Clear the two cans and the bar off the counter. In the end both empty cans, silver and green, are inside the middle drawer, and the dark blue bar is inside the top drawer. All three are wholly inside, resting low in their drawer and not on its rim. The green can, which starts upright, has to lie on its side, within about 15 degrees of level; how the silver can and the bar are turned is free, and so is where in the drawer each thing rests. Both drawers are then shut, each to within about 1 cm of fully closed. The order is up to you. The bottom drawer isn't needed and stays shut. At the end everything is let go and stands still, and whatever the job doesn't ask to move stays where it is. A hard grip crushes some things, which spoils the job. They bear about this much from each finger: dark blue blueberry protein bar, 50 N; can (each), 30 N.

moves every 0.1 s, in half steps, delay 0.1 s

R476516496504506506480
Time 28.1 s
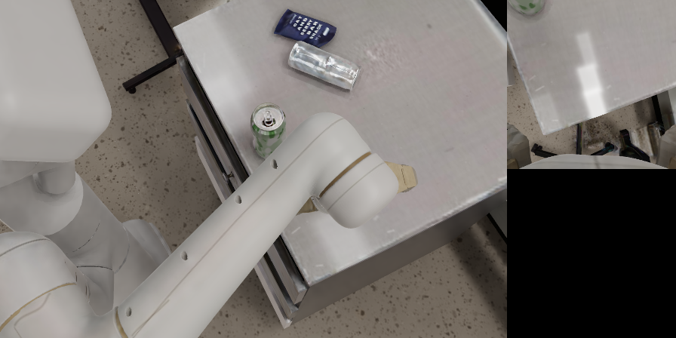C568 R540702321519595524404523484181e440664270

R451534491506514511480
R438538486508518512489
R436536487509518510479
R437536485508518512480
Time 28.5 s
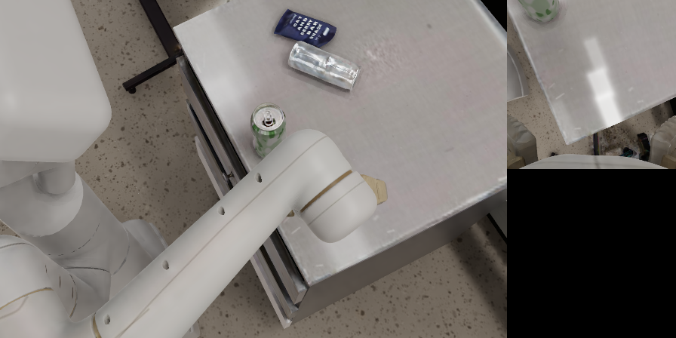C568 R531709320514595528401516494157e433664269

R438536486508516512489
R440538487508518512479
R438540488508518512480
R438538488508518512490
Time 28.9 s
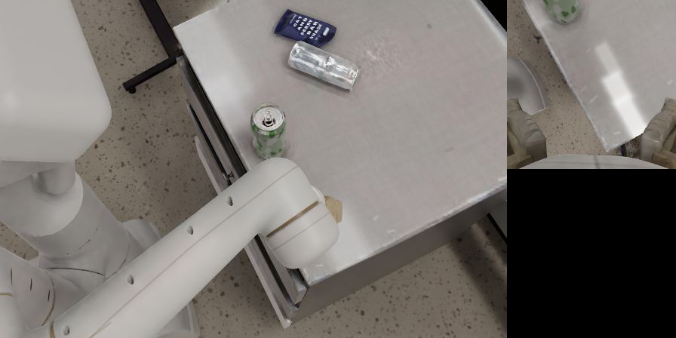C568 R518718318508594532400506507127e421663268

R441542489508518512482
R444548493508518512482
R448548494507518514491
R453552497509520515486
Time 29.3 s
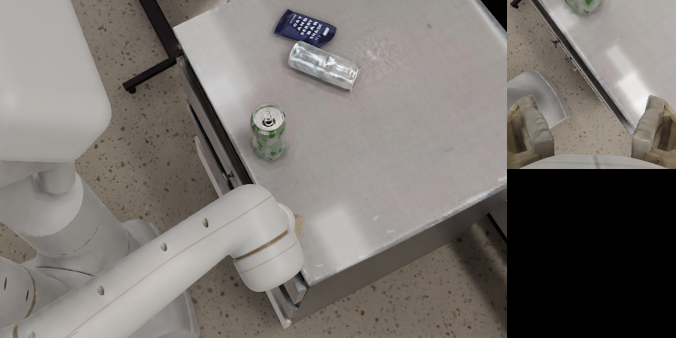C568 R508726317504593537402498518105e411663269

R458558501510520513487
R458560501509520515493
R464562506509518515491
R474566510509518515492
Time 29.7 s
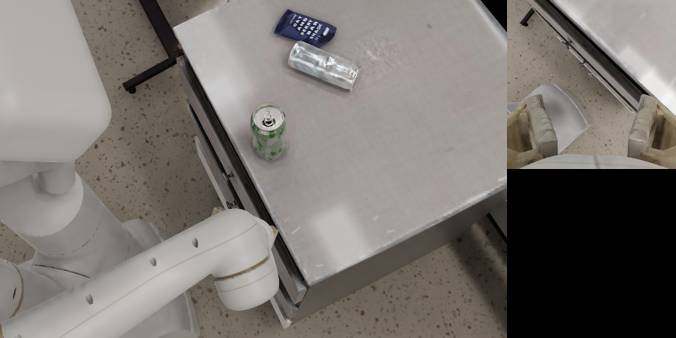C568 R498739317500590543406484532090e405663270

R475566511509518515500
R481570513509518515500
R486572516507518514500
R487572518507518514500
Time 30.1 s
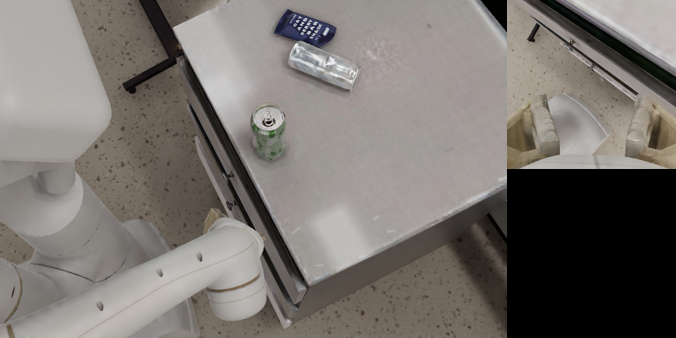C568 R494753320498587549413474542085e406663270

R489570519509516515495
R490572517509516515495
R492574518509516515500
R489572519508516517500
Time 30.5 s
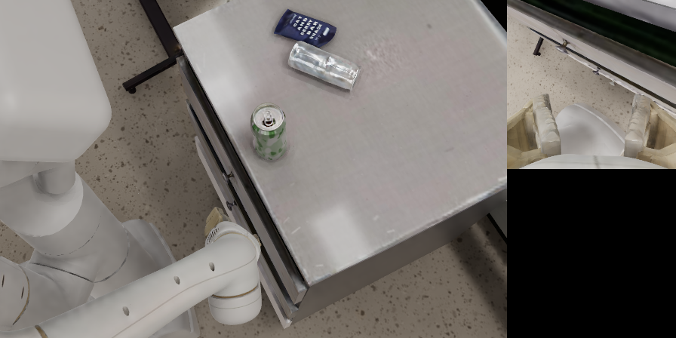C568 R493767324496583555422463550080e413663269

R491572520508516517500
R491572520509516515500
R489574519509516515500
R489574519509516515500
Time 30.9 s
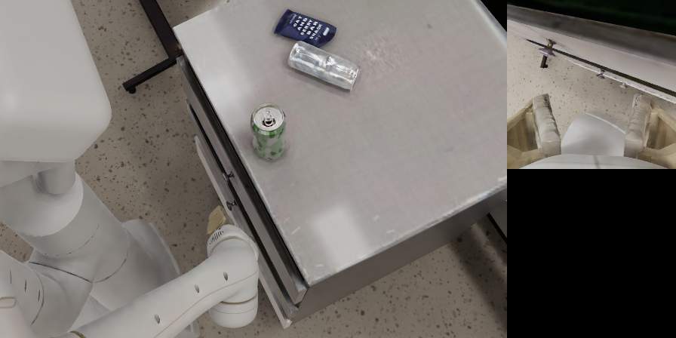C568 R492781329495579561432453556080e424665267

R489574519508516517500
R489574519508516517494
R489574519509516515494
R489574519509516515500
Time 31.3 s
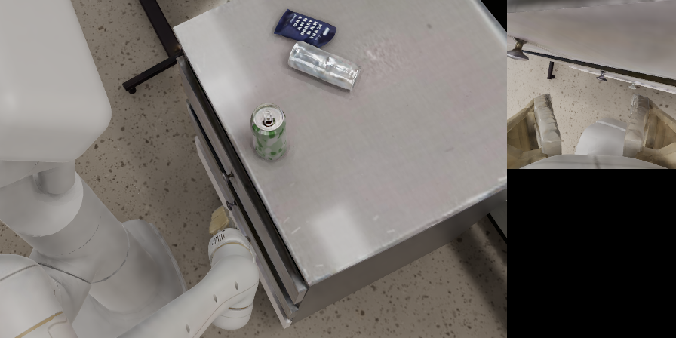C568 R490796333496575566444444561076e438670263

R487574520510516517500
R488574523510516517500
R488574521509516515500
R488570527508514512500
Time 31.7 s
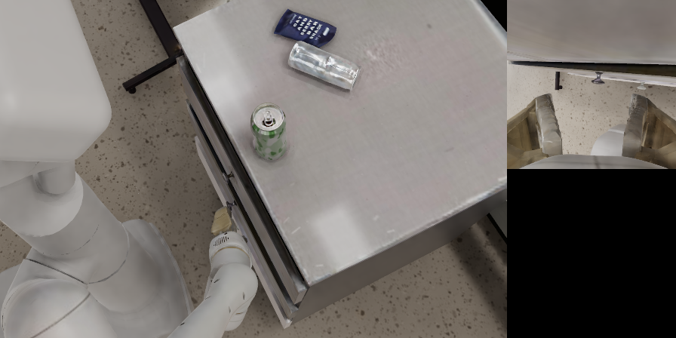C568 R489810337497571571457435563074e452680256

R488568532508512512500
R486566536508510512500
R488562541507508510500
R494550543504504506500
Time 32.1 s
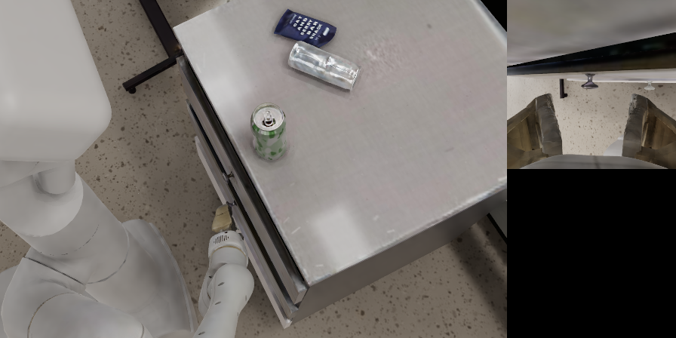C568 R488824343499568574466430563074e466694250

R494532532
R495524531
R499524528
R497522527
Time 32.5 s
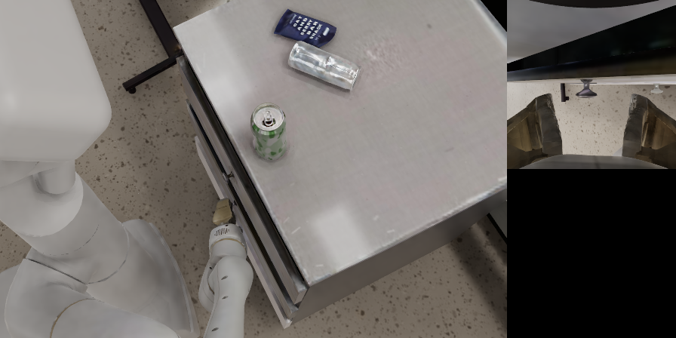C568 R487830350499567574469429563074e476704249

R497518523
R498514519
R499508513
R500508511
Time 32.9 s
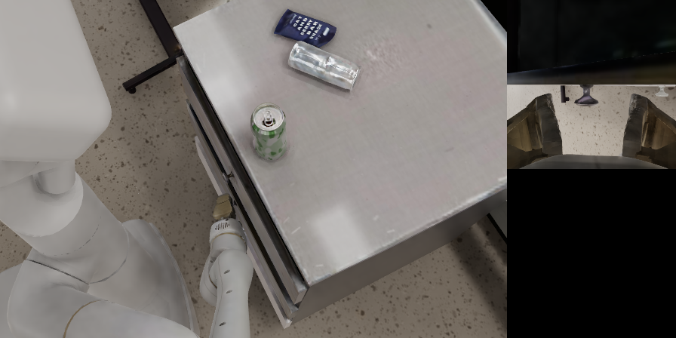C568 R487834353498567574469429563074e481708249

R500508509
R500508511
R500506511
R500506511
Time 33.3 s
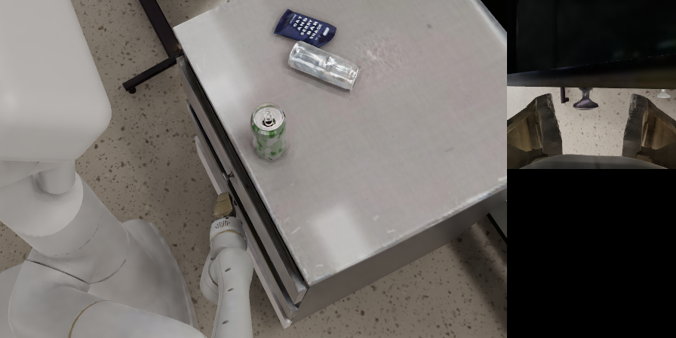C568 R487835355498567574469429563074e483710250

R500506509
R499504506500500500460
R498502504500500500460
R499500502500500500460
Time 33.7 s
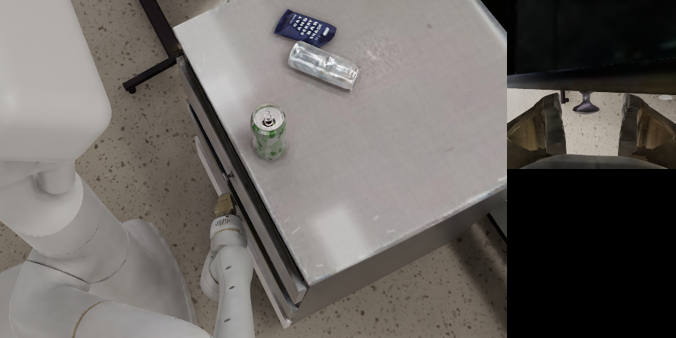C568 R487836356499567574469429563050e485712250

R499500502502500501460
R502504496500500500471
R502506495500502500474
R502506495497502501474
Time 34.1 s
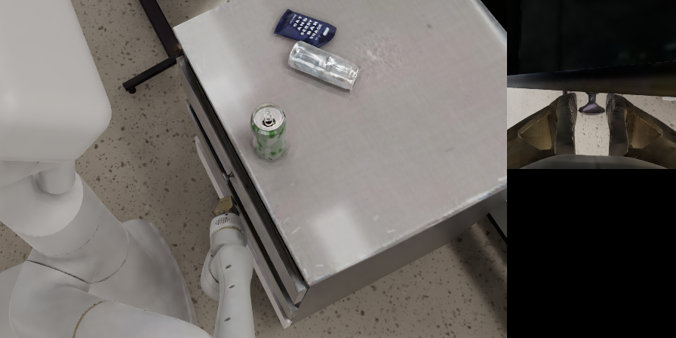C568 R487835357498566575468428562028e485712250

R502506495497502501474
R502506495
R502506495
R502506495
R502506495
R502506495
R502506495
R502506495
R502506495
R477504483
R452504470
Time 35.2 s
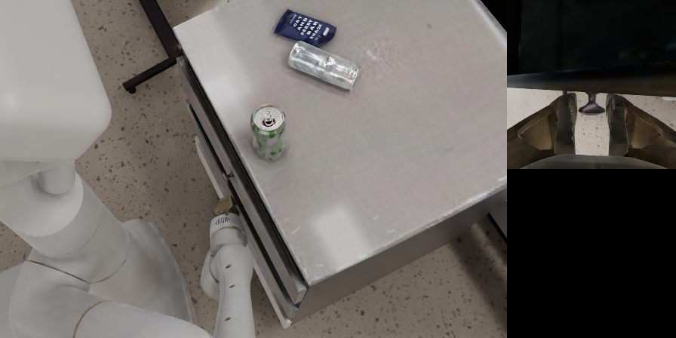C568 R487835357498566575468429562028e484712250

R429504458
R425504456
R431504458
R435504460
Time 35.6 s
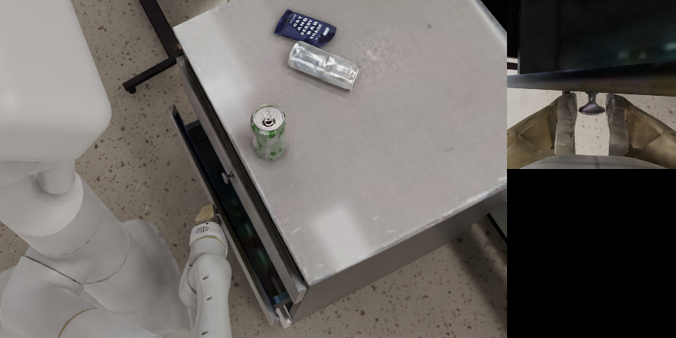C568 R474835351498566575468429562028e476713243

R435504460
R435504460
R436504461
R460504471
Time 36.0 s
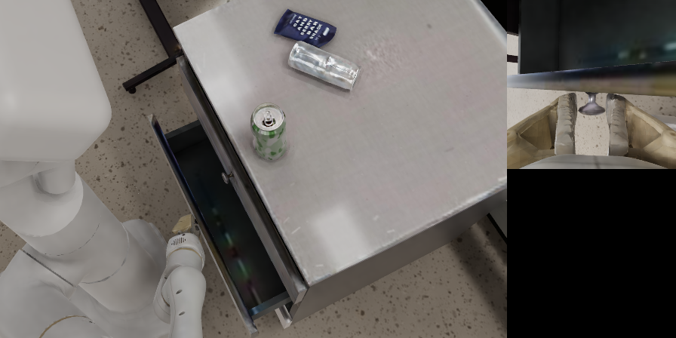C568 R461835344498566575468429562028e466713236

R468504475
R469504477
R468504475
R472504479
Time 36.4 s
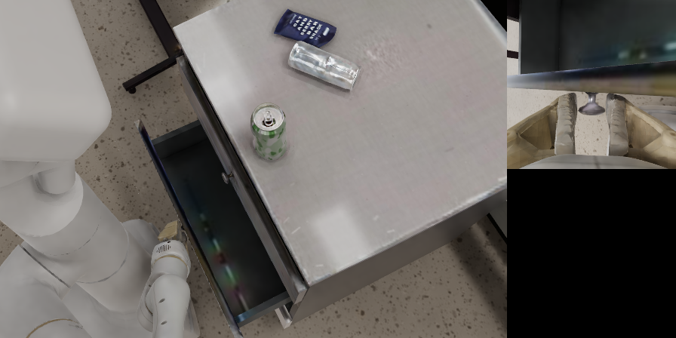C568 R454835341498566575468428562028e458713233

R485504485
R489504486
R487504485
R487504485
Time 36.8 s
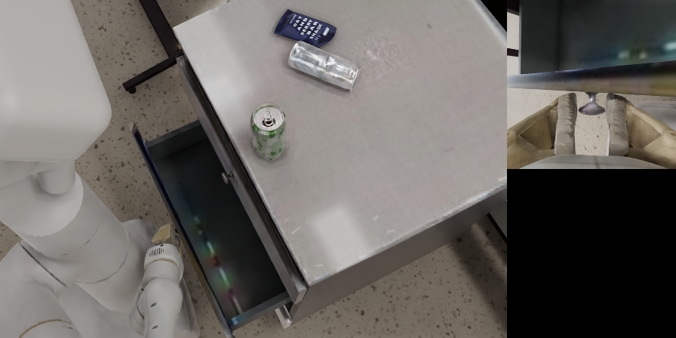C568 R451835339498566575469428562028e454713231

R489504486
R490504487
R490504487
R490504487
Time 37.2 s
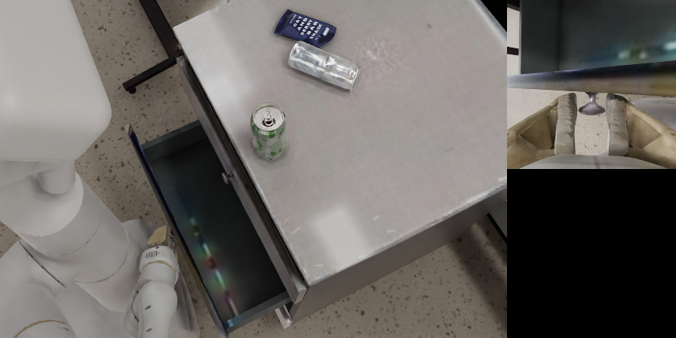C568 R448835338498566575469428562028e452712230

R492504488
R496504489498502499534
R500504491498502499534
R501502494498500499527
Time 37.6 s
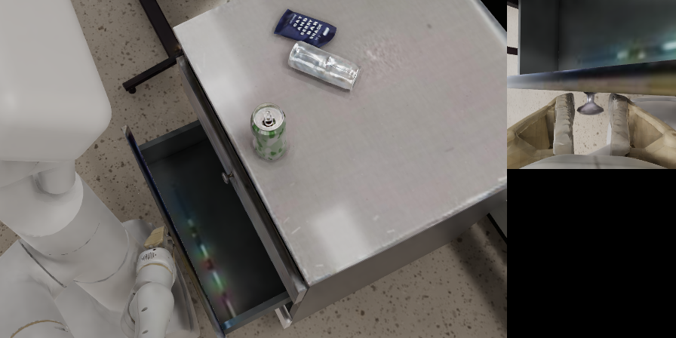C568 R447835336498566575469428563043e450712230

R499500497500500500507
hold
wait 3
R511460476
R521418452
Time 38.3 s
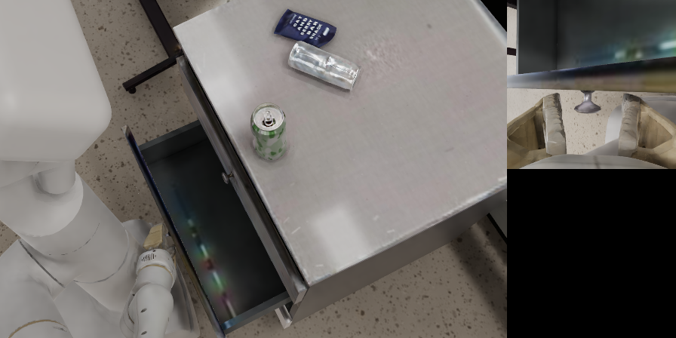C568 R446834336497566575469428562060e446709231

R545404439496498489500
R547404440495492482500
R543424458496484474500
R540444474498480471500
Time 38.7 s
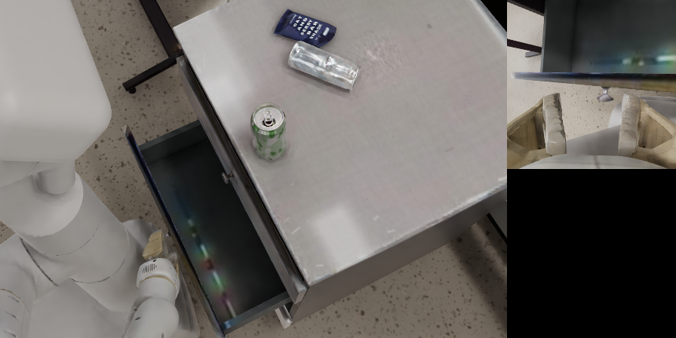C568 R452816326496566575460430559060e422688241

R534456489500476471500
R532464492500476470500
R528466495500474470500
R528464495500474470500
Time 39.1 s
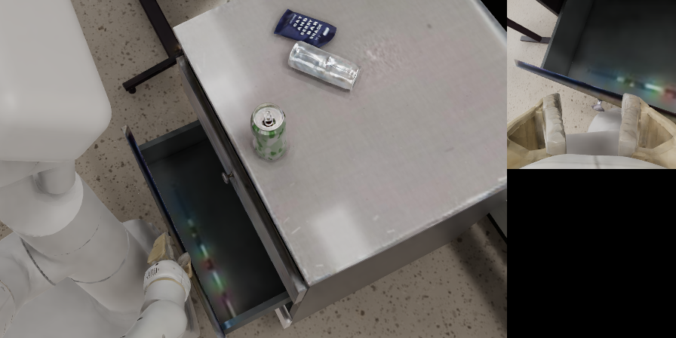C568 R458807324497566575436441549060e414682247

R529462498500474470500
R529464498501474472500
R528464497502474470505
R528464497500474470505
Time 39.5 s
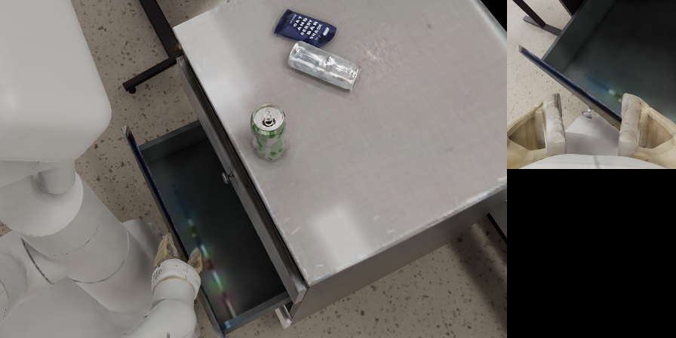C568 R464800323495566575416457533061e410680249

R528464497500476471500
R529464498500474470500
R528464497502474470500
R528464497502474470500
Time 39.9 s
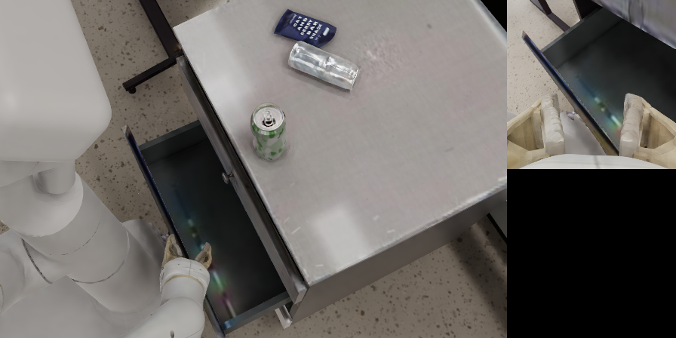C568 R469792323495567574404476515064e407679251

R526464496502474470500
R525464498501474472500
R524464500501474472500
R524462500502474470500
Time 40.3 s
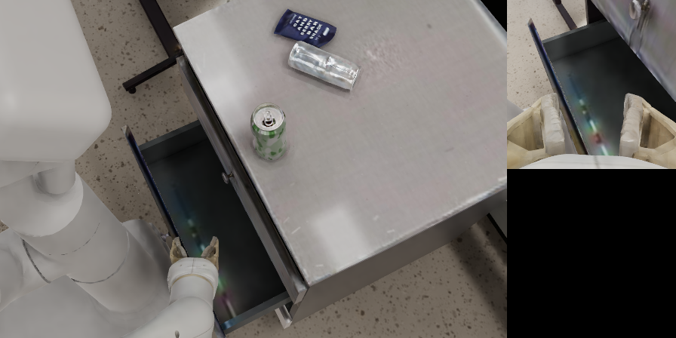C568 R474785322494567574400497495064e405679251

R524462500502474470505
R522462499502474470505
R522462501502474470505
R519462502502474470500
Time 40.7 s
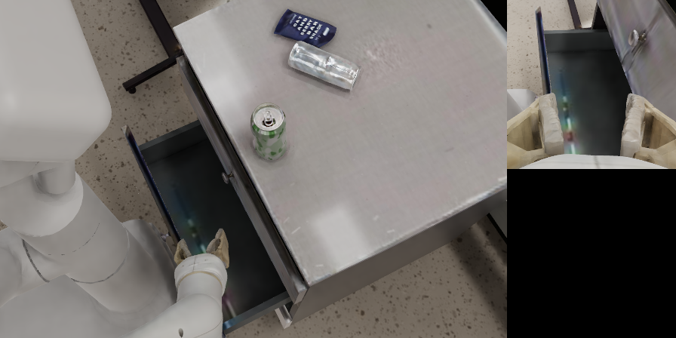C568 R478777322494567574405519475069e403679252

R519460502501474472500
R519460502501474472500
R518460504504474471500
R516462503504474471500
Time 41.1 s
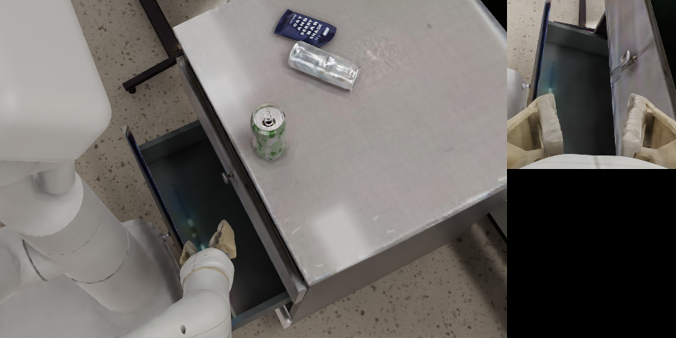C568 R481769323494568573418538458071e402679252

R514462502504474471505
R514460504502474470505
R513458506502474470505
R511458505504474471500
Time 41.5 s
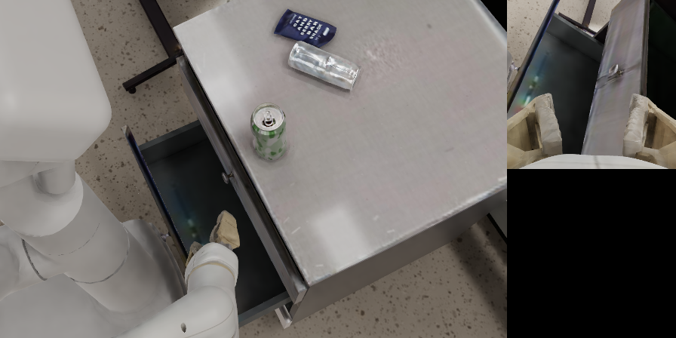C568 R483761324493568573438554444076e401680252

R511458505504474471500
R511458505503474473500
R508458506504474471505
R508458508504474471505
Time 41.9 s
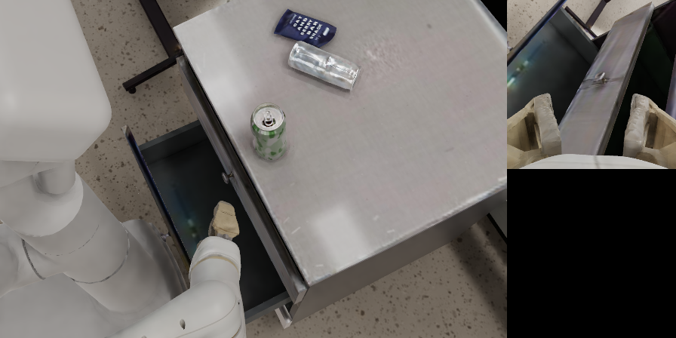C568 R485753325493568573463566435079e400681252

R506458505504474471505
R508456508504472471500
R508458508504474471500
R509458510504474471500
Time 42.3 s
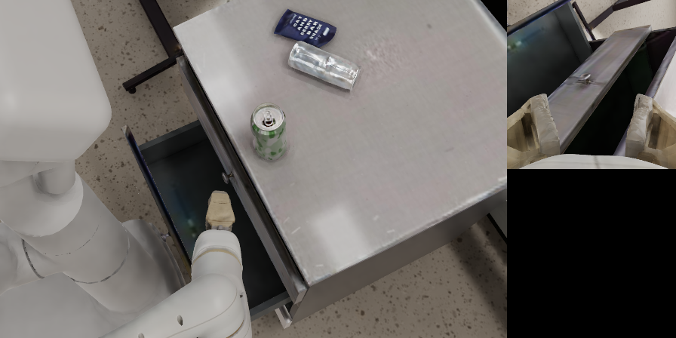C568 R485745326492568573491573432084e399682251

R509462510503474473506
R510464513504472471506
R511466514504472471505
R513466515506472472500
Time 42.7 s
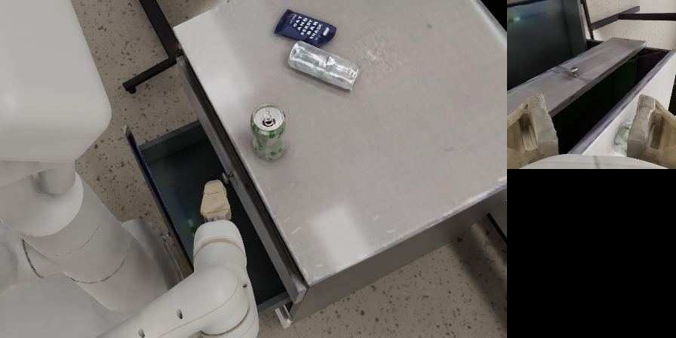C568 R486737328492568573520573435090e401684250

R515468515506472472500
R514470517504472471500
R516472518504472471506
R518472519506472472506
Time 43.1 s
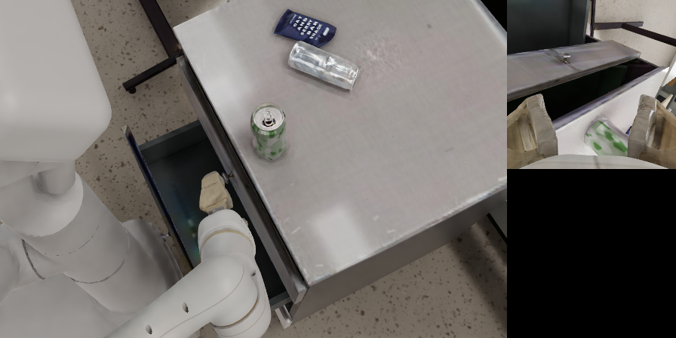C568 R488732330491568573548567443093e406686247

R518476519505472474506
R520478520505472474500
R521478522506470472500
R523480523506470472500
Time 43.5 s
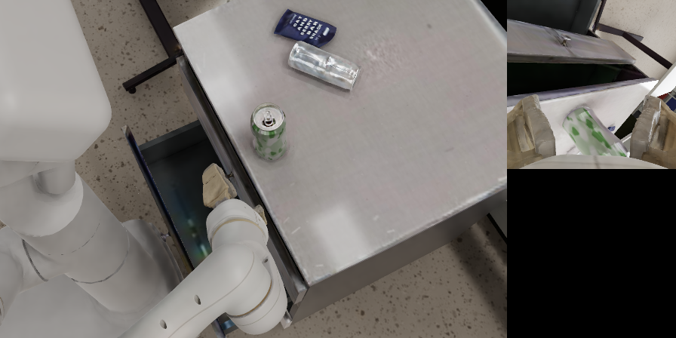C568 R492728333490568573571556457100e413689244

R524482524506472472505
R524484524506472472505
R525484527506472472506
R527486527506470472500
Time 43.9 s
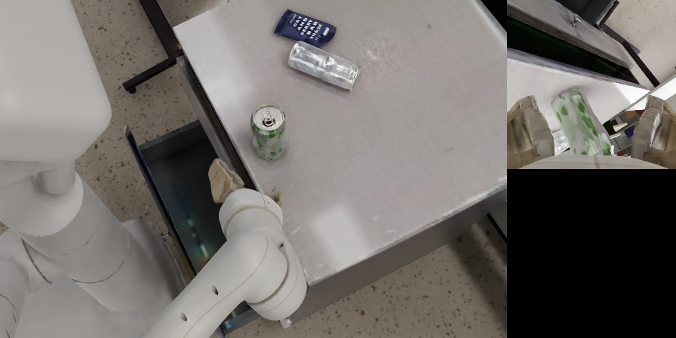C568 R497725337490567573588540475105e423693241

R527488527505470474500
R529490528505472474500
R527490527505474474505
R524492524505476478505
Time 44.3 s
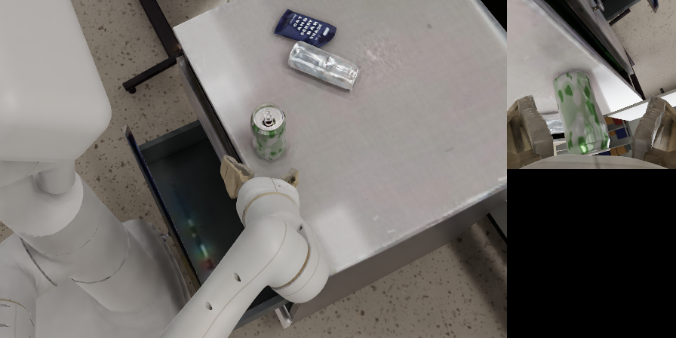C568 R502724341489568573597522495108e434696240

R520494520505480485500
R515496515504486486500
R511496514503488488500e519500506
R510494511501490492500
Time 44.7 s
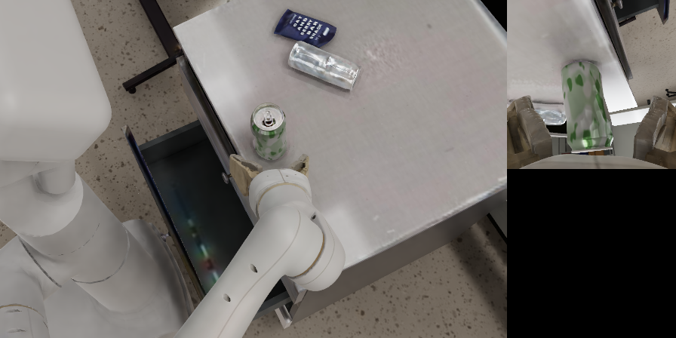C568 R506724344487568573599510508112e441698240

R510496511501492494500
R509496510501492492500
R509496509503492493500
R508496506502494495500
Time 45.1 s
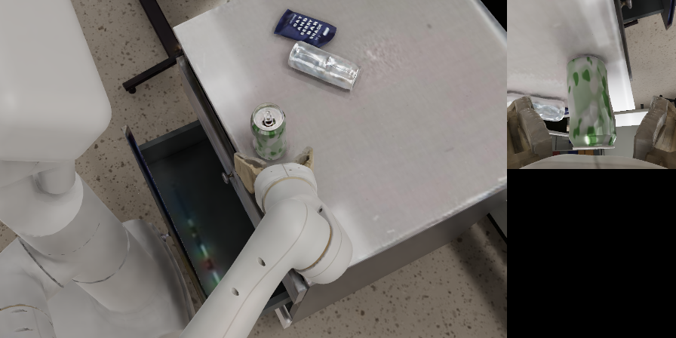C568 R508723346487568572599504514112e444698241

R506498505
R503498503502498496500
hold
Re498492505
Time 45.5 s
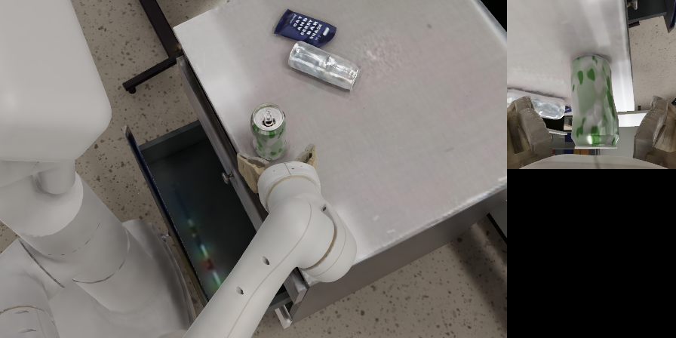C568 R509723346487568573599501517112e446699241

Re498492505
hold
hold
hold
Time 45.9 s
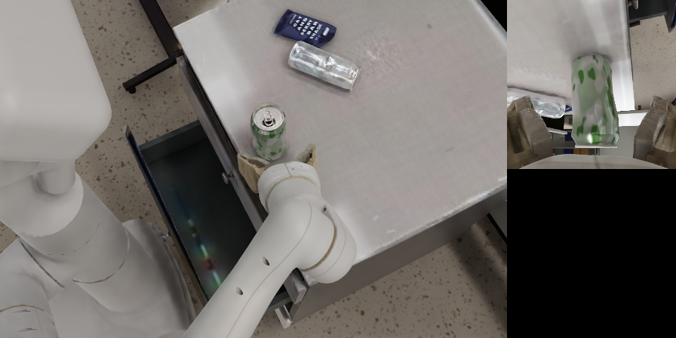C568 R509723346487567573599501517112e446698242

R496510524
R491522544
R487528553
R489526554
R491520540
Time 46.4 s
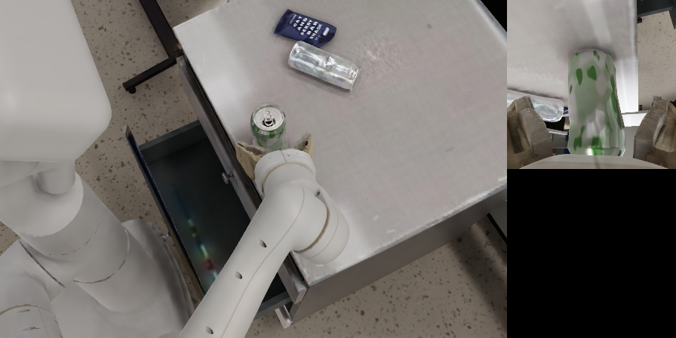C568 R508727355488567573599501516112e448698243

R493512525
R498506510499500502494
R500502504499500502494
R502500501500500500487
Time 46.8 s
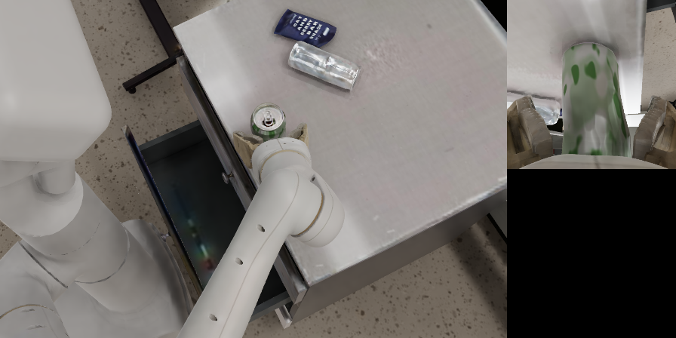C568 R507729359487567573599501517108e450698244

R500500500500500500487
R501500498500500500487
R501500498500500500487
R501500498500500500487
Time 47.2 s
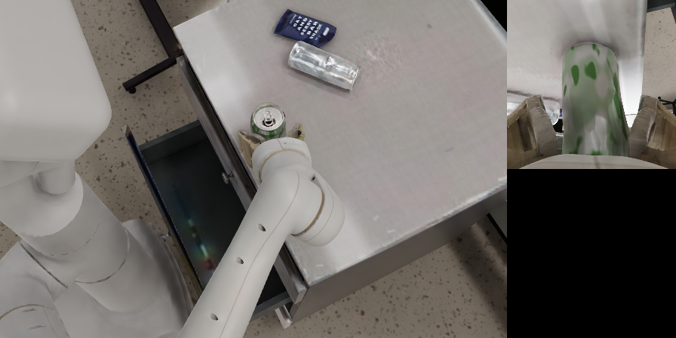C568 R507729359487567573599501517090e451698244

R500500500500500500487
R500500500500500500487
R500500500500500500487
R500500500500500500487
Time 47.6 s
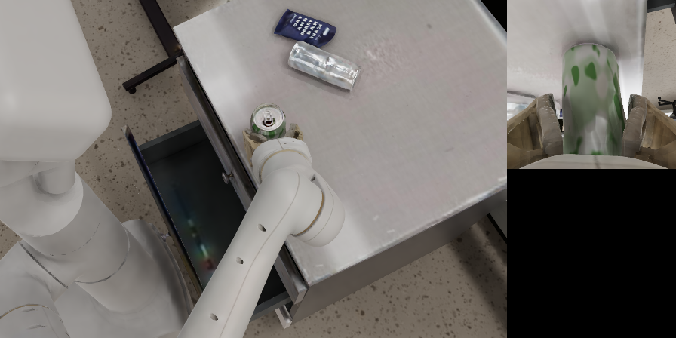C568 R507729359487567573599501517070e451698244

R500500500500500500487
R500500500500500500487
R500500500500500500487
R500500500500500500494
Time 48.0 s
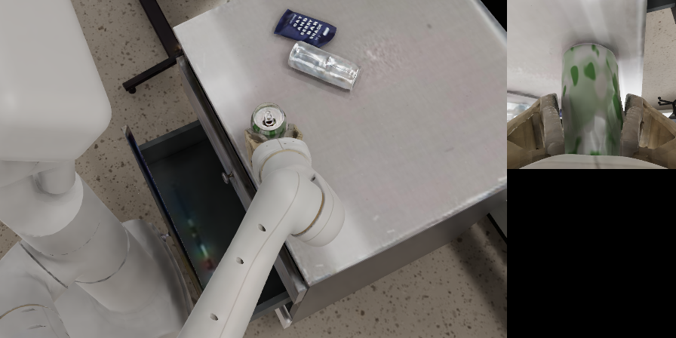C568 R507729359487567573599501517065e451698244

R500500500500500500494
R500484500500500500494
R500468500500500500504
R501440503
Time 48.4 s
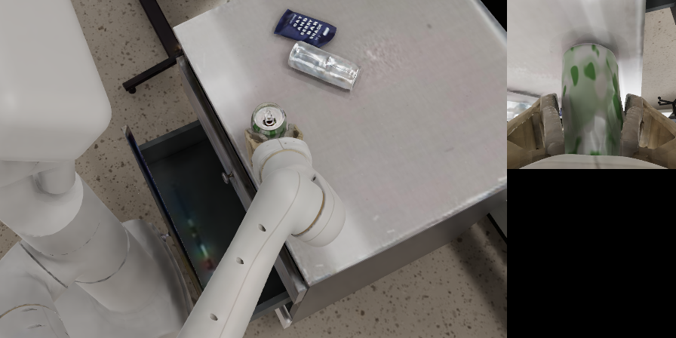C568 R507729359487567573599501517065e450697244

R498422504
R498446505
R498482505
hold
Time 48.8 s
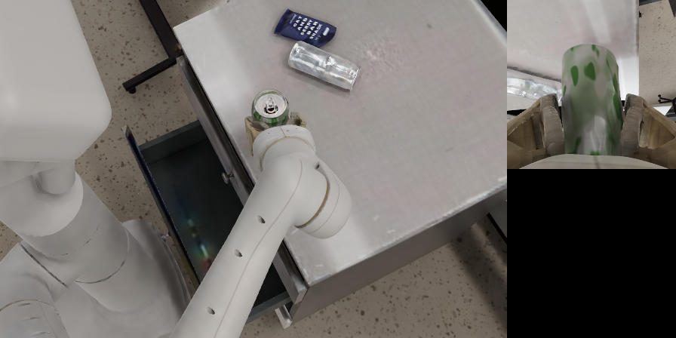C568 R507717359487567573599501516065e449694247

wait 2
R482498477497510512500
R467498452494520524500
R462502437493526525500
R460502436493526525500
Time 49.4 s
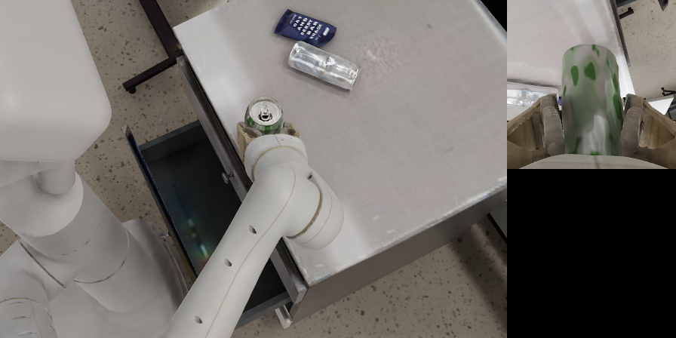C568 R502716354486567573599513508065e442692246

R461502435492526527500
R461502435494528528500
R461506439494528528500
R462508442491528529500
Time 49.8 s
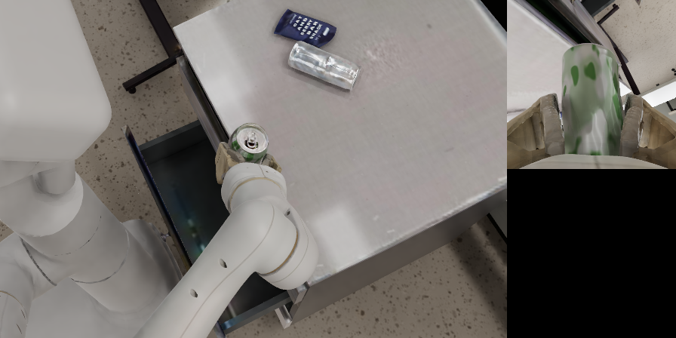C568 R494716342485567572594533489065e427690244

R466514450491528529500
R468520453491528529500
R468526459491528529500e436478520
R469530466491528529500e441478524
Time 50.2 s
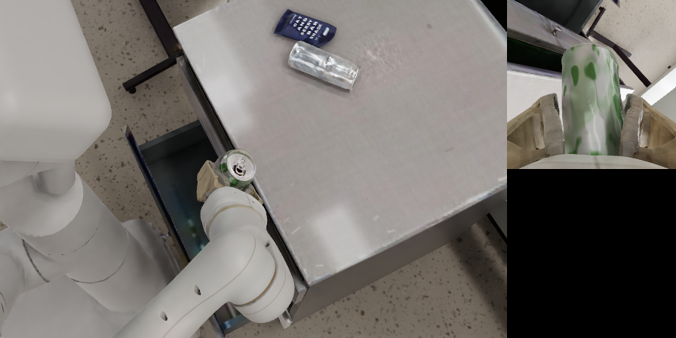C568 R487718333484568572581551470065e413687246

R474536475491528529500
R476540480491528529500
R477546488491528529500
R478550495491528529500
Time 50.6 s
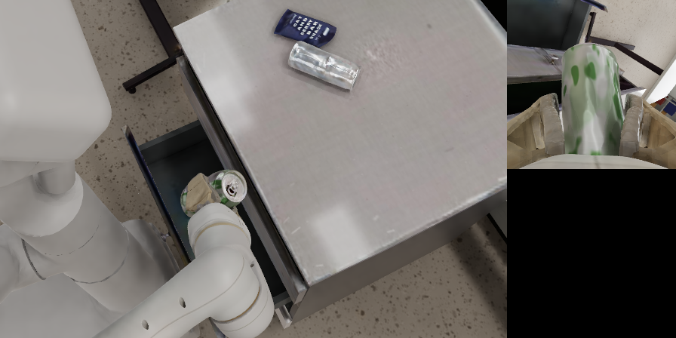C568 R483724329483568571563563454065e405684249

R481558503491526529500
R483562508490526528500
R483566514490526528500
R485568519492526527500
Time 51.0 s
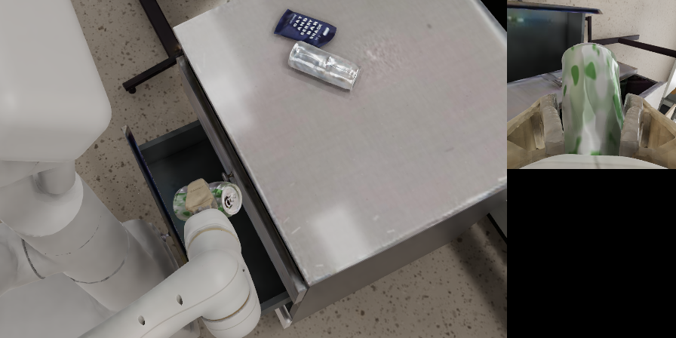C568 R479737330483569570535571438065e401682252

R487570520492524527500
R485570519491524529500
R484568521491524529500
R486568522492524527500
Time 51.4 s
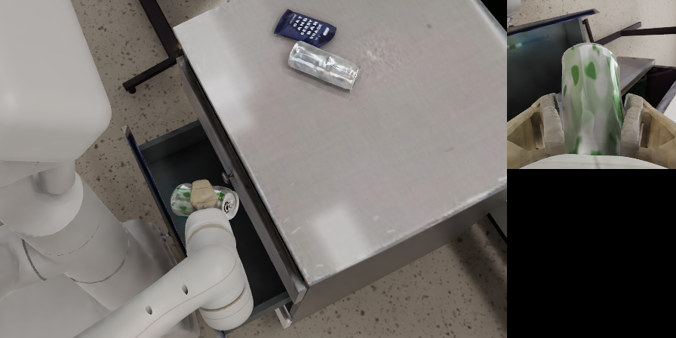C568 R477751335482570569507571430065e404680253

R486568522490524526500
R484570521490522528500
R483570523491522529500
R485568524492522527500
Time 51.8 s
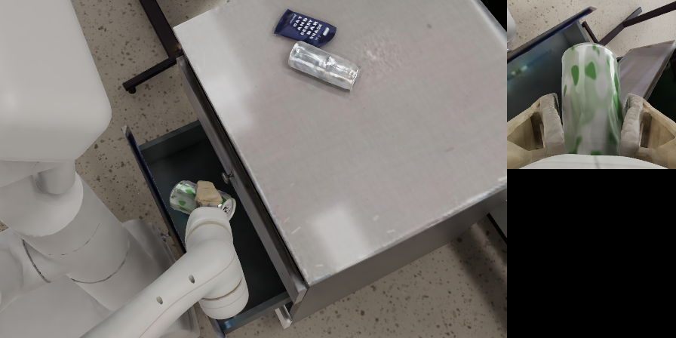C568 R476764340481570568480565427065e410680252

R484568521492524527500
R484568521492524527500
R484570521493524530500
R485570524493522530500
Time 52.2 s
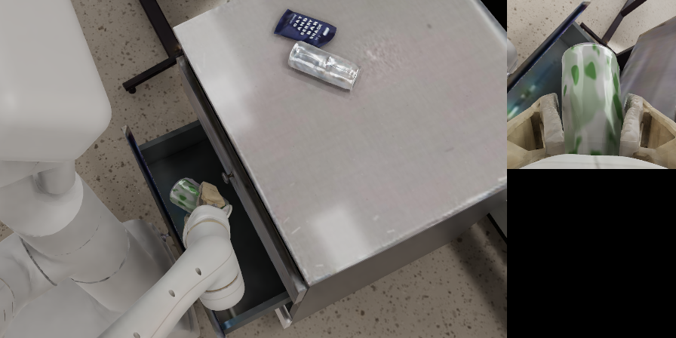C568 R474778344480570568454555430065e420681250

R488572523492522527500
R488572523492522527500
R491572520491522529500
R496572520491522529500
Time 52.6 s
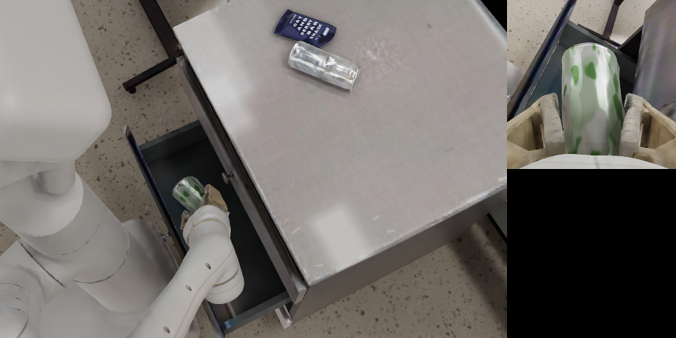C568 R473793348479570568432539439065e435684249

R497572521492520527500
R497572521492520527500
R496572520493514521500
R493574521495510515500
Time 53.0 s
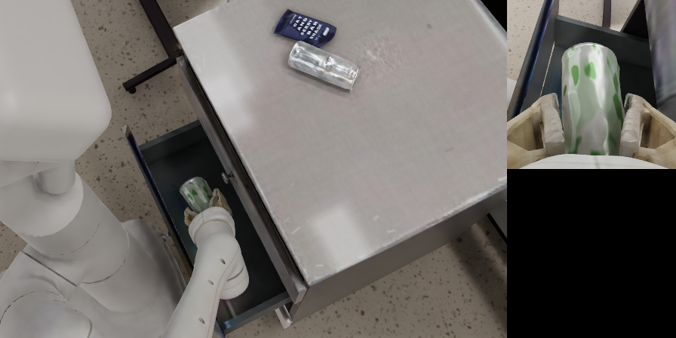C568 R474807352477570568416522450065e455689250

R493574521495510515500
R489574519497504512500
R485574519
R483574519498500504500
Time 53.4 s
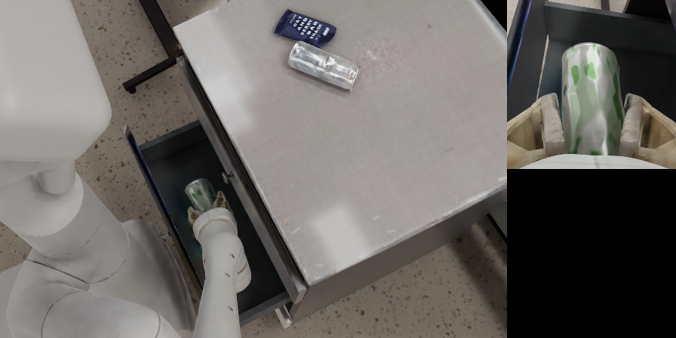C568 R475822356477570568412514455065e475697255

R483572519
R480572520
R481572518
R482566516
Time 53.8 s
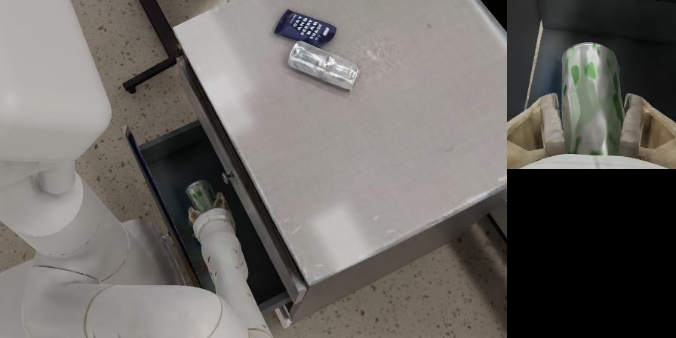C568 R473836360477570568411514456065e492706263

R484546511
R486538507
R490536507
R490534507
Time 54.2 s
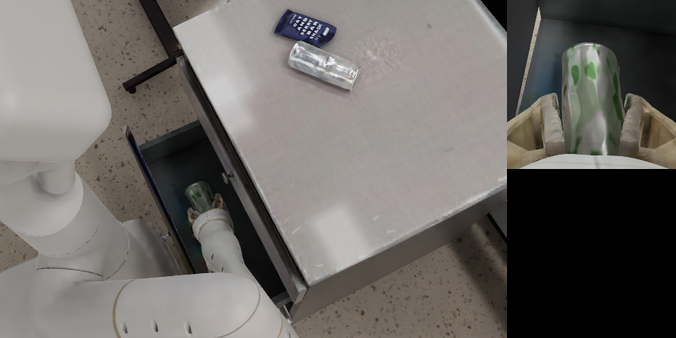C568 R472845363476570567412513455065e502715270

R493526506
R494522504
R497516503
R497514501
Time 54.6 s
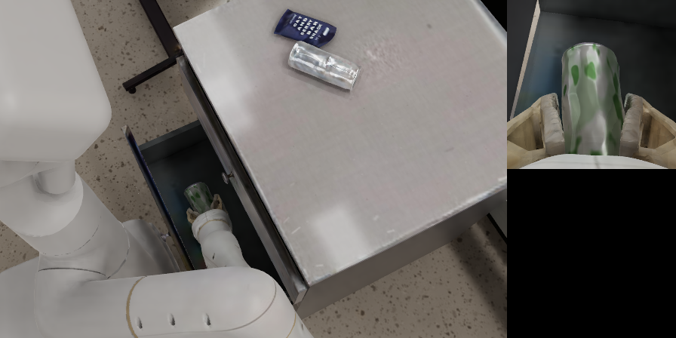C568 R470849364476570567412513455065e507720273

R499514502
R499514502
R498512499
R498512499
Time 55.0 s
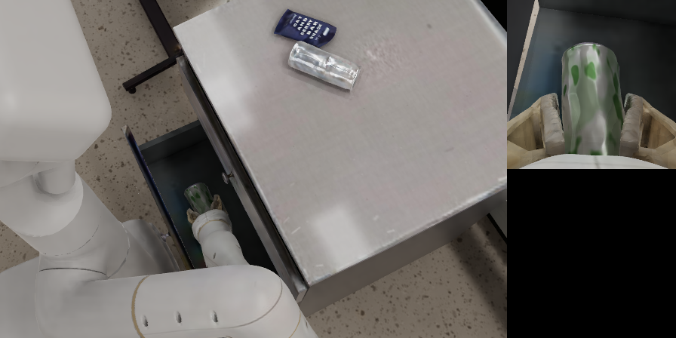C568 R470851364476570567412513455065e509722274

R500508500500500500522
R500504500500500500522
R500502500500500500514
hold
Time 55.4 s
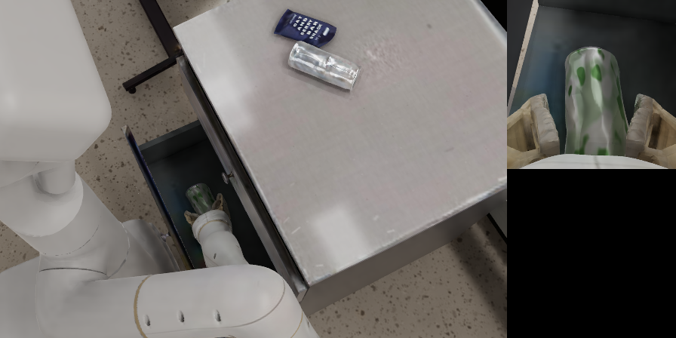C568 R470852364476570567412512455085e509723274

hold
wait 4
R504454486
R508406473
R517380466
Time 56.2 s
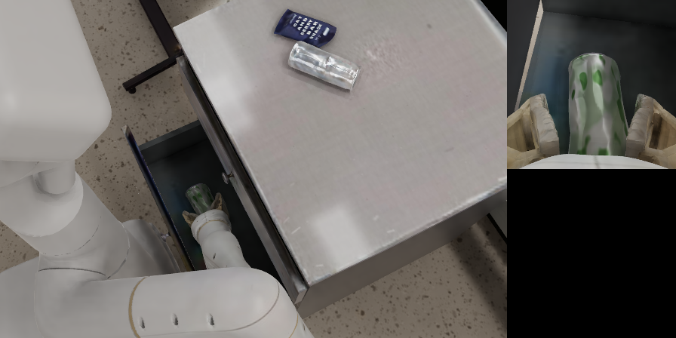C568 R470847363474569567412511454086e505718271

R522380466
R517380466500500496500
R518380469499500493500
R514378473498498490500
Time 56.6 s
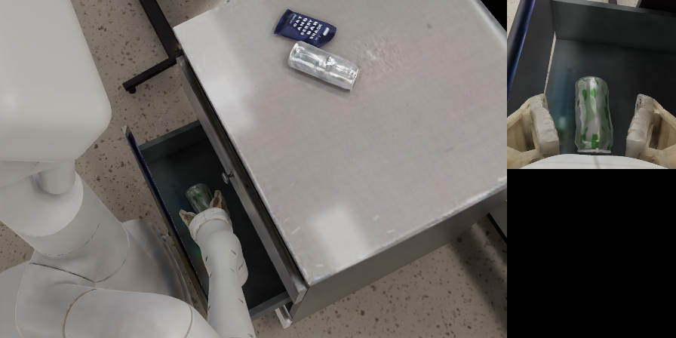C568 R471824357473570567413511453086e478698258

R510378474496496489500
R506378476494494489500e336426495
R506380476495494487500e340434510
R506380481495494487500
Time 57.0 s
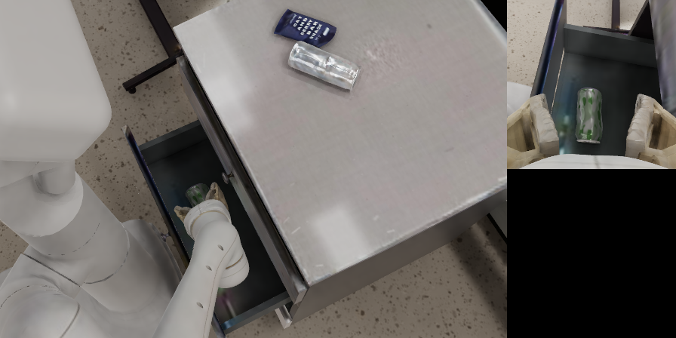C568 R471799352473573563416515447086e448682255

R505380483494494489500
R505380489494494489500
R505380494494494489500
R504380500494492489500
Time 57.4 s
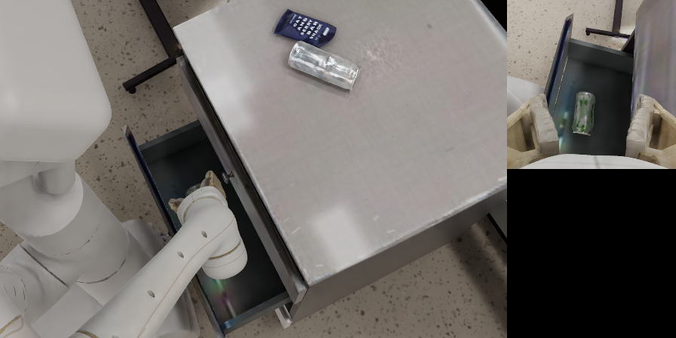C568 R471775350474576559421518442086e422671263

R505380502494492489500
R505380502493490490500
R507380503493490490500
R518384513494490489500
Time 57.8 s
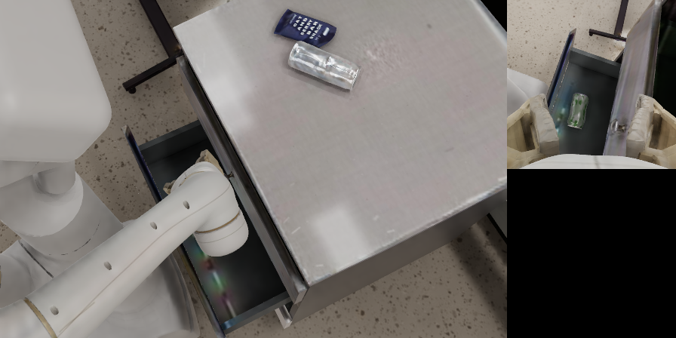C568 R472750350474580554427521435086e407666272

R530388522494490489500
R552406536494486489500
R568422548493484490500
R566454553498484495500
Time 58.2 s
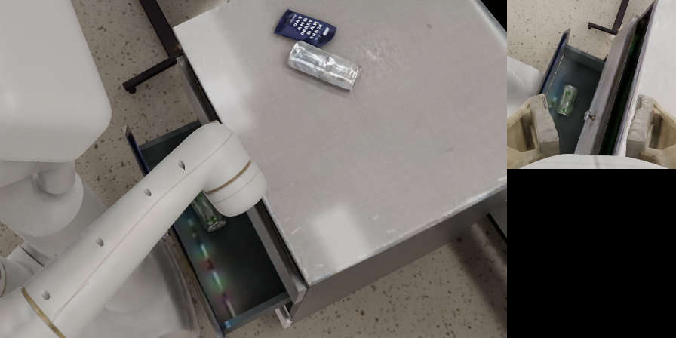C568 R480729355478585548433523429086e412665273

R559478550499486497500
R556490542496490498500
R556494542497490497500
R555500544499490497500
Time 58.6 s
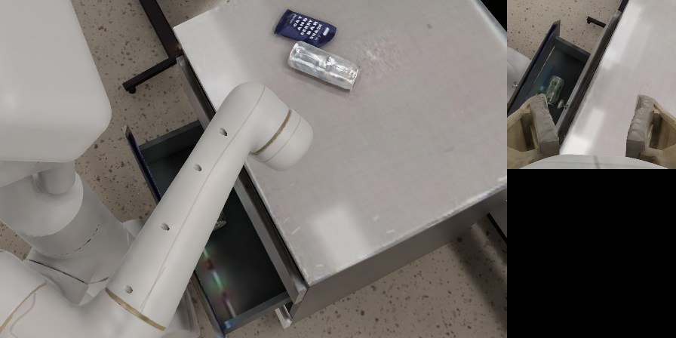C568 R493723363477587544439523424086e436669269

R557502545498492499500
R557504543496492498500
R557504543496490498500
R557502545498490499500
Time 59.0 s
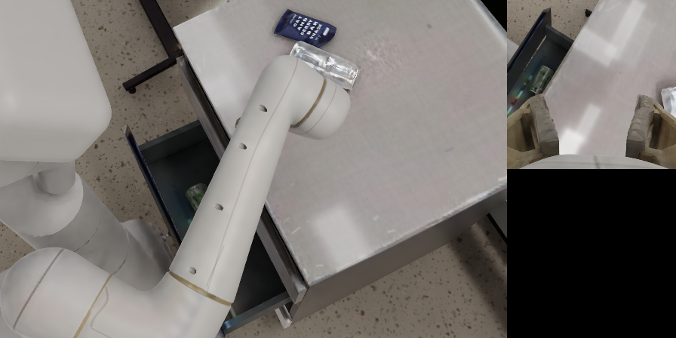C568 R506723371478588541444523420086e455672272

R557502545499492497500
R557504543497492497500e569512546
R557504543496492498500
R555502544496492498500
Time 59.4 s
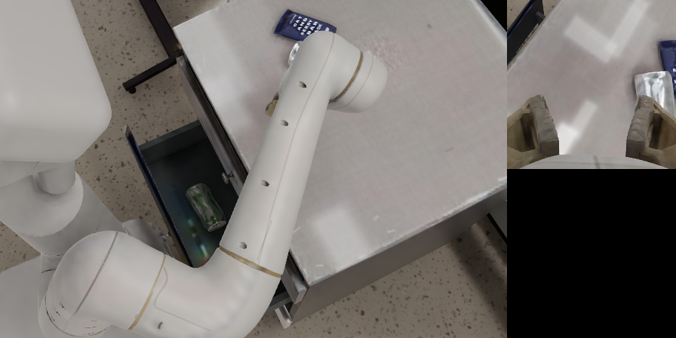C568 R518723379478589539449523417086e471676280

R555502544497492497500
R556504542497492497505
R550504540498492499505
R533504530e527500543
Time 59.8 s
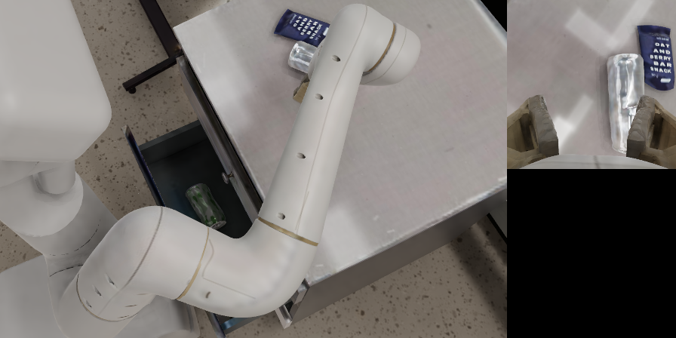C568 R530723387478591536454523414090e483680290

R527504523498496499500e516494538
R524498520497496497500
R519498522
R519502515498498499500
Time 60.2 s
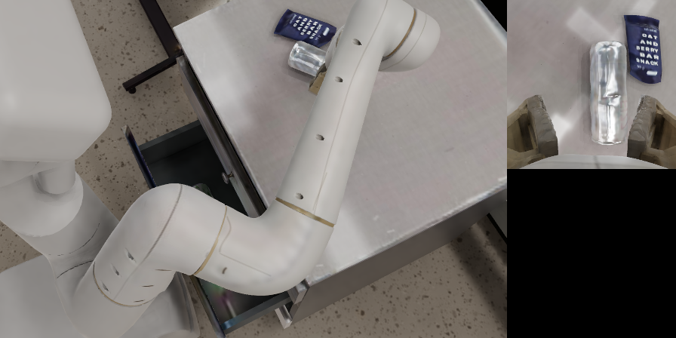C568 R536723392478591535456523413091e488680297

R517502512
R511502509e500490520
R508502506498498499500e496486518
R504498506
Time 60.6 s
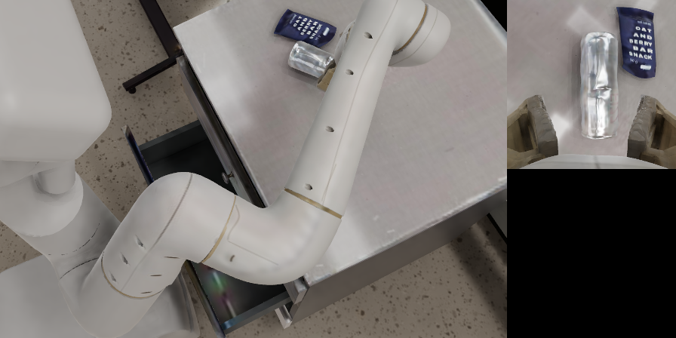C568 R540724394478592534457522413091e490681301

R502498510
R506498505500498500500
R508500506
R505500504e496490514
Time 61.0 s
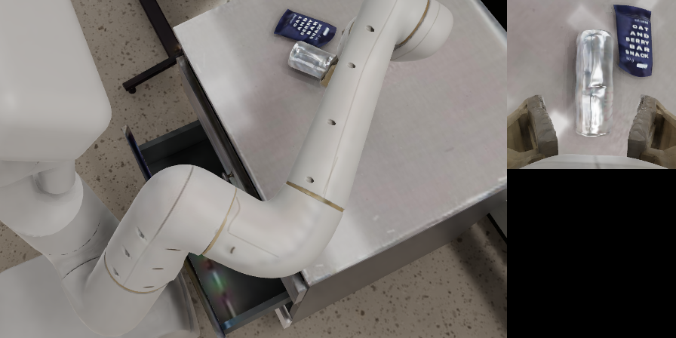C568 R541723395479592533458522412091e490680303

Re493488510
hold
R496498500
hold
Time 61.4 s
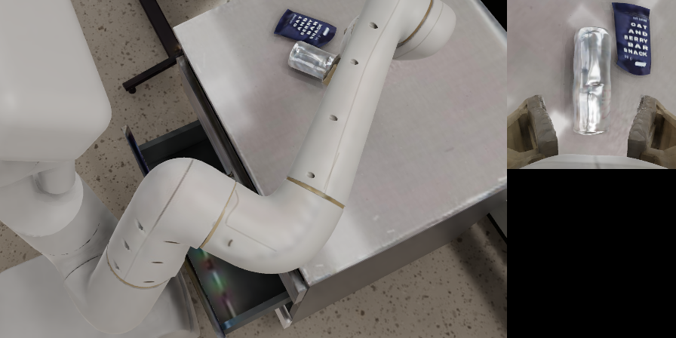C568 R542724396478592533458522412091e490679305

hold
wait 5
R495526511
R489552519
R484564521498498499494
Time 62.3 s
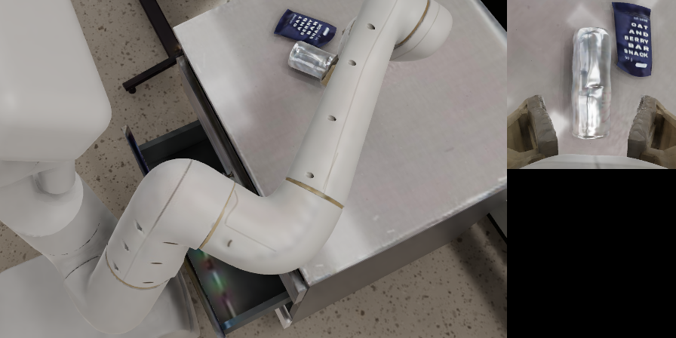C568 R541725396479592533458522412091e490679304

R482566521497500501494
R486548516
R492534508
R498516504500500500494e496494505
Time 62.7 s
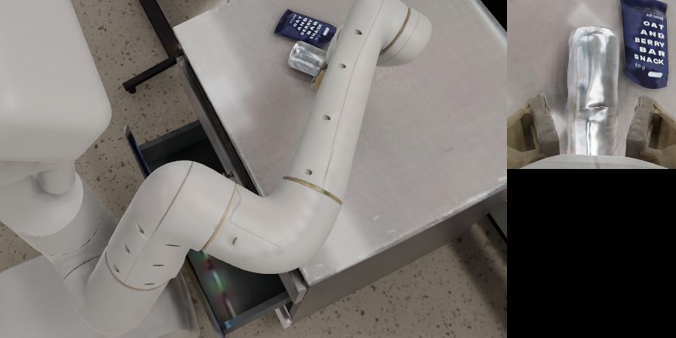C568 R538737401478592533459522412086e490680304

R499508502500500500494e496494505
R499498502500500500487
R499498502500500500487
R499500502500500500487
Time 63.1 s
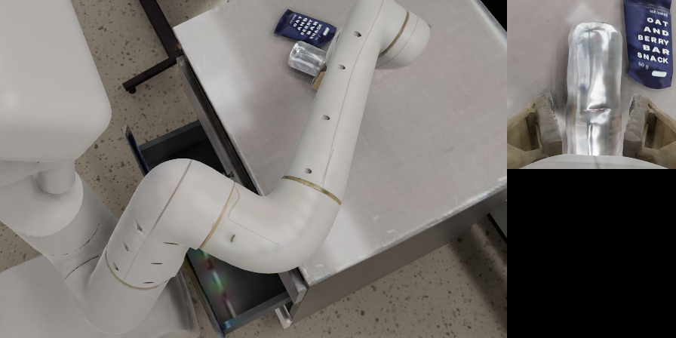C568 R538739401478592533458521412072e490679304

R499500502500498500487
R499500502500500500487
R499500502500500500487
R500500500500500500487
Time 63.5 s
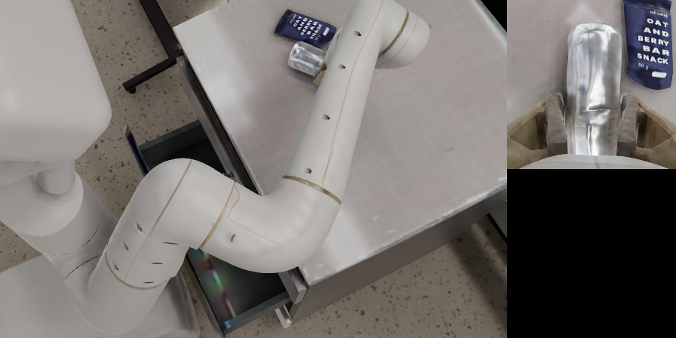C568 R538739401478592533458521412055e490679305

R500500500500500500487
R500500500500500500487
R500500500500500500494
R500500500500500500494
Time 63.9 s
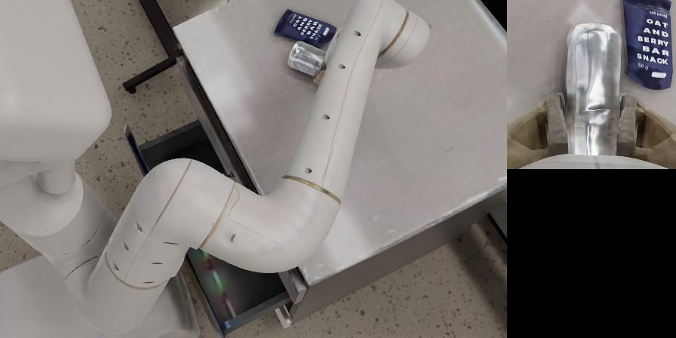C568 R538739401478592533458521412053e490679305

R500484500500500500494
R500468500500500500504
R500442500
R500422500
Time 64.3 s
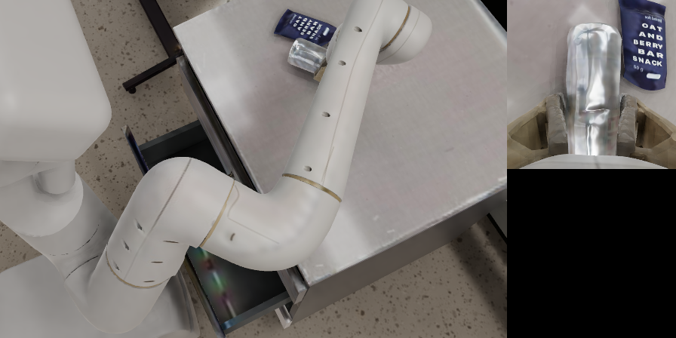C568 R538735401478592532459521411053e490679305

R501446503
R500482504
hold
hold
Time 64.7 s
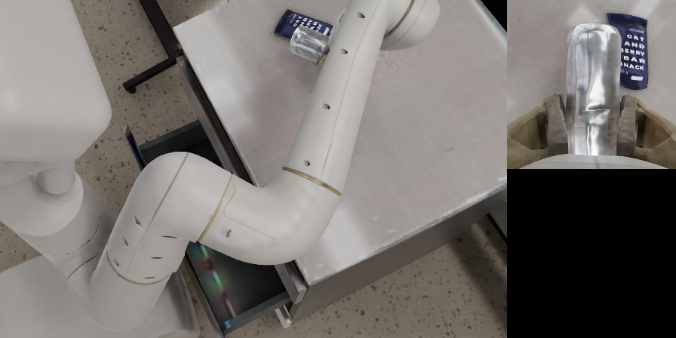C568 R538726401478592533459522411053e489678306

hold
R483500475500504500500
R466500450502506501500
R459494434502508501500
R462492433500508500500
R461494435500508500500
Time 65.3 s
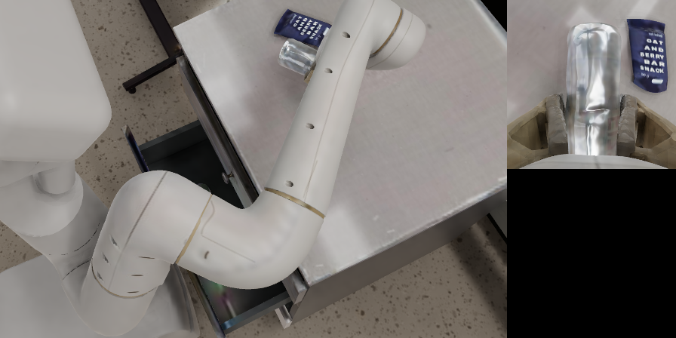C568 R531727392479592534455521413053e482674297

R459494436500508500500
R459496434500508500500
R459496436502508501500
R459496436502508501500
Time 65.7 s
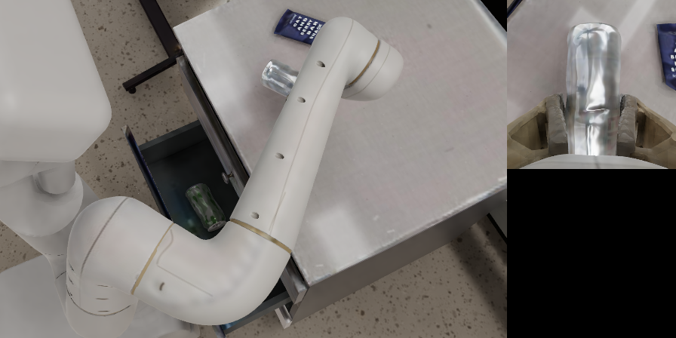C568 R523727380479591535451521416053e470670287

R459496434500508500500
R459496436501508498500
R460496436501508498500
R459496436500508500500
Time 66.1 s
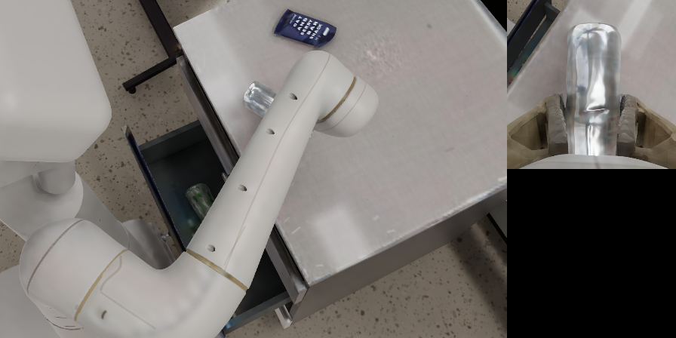C568 R515727368481591536446521418053e456667278

R459496436500508500500
R460496436500508500500
R460498436500510500500
R458498437500510500500
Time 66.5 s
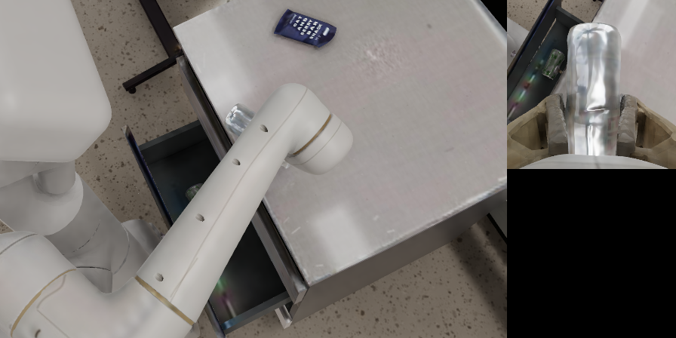C568 R506727355482591538442521421053e441665272

R458496437500508500500
R458500437501508498500
R459504436500510500500
R461504435500510500500
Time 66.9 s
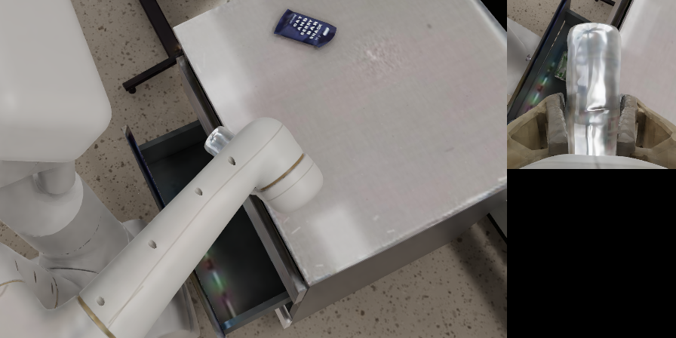C568 R498727343483590539438521425053e425663270

R463514435500510500500
R464526438500512500500
R466530439502512501500
R473540447501510503500
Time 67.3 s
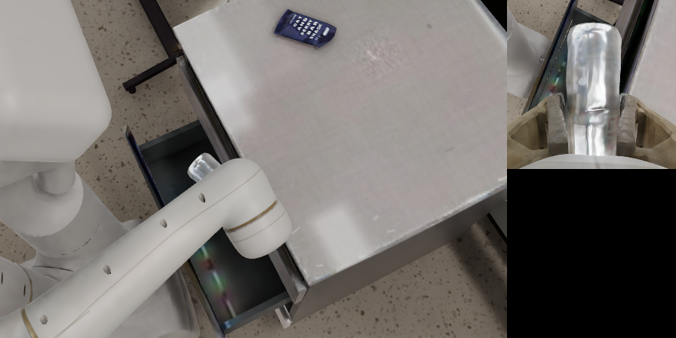C568 R491731331485590541433521429053e411663270

R481554454499512502500
R483560460499512502500
R489562466501510503500
R495568476502508501500
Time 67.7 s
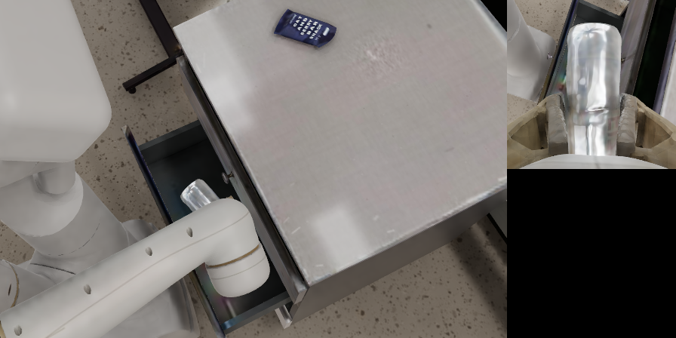C568 R487741323487590542428520434053e404663271

R498572479501508503500
R498572484500508504500
R500574489501508503500
R502574490501506503500
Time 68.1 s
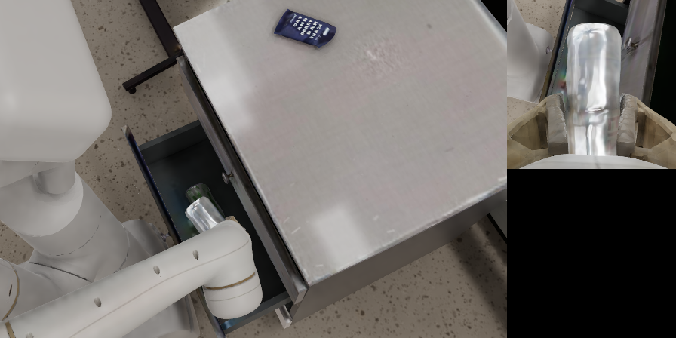C568 R487754319489589543424520438053e405663271

R501574487501506503500
R500576489500508504500
R500574489500508504500
R500574489503506503500
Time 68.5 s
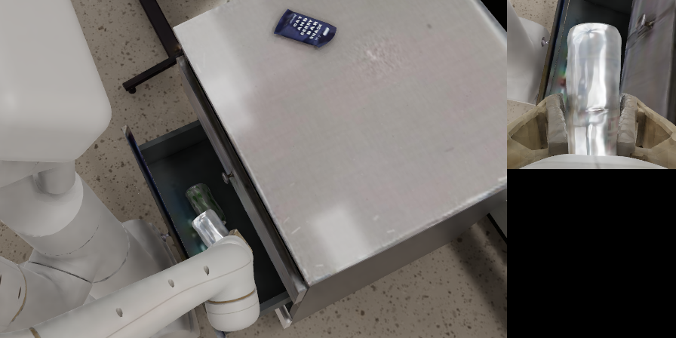C568 R489770317491589545420520443053e412663269

R500576489503506503500
R500576491500508504500
R500576496500506504500
R501576498500506504500
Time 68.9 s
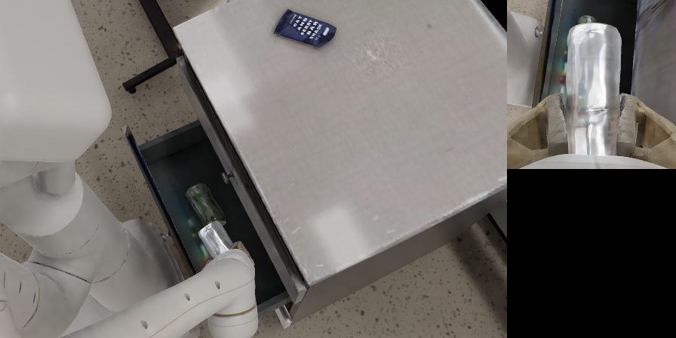C568 R490785315492588546417520448053e421665267

R501576503502506505500
R502574510503506503500
R501576513501506503500
R500576515500504504500e582520497
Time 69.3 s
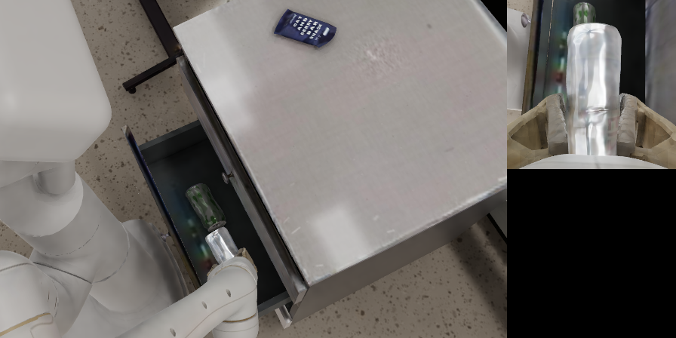C568 R492799316494588547414520452053e434668264

R498574519502502505500e589524498
R498574519500502504500
R495576517
R491576516
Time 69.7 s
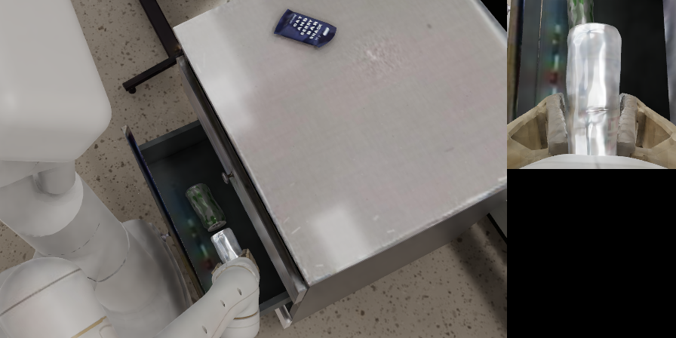C568 R493814319495588548413519455053e450673263

R488576517501500503500
R486576516
R485576513
R487574514
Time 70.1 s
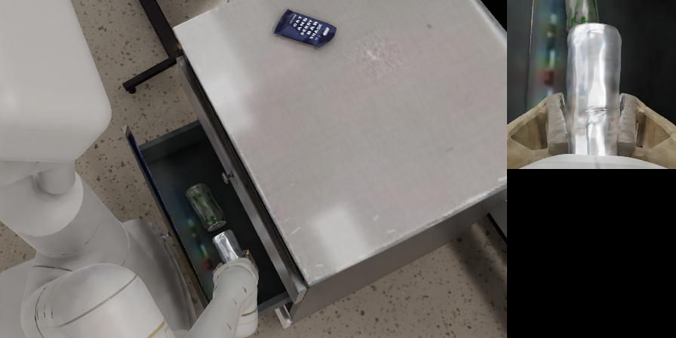C568 R493828322495587548412519456053e466681263

R485574513
R486568511
R486548507
R489538506
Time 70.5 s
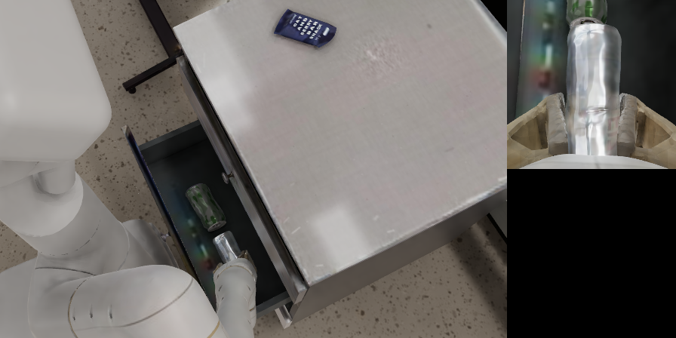C568 R491841325494587548412519456053e481690265

R494536504
R491534505
R494526504
R497522503
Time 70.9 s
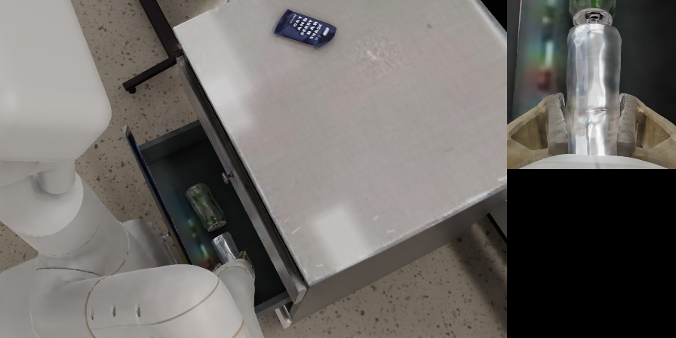C568 R490847326494587548412518456053e488696266

R499516502
R497514501
R499512502
R499512502
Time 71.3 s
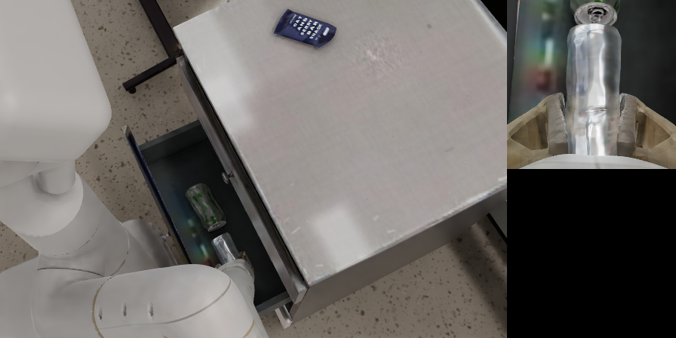C568 R490851326494587548412518456053e492699267

R500512500
R500512500
R500506500500500500523
R500502500500500500523
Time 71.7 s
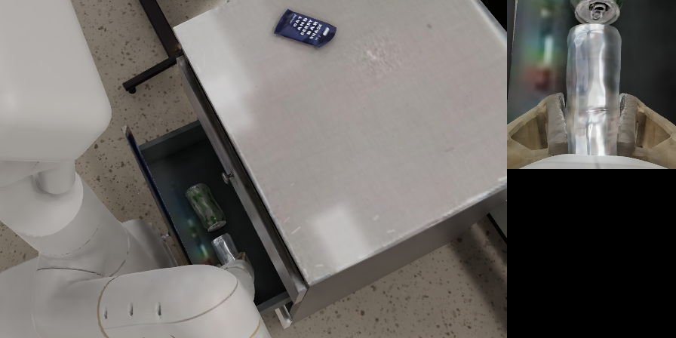C568 R490852326493587548412518456057e493701267

R500500500500500500514
hold
hold
hold
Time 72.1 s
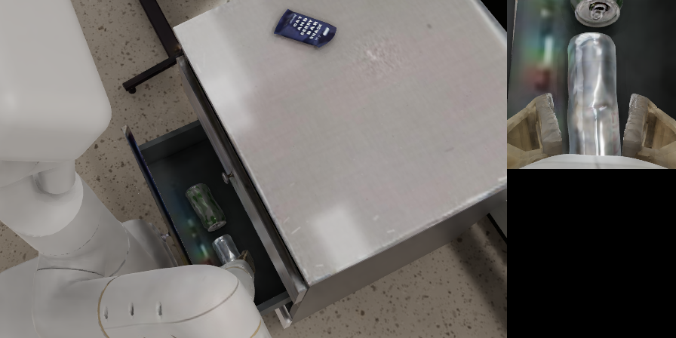C568 R490853326493587548412518456075e492699267

R502452490
R505404483
R515378476
R513376475
R495392467504514506492
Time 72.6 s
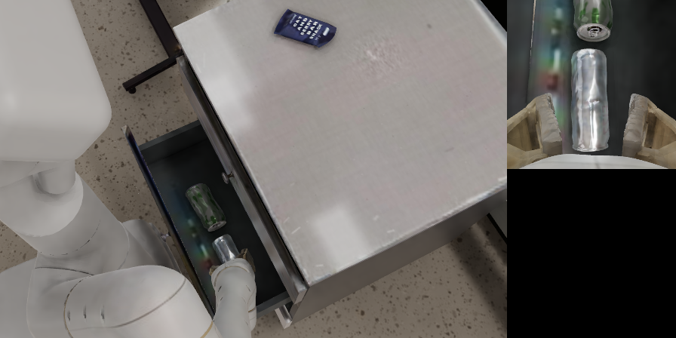C568 R489835323491587548412516455075e475687263

R480410461509526515492
R466446459510532517486
R462472461509534519490
R455490464510532522486
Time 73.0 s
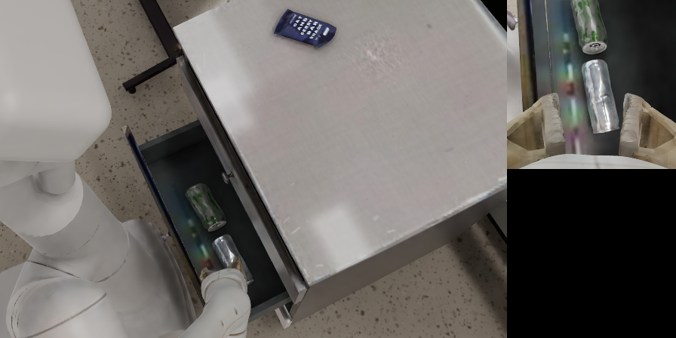C568 R484821316490583555405508471061e452679256

R454496466512532523490
R451500467512532523485
R451500467511534525490
R451502467511532525486
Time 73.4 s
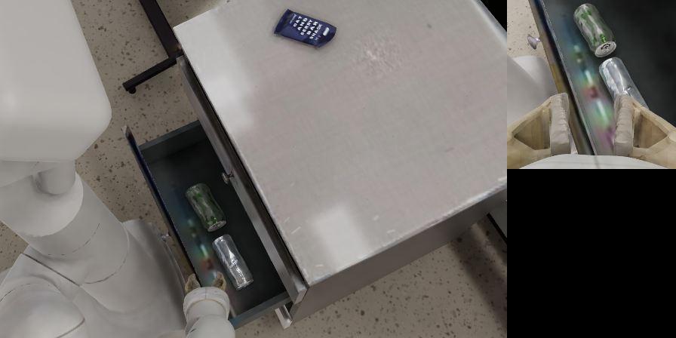C568 R476820309491577563400494493042e442681249

R449506466511532525491e453520464
R456512472511534525488e461526461
R463516475512534523492
R473526482513532525490
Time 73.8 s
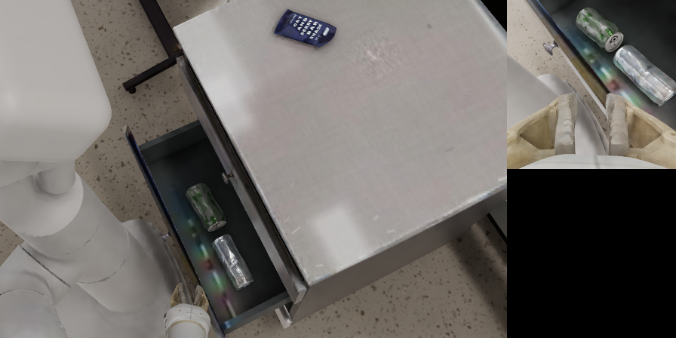C568 R466821303493571571404476514026e435685242

R478534486513532525493
R486546496511532525493
R492552499511532525500
R509556509513532525495
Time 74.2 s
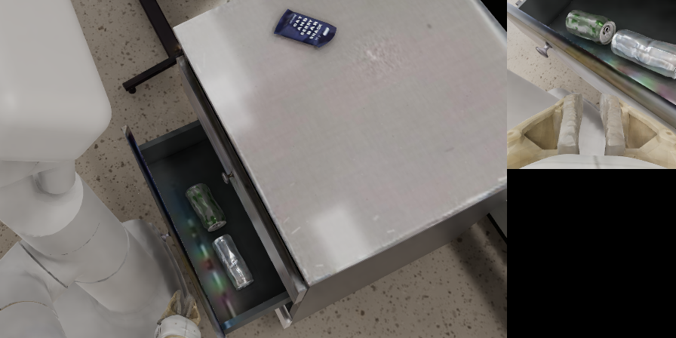C568 R463829300499564577415459533015e436694234

R522558514513532525500
R541536527509518515500
R553516533504506506500
R571502538
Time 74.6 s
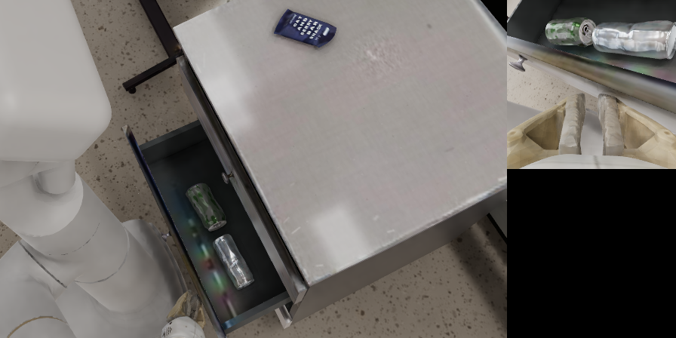C568 R467838302503559580428446543011e443705228

R578498541
R571498538
R569500537
R570500540
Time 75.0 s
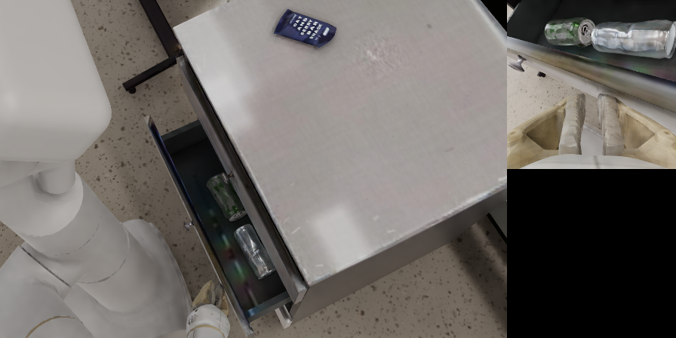C568 R481839309504559581428446543010e454708230

R570498540
R568498539e547512517
R563498537e541512516
R543498526
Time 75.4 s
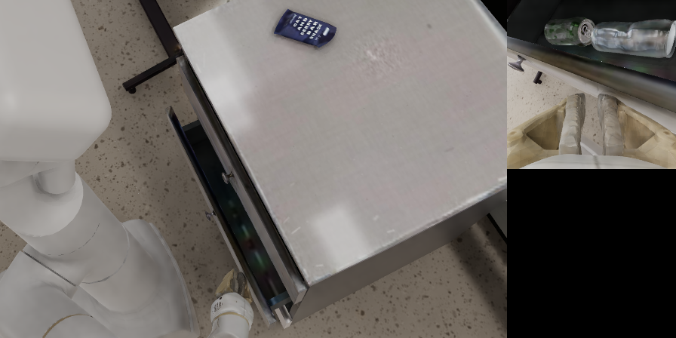C568 R494839316504559580428446543010e463710234

R534498522
R531500518
R533500519
R530498516
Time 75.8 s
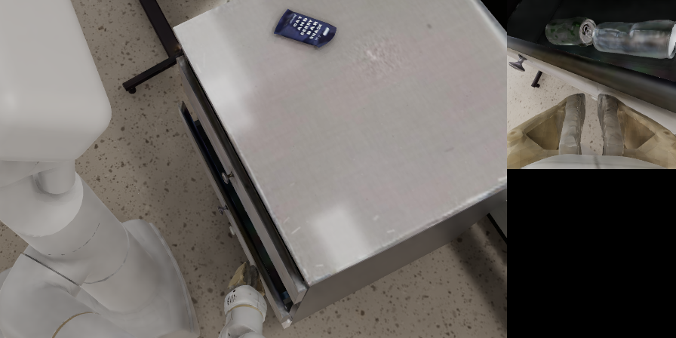C568 R501839320504559581428446543011e469711236

R523498512
R514500508
R512500508
R512500508
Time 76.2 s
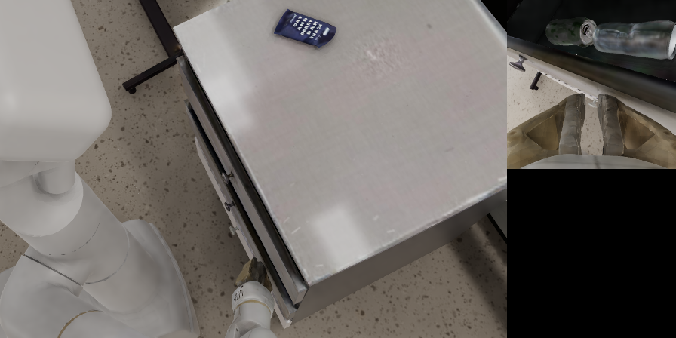C568 R504839322504559581427446543011e472711237

R515498507
R515498507
R515498507
R518498508
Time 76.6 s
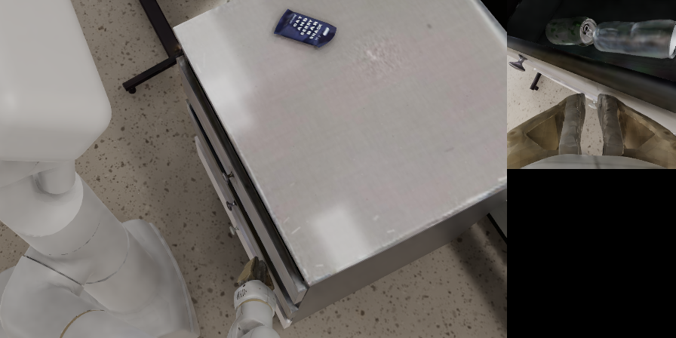C568 R505839322503559581428446543010e473711238

R518498508
R518496508
R518494508
R519494506
R518494508
R518494508
R518494508
R519494506
R519494506
R488458503499508506510
R458424501497512512510
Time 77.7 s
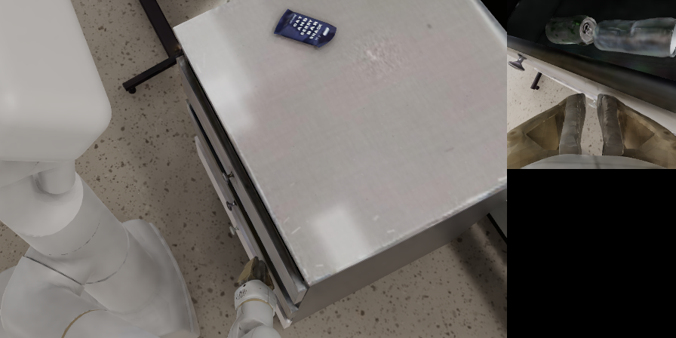C568 R505838323503559581429444543012e472709239

R453398507494510513515
R467392516495512515511
R478386530495510515515
R481388533493508515510
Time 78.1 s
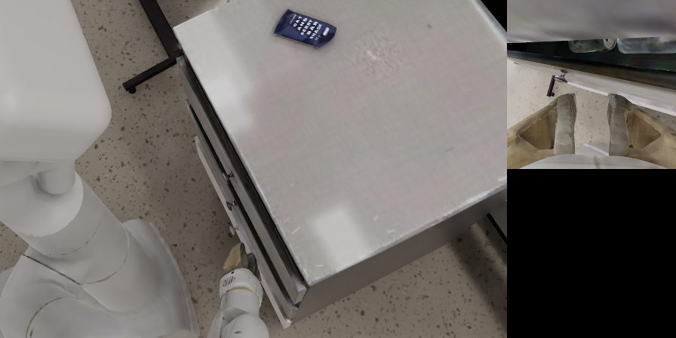C568 R497819325503561579442437551031e459692246

R482388536494508513515
R482388536494508513510
R480390535494508513515
R482390536494508513510
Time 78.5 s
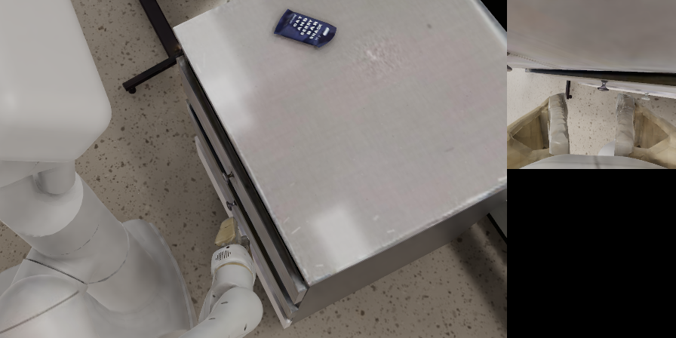C568 R492798333500564577455431557050e443674258

R479394541494508513515
R480396550494508513510
R485446559497506507508
R493492560497502501500
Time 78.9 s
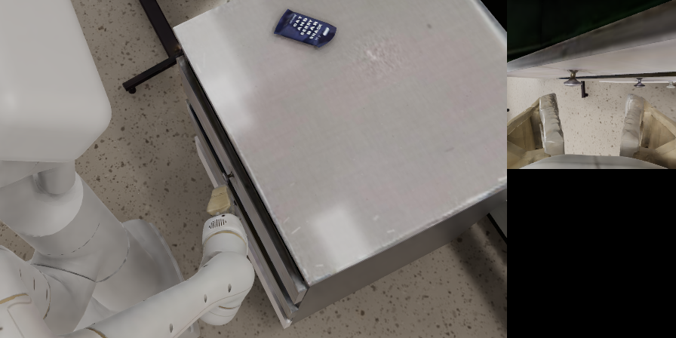C568 R488778342499566575468428562067e427665268

R489510539
R491518529
R497526527
R495526526
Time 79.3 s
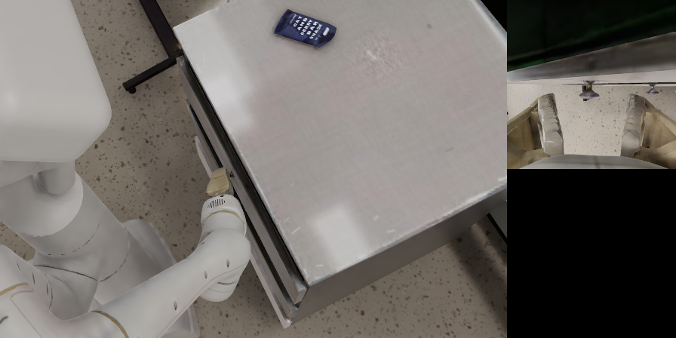C568 R488779350499566575469429563069e428665269

R496522520
R495514511
R496512509
R496512509
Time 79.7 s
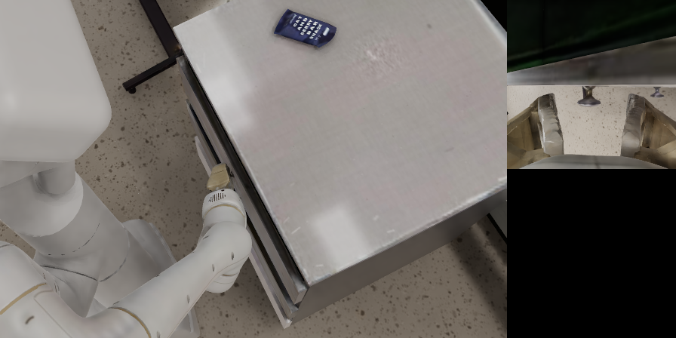C568 R487783353499566575469429563069e434666269

R496512509
R497510507
R497510507
R497510507
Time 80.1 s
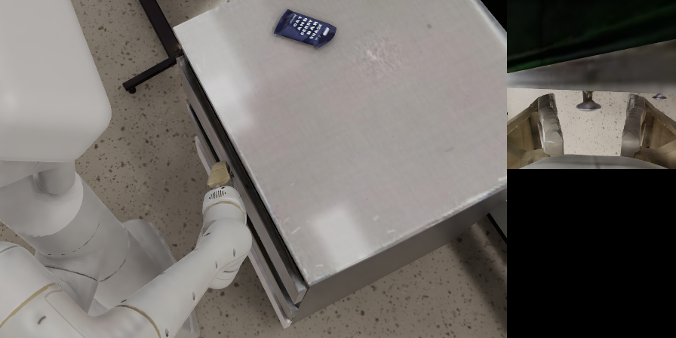C568 R487785355499566575469429563069e436666269

R497510507
R498506505
R497504501500500500460
R498502499500500500460
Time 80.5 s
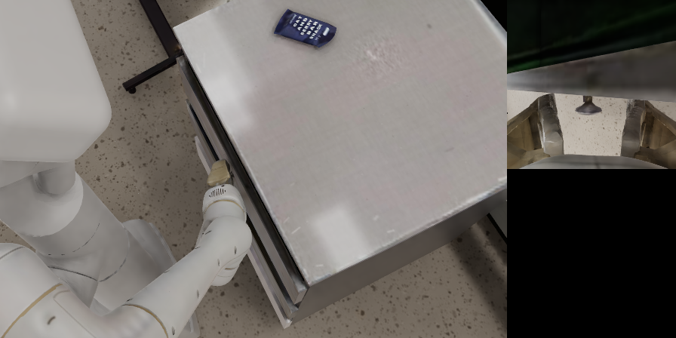C568 R487786357499566575469429563063e438667269

R498502499499500502460
R498502499499500502464
R500504496498500499474
R500504496498500499474
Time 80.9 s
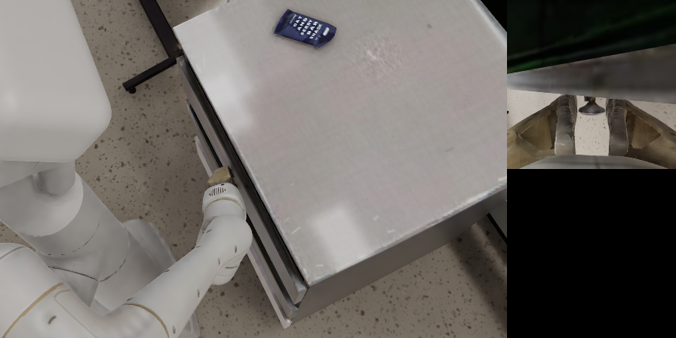C568 R487785357498566575469428562027e438667269

R500504496500500500474
R500504496
R500504496
R500504496
R500504496
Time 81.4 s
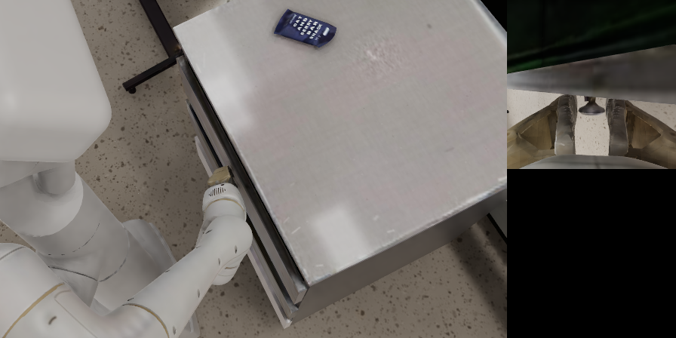C568 R487785357498566575468428562027e438667269

R500504496
R500504496
R500504496
R500504496
R476502485
R454502475
R434502462
R430502460
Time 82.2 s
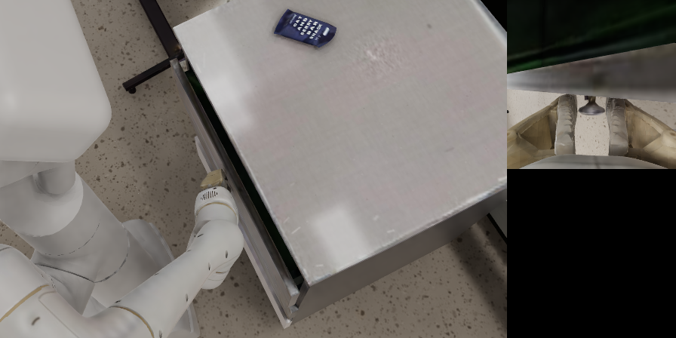C568 R482785355498566575468428562027e432666269

R436502463
R439502464
R439502464
R436502461
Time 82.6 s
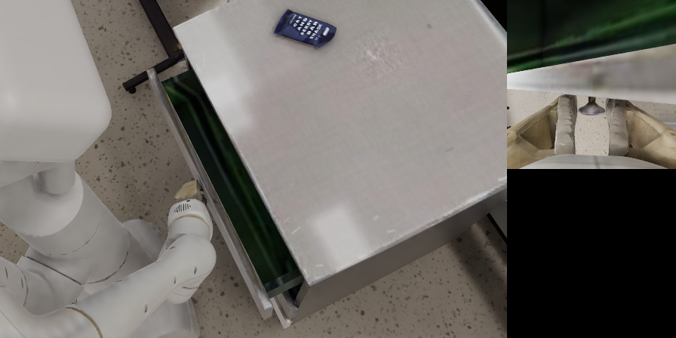C568 R469785348498566575468428562027e417665271

R440502462
R463502475
R472502479
R471502481
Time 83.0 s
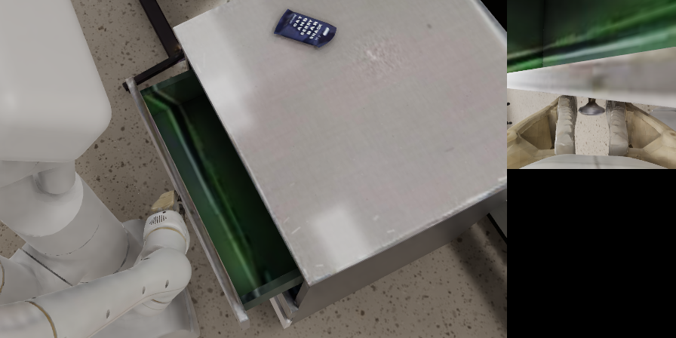C568 R459785343497566575468428562027e405663276

R467502476
R476502480
R488502488
R490502489
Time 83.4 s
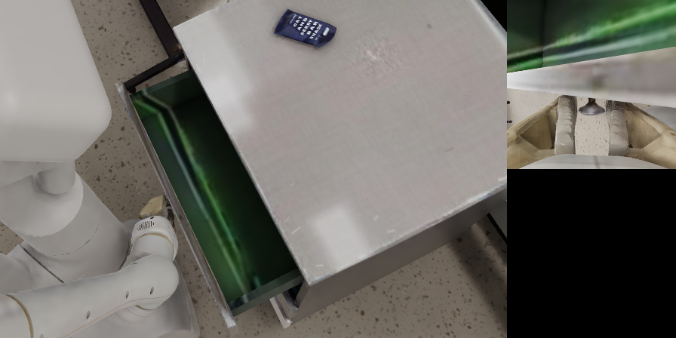C568 R453785340497566575468428562027e399663279

R488502488
R488502488
R491502490
R491502490
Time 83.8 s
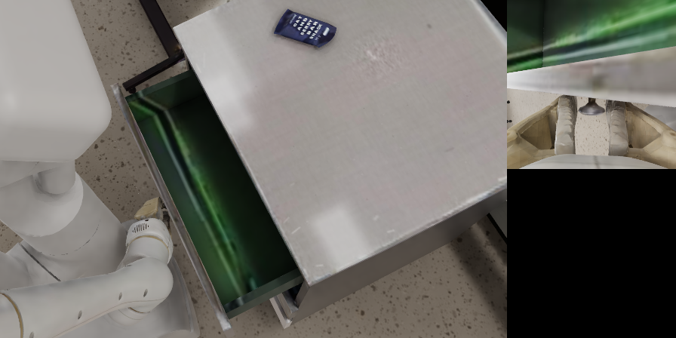C568 R451785339497566575468428562027e396663281

R490502489
R491502490
R495502491
R499502493498502499534
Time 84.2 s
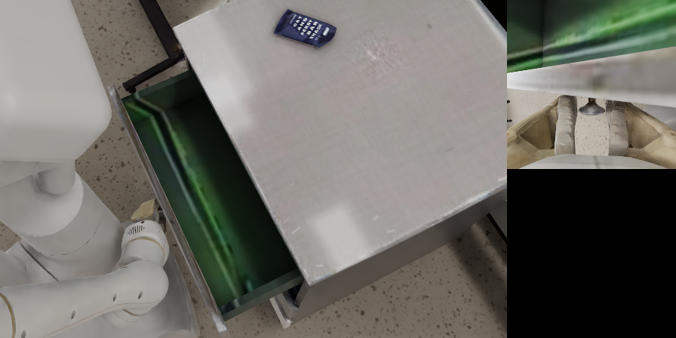C568 R449785338497566575468428562027e395663283

R501502494498502499534
R500500496498502499528
R498500499500502500508
hold
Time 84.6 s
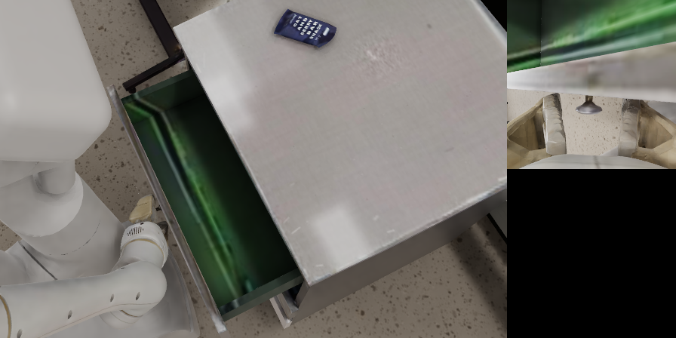C568 R449786337498567575469429563060e393662283

hold
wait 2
R508454482
R516410463
R528392456
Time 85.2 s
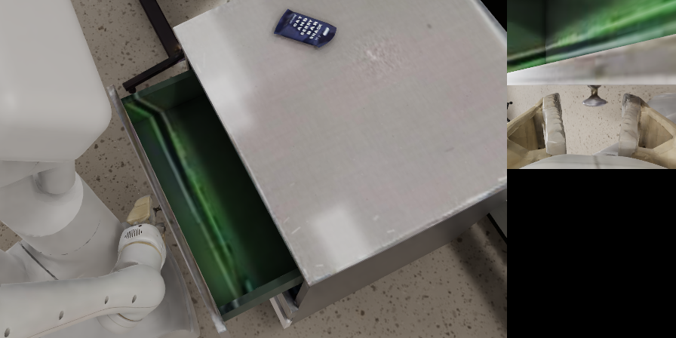C568 R449780335497566575471427562060e389662285

R528390458498498495500
R536394479496490485500
R543400502495482478500
R542420523494474473500
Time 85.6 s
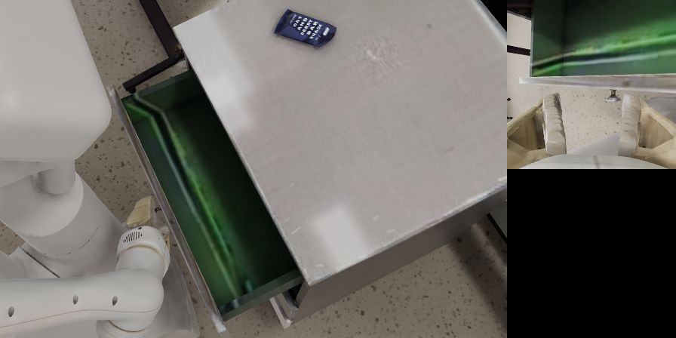C568 R455758328497567574463431562060e376664289

R542438534493472471500
R538446539493470471507
R537446540493470471507
R536448542492470473506
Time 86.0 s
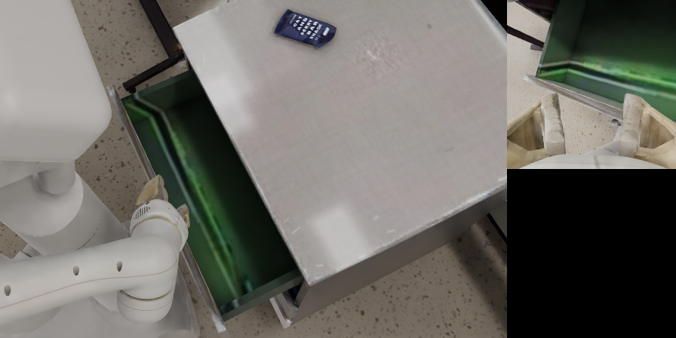C568 R464745334497572570439443555065e376664287

R537450545492470473500
R538456548494470473500
R538460548494468473500
R538466552495468476505
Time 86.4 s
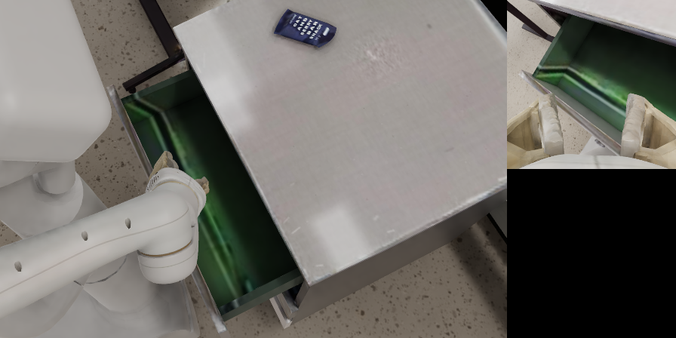C568 R472736343497576565419460543069e382664283

R537470554495468476505
R537476556495466476505
R538478558495466476500
R538484563496466479500
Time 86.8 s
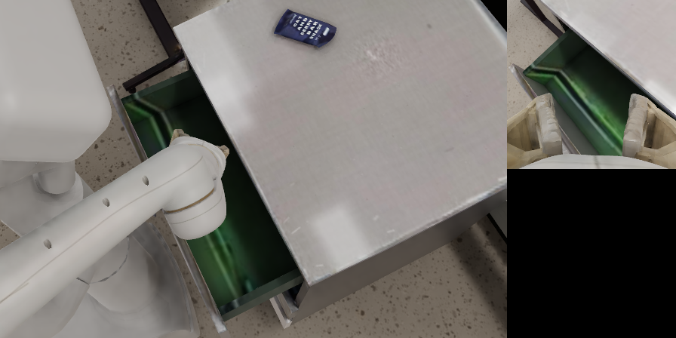C568 R480730354497580561406478524075e394663278

R537488565496464481500
R537492565496464481505
R536496566496464481505
R533500567495466482505
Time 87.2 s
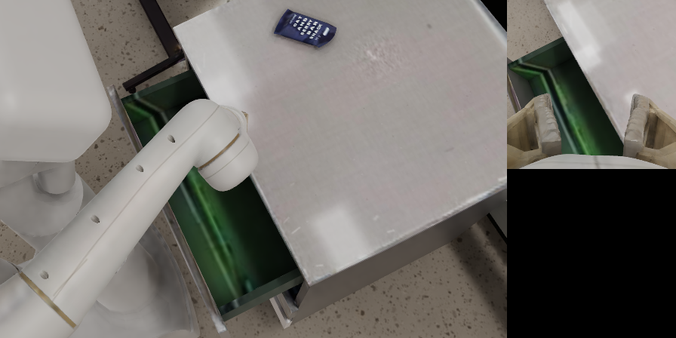C568 R488727366495583556400494501079e413662274

R533500569497466483500
R533502569497464483500
R533502567495464482500
R533502569495464482505
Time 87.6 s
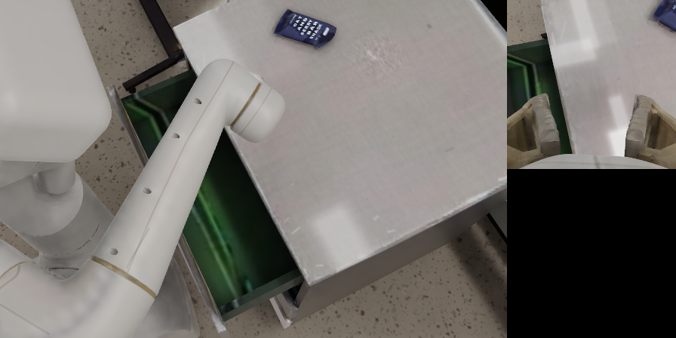C568 R496727379494586551403508477082e434664274

R533502569497464483505
R535504568497466483505
R536504566495466482500
R534504566494466484500
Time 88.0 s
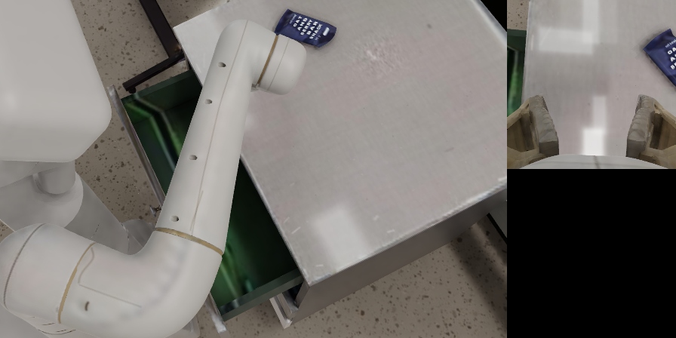C568 R503727392495588546414519453088e453666281

R533504567494466484500
R535504568495466482505
R534504570495466482505
R532504565497470483505
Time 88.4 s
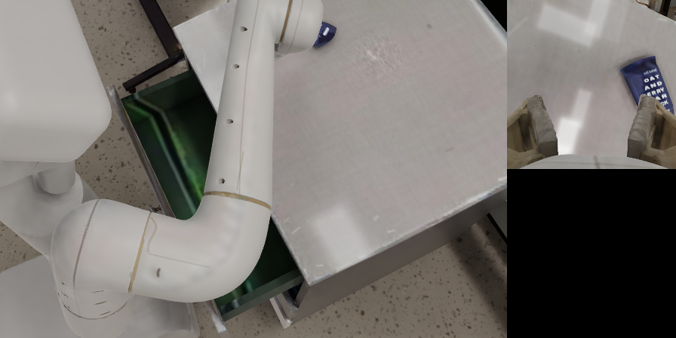C568 R510727404496591541429526435091e468669290

R527504558498472486500
R521504542496480489500
R519504537497484492500
R517502531499486493500
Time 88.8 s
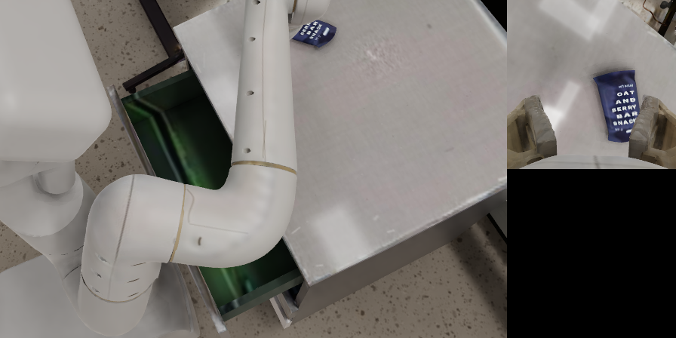C568 R515727415498593538447531421096e478673301

R515502526499488493500
R513500521498490495500
R510500517498492495500
R509500515499494497500
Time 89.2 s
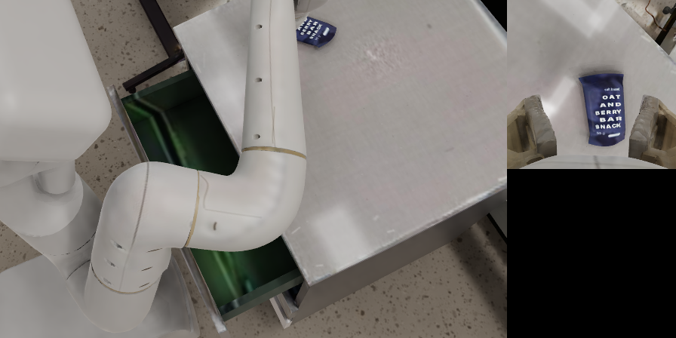C568 R518728420499593536455532417096e482674306

R506500511499496497500
R507500510
R507500510499496497500
R509500510499494497500
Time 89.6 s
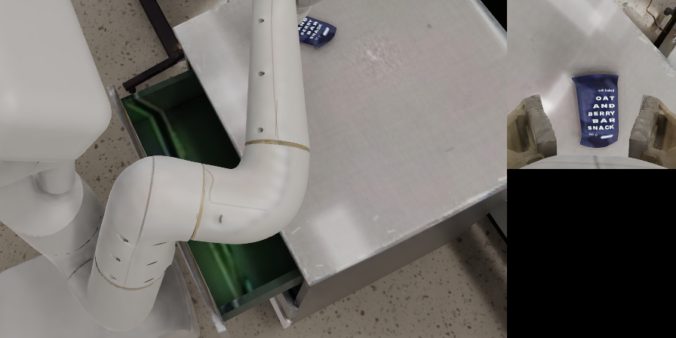C568 R519728422500593536458532415096e483675308

R507500510
R505500504
hold
hold
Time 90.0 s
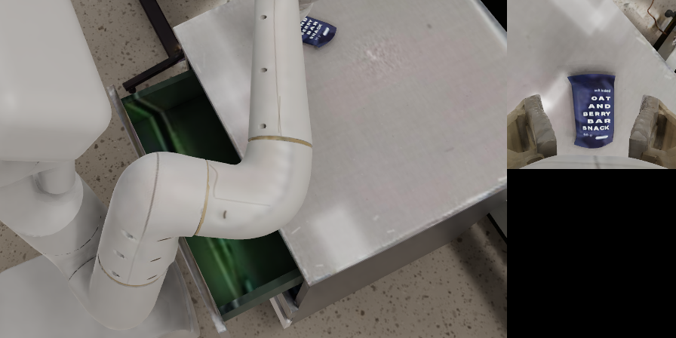C568 R519728423500594535460533414096e485676311

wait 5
R504508506486498507500
R508518512472498518500
R503532528468498523500
R502538529467500525500
R495554526477500518500
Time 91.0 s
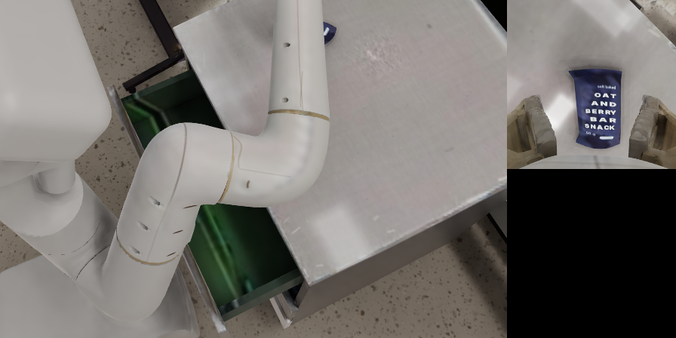C568 R522731424489598517458511410096e492680324

R489572524486498511500e509510554
R490558509491500505500e493492525
R494536504
R492510503500500500492
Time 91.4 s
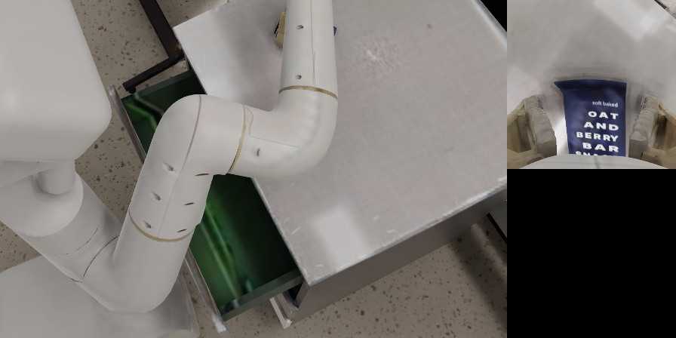C568 R521743428482598508458499409096e495683334

R496508500499500502492
R495508496499500502484
R495508496497500501484
R497510497497500501484
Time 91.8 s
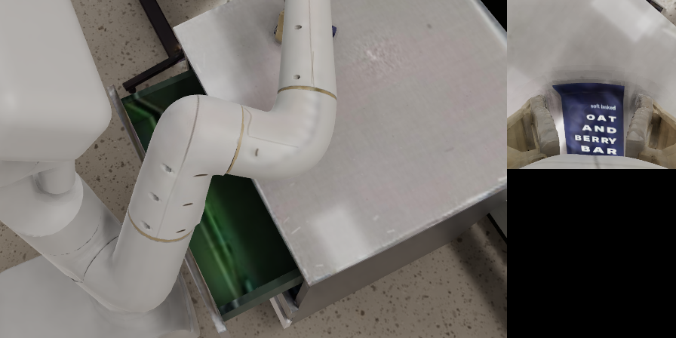C568 R521742429482598509457501410081e494683334

R498510499497500501484
R498512499497498501484
R498512499497498501484
R499512497497500501484
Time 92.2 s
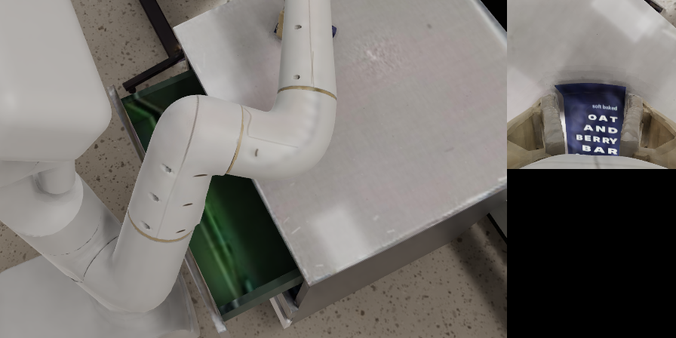C568 R521742429482598509458501409064e494682334

R499512497497500501492
R498512499497500501492
R498496499497500501492
R499480497
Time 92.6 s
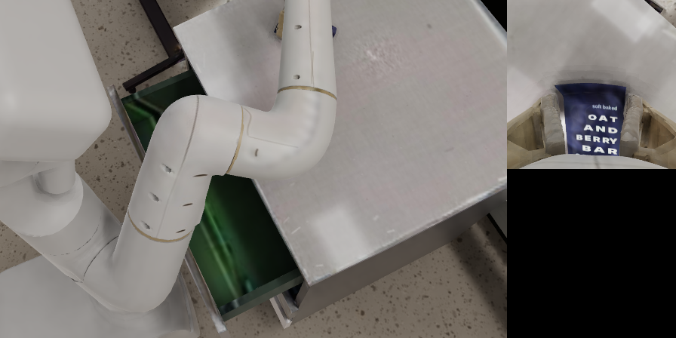C568 R521742428482598509458500409064e494682334

R498448499e480480515
R498420504e472474518
R497438507
R495474506
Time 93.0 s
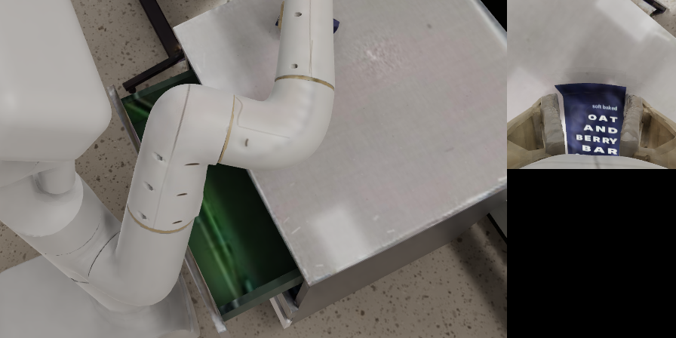C568 R521734428481598507457498410064e492680337

R497492501
R498492499
R498492499
R500492500
R500494500
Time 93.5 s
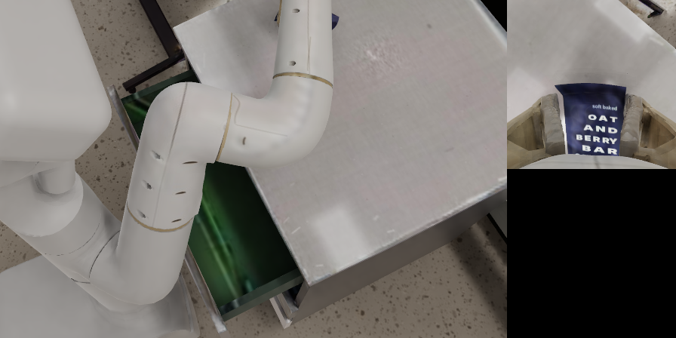C568 R520732428482598507458499409064e491679337

hold
hold
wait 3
R488500473500504500490
R476498446500508500490
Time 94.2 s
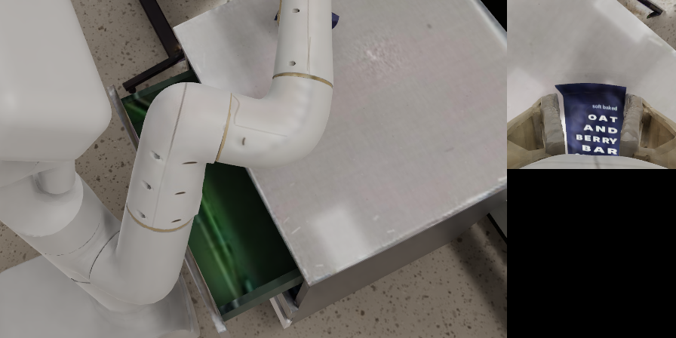C568 R520732428482598507457499409064e491679336

R473492429500510500490
R473492429501512498490
R473494429501512498490e455462425
R473492429500510500490e451464428
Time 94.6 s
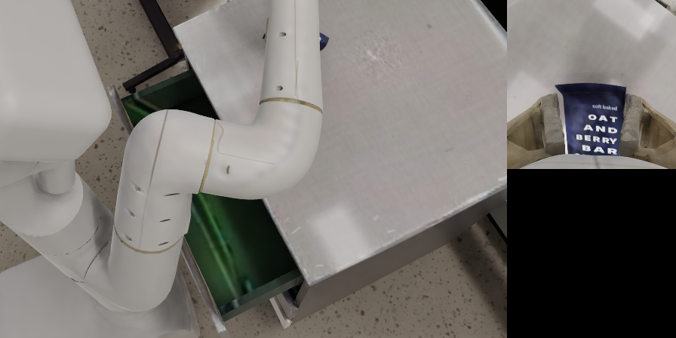C568 R514732415482598508451499413064e485674322

R474490430501510498490
R471492432501510498490
R473494429501512498490
R472494431501512498490
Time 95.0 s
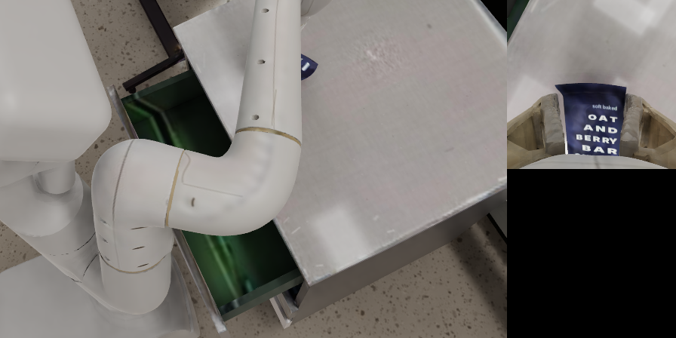C568 R509731401483598510445499416064e476668309

R471494428500510500490
R472494431500510500490
R472496431501512498490
R472496431501512498490
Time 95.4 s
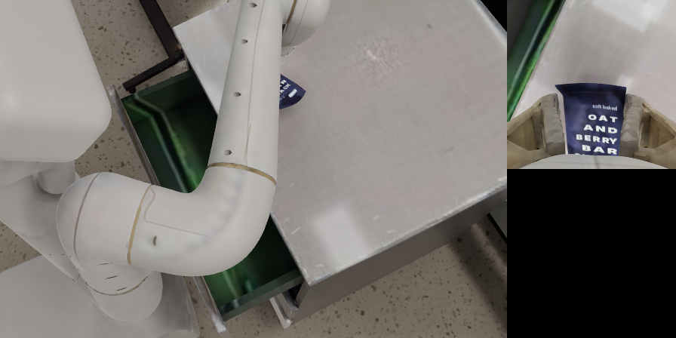C568 R503730388484598511439499420064e467665296

R473494429501512498490
R472494431500512500490
R470496430498510499490
R472496431499510497490
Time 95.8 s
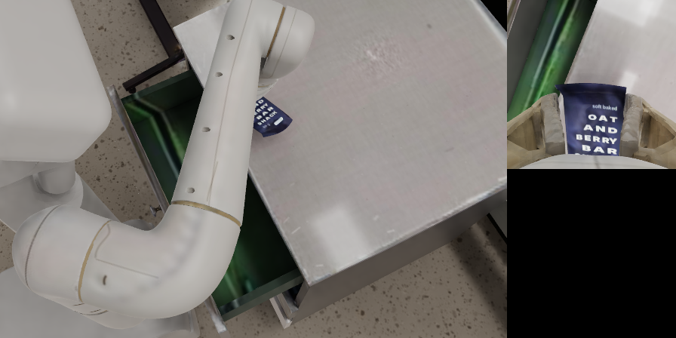C568 R497729374484598512434499425064e455664284

R472496431501512498490
R472498431501512498490
R472498431501510498490
R474504431501512498490
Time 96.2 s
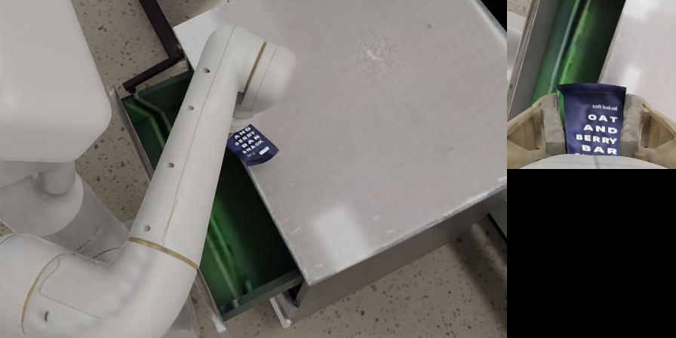C568 R491729360486598513428499430064e442663274

R474510430501514498490
R476514430500512500490
R481526435500514500490
R486538439498516499490
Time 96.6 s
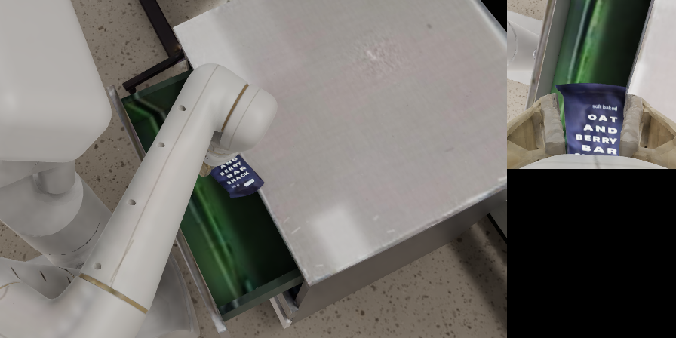C568 R486731348487598514424499435064e430664267

R487542440498514499490
R495554452501514498490
R501564463501514498490
R504566467500512500490
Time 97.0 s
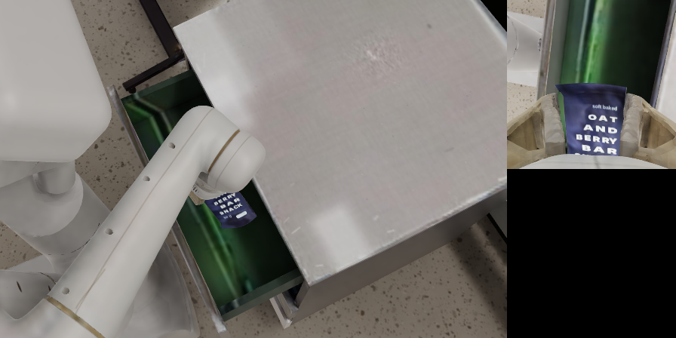C568 R485741336489598516417500444064e419665263

R505568474499510502490
R506572476499510502490
R507574479499510502490
R505574485499508502490
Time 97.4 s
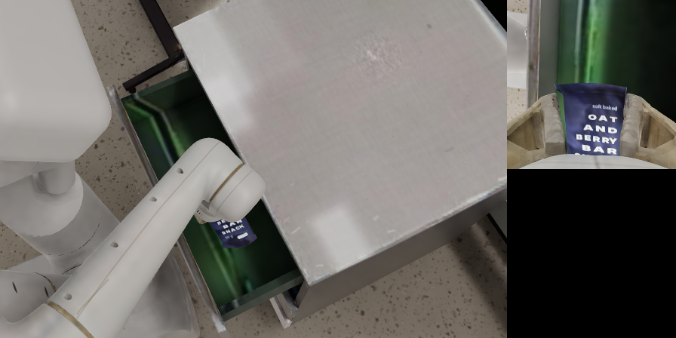C568 R486755332490598517413500450064e417665263

R502576490499506502490
R501576492497506501490
R500576496
R498576499
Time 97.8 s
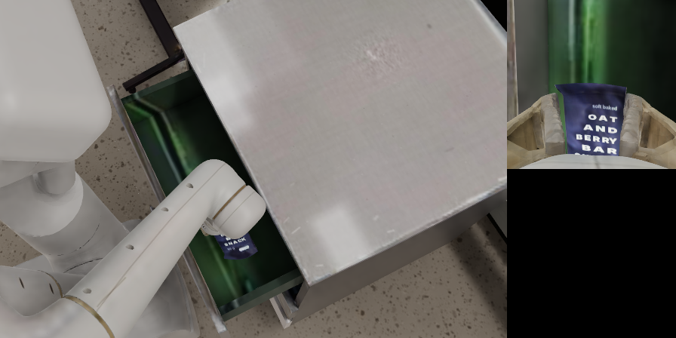C568 R487769330491598518411501455064e421664266

R497576501
R497572503
R495546502
R495540502
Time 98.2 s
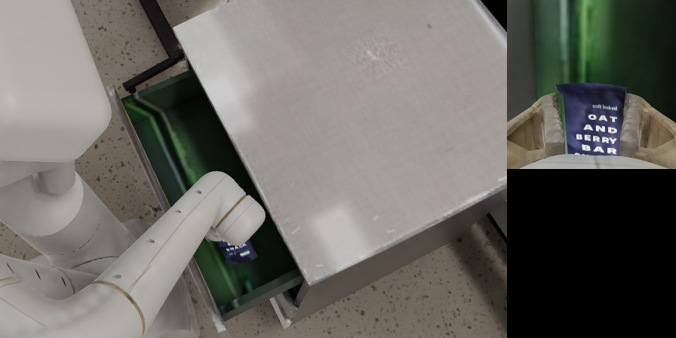C568 R487783331491598518411500455064e429663269

R498542504
R497544501
R498534499
R496528498
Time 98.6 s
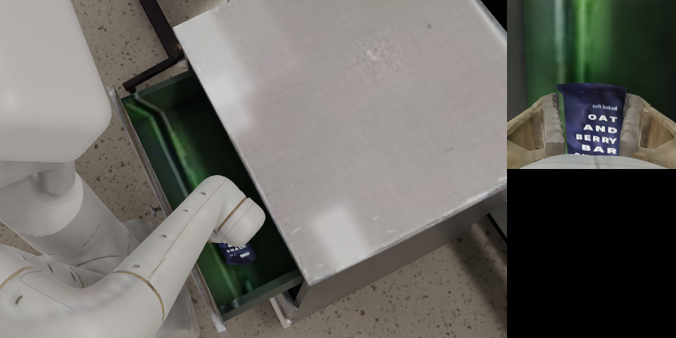C568 R487790332491598518411500455064e434663272

R496524498
R498522499
R498518499
R496516498
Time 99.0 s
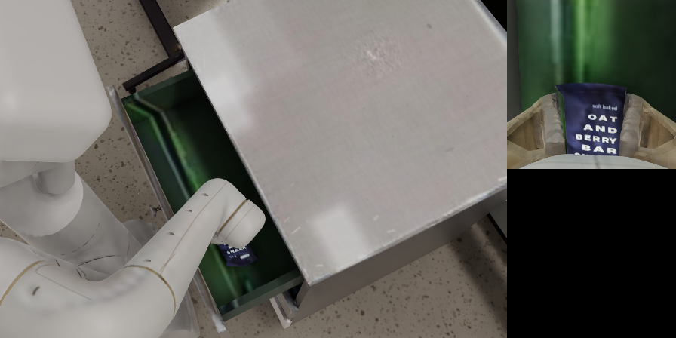C568 R487794332491598517411500455064e438663274

R496514498
R499514497
R499514497
R499510497499500502521
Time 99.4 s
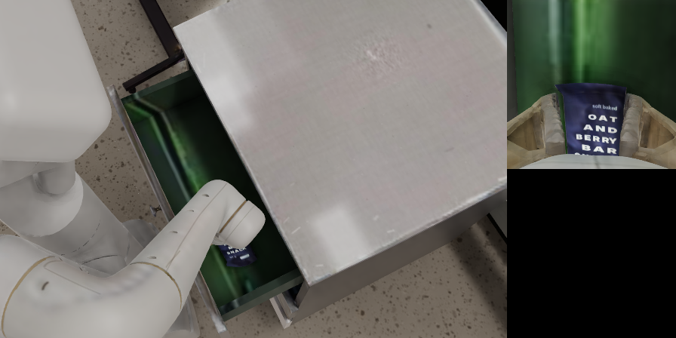C568 R487796332491598517411500455064e439663274

R496506498499500502521
R498504499500500500514
hold
R499502497
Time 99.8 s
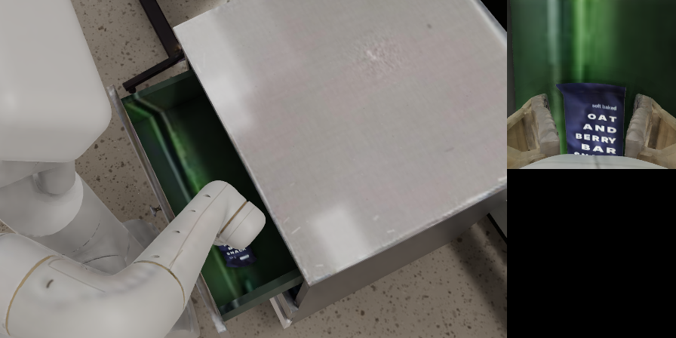C568 R487797332491598518411500455083e440663275

R497502497
hold
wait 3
R500452496
R501402492
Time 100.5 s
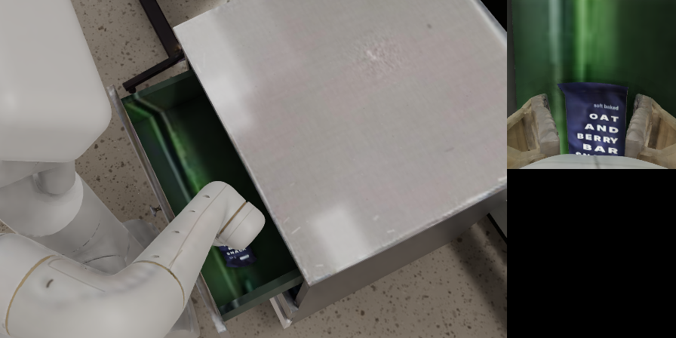C568 R486796332490598517411499454083e438663274

R507376494
R505376494
R491388476512510499489
R474400460517520501489
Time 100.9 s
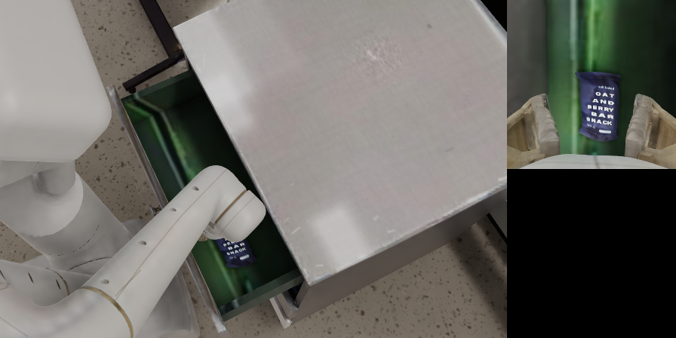C568 R486773329489598518411498455081e422664267

R465438445521526503481
R462468448523526502486
R459490440522528501479
R458494442523526502486
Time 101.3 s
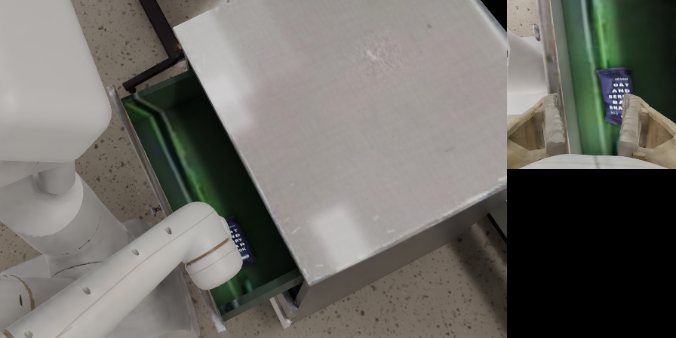C568 R478763319490594534404501471057e400668261

R456498441523528503480
R455498443523528503486
R461510450524528504481
R466522454526530505487e434522506
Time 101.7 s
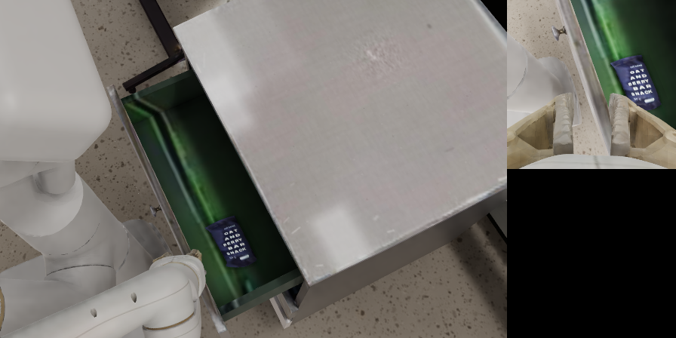C568 R469763308495586550401501489031e382674258

R479544469526532505486e461516500
R488562482526532505492
R514558504520524504492
R538548519516516503500
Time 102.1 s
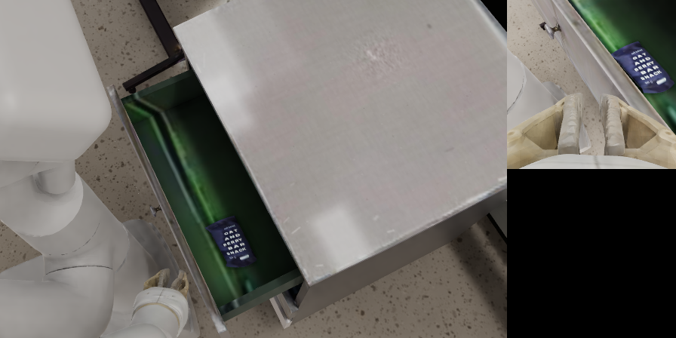C568 R466773302506575565401497512014e376677257

R549544528514512504500
R560526533507508503500
R564506537
R566498538
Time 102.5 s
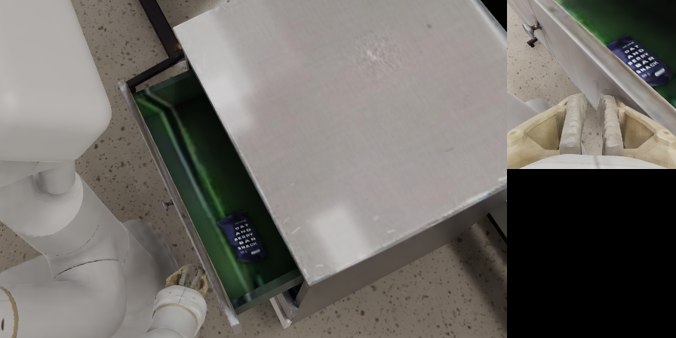C568 R475780306510571570402494520009e389677251

R568498539
R568498539
R568498539
R568498539
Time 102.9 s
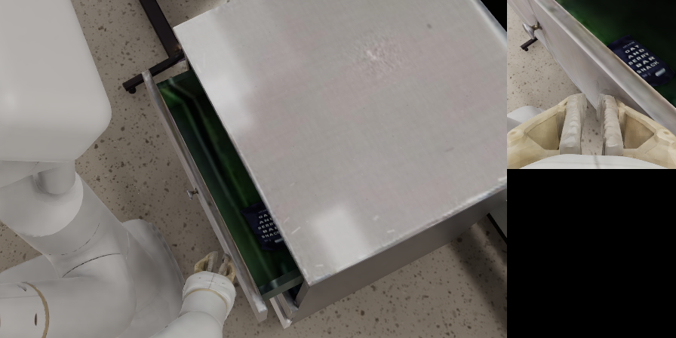C568 R488780313510571570402494520009e406673252

R542498528
R538498523
R539498520
R540500524
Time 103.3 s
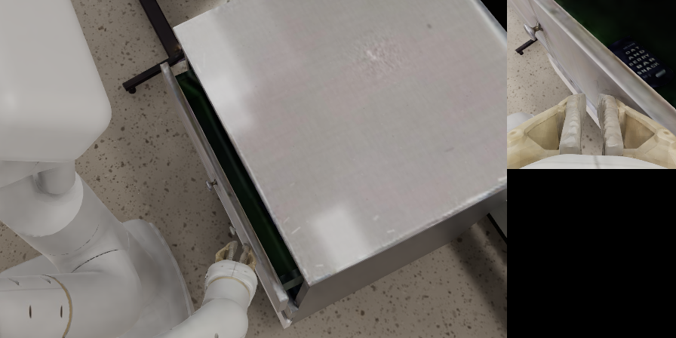C568 R497780318510570570402494520009e417670255

R529498517
R524498515
R523498512
R525498513
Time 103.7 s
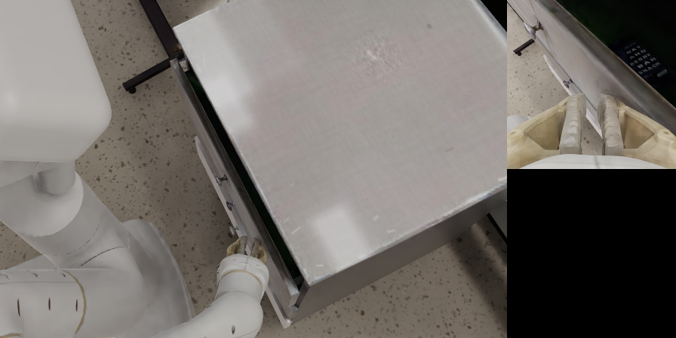C568 R502780321509571570402493520009e424668258

R521496512
R517496510
R516498509
R516498509
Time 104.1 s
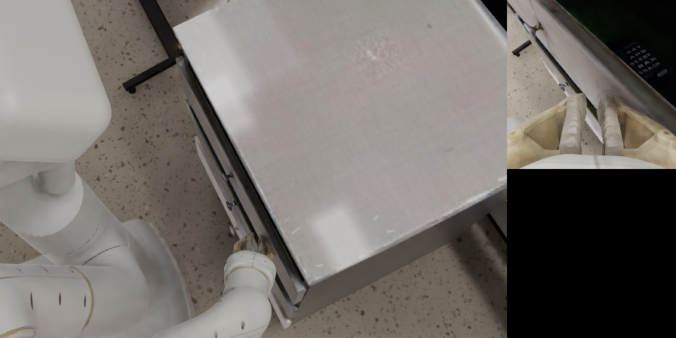C568 R505780322509571570402493520009e428667259

R517496510
R519494511
R521492512
R519492511
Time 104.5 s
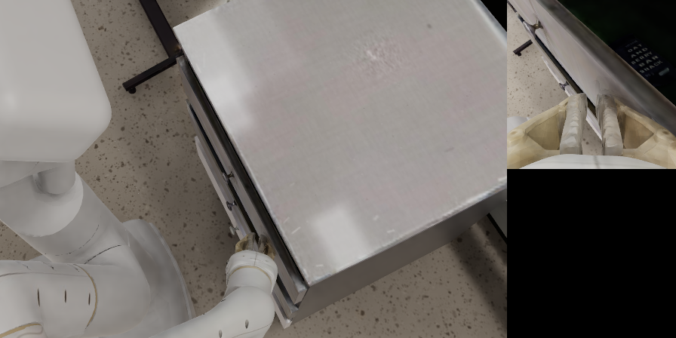C568 R505781322508571570402492519007e430667260

R519490511
R519490511
R519490511
R519490511
R519490511
R519490511
R519490511
R499462488502500495530
R476436465502500495530
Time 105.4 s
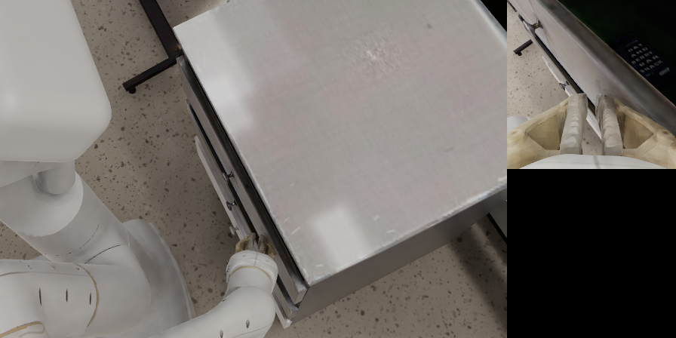C568 R505781322507571570402492518013e428667260

R468424449502504495540
R461434445500504496526
R480462467499502497513
R497484488
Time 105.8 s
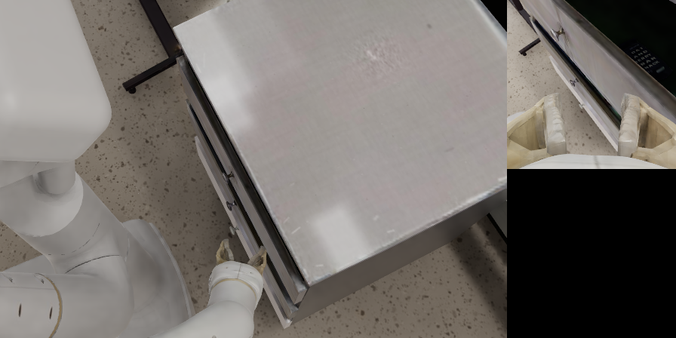C568 R499768314509571570402494519059e412668257

hold
hold
hold
hold
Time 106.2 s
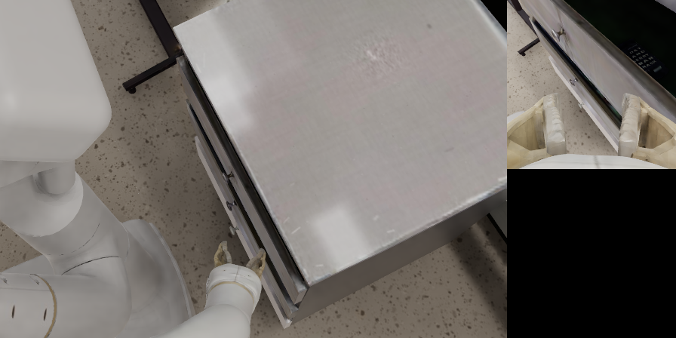C568 R498767313510571570402494520060e409669257

hold
hold
hold
hold
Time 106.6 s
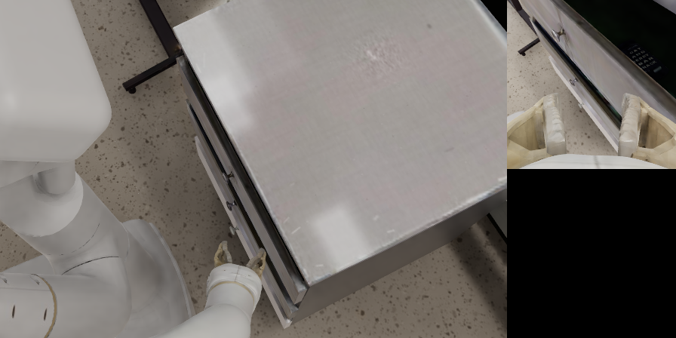C568 R498767313510571570402494519060e409669257

hold
hold
hold
hold
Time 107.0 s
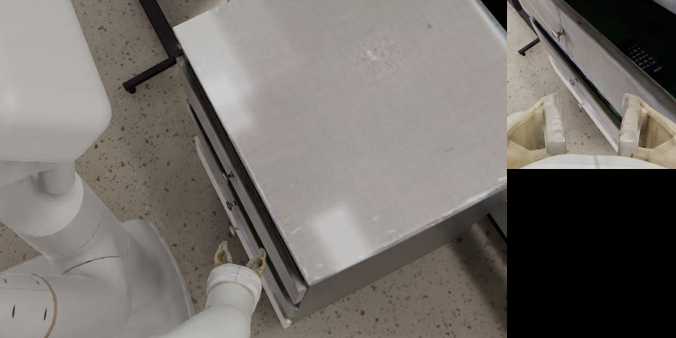C568 R498767313510571570402494519060e409669257

hold
hold
hold
hold
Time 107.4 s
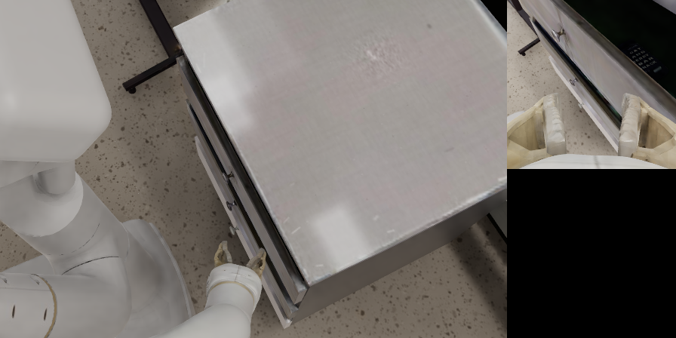C568 R498767313510571570402494519060e409669257

done
